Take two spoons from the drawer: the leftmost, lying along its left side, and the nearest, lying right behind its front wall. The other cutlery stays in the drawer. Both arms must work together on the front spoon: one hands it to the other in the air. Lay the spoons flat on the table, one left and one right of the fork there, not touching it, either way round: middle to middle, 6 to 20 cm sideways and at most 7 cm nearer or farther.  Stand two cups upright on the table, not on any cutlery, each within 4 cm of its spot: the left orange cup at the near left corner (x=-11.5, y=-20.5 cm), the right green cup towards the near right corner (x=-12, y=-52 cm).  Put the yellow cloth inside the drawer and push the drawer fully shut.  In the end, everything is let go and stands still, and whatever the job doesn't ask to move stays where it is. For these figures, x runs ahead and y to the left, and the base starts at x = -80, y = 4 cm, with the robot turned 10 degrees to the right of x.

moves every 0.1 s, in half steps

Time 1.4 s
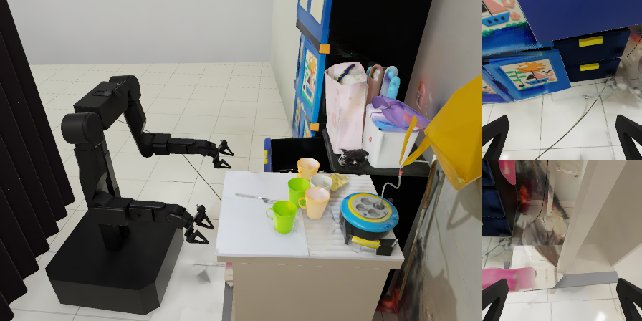C534 R465780520584551480485485402099e347759531 L484780657586551497488515402099e368760679

R499478506503494504495 L493482505499498506500 B500500499
R495458511505490505495 L483470510498496512500
R496414517505484505488 L478428519494492513488
R496388515505478507491 L470408528495490519488
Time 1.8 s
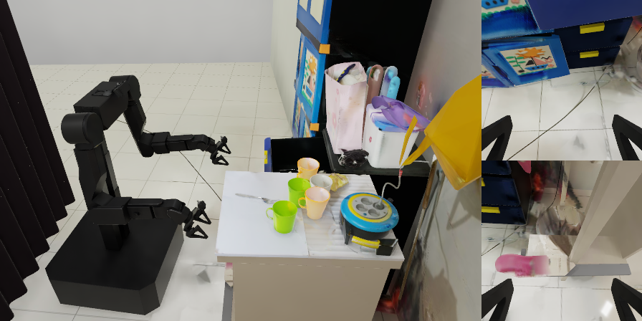C534 R462775526579561492496492400088e348759529 L479774660578563499490512401090e368759680

R504362512502480502488 L472388532494490517485
R504358512502482502492 L474380534494490517491
R503362520503484504488 L474380534494490517486
R502368516501488504493 L474384532494488517491
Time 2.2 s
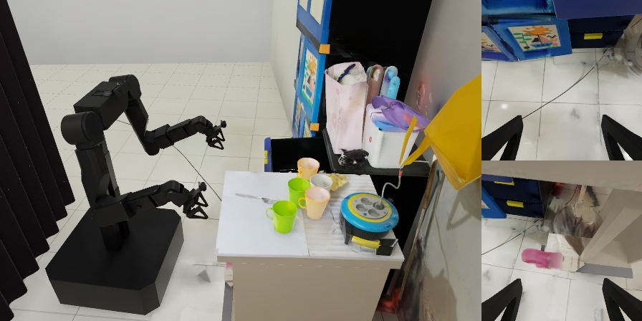C534 R462753531573568505509498400072e356755522 L472755666564577503497506400070e376754687

R505366520500488502490 L474386532496488517486
R503370520499490504493 L472388530495490519491
R501372520499490504490 L456394557516496530486e645144797
R501372524499490504494e569370345 L441396557511494537491e617150693
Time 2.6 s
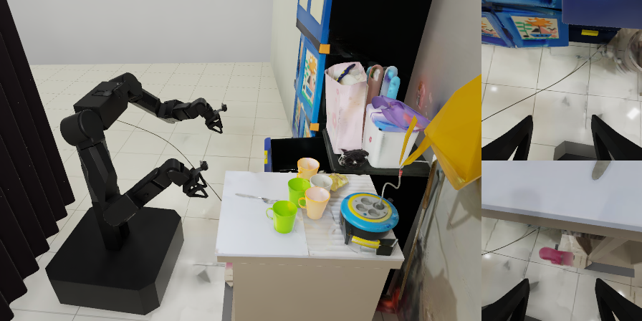C534 R462730536567573515515507401059e371745514 L469735669554584498503496400051e395720720

R497380523491490507492e564306299 L434398560508488539486e569192613
R489386510477488509494 L439392571511486535491e522244568
R490388528487486508492 L457394553507490523488e495312535
R488394540489484510495 L466414529501492522493
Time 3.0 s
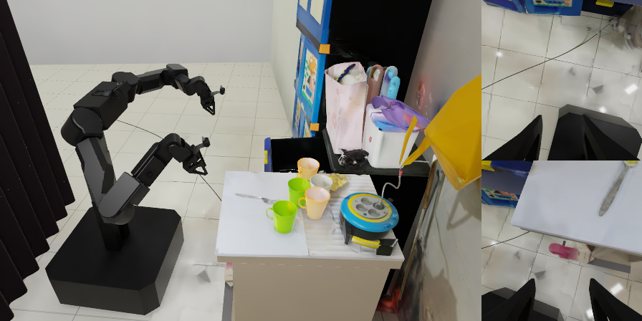C534 R461707542559579517522505402048e384707486 L459715678532595503512499401034e402674734

R488408526489490508492e541328460 L472452518501496518493
R492418511489496506495e525354476 L491466520501494506500
R488434514491494507500 L486488514499494510500
R493464509493496505500 L492494511501496506500
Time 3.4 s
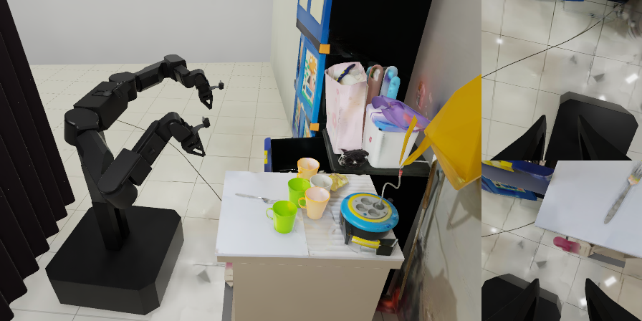C534 R460691546554582516526501404042e391680482 L456708680527596503513500401029e400663735

R497466505496498503496e504440497 L497496508
R493472509497498507500e502436500 L495506507
R500456498494500503500 L495506505e494476499
R500462498 L495506505e494470499
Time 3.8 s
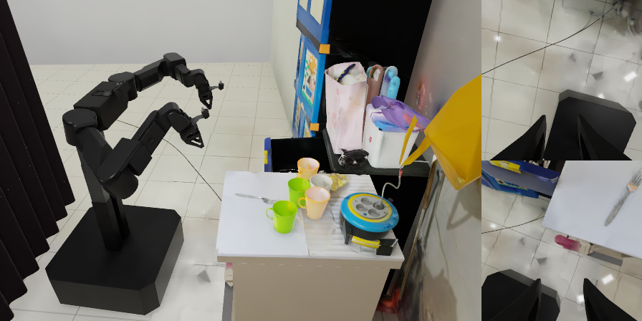C534 R458684549552584516528501404038e393670482 L455709680525597503514499401029e400661735

R500480500499500504500 L499496510
R500488500e494454499 L497502507
R502484498498500502500e492452499 L493506507
R501484492 L495506505e494480499
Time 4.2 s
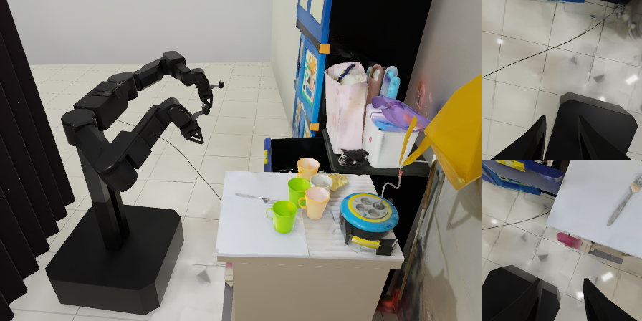C534 R458681551550585516530501405038e393662483 L456708680526596503514499401029e400659734

R501486492498502502500 L495504505e494474499
R499490494 L499498508
R500484498499500504500e490452501 L497502505
R500488498e486446500 L494506503
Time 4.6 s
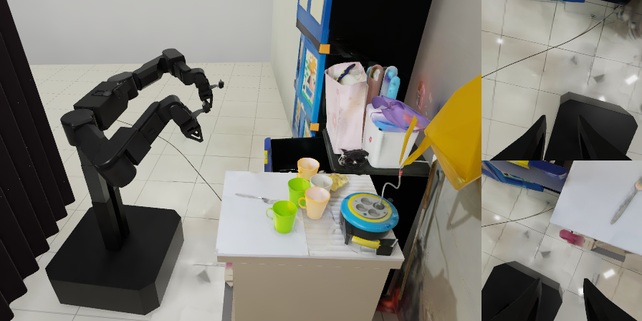C534 R458679552547587517531501405038e392658484 L456708680527596503514500401029e399656734

R504486487495504497500 L494506503e496486499
R500502486 L494506503e496486499
R498508488 L499498504
R499506492
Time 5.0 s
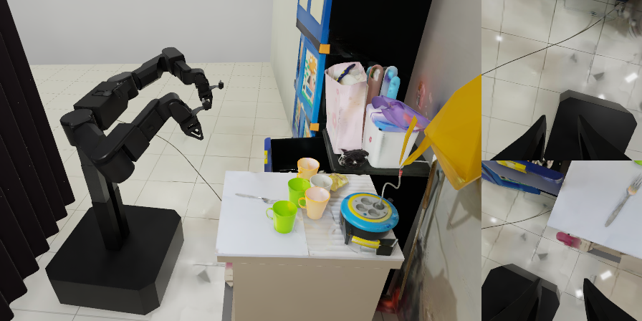C534 R458677551549586516530500405038e391654484 L455709680525597503514499401029e399654734

R499506492
R499506492
R499506492
R499506492
R499504494
R499504496
R500504498
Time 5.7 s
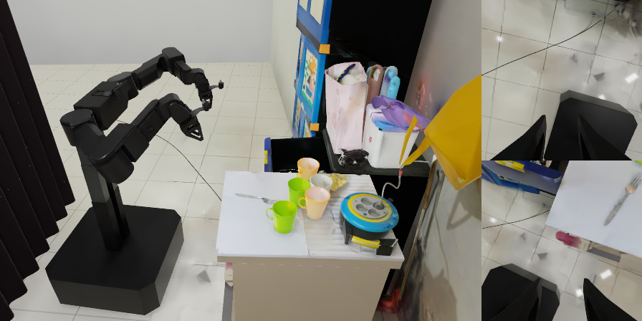C534 R458678550548586515530500404038e391654483 L455709680525597503514500401029e399654734

hold
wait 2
B505500497
B510500495
B515501493
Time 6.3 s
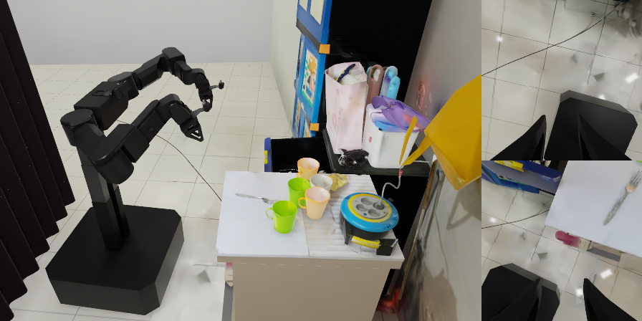C534 R459678550548586515529500404038e391654483 L456709680525597503514500401029e400654734

B519501493
B520501492
B521501492
B521501492
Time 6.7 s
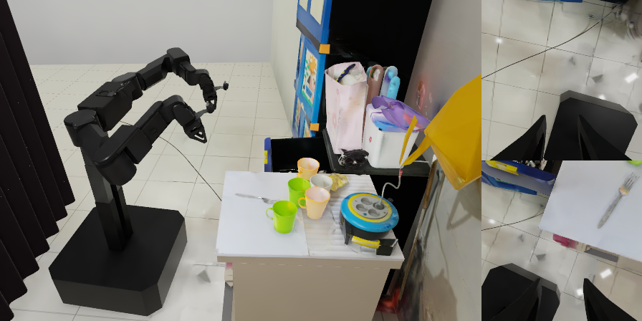C534 R462678547549586514528500404038e394654481 L462709677526597503513500401029e407654732

B521501492
B520501492
B520502492
B520502492
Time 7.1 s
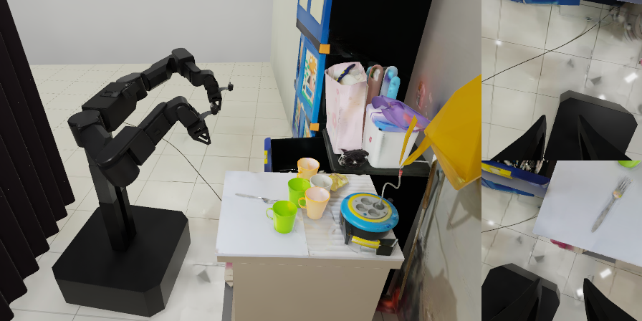C534 R466678544549586513526500403038e397654479 L468709674526597502511500401029e414654730

B520502492
B521502492
B521502492
B521502492
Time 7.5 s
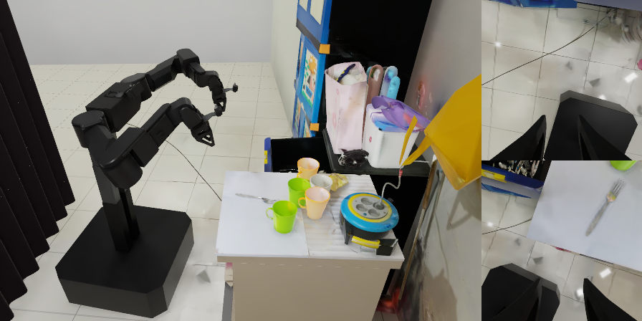C534 R470678541549586513524500403038e399654478 L474709671526597502509500400029e421654727

B520502492
B520502492
B520501492
B520501492
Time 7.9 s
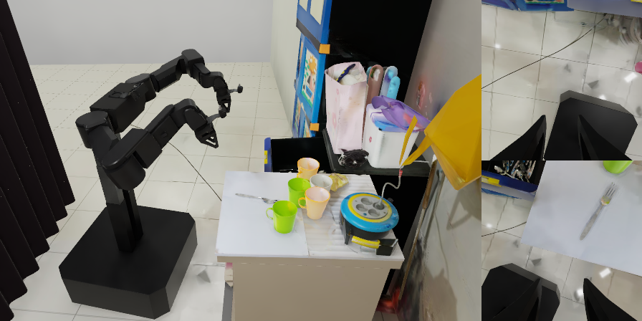C534 R474678538549586512523500403038e402654476 L480709668526597502508500400029e428654725

B520501492
B521501493
B521501492
B521501492
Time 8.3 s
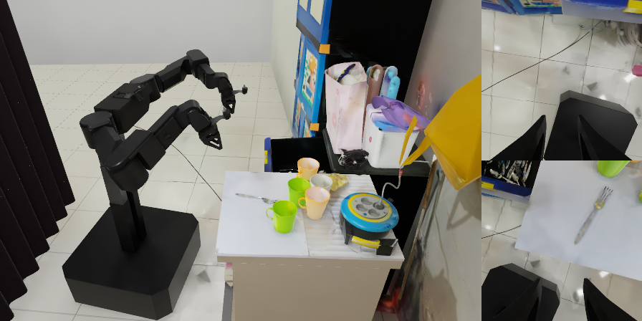C534 R478678535549586511521500402038e405654474 L486709665526597501506500400029e434654723

B521501492
B520500492
B520500492
B520500492
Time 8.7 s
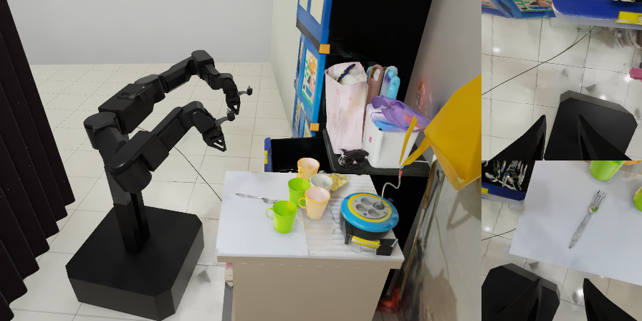C534 R481678532550586510520500402038e408654473 L492709662526597501504500400029e441654721

B520500492
B521500492
B521499492
B521499492
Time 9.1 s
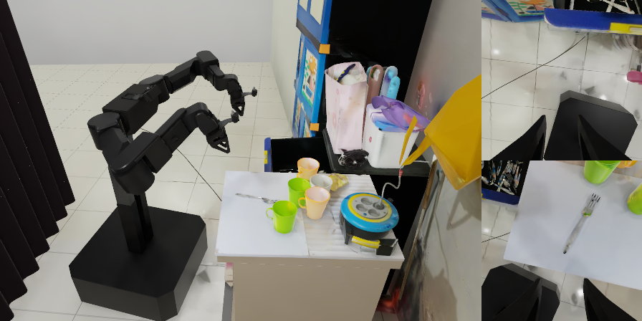C534 R485678529550586509518500402038e411654471 L498709659526597500503500400029e448654719

B521499492
B521499492
B520499492
B520499493
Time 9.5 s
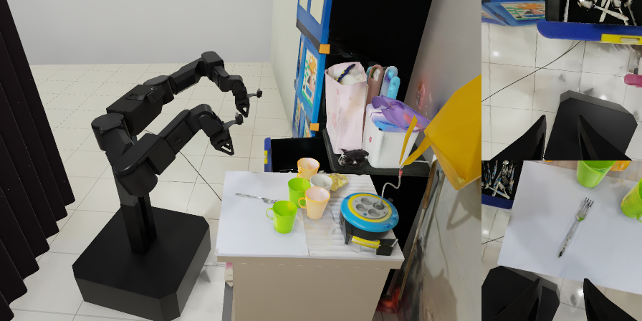C534 R489678526550586509516500401038e413654469 L504709655526597500501500400029e455654716

B520499493
B520500492
B521500492
B521500492
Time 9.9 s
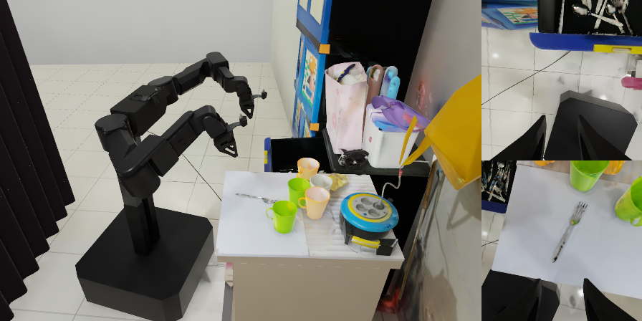C534 R492678523550586508515500401038e416654467 L509709652526597500500500400029e461654713

B521499492
B521499492
B521499492
B521499492
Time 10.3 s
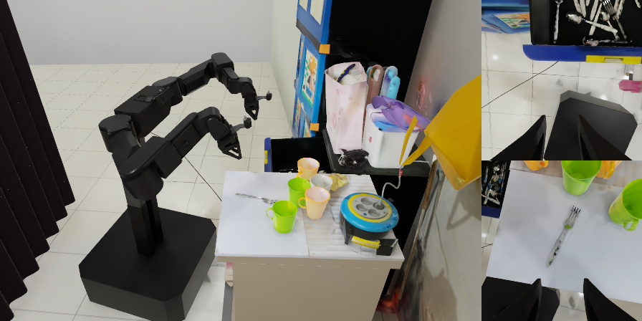C534 R496678519550586507513500401038e419654465 L515709648526597499498500400029e468654710

B521499492
B521499492
B520499492
B520500492
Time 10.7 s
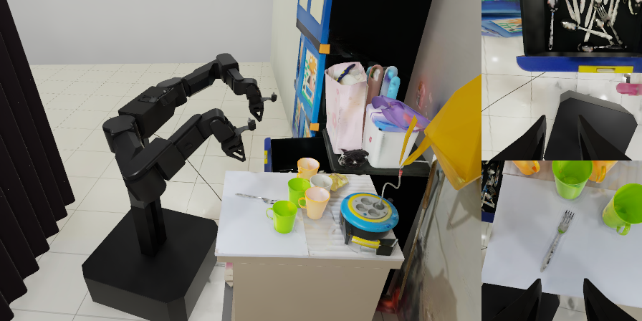C534 R499678516550586506512500401038e421654462 L520709644526597499496500400029e475654707

B520500492
B520500492
B521499493
B521499493
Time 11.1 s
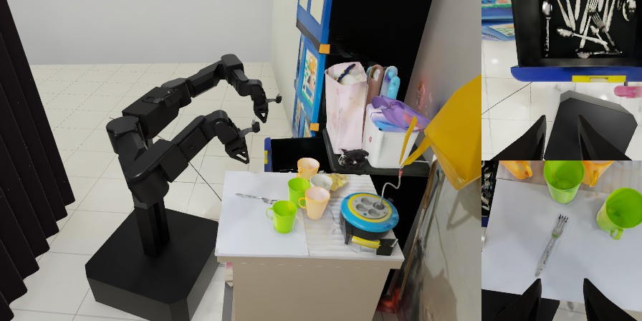C534 R503678513550586505510500401038e424654460 L526709641526597498495500400029e481654704

B521499492
B521499492
B521499492
B521500492
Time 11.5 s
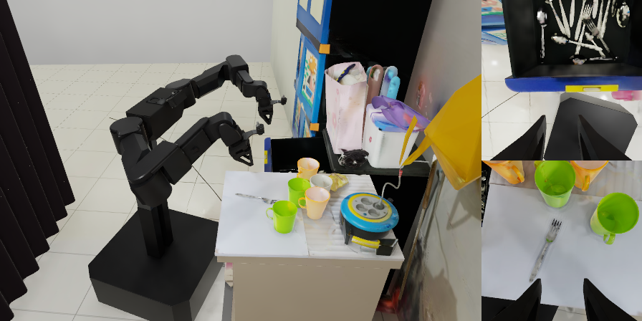C534 R506678509550586505508500400038e426654458 L531709637526597498493500400029e487654701

B521500492
B521500492
B521499492
B521499492
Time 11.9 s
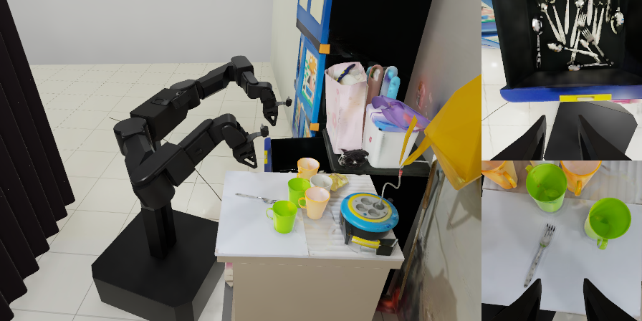C534 R509678506550586504507500400038e429654456 L537709633526597497491500400029e494654698

B521499492
B515499495
B510499497
B506499499
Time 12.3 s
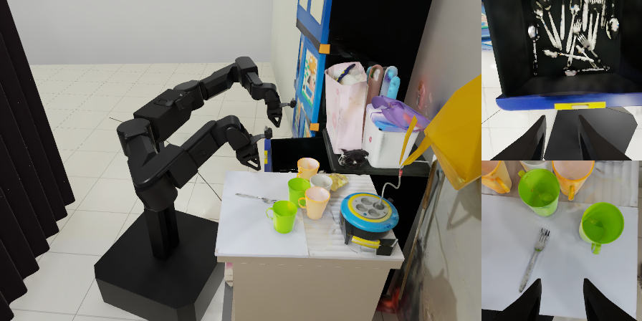C534 R512678503550586503506500400038e431655454 L541709630526597497490500400029e499654695

hold
hold
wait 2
R512518493498496501500 L508518503506500504500
R524536486496494501500 L517536504510500509500
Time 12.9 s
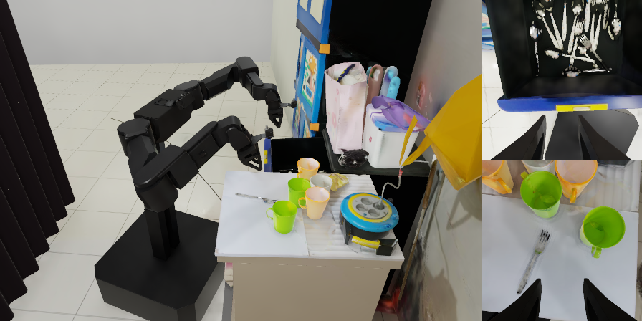C534 R514680503551586504509499400038e431655454 L542710631525597499491501400029e500654694

R534558471498496505500 L524552505516500513500
R537562470498494505500e505500502 L525562503519500516500
R540562466497496503500e506494504 L526566505519498516500
R522534469495502504500 L519542503513498510500e527488465
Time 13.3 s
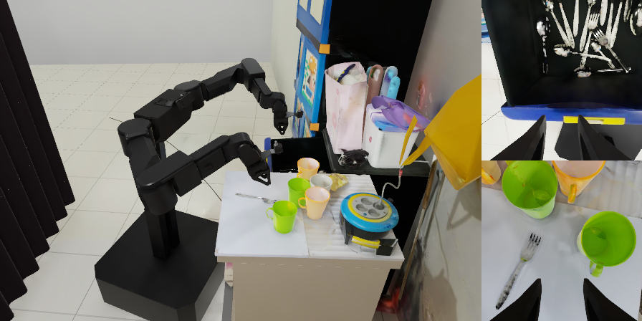C534 R521692499548587505515497401038e433657454 L547721631516598510491512401029e506654687

R525530471496500501500 L519546503513498512500e529486460
R535542475496494500500 L526550505518500512500
R537562470495496504500 L534560504520498513500
R529552475498498505500 L530568510519498516500
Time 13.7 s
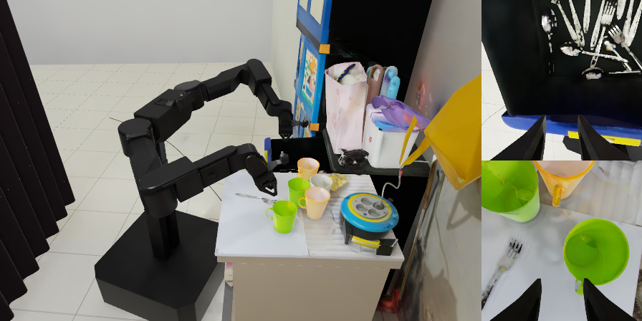C534 R526700493548588504519494402038e434660454 L552730632508598521489521403029e513654678

R523532488499498503500 L529574514519498516500
R521520494 L528570515518496512500
R513514495 L525570514517496510500
R506508500 L522572517515498509500
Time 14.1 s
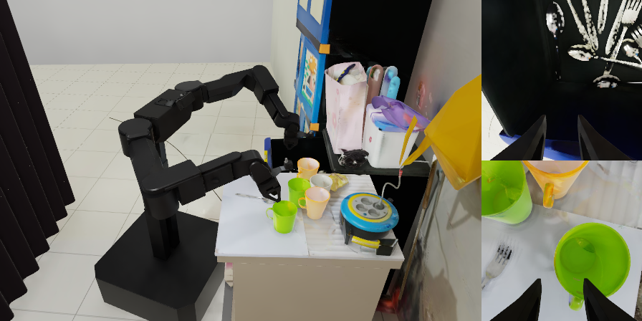C534 R529704491548588504519494402038e436661454 L558743634500595531488531406029e519659669

R506502504e506488504 L520568518513498510500
R504500505e506486504 L516570524509498507500
R503496503 L516570524508498503500
R506488504 L509568522507498506500
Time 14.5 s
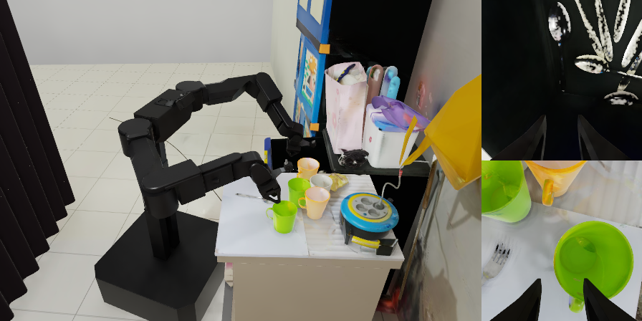C534 R528705491547588504519494402038e436661455 L561756639496593537487536408029e522666664

R504492505 L508566520504500505500
R504492505 L509568522
R504492505 L503564525
R504492505 L501556519e498548501
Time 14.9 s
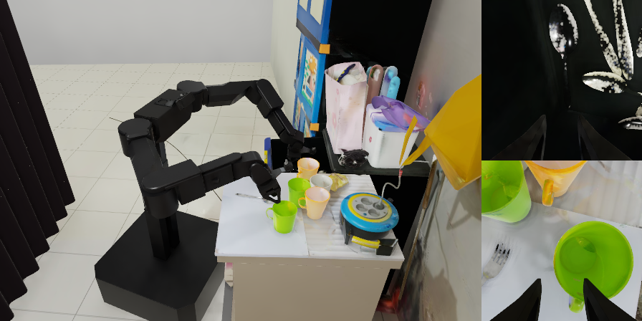C534 R529705491547588504519494402038e436661455 L564768644495592539486538408029e523674663

R504492505 L502546510e496542501
R504494505 L499542509
R504496505 L499534507
L500528500
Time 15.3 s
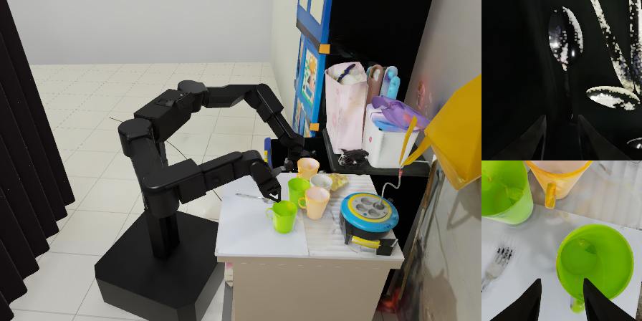C534 R529704492548588504520494402038e436660455 L565774647495592539487538408029e522680663

L497522497
L493520499
L495520498
L495522498
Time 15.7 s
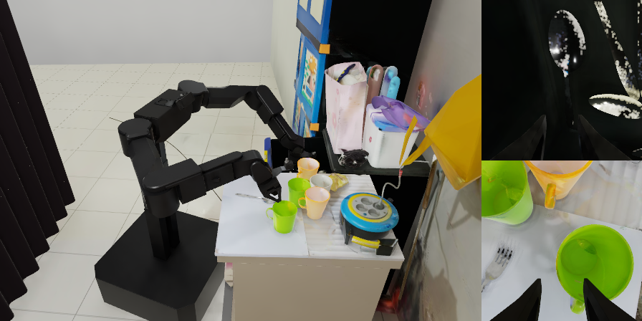C534 R529704492548588504520494402038e436660455 L565777649496592539487538409029e522681663

L494522496
L494522496
L493516494
L491512493
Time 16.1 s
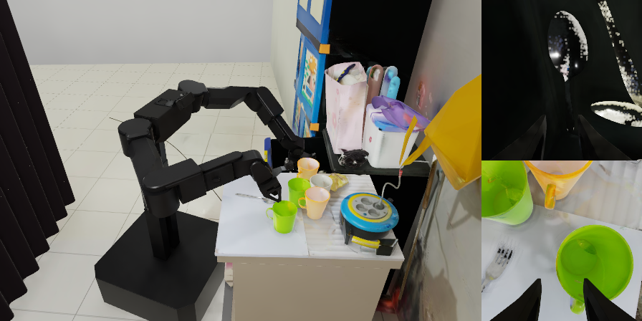C534 R529704492548588504520494402038e436660455 L566779650495592539487538409029e522683662

L492508490
L492508490
L492508490
L492508490
L492508490
L493506494
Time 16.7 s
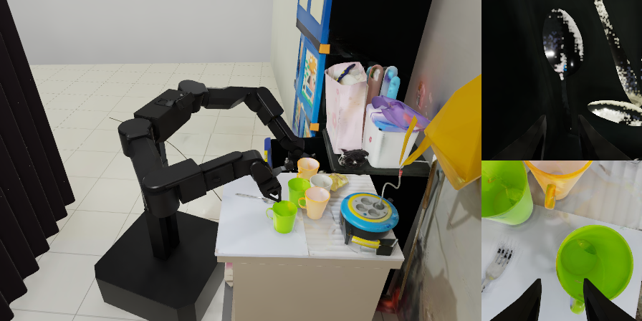C534 R529704492548588504520494402038e436660455 L565780649495592539487538408029e522683662

L497504497
hold
hold
R508514503 L501518504496500501500
R518528508 L505532507494502502500
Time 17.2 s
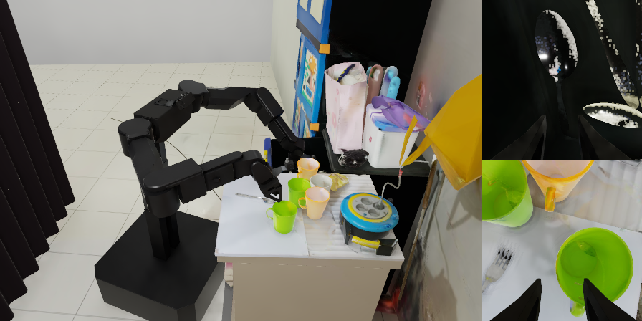C534 R530705492549587504520494402038e437660455 L565782648494593536485535408029e522684662

R513528506 L503524512
R508534503 L503516512
R510532498 L505514507497500499500
R512532502 L500518506
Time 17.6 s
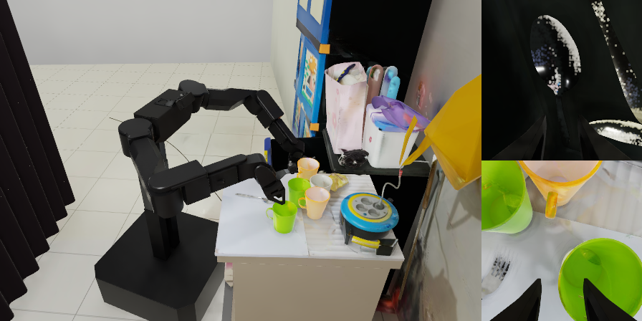C534 R533709493548587504520494402038e440662456 L566786650494593535485534407029e522687661

R508532503 L497516508
R504522500 L500510504
R501520497 L501508502
R504520499 L499510503
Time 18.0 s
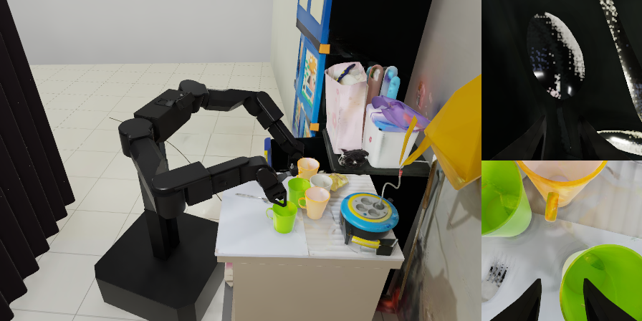C534 R535711494548587504519494402038e442663457 L566788651494593535485534407029e522689661

R504524500 L497512503
R504526500 L497512503
R502522499 L499508503
R499516498 L501506502
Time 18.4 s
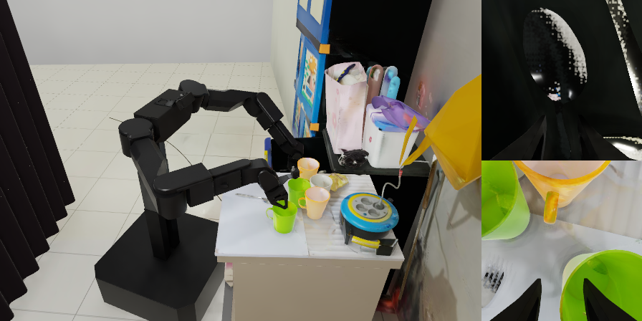C534 R536714494548588504519494402038e443664458 L566790652494593535485534407029e522690660

R499510498 L498506501
R500508500 L496506501
R498508501 L496506501
R498508501 L496506501
R497510499 L496506501
R497508499 L496506501
R497508499 L496506501
R497508499 L494506502
R497508499 L494506502
R497508499 L494506502
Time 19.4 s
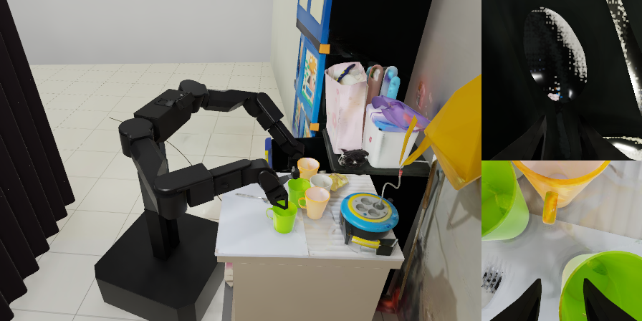C534 R536714494548588504519494402038e443664458 L566790652495593535486534407029e522690660

R498508501 L494506502
R498504501 L494506502
L494504500
L494504500
L494504500
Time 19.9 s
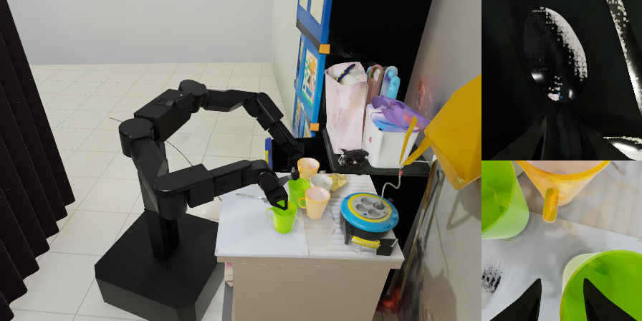C534 R536715494548588504519494402038e443665458 L566790652495594535486534407029e522690660

R500500500498498501462 L494508500500502500483
R500500500498498501462 L494510502500502500483
R500500500500500500477 L493510509501500502491
R500500500500500500493 L492510516
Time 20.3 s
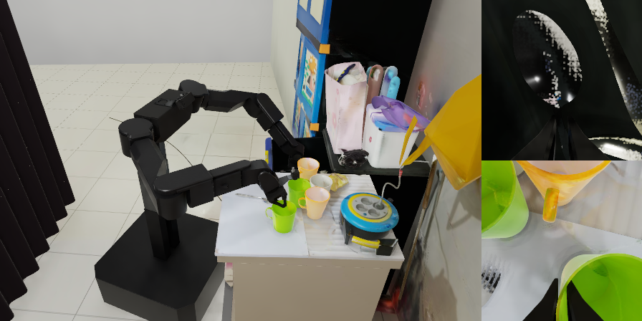C534 R536715494548588504520493402008e443665458 L567790650495594534485533407011e522690660

R500500500500500500493 L492510516
R500500500500500500493 L492510516
L492508516
L490508517
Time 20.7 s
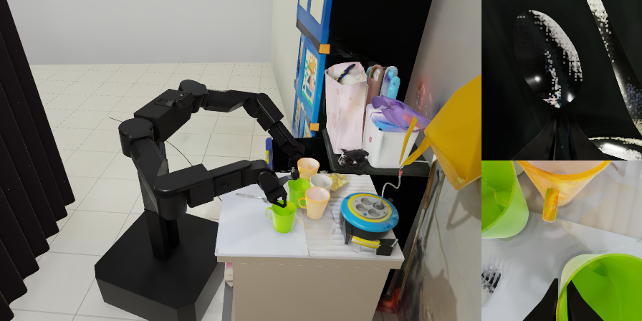C534 R536715494548588504520493402008e443665458 L567790650496594533485532407011e522690660

L490510517503498503490
L489510515503500503490
L490508517503498503493
L490508517503498503493
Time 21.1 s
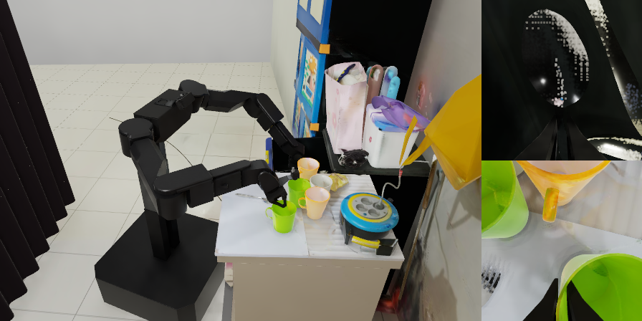C534 R536715494548588504520493402008e443665458 L567790650495594533485532407008e522690660

L490508517503500503493
L490508517
L490508517
L490508517
L490508517
L490508517
L490508517
L490508517
L490508517
L490508517
L490508517
L490508517
L490508517
L490508517
R497482499 L491488515
R495462498 L489466511
R472454494 L493440499500502500493
R452446489 L504416490496504495493
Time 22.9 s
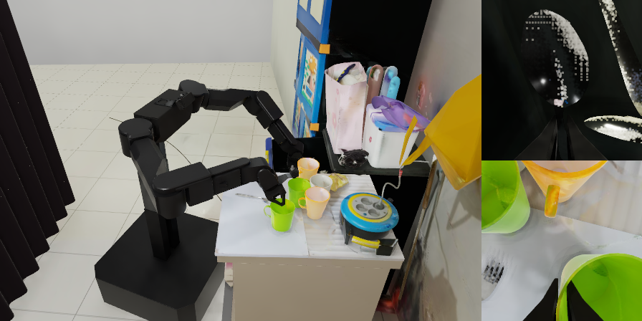C534 R533712493546589503520493402008e441663457 L565785650493594534485532407008e522687662

R448456489 L508426488496504495493
R445468488 L500432485495504498493
R439474494 L497428482493506499493
R430476492 L501416480490508496493e484454545
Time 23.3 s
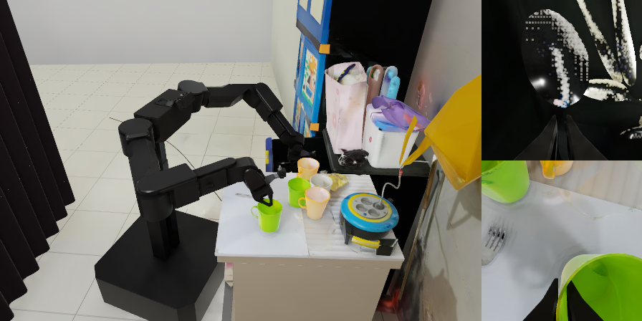C534 R521711490545589503520493402008e431662453 L564773646495595530483529406008e521679667

R457476494e452504483 L503440492493504494493e487470533
R456476498e454506486 L498446486492502497493
R447480496 L495432478493504499493
R426486489 L500414474490506496493
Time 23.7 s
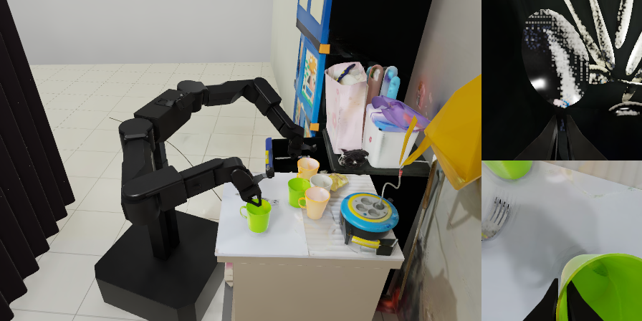C534 R511710488546589504521493402008e421663450 L564762642496597526481525405008e519673671

R454484488 L500442489494504496493
R461488499 L496448484494504496493
R453490502 L490438474493504499493
R437494493 L492418464491506495493
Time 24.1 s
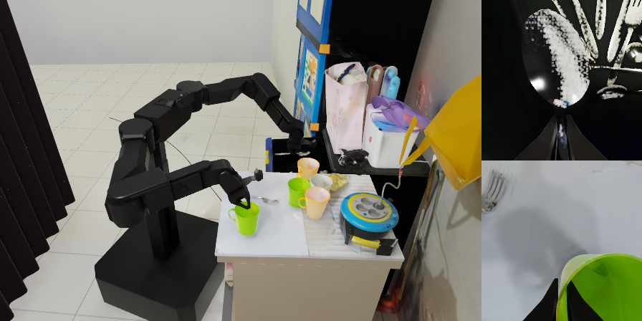C534 R502711486546589503520493402008e412663448 L562753637497597522479521405008e518668673

R460490492 L500440478493504494493
R481498501 L491452473494506496493
R490506508 L481450464497506497493e500460494
R485514506 L479436448496510495493e501450487
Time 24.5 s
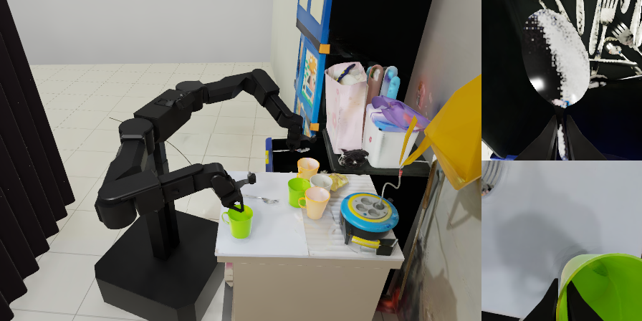C534 R498713485546588504520494402008e406664447 L560744630499598519477518404008e518663673

R488512503 L480440439498512496493
R493508499 L470456432499514498493
R494508502 L466460432500514500493
R494502502 L480468456499510498493
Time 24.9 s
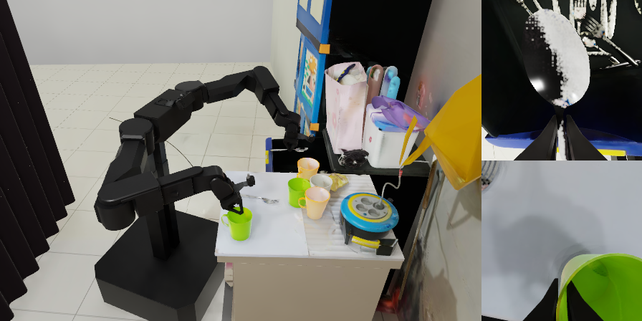C534 R497715485547588504520493402008e406665447 L556737619501598519471519406008e520658667

R494500502 L479470454499510498493e505464470
R494500502 L473466449500508500493e508460462
R494500500 L472454431503514497493
R494500500 L482470456499510498493
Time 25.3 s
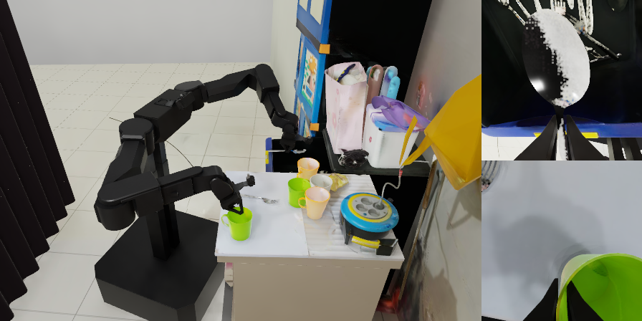C534 R497715485548588504520493402008e406665447 L551733609501598520467519408008e522653659

R494500500 L478474457499510498493
R494500500 L474466452499508498493
R494500500 L465458430499514498493e504456446
R494500502 L478466451498510496493e501458461
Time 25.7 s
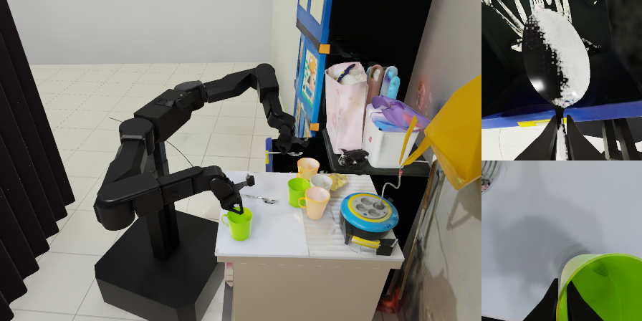C534 R497715485548588504520493402008e406665447 L546729599501598519463518409008e523650652

R496500502500500500529 L484466461502510495493
R496498502501500502529 L476470458502508499493
R498498501500500500522 L468464437502512499493
R502492499 L477470455501510497493
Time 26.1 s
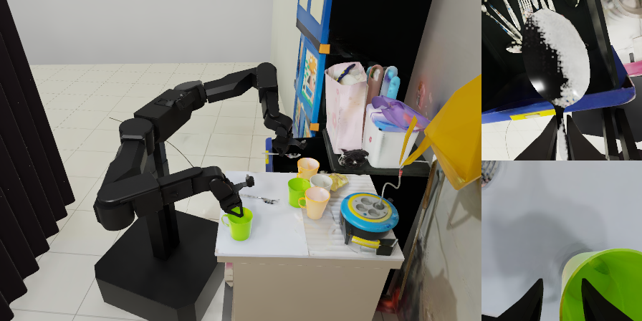C534 R497716485547588504520493402035e405665447 L542725590503598521458520411008e524645643

R500494500 L478472457499508498493
R500494500 L470474454500504500493e494466453
R500492500 L464468433500508500493e493462434
R502492499 L487468458502508495493
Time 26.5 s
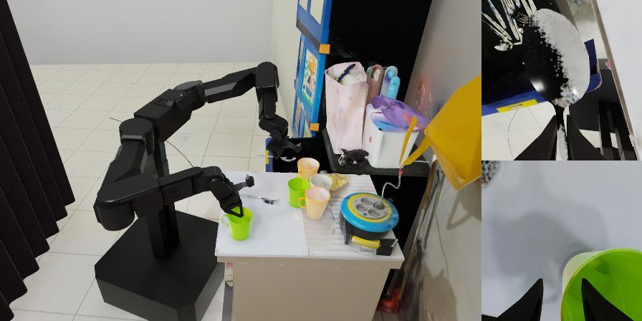C534 R497716485547588504520493402035e405665447 L535722580502598521454520413008e523642633

R502492499 L486482465501504497493
R502492499 L477482455503500501493
R502492499 L464482433
R502492499 L479484454
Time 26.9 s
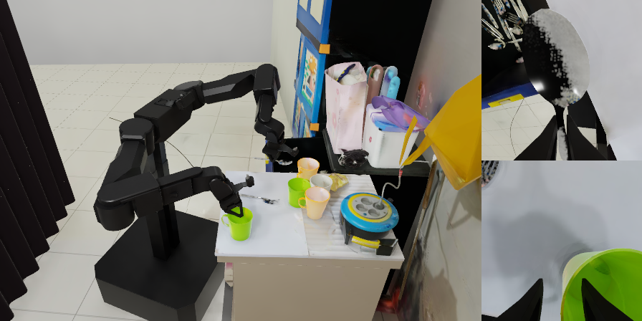C534 R497716485547588504520493402035e405665447 L530720570502597523453521414008e523641623

R497484499 L479492463500500504493
R493474499 L472496457502496506493
R491468499 L461498436502500506493
R496474502 L474496457
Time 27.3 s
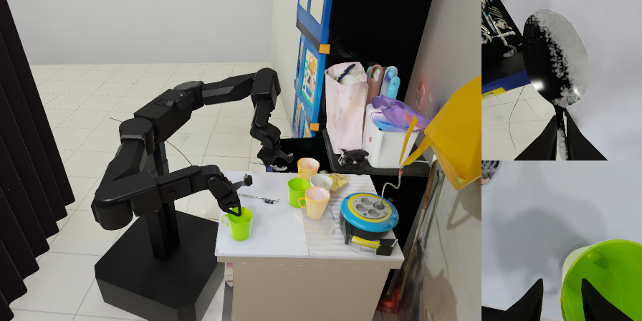C534 R495714485546589503520493402035e404664447 L523720561498597525452521415008e522642613

R492466501 L481500464501498502493
R487458499 L481504464502494504493
R488452498 L471508456
R494464500 L479504470501500502493
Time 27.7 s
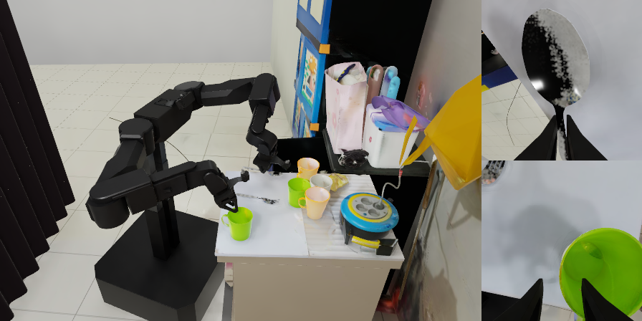C534 R492709484546589503520493402035e400663447 L519722554495597526453521414008e521644606

R496472502 L492510486
R496474502 L499514492
R498472501 L498518494
R498474501 L497512493501500502493
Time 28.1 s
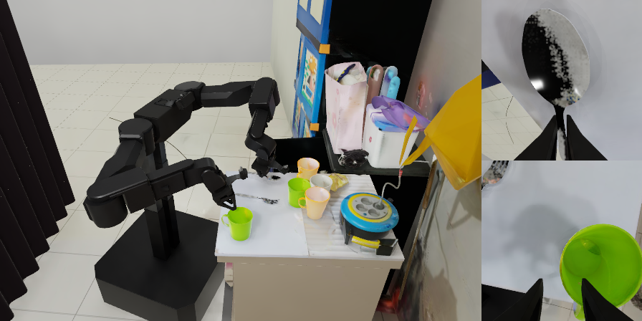C534 R491707484546589503520493402035e399662447 L518726553494596526453521414008e521647603

R500480500 L500504496
R501484502 L504504498
R501486502 L504508500
R503486501 L504510500
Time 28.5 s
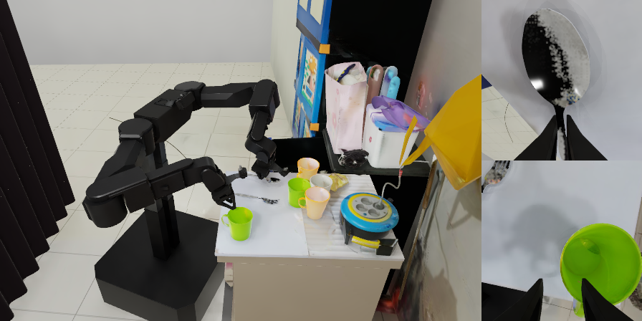C534 R490706484546589503520493402035e398662447 L517729552493596527454520414008e521649602

R503486501 L503510501
R503486501 L504504500
R503486501 L504498500
R503486501 L506494500
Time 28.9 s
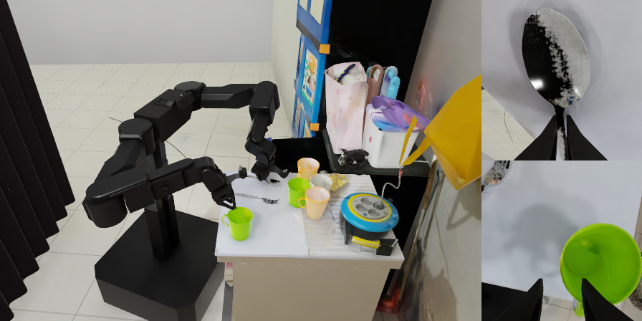C534 R490706484546589503520493402035e398662447 L517730552492596527454520414008e522651602

R503486501 L506494500
R502490499 L506494500
R500494500 L506494500
L504494500
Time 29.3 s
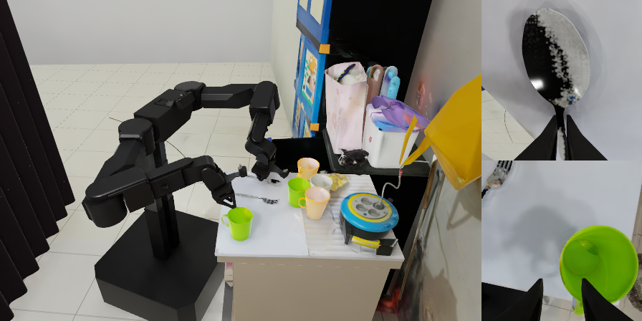C534 R491705484547588504520493402035e398662447 L517730552493596527454520414008e522651602

L504496498
L502496499
L503496501
hold
L503496501
L503496501
L503496501
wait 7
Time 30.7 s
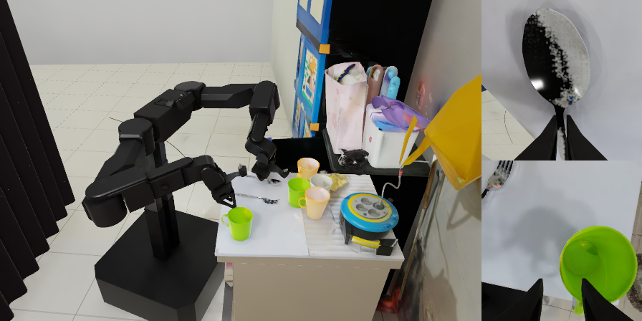C534 R491705484547588504520493402035e398662447 L518730552493596526454520414008e522650602

L500500500500500500517
L500500500500500500517
L500500500500500500514
hold
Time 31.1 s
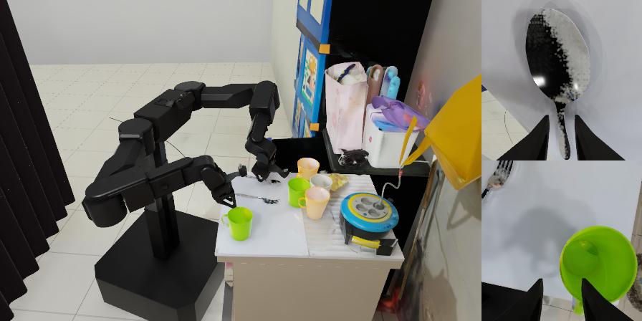C534 R491705484547588504520493402035e398662447 L518730552493596526454520414023e521650602

hold
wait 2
L501476502
L501452502
L516442519494510500500
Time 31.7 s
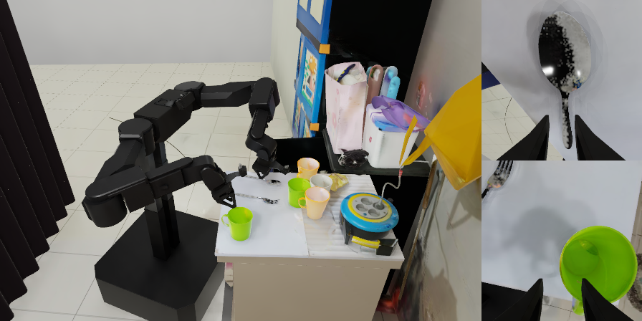C534 R491705484547588504520493402035e398662447 L518724551495597525452520415023e521646604

L525450540488518503500
L525466550491510506500
L528482553489514505500
L533494554484524504500
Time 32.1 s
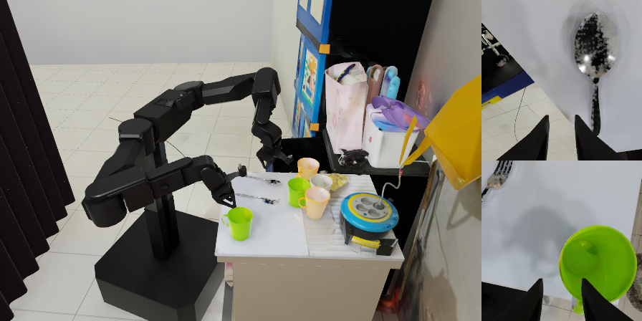C534 R490705484547588504520493402035e398662447 L524718559495598518440511421023e522641618

L530498559488516507500
R511496515 L535496559487514505500
R522490528 L534496557485522506500
R526488537 L532498558487516505500
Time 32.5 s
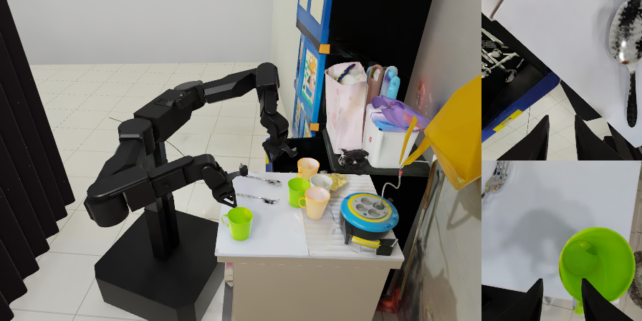C534 R492704485547588502518493402035e401661447 L531717570493599508428500430023e523642636

R536486552 L534500557489512505500e491492573
R541484559 L531500554487518505500e486490566
R548480569 L535496559488516507500
R547478567 L539498560488512507500
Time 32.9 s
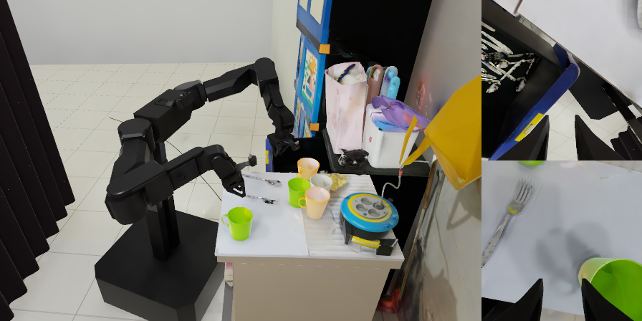C534 R500701496547588503518494402035e415660449 L537717579490599500418491444023e521642650

R548478565e584472522 L545500557489512505500
R549478562e584468526 L543502558487512505500
R533488538 L529506540491504504500
R534496536 L532510541493504505500e492504527
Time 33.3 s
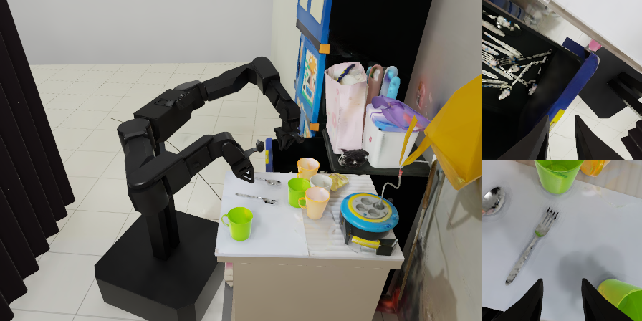C534 R507696507549587504521493402035e429655453 L543716588487599493413486454023e519644661

R543494541 L530508542490516506500e492506527
R554486560 L543508558490510506500
R536492541 L535504544493502503500
R536496535501498502500e544472529 L533518538494504507500
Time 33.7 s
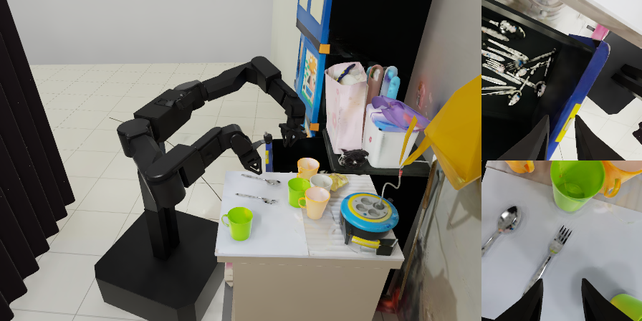C534 R514693517548588506522494403035e440653458 L548717596483598489408480466023e518646665

R544496540501496502500e551470535 L528526538493516509500
R559488550496494500500 L541532548493512509500
R541496537 L532520537496504506500
R541506531498492501500 L530530531498504505500
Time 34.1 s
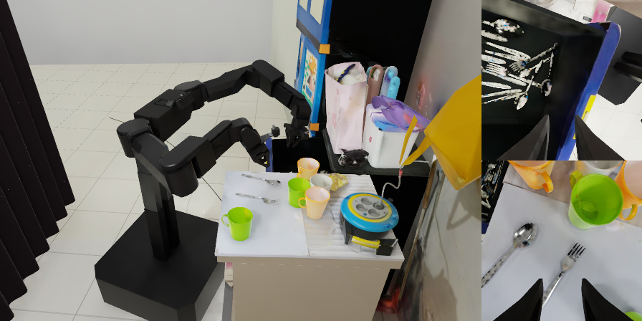C534 R521691525548587507527493404035e449649464 L553721602477597487406475478023e519651665

R552508537499486498500 L527542530497516510500e516522476
R563510548499484498500 L534560536500516511500e522530463
R541514533498490501500 L525540520503506507500
R538518519498490501500 L519546514503506507500
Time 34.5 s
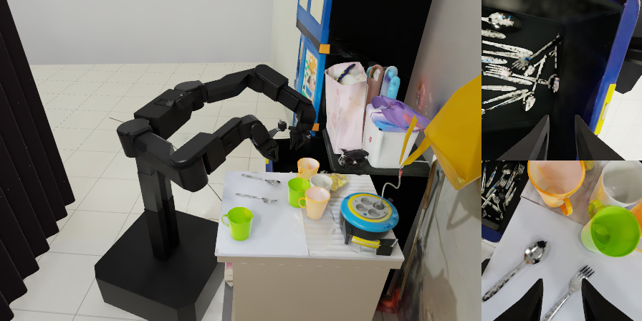C534 R529691533549586513539492408035e456649469 L558728608472595490405471490023e522655661

R544520523497482499500 L514560514500516511500
R554526526499482498500 L516582517503514512500
R537524522498490501500 L512554508503504507500
R533526513499492503500 L507546508501502504500
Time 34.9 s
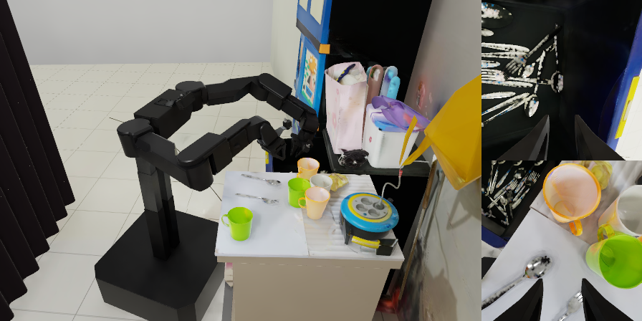C534 R536692538549585519550490414035e460650472 L559740611465594494406465499023e525664654

R537524517497482499500 L500556506500508504500
R546530523497480499500 L493582509505508507500
R546534523497480499500 L483586500502504506500
R547532520497480499500 L479574496
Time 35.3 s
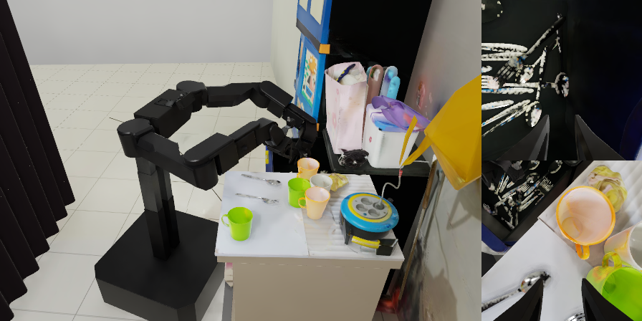C534 R542694544547584526565487425035e464652476 L558754613463593497407464503023e526672651

R545532516498482501500 L476566495499500503500
R545532516497484499500 L470568495
R543532515497482499500 L467572492
R538532515498482501500 L464570491
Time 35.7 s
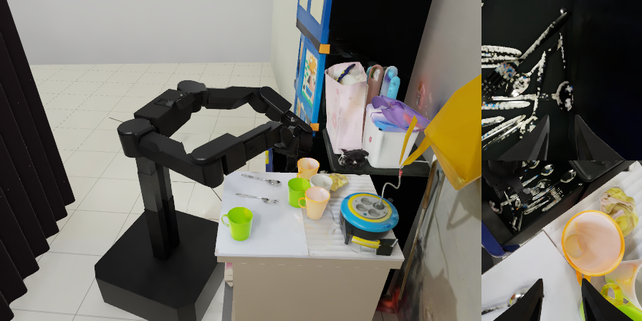C534 R549697549544583534576485437035e469654480 L554767613464593497407464502023e526679651

R533528508498492501500 L463564489
R525524503498498501500 L467554487
R516522502498496501500 L471544486
R512522504 L476536488
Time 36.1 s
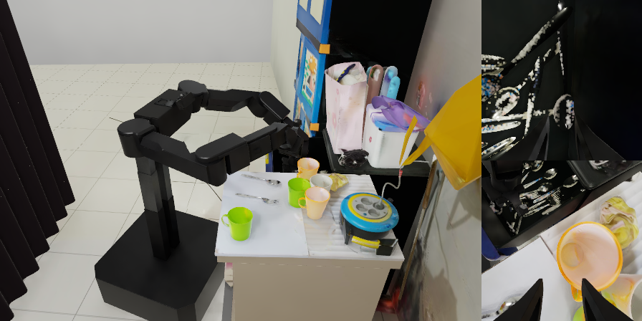C534 R552698549543583536579484441035e471655483 L550776613463593497407463503023e526684651

R512522504497498503500 L478530489
R509520505 L483522490
R509520501 L485518489
R504518500 L487518490
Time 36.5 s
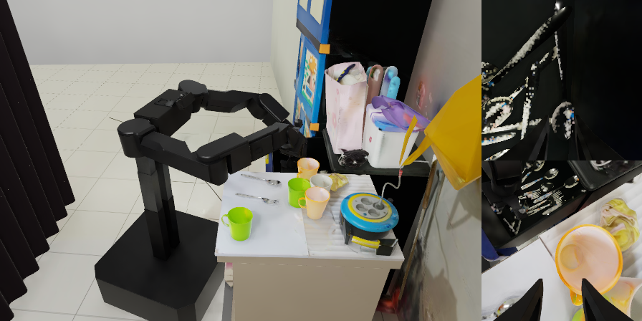C534 R553699550542583536580484442035e472655484 L548779613463593497407463503023e525686650

R504518500 L486520493
R504518500 L484522493
R504518500 L486520493
R504518500 L486518493
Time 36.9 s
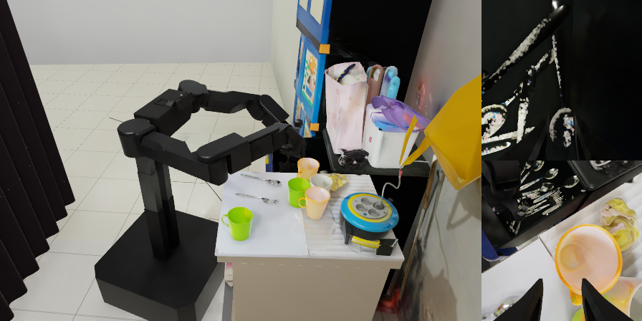C534 R553699550543583536580484442035e472655484 L547783613463593497407463503023e525688650

R503518501 L490514491
R503518501 L493508492
R503514501 L493506494
R503512503 L494506496
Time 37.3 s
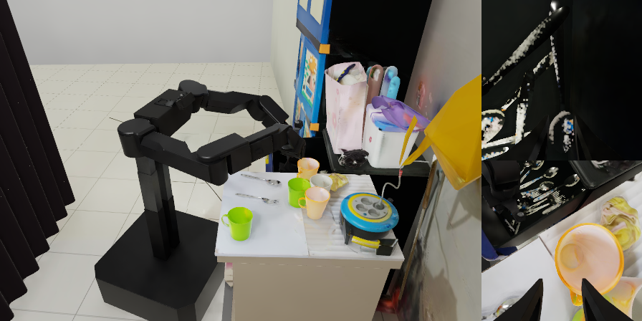C534 R553699550542583536580485442035e472655484 L546783612463593497407463504023e525689649

R503512503 L494506496
R503512503 L494506496
R503512501 L494506496
R503510501 L494506496
R503512501 L494506496
R503512501 L494506496
R503512501 L497504497
R503512501 L499502496
R503512501
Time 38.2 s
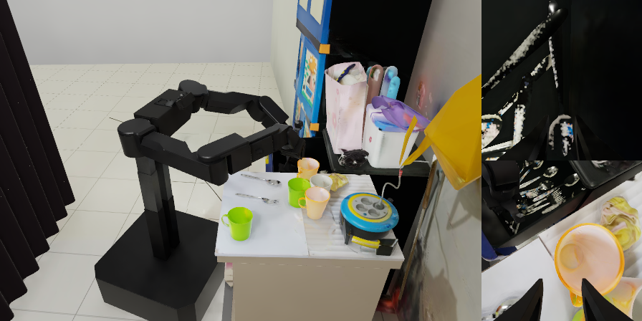C534 R553700550542584535580485442035e472655484 L546784612462593497407462504023e525689649

R501508502
hold
hold
hold
R508516510 L497512499500498496500
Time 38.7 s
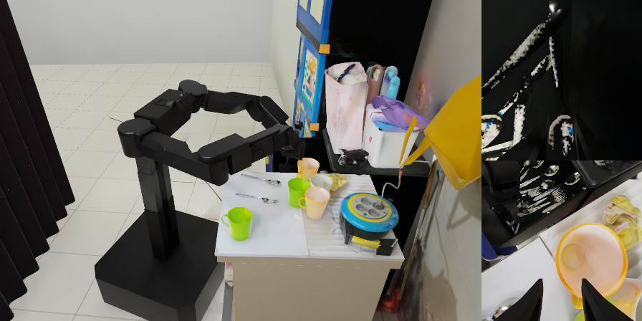C534 R554701550542584535580484442035e473656485 L546785612463593497407464503023e525690649

R512530519 L495522498500496494500
R507528517 L486514497
R505526513 L486512502
R512518508 L492510501
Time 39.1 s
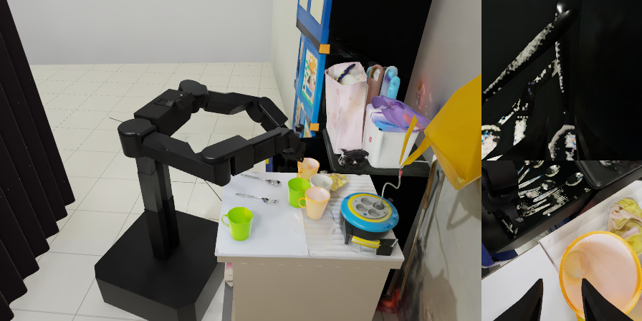C534 R556706553542584535580484442035e475658487 L545788611465594496406465502023e525691649

R511522511 L493512503
R507524512 L492512501499500498500
R507514506 L495506498
R505510502 L492502497
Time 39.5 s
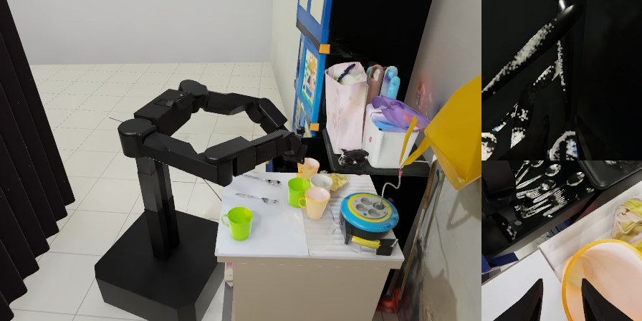C534 R557710555542584535580485442035e477660490 L545790611467594496406467501023e524692650

R507508501 L491504499
R506514504 L492508501
R507516506 L492508501
R505514507 L493506499
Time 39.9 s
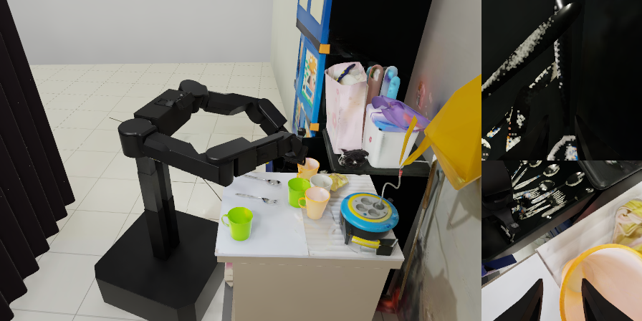C534 R558712556542584535580485442035e478661491 L544791611466594496406466502023e524693650

R503506503 L492504497
L492504497
L495504498
L496504500
L493504499
L492504497
L493504499
L493504499
L493504499
L493504499
L495504498
L495504498
L493504499
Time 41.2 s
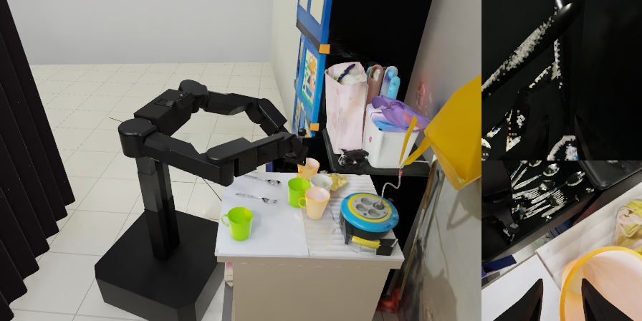C534 R559713556542584535580485442035e478662491 L544791611466594496406466502023e524693650

R500500500500500500465 L490506497501500502488
R500500500500500500465 L490510496501500502488
R500500500500500500479 L487510494501502502494
R500500500500500500492 L487510494
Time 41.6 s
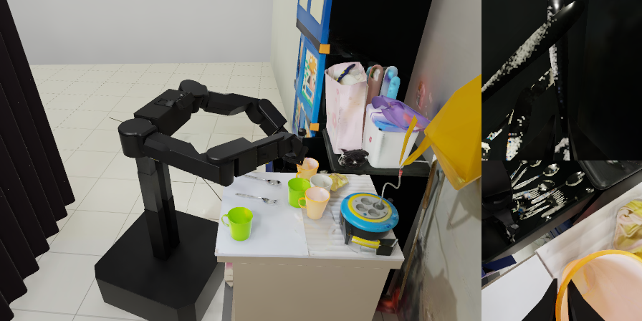C534 R559713556542584535580485442009e478662491 L544792611467594496406467501011e524693650

R500500500500500500492 L487508494
R500500500500500500492 L487508494
L487508494
L487508494
L487508494501502502489
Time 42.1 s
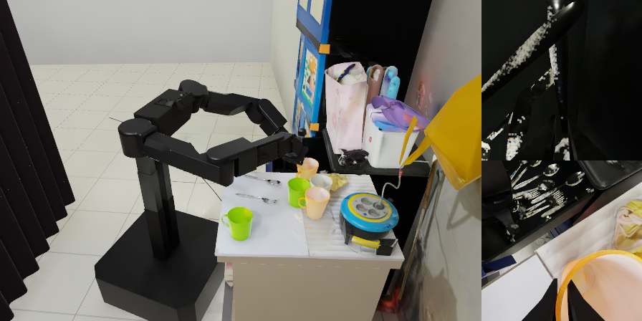C534 R559712556542584535580485442009e478662491 L544792611467594496406467501009e524693649

L487508494501502502489
L485506495499502503494
L485508495500502504494
L486508497500502504494
L486508497
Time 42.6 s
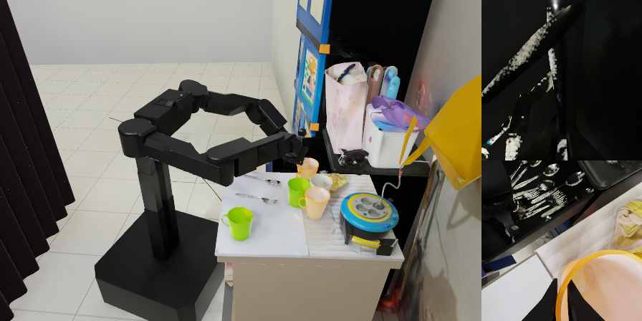C534 R559712556542584535580485442009e478662491 L544792610467594496406467502007e524694649

L488506498
L489506500
L489506500
L489506500
L489506500
L490506502
L490506502
L490506502
L492506501
L492506501
L490506502
L489506500
L490506502
R500478504 L496498510
R499456507 L499490518
R483434518 L502482527
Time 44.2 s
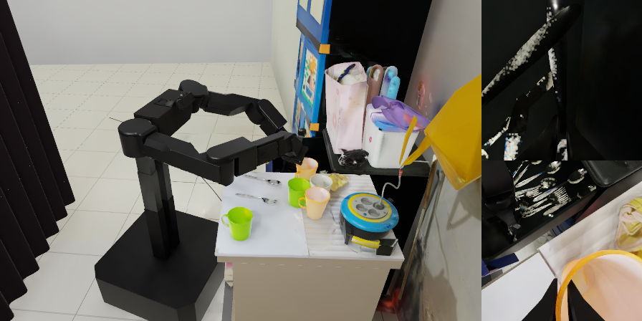C534 R558712556540585534579486441009e478661491 L543792611466594496406466502007e524694649

R469420525 L508476529
R467428526501496493492 L511476528
R452452519502494495492 L516466519
R437470508 L521454515
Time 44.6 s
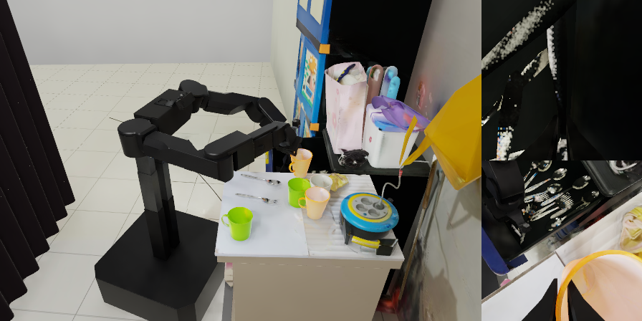C534 R551705561541585534579485441009e476657490 L544790614465593497406465502007e524692652

R424472514503496497492e471508456 L525450518
R445472518502492495492e482508471 L519464516
R443480514505488496492 L518460512
R435488498501490497492 L520446511
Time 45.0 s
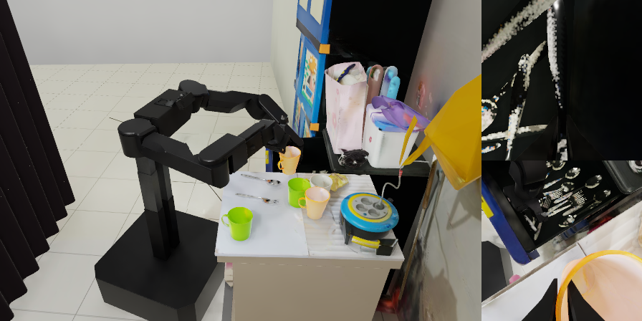C534 R539703564539585536582485444009e473658484 L546784616464593497407464502007e524689654

R421486491501488497492 L530434511
R445484496501490497492 L526450511
R445486498501488497492 L519452510
R435488494503486497492 L515442511
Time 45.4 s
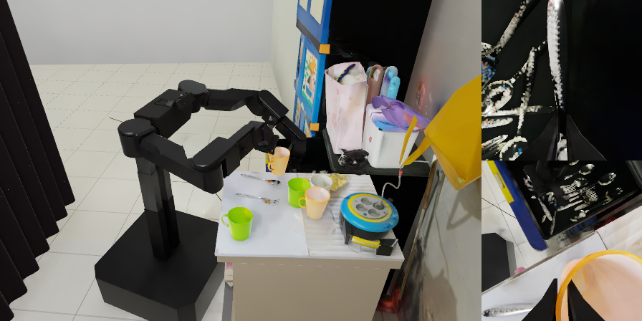C534 R527704563537585538586485450009e468659478 L549776617464593497407464502007e525684655

R421488487503486497492e459518452 L526426511
R446488489501490497492e471516466 L523444508
R447488498503488497492 L514444507e493472526
R436486491502486495492 L509432505e492466529
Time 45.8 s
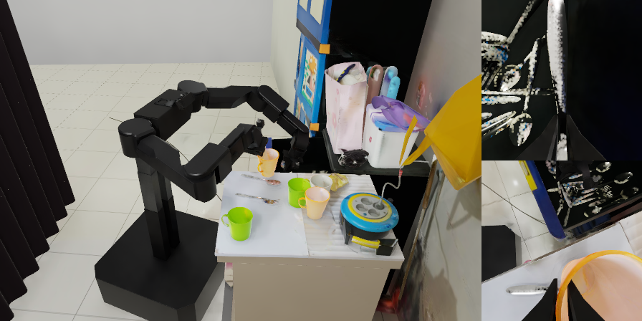C534 R516705561533585542589486457009e463662472 L551766618464593498407464502007e524678657

R420488485500484496492 L515416500
R446488489501490497492 L518434501496500495494
R447488496501488497492 L513436501
R435490494501486497492 L506432504
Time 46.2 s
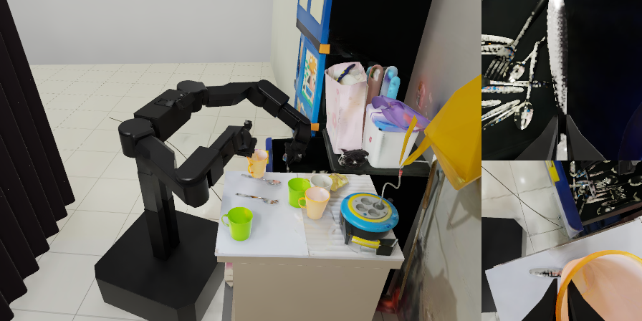C534 R504705560530585544593485465009e457663467 L553755616464593497407464502007e524672660

R421492487503484497492e455516464 L512416502
R445490492503488497492e468516474 L513434501e495446504
R448492493501490497492 L503442497e496446501
R438490491500488496492 L494434491
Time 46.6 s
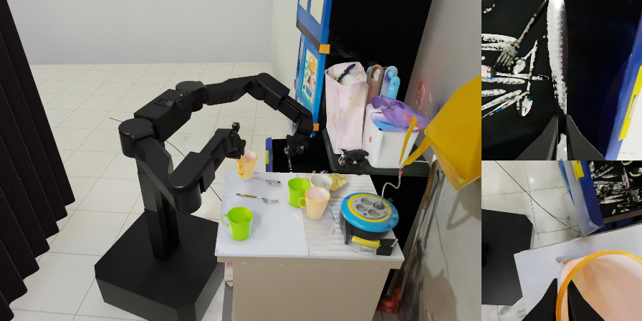C534 R493707558525584547595486473009e452666463 L554743615465593497406465501007e523664660

R425492485500486496492 L495418478
R451492490501490497492 L498442486
R471502497501494497492 L493450481
R481510497501496497492 L483444474
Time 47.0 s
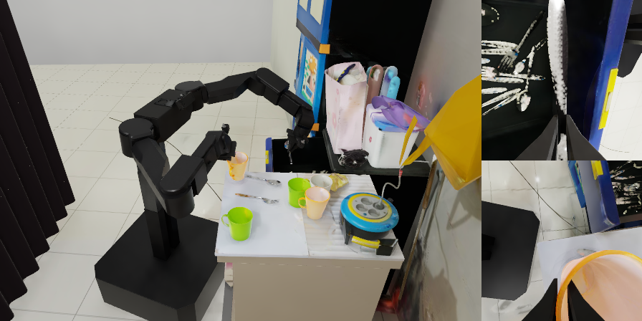C534 R484708557523584549597486479009e447667460 L553733611465594497406465500007e522657660

R476520495 L482426462
R484510493 L489444474
R490508496e489516494 L485454467497504497494
R496508495e491516495 L479448459e494458485
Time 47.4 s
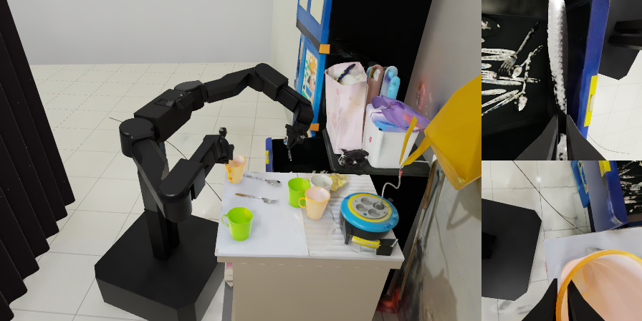C534 R482711557523584549597486480009e446670459 L550725606465594496406465500007e521652660

R497512497 L474432446497508497494e494450479
R498506494 L486448465498508496494
R498506494 L481462463495510498494
R495506493 L479462453493510494494
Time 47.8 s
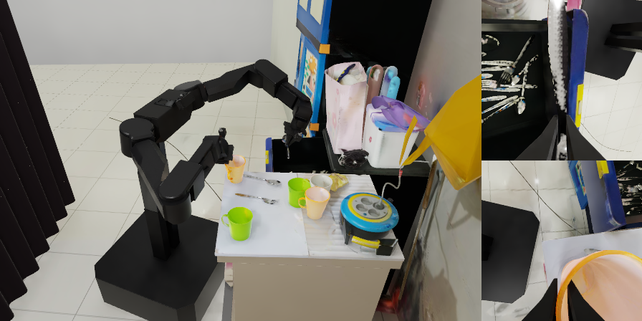C534 R482712557524583550597484480009e446671459 L547718598466594496406467504007e521646656

R495504493 L471450434493514492494
R495504493 L479456454495510493494
R495504493 L480468456493512492494
R495504493 L479474448490516491494
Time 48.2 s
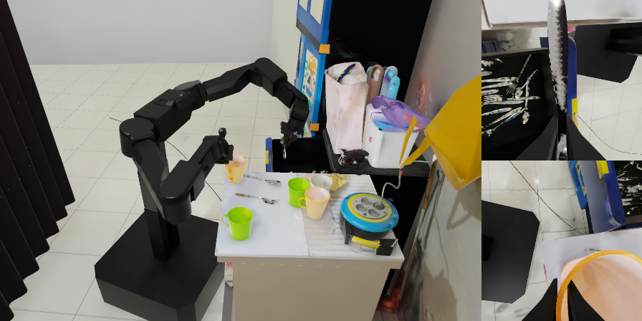C534 R482712557524583550597484480009e445671459 L543713588470595494405471511007e521643652

R495504493 L472468431488522487494
R496504495500500500528 L470470426488524486494
R496504495500500500528 L469472428488524486494
R498502494500500500521 L475478439488522487494
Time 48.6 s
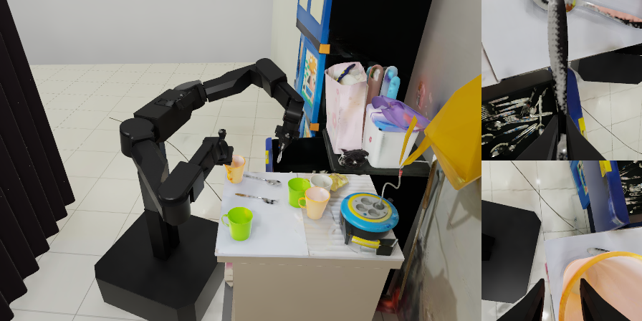C534 R481713557523583550597485480033e445672458 L538710574477597490406480527007e522641645

R500494496 L473478438488522487494
R502494495 L474482435486522486494e498480462
R503494497 L470482437487522488494e498480462
R502494495 L471480440490522487494
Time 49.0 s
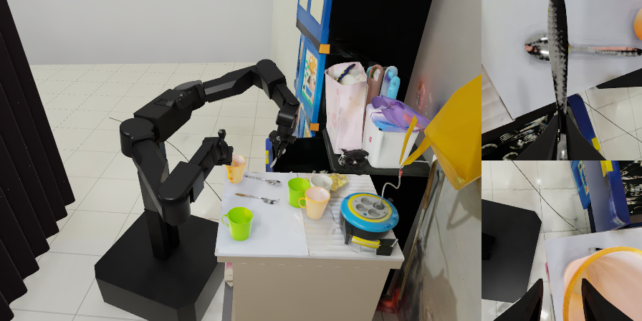C534 R481713557523583550597485481035e445672458 L534709561483597484409491541007e523640638

R502494495 L474478437488522486494
R502494495 L476480447492518490494
R498474484 L480486461495514493494
R491454473 L487490469493510492494
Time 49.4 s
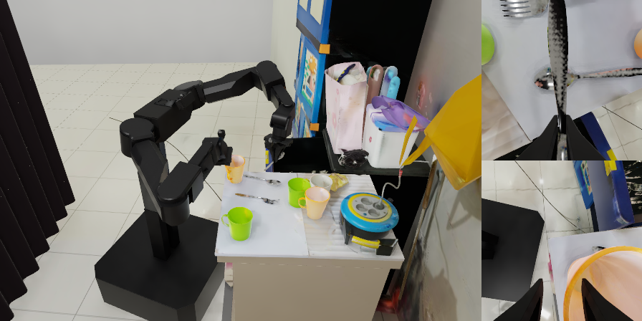C534 R480713556520584550597488481035e443671457 L530707551488597480414500551007e523639632

R505436455495506489500 L492490481494506496494
R516426448494506479500 L494492496
R516434455495506478500 L498494501
R531446453493512473500e455484484 L498494501
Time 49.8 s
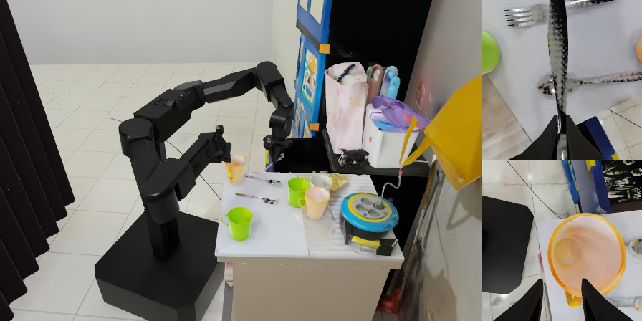C534 R482703546531583546595477478035e434665453 L530707549489597479415501552007e523640631

R544454448489514468500 L498492501
R531464464495508476500 L498492501
R534466460494510474500 L498492501
R549458450491514467500 L498492501
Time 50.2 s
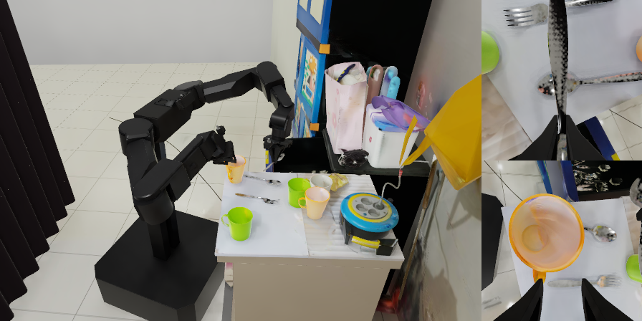C534 R489699539548579538588459475035e429665451 L530707549489597479415501552007e523640631

R534464460493512477500 L498492501
R542464461493512477500 L498492501
R559460459492512469500 L498494501
R553464461494514474500 L501496502
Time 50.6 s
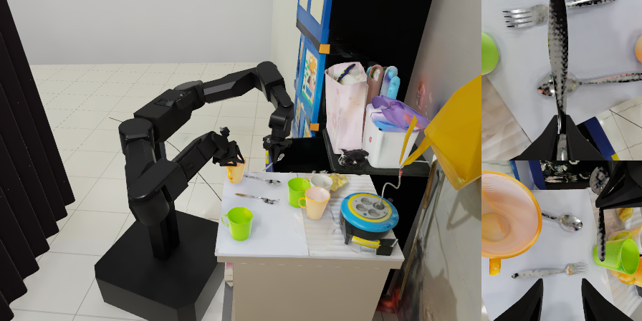C534 R497695532562572530578444472035e427665451 L529707549489597479415501553007e523640631

R549480478498510486500 L501496502
R553490492498506490500e526516507 L503496501
R552496496500504494500e534518510 L501496502
R543492506501500493500 L503496501
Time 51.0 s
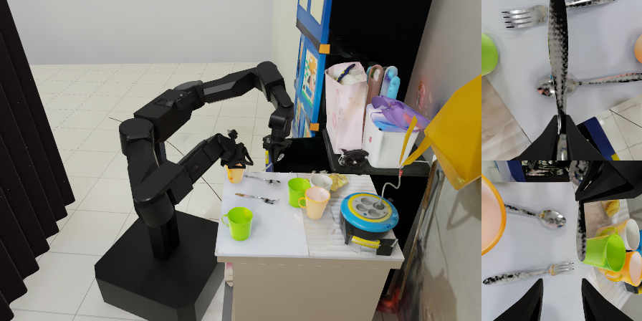C534 R504696530567570526574440470035e429667451 L529707549488597479415501553007e523640631

R539486499499504492500 L503496501
R528486499500504496500 L503496501
R523490504 L503494501
R522492502 L503496501
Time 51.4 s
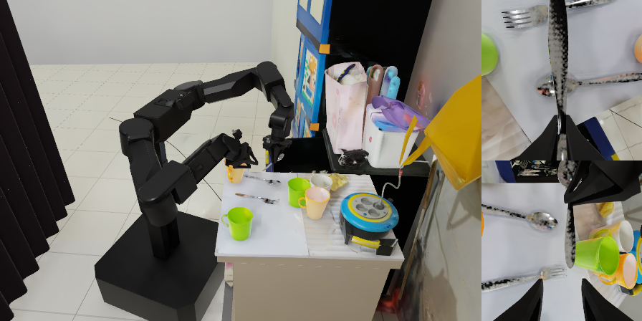C534 R509696530569568525573438469035e433668453 L529707549488597479415501553007e523640631

R522492502 L503496501
R521492504 L503496501
R521492504 L503494501
R519494505 L503496501
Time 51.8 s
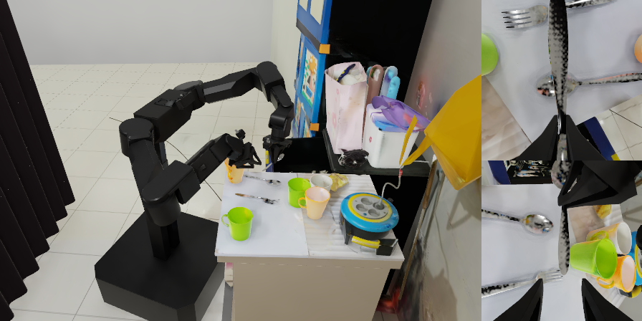C534 R512696531569568525572438469035e435669453 L529707549488597479415501553007e523640631

R514494503 L502496499
R508492499 L502496499
R506490500 L503496501
R506490500 L503496501
R506490500 L503496501
R506490500 L502496499
R506490500 L502496499
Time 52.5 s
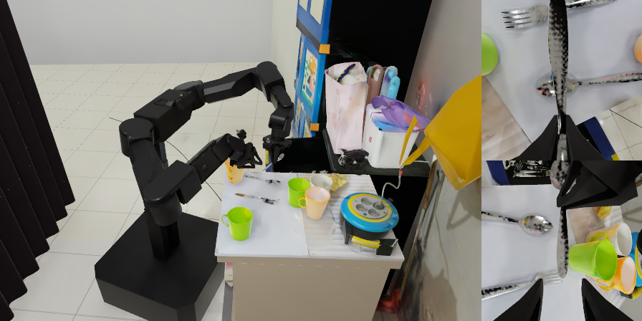C534 R513696531569568525572438469035e436669454 L529707549488597479415501553007e523640631

R504490500 L502496499
R504490498 L503496501
R502492499 L503496501
R502492499 L502496499
R502492499 L502496499
R502492499 L502496499
R502492499 L503496501
R502492499 L503496501
R502494499
R502494499
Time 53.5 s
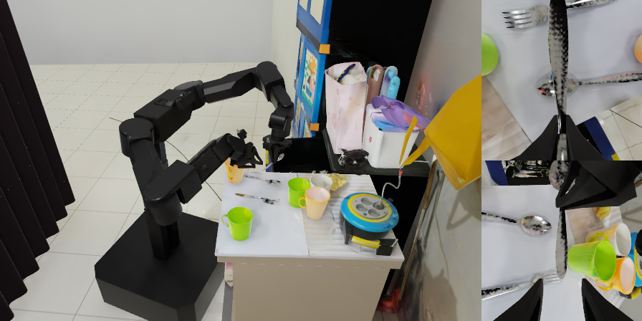C534 R514696531569568525572438469035e436669454 L529706549489597479415501553007e523639631

hold
hold
R514508507
R522518512
R517520515
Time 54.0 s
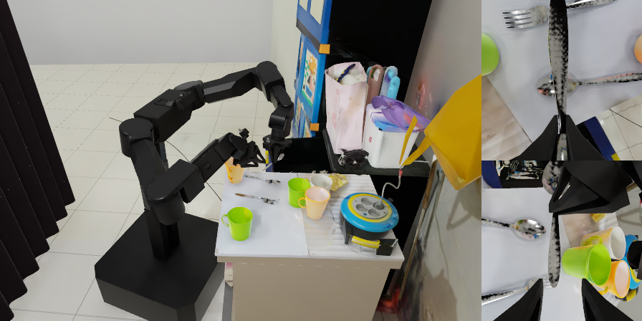C534 R516696532571566525571436469035e439669455 L529706549489597479415502553007e523639631

R513528510
R515528505
R514528507
R509524507
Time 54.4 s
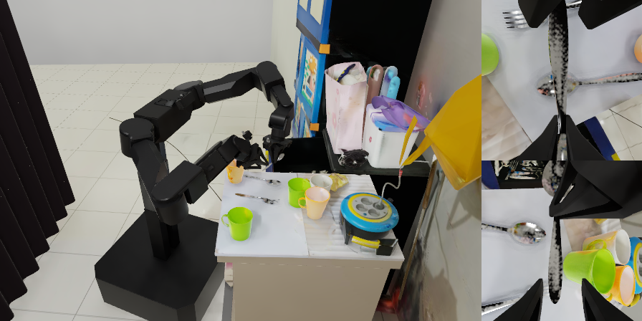C534 R519699533571566525571436469035e441671456 L529706549489597479415502553007e523639631

R506518504
R506518504
R506520504
R507524508
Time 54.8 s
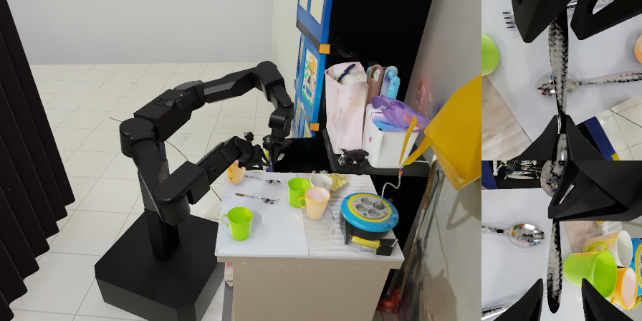C534 R521700534571566525571436469035e443672457 L529706549489597479415502553007e523639631

R509522507
R503518503
R500514500
R498512501501500502465
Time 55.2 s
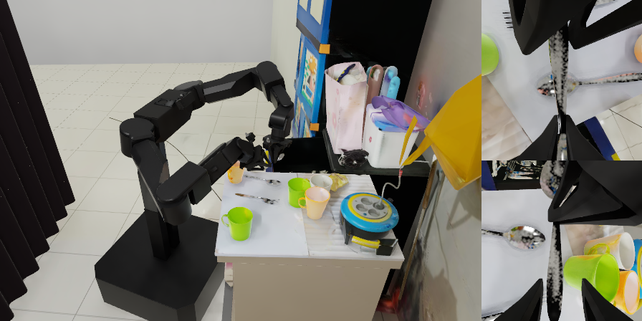C534 R522701535570566525571437469035e444672458 L529706549489597479415502553007e523639631

R498512501501500502465
R497508499501500502480
R497506499501500502487 L494502500
R499506498501500502487 L494502500
R499506498501502502487 L494502500
R498506496 L494502500
R497506499 L494502500
R499506498 L494502500
R499506498 L494502500
R497506499 L496502500
R497506499 L496502500
R499506498 L496502500
R499506498 L496500500
R499506498 L496500500
R499506498 L496500500
R499506498 L496502500
R499506498 L496500500
R499504498 L496500500
R499504498 L497500497
R499502498 L497500497
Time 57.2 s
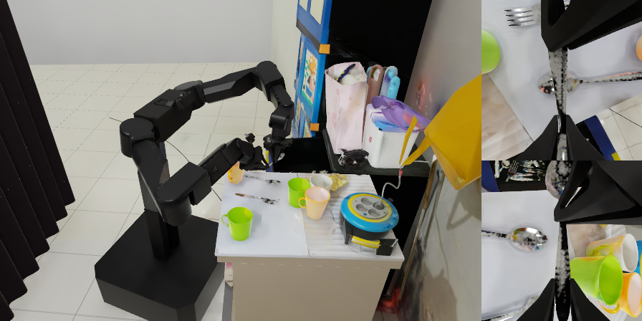C534 R522702535570566526571437469014e444673458 L530706549489597479415502552007e523639631

R499502498
L497498499500502500522
L497498499500502500522
L499498498500500500517
L509496496
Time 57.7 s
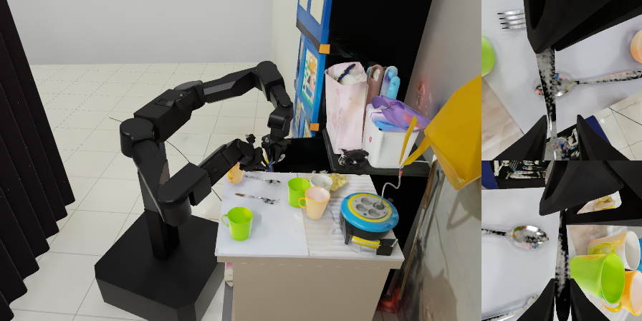C534 R522703535570567525571438468014e444673458 L528706550488597480416501555027e523639631

R500496500 L511496495
R500496500 L511496495
R500496500 L511496495
R500496500 L511496495
R501496502 L511496495
L512474502
L513452505
L526442511497484497505
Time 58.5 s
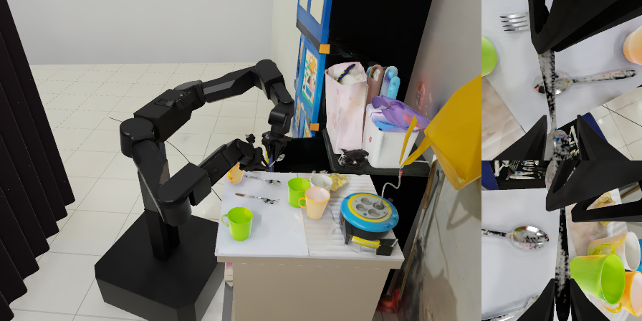C534 R522703535570567525571438468014e444673458 L528701550487597479415500553028e522637632

L538446515495470498505
R492496490503506501490 L542474524496464502508
R486494482505514502490 L542494524496460502506
R472494475510522504490 L534506521497462503508
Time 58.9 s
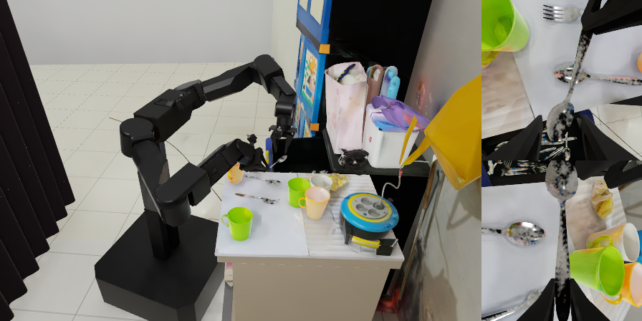C534 R522703532571568521569440461014e443674457 L536696551493596473404501529037e520634637

R457496470513528505490 L525506520495466504506
R454494471514530503490 L529502518494464502508e501510534
R456492477516528502490 L531502522497462503506e501512534
R459496478518528501490 L526504517495464504508
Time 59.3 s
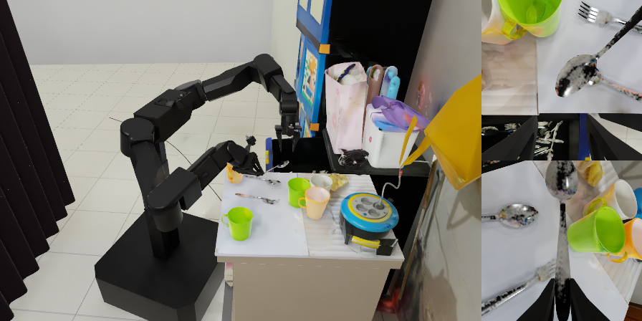C534 R516702524572568510558447438014e437677454 L543696554500595468400500501046e520635642

R462496476516528502490 L524510516496466506506
R465500478516528502490 L523512519496464506508
R471496482516528498490 L528512521495462504506
R473500481516530498490 L525512520496464506508
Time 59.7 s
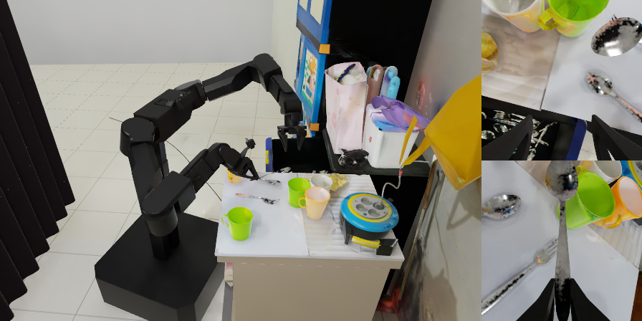C534 R511703517573569500541457420014e433680453 L548696555506593464403497475055e520635645

R474502483518530497490 L527512519498464505506
R476502484517528495490e492500497 L528512517497464503508
R475504482516528498490e495492498 L528514515497464503506e506518510
R476502479513528499490 L527514513498464505508e507522508
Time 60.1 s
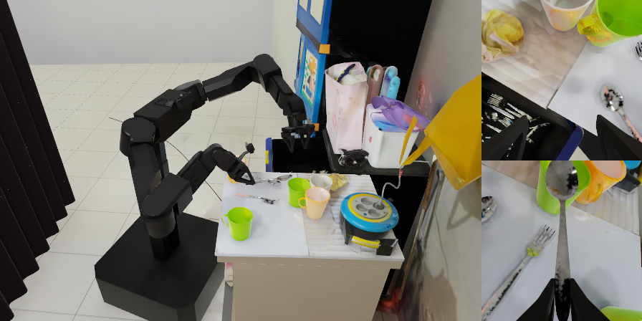C534 R508703511573568490517468407014e432682453 L555697557515592464414494449064e520637646

R478500483516528498490 L525516507493466505505
R479506485516528498490 L528512504493464505507
R477514486517528500490e512480504 L527512502495464504505
R479532485513528501490e519474505 L529514497497464503507
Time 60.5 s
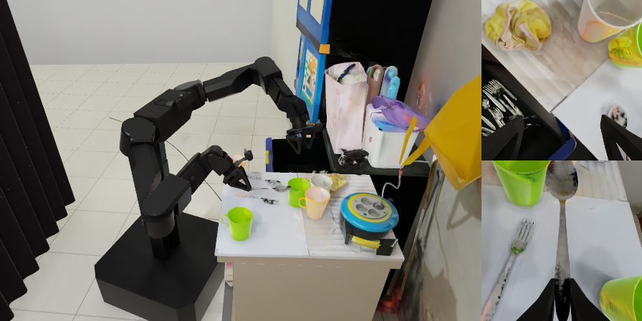C534 R505705504570568480491480402014e433682453 L561699559522591465432489428072e522640645

R481536480506528500490 L528516489497466503505
R488558486503522503490 L529512486496470502507e517536478
R493576494499514507490 L526512489496472502505e517542482
R497580493497512510490e529512514 L523514488494474502500
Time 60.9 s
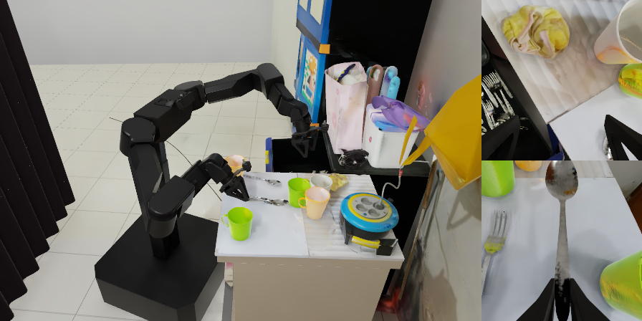C534 R502716500566569470476482405014e437683455 L566701557528590468450486415079e524645641

R498570494497508508490e522508512 L524514486496472502500
R501556497493502505490 L532512483494466502500
R503542503 L534518482494462502508
R497546503 L534518484494462502508e515546457
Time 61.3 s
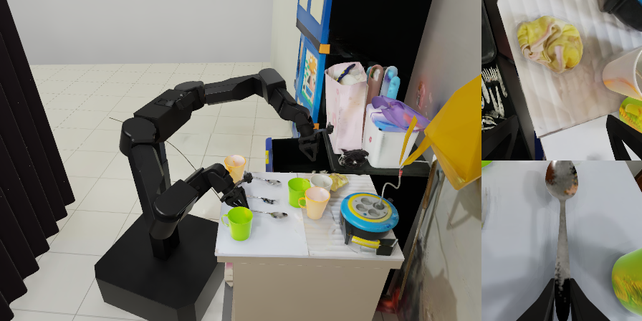C534 R502726499564569466473479406014e439686456 L572703554536589473472483405083e526649633

R498526505 L532516483495462504508e512550456
R500510504e513492505 L536520481493462503500
R502498506e515484505 L536518481494462502506
R503492507 L538516487494460502500
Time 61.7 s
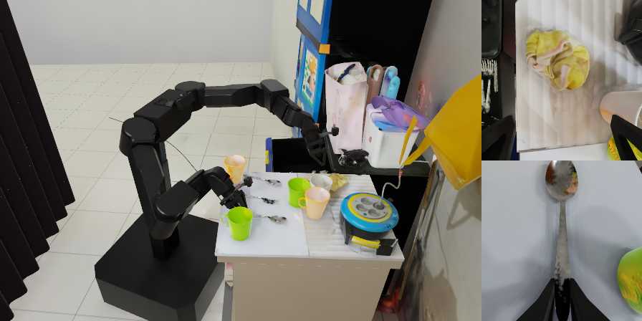C534 R502729498562570466473478406014e440686457 L579706551542589480499479402091e527657624

R499498509 L535516486494462502506
R499498509 L528520489495466504500
R499498509 L520516492498476505500
R499498509 L517514495498480505500
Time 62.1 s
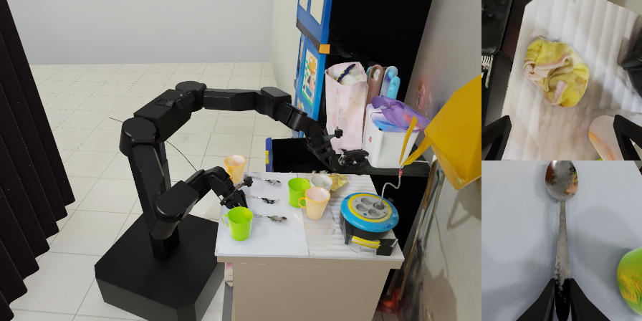C534 R502729498563570466473478406014e440686457 L584708548544589486518476405095e527661615

R499498509 L520512501498480501500
R501498508 L516514498497480503500
R500498506 L512516497499482503500
R502496504 L511510500500488500500
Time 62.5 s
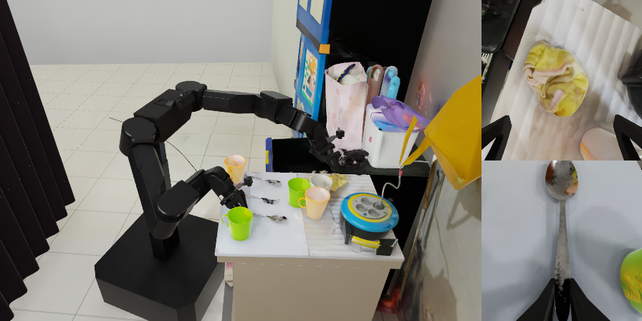C534 R502729499563570466473478406014e440686457 L586709547545589489529474408095e526662610

L511510500499488503505
R501496502 L516510502501484502505
R501496502e508490503 L511510500500488500500
Re508490503 L503508503
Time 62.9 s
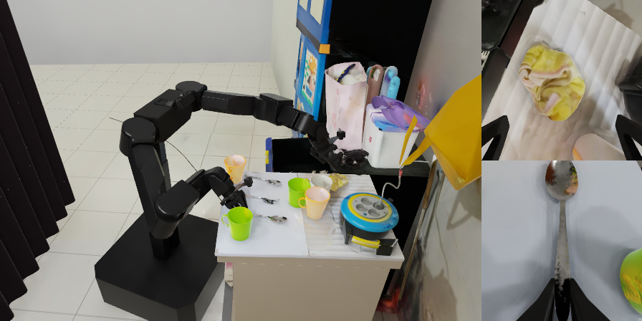C534 R502729498563570466473478406014e440686457 L588709546545589490535473410099e525663607

R500494504 L503508507
R498496505 L506504509
R498498505 L506504509
R500496504 L506504509
R500496504 L506504509
R500496504 L506504509
R500496504 L506504509
R500496504 L504504509
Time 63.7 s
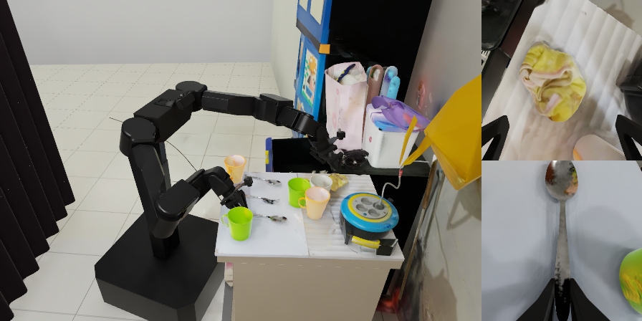C534 R502729499563570466473478406014e441685457 L588710547545589491535473410099e525664607

R500496504 L503504507
L502502506
L502500504
L502502504
L503500503
L503500503
L502500506
L502500506
L502500504
hold
R500500500498500501514 L511516506503498501500
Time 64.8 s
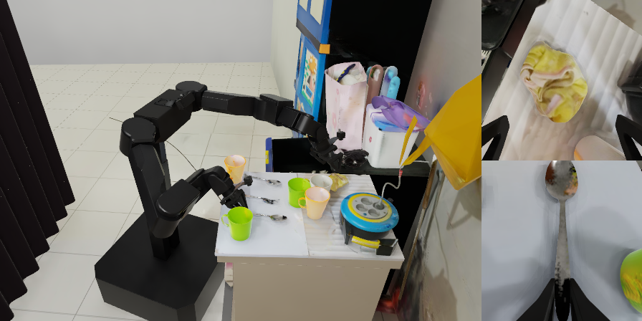C534 R502729499563570466474478406014e441685457 L588710547545589491536473411099e525664606

R500500500498500501514 L520534511503496501500
R500498500500500500512 L528552515505492502500
L525562509503494503500
R494480500504502500500 L522556506504494500500
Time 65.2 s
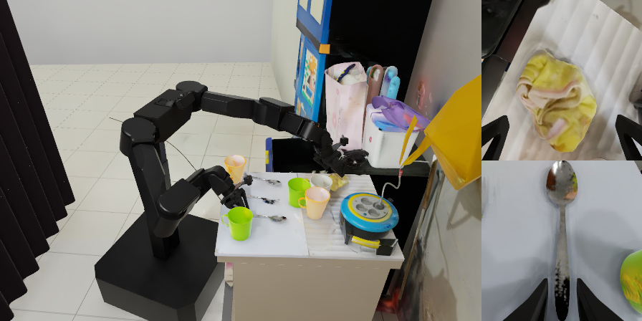C534 R502728499563570466474478406026e441684457 L593719548544589493538474411099e525667603

R488460503510502498500 L520550507
R486436502516496496500 L517540504
R480428498521492498500 L514532503
R481436484516498496500 L510522504
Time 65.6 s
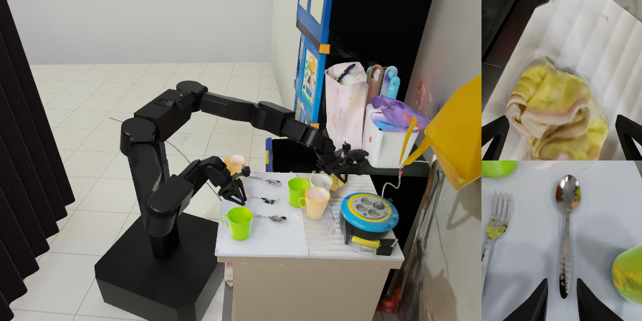C534 R500717501564573477478488403026e434680454 L597726548545589493539474412099e523670599

R474444485515492500500 L503514507
R467446488518480508500 L500506504
R475440471516492496500
R466448470508490499506
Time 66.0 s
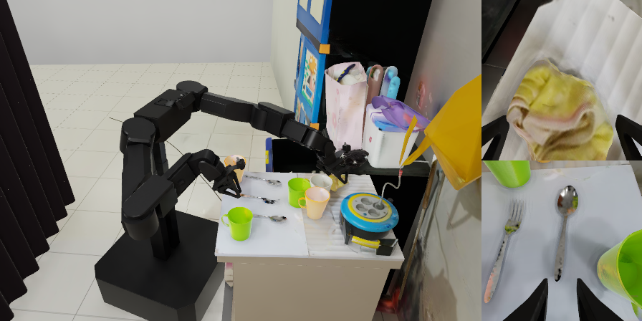C534 R495707500563577493491498400027e418679449 L597727549544589494540474412099e523670598

R452462487506478509506e405466484
R456458472503486503500e409462487
R465458471498490501506 L500502500502502499495
R470470484501490502506 L499502498500502500495
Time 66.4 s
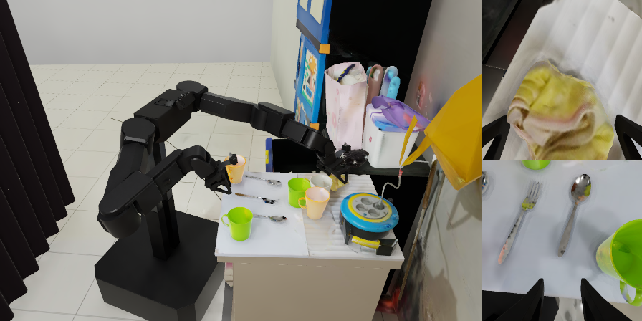C534 R487701500559580505507501400035e404674447 L597727549545589495540475412096e523670598

R472476485501492502500 L500502500501500502490
R476476479498496501500 L500500500501500502490
R481480484498496501500 L500498500500498500490
R488484486 L501498502500498500490
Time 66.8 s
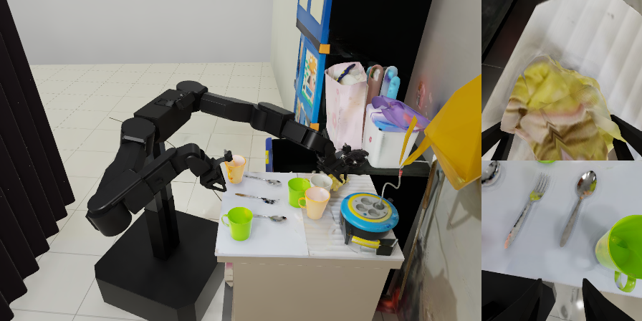C534 R482698499558581508513500401036e397672446 L597727548544589494539475411084e523670597

R490488485500500500500 L500498500498500501490
R487488488501498502500e468480502 L500500500500500500490
R487484484501500502500e467476503 L498500501500500500490
R486486482498500501500 L498502501499500503490
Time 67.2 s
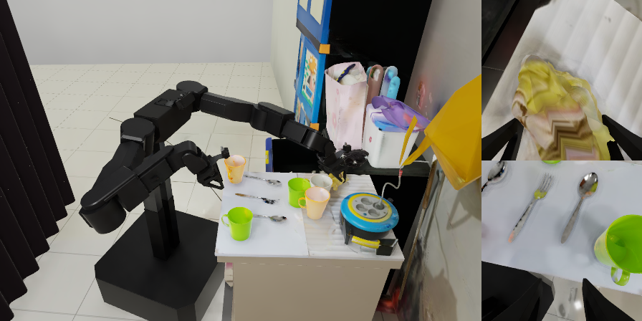C534 R480695499557581510518500402036e393669447 L597727548545589494539475411070e523670597

R490496487501500502500 L498502501499498503490
R495500487 L500502504500498500490
R498498486 L500502504501498502490
R498498486 L497504503499500503490
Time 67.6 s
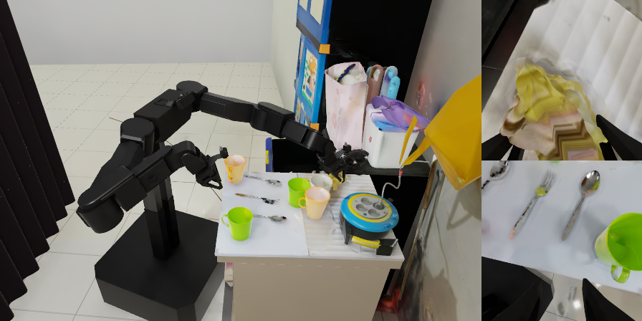C534 R479695499557581511519500402036e391668447 L597727548545589494539475411061e523670597

R499498487 L499504503499498503490
R499498487 L496504502499498503495
R499498487 L499504503499498503495
R499498487 L498504501499500503495
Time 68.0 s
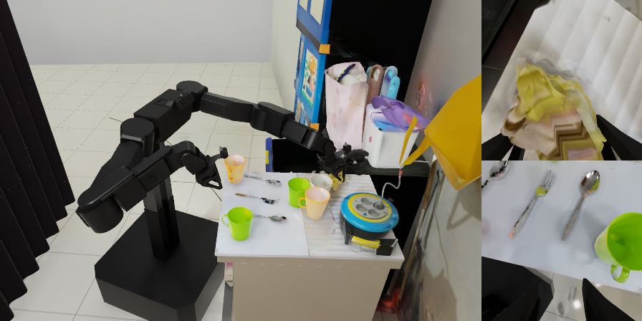C534 R479695499557582511519500402036e391668447 L597727548545589495539475411061e523670597

R501498487 L499504503499500503505
R501498487 L497504503
R500500489 L497504503
R501500491 L498504501
R501500491 L498504501
R501498491 L498504501
R501498491 L499504503
R501500491 L497504503
R501500491 L497504503
R501500491 L499504503
R501500491 L498504501
R501498491 L498504501
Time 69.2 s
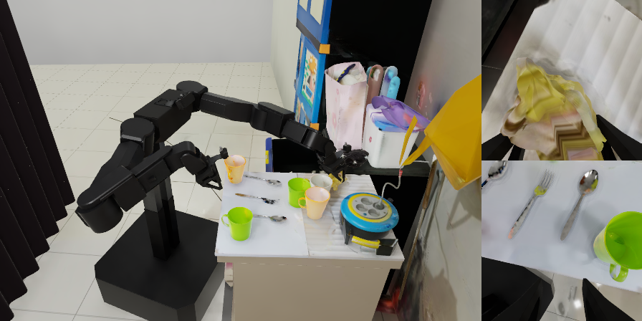C534 R479695498557582510518500402036e391668447 L597727548545589494539475411061e523670597

R499498492 L499504503
R500500496 L499504503
L499504503
L499504503
L497504503
L497504503
L499504503
L498504501
L499504503
L494482507
L487458512
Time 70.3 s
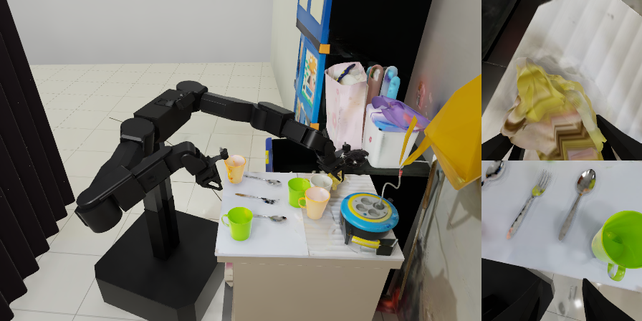C534 R479695497557582510517500401036e390668447 L596726549543590496540476411061e523669599

L485426521
L485400532498504496500
L483410544498512496500
L475442551500518500500
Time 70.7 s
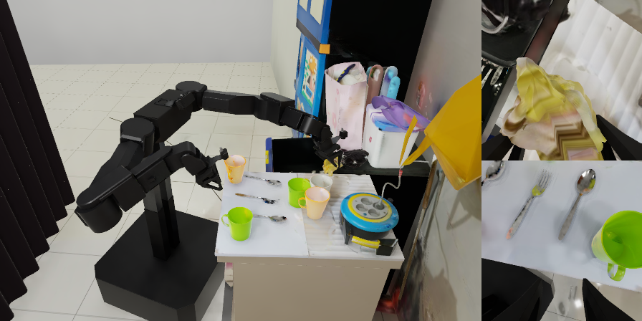C534 R479695497557582510517500401036e390668447 L592714555542590495539477411061e526664610

L471472561504516505500
L471484566504516505500
L472480563503516503500
L471482566502516504500
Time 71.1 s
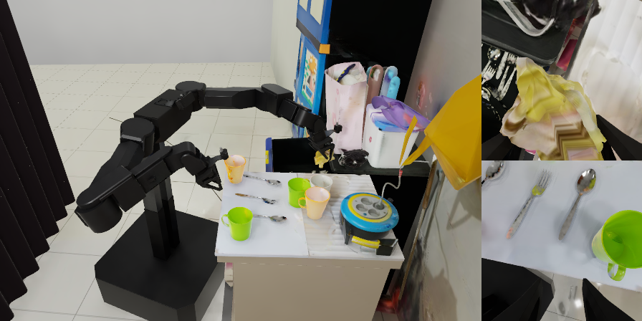C534 R479695497557582510517500401036e390668447 L586713570537593495530483406060e528661628

L481484544501512502500
L478488546502512504500
L472488553502514506500
L471486572504514505500
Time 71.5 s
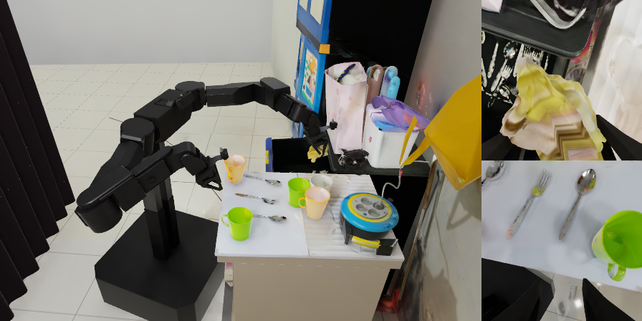C534 R479695497557582510517500401036e390668447 L581714581532595494523486404060e527659640

L483486554503508501500
L480488547502510504500
L471492551502516506500
L472488574504514505500e478486578
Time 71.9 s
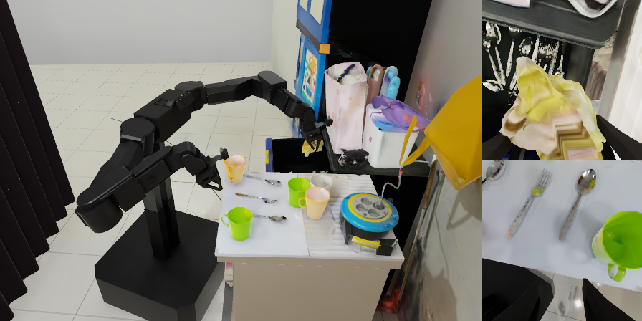C534 R479695497557582510517500401036e390668447 L576714591528596494515490402060e525656651

L482488557502506504500e483492559
L480496547501508502500
L471500551502516506500
L470496575504514505500
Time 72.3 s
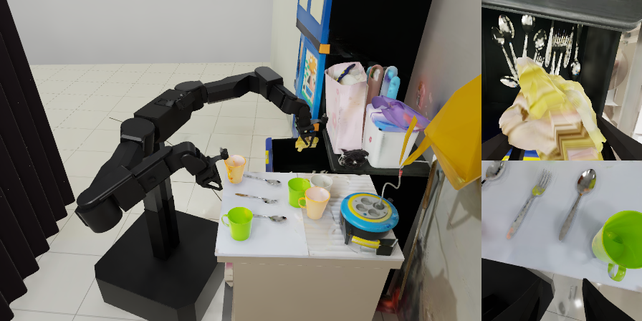C534 R479695497557582510517500401036e390668447 L572715602523597494507492401060e521655662

L485492558
L484506545501506502500
L479522543502510504500
L477532565504508505500
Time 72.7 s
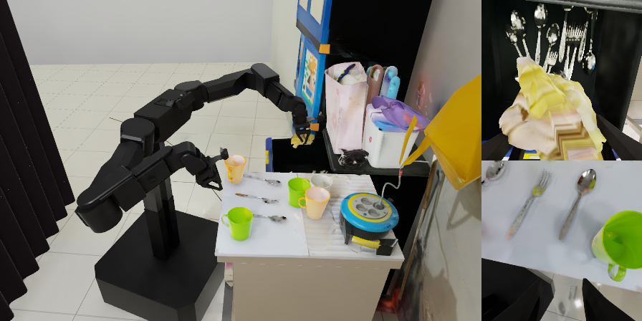C534 R479695497557582510517500401036e391668447 L569718612521598495501494400060e517655671

L483522550
L485536536
L488552529500506500500
L483566537500504504500
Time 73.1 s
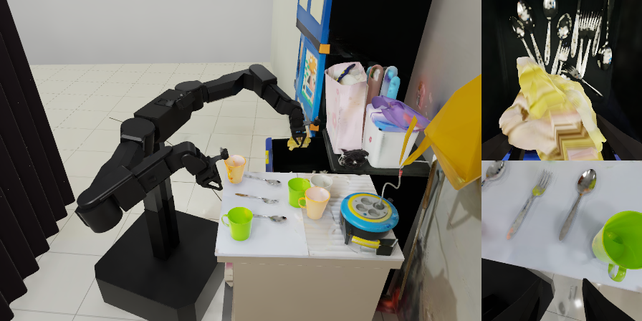C534 R479695497557582510517500401036e391668447 L567726618519598495498496400060e515658676

L489540532
L493538520e492532518
L497548514e495540515
L489570522
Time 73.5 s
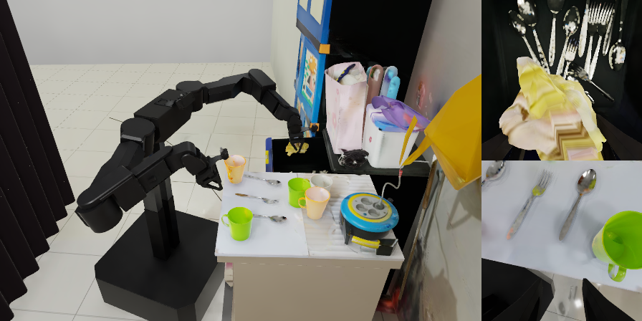C534 R479695497557582510517500401036e391668447 L565739623519598496497496400060e514666679

L492546523
L499538520
L506546519
L497568529
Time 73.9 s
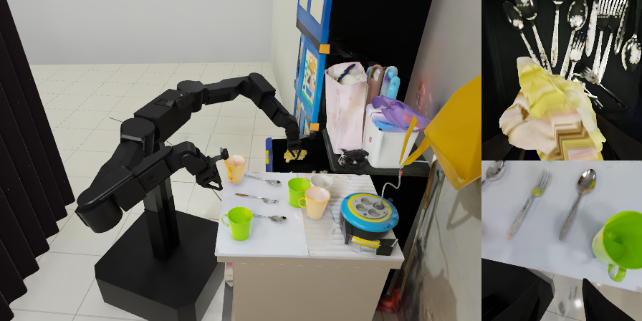C534 R479695497557582510517500401036e391668447 L564750625519598495496496400060e514671680

L493550526
L501540523
L508546520
L499568529
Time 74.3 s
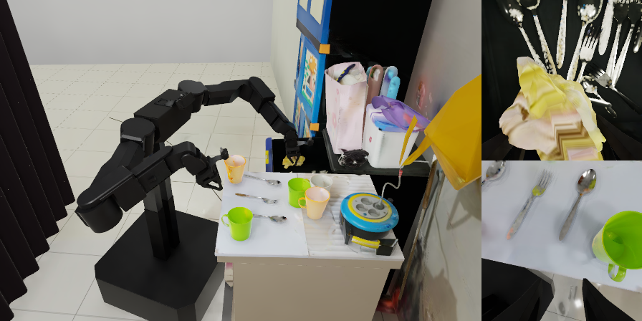C534 R479695497557582510517500401036e391668447 L564762628519598495496496400060e514677680

L496546521e493532505
L501540513e496532501
L510546504
L505542507
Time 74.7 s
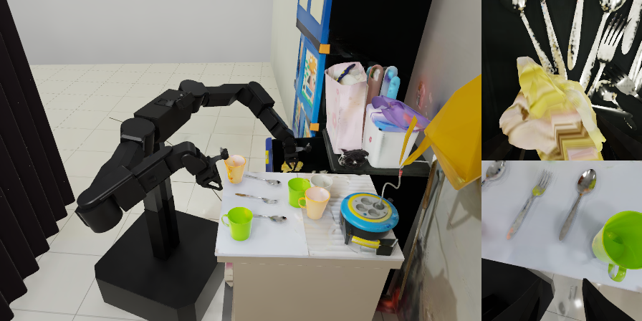C534 R479695497557582510517500401036e391668447 L563772632518598496498496400060e513684680

L501544502
L507544495
L507546495
L499544498
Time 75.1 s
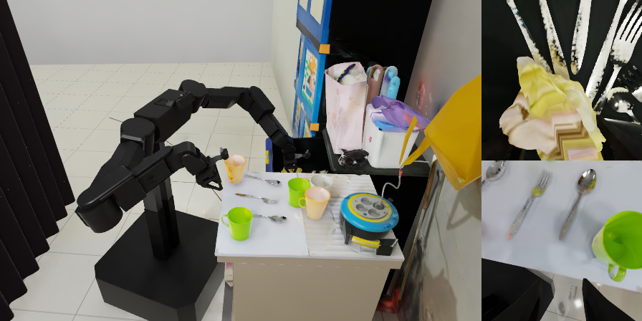C534 R479695497557582510517500401036e391668447 L563782632518598496497497400060e514689678

L504520500
L506502500
L502500499500498500537
L502500499500498500537
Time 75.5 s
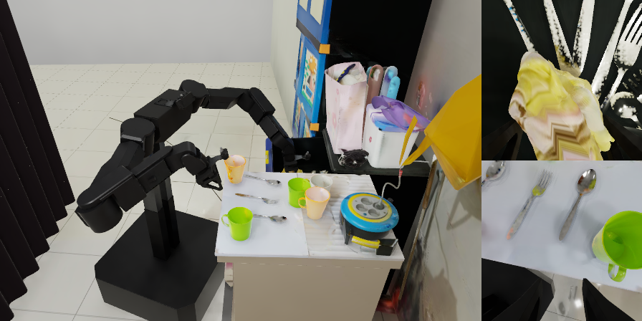C534 R479695497557582510517500401036e391668447 L564783632519598496498496400081e514690677

L501500497498500501524
L500500496498500501506
hold
hold
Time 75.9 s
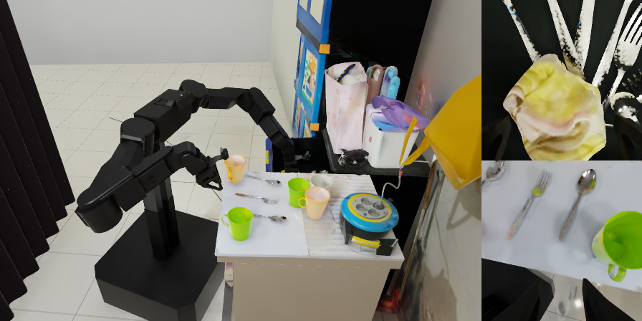C534 R479695497557582510517500401036e391668447 L564783632519598496497496400096e514690677

hold
hold
hold
hold
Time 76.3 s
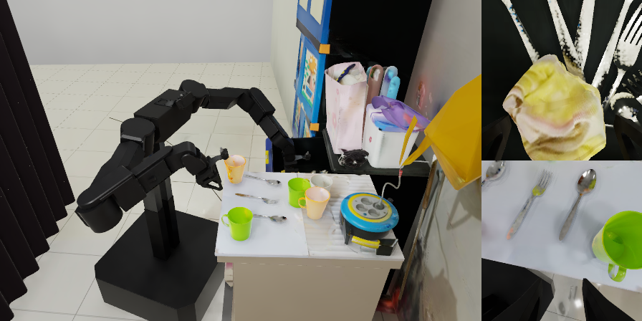C534 R479695497557582510517500401036e391668447 L564783632519598496498496400096e514690677

hold
L499478498
L499458496
L501418491e489468526
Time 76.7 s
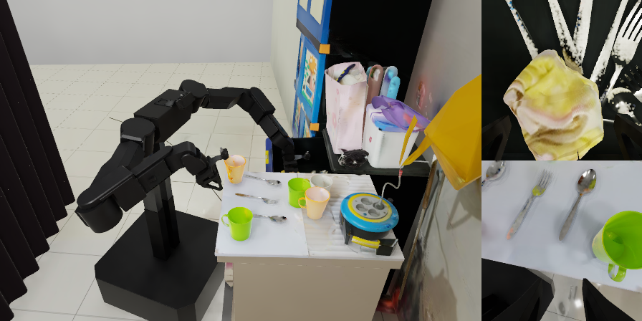C534 R479695497557582510517500401036e391668447 L562780631516599497499497400096e514688678

L503388492e486456536
L502376488497506488495
L495376483498512484495
L478380472496522480490
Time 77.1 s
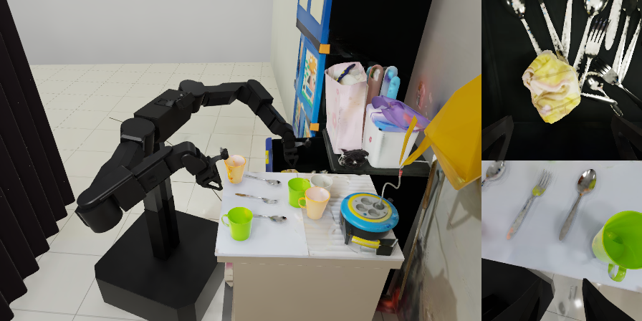C534 R479695497557582510517500401036e391668447 L562759628522597495495496400089e511680684

L470384473498526475490
L453396474498528473490
L444406473497528471490
L432432480498524473490
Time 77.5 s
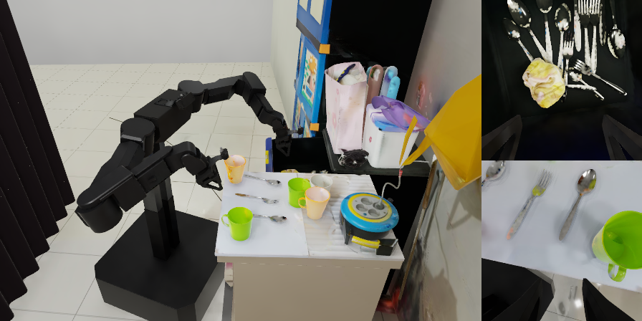C534 R479695497557582510517500401036e391668447 L554740623538592490478498402072e506673690

L426452482497522475490e466500538
L428468486497518482490e472506531
L423486490494514485490
L422492493493512481490
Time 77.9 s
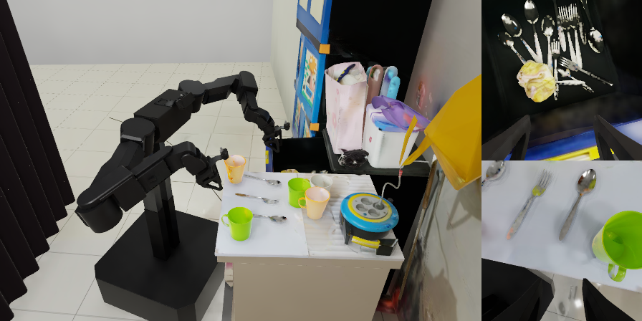C534 R479695497557582510517500401036e391668447 L542736620550585483469499405056e502674695

L415498498493512483490
L415500493493512483490
L418502494493510481490
L415508493493512483490
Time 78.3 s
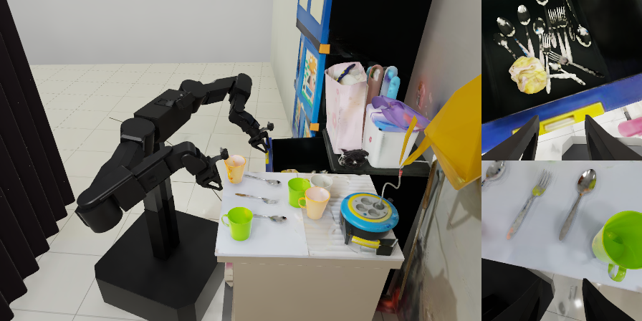C534 R479695497557582510517500401036e391668447 L528737620561576476464500407040e499680697

L428526497493508483490
L440548501493504483490
L446560500493502488490
L464552497494502490490e477568501
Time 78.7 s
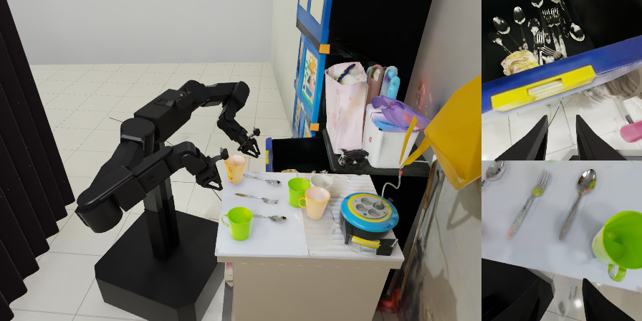C534 R479695497557582510517500401036e391668447 L517746620570565472462500407023e497691697

L487542501496498491490
L499542507498494494490
L503532503498496494492
L502526506500498496494
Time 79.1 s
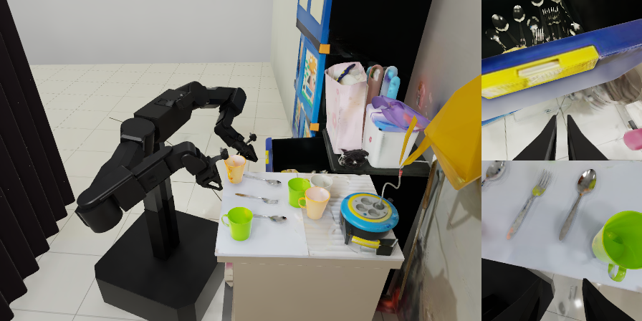C534 R479695497557582510517500401036e391668447 L516754620574561472464500407007e493700697

L501516504499498496500
L503512503499498496495
L503512503
L503512503499498496500
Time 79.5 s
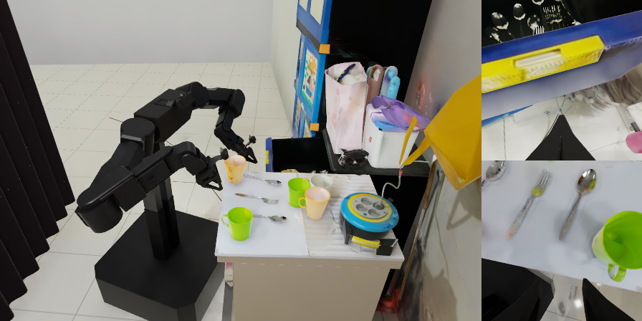C534 R479695497557582510517500401036e391668447 L516757621575560471464500407000e492702697

L503512503e486518502
L501516502499498498500
L504506500500498496505
hold
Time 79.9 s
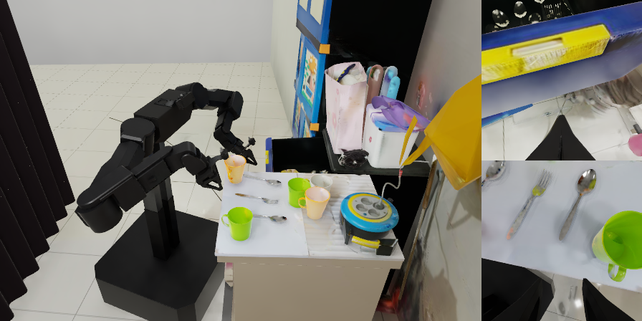C534 R479695497557582510517500401036e391668447 L516759621576559472466500406000e490705698

L504496499
L504494500
L504494500
L504494500
L504494500
L504494500
L504494500
L504494500
L503496501
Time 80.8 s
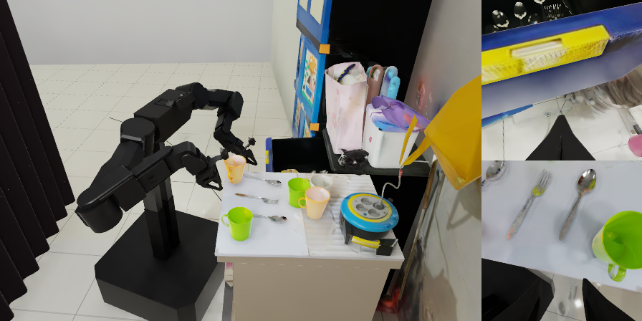C534 R479695497557582510517500401036e391668447 L516759621576558472466500406000e490705697

L503496501
hold
L503496501
L503496501
L503496501
L503496501
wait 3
L521498498499500498490
L540498497
L564498502
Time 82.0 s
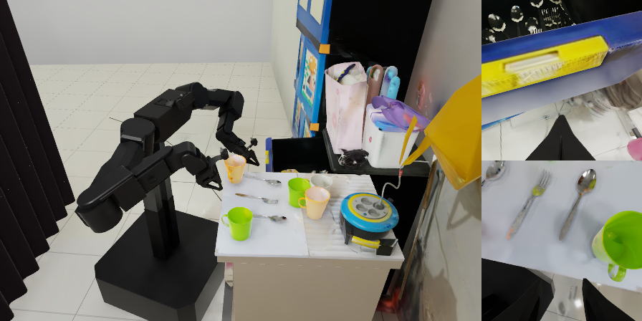C534 R479695497557582510517500401036e391668447 L520759619576558470464499407000e491704697

L574498507
L582498510
L584500511
L570498513503494497500
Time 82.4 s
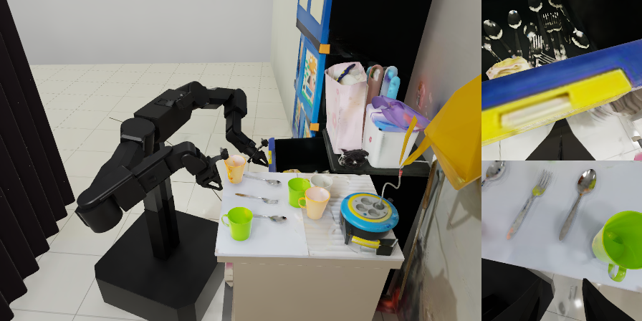C534 R479695497557582510517500401036e391668447 L533759618575558469463499407000e494700696

L575496515503494497500
L576498506
L571494510503494497500e505500496
L575494509500492496500e504506494
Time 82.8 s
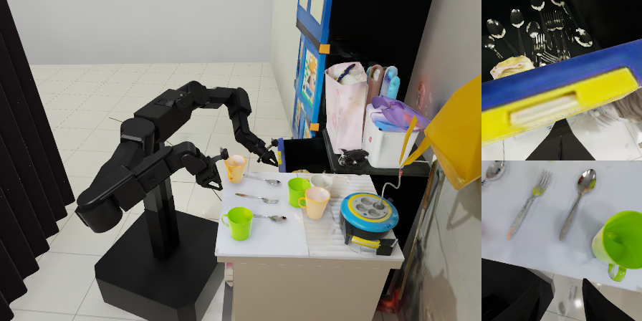C534 R479695497557582510517500401036e391668447 L544759618575559470463500407000e496698696

L581496504499494496500
L569500505
L573498505501494497500
L576500502
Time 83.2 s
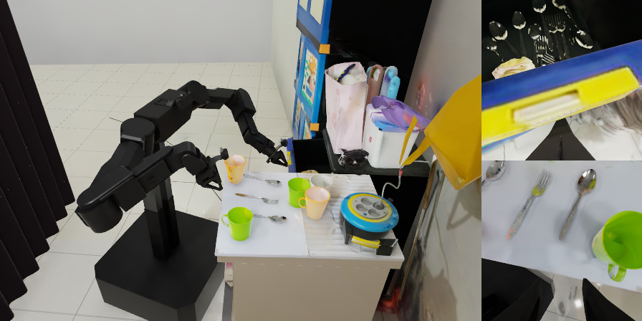C534 R479695497557582510517500401036e391668447 L556759617576559471464500407000e498698694

L569496505
L571498504
L574498500
L568498503
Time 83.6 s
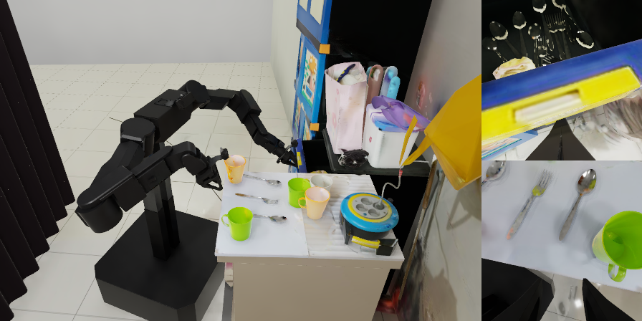C534 R479695497557582510517500401036e391668447 L569759617576558471464501407000e501698690

L570498502e513514480
L569498500e514514477
L566498504499494496500
L557496503
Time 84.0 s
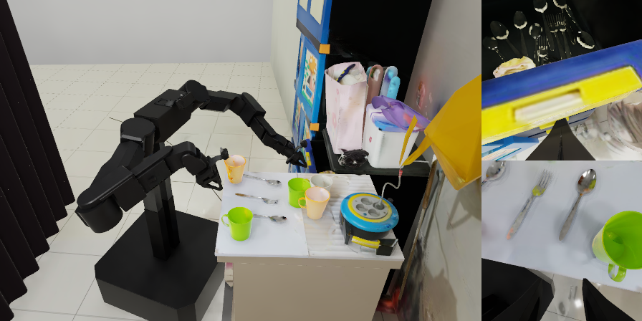C534 R479695497557582510517500402036e391668447 L579760616576558471464500407000e504700686

L548496502
L539494501
L534496504
L531496503
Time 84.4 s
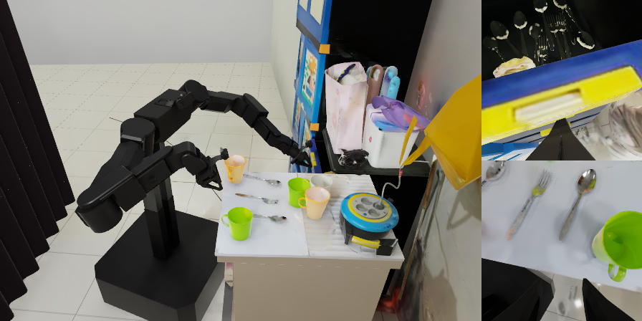C534 R479695497557582510517500401036e391668447 L585760616576558471464500407000e506701684

L531496503
L525496503
L521496504
L521496504
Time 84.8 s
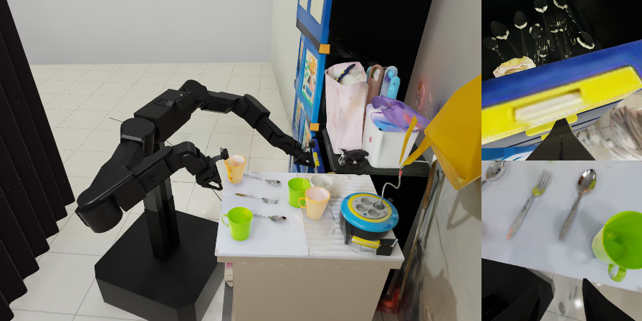C534 R479695497557582510517500401036e391668447 L588760616576558471465500406000e507701682

L523496504
L525496503
L519496503
L512496504
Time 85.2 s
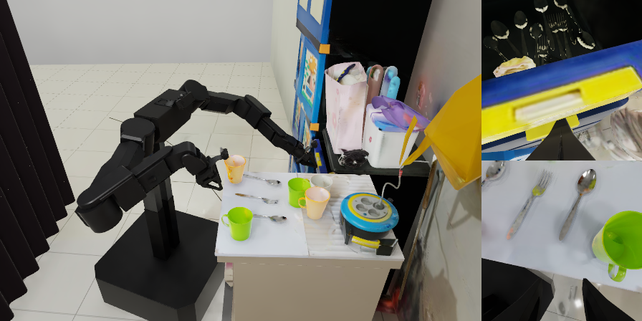C534 R479695497557582510517500401036e391668447 L591760615576558471465500406000e508701681

L508496503
L508496503
L508496503
L508496503
L508496503
L508496503
L508496503
L508496503
L508496503
L508496503
L508496503
L508496503
L490496506
L473496507
L443494504500502500514
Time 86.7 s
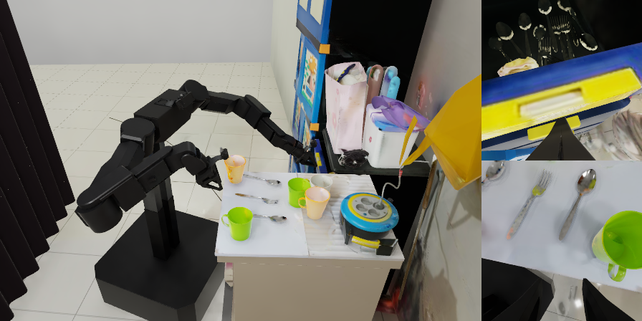C534 R479695497557582510517500401036e391668447 L589758616578557474467501405001e507701682

L420492504499504503508
L429498496499506503506
L426480489497506503519
L417460493497504503521
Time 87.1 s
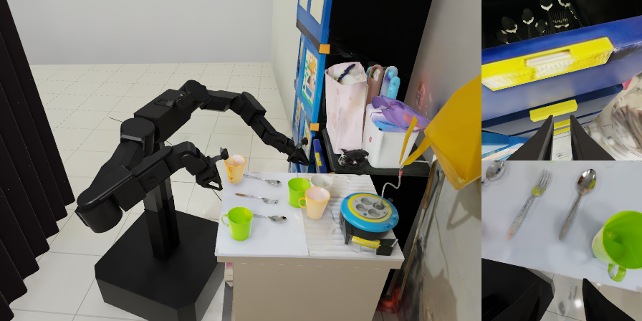C534 R479695497557582510517500401036e391668447 L578755618578557475468502405020e503699688

L411448493496506501536
L418446490496508502525
L434462486497508503523
L451472490497506503512e482496518
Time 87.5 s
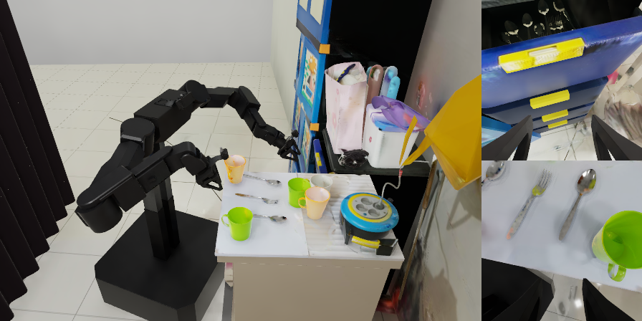C534 R479695497557582510517500401036e390668447 L567746618578557473467501406057e500694694

L469488493499504503506e487504512
L479498496
L487502499
L484504498
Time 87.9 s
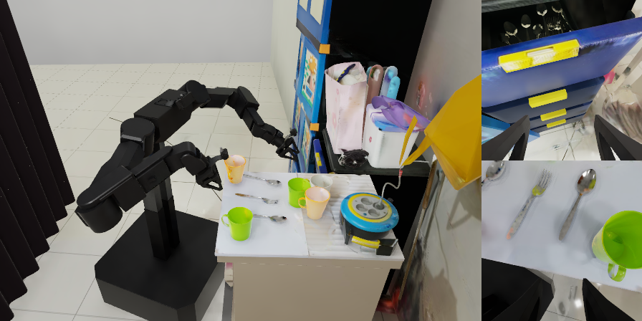C534 R479695497557582510517500401036e390668447 L565744618578557473467501406059e498695694

L485504500
L485504500
L485506500
L485506500
L485506500
L485506500
L485506500
L485506500
L491502499
L496500500
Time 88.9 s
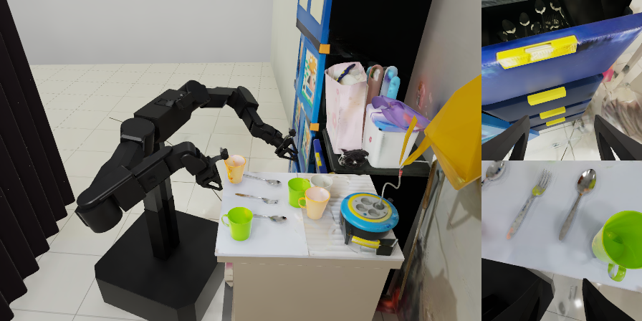C534 R479695497557582510517500401036e390668447 L564745618577557472466500406059e498695695

hold
hold
hold
hold
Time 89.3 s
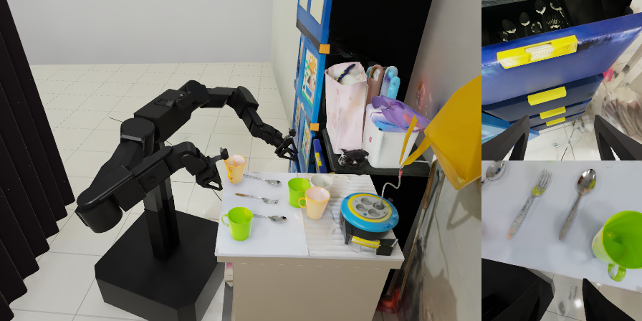C534 R479695497557582510517500401036e390668447 L564745618577557472466501406059e498695695

hold
hold
hold
hold
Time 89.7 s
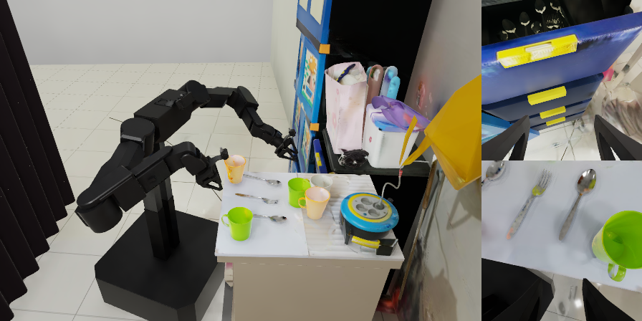C534 R479695497557582510517500401036e390668447 L564745618577557472466501406059e498695695

hold
hold
hold
hold
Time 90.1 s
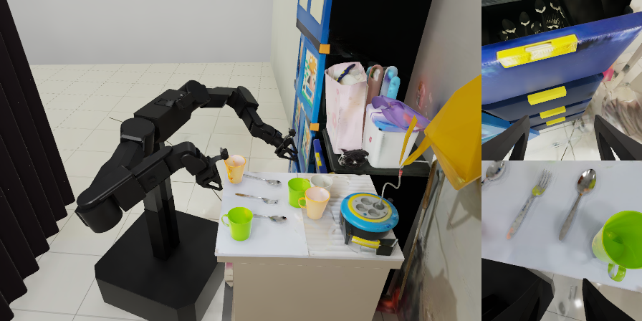C534 R479695497557582510517500401036e390668447 L564745618577557472466501406059e498695695

done
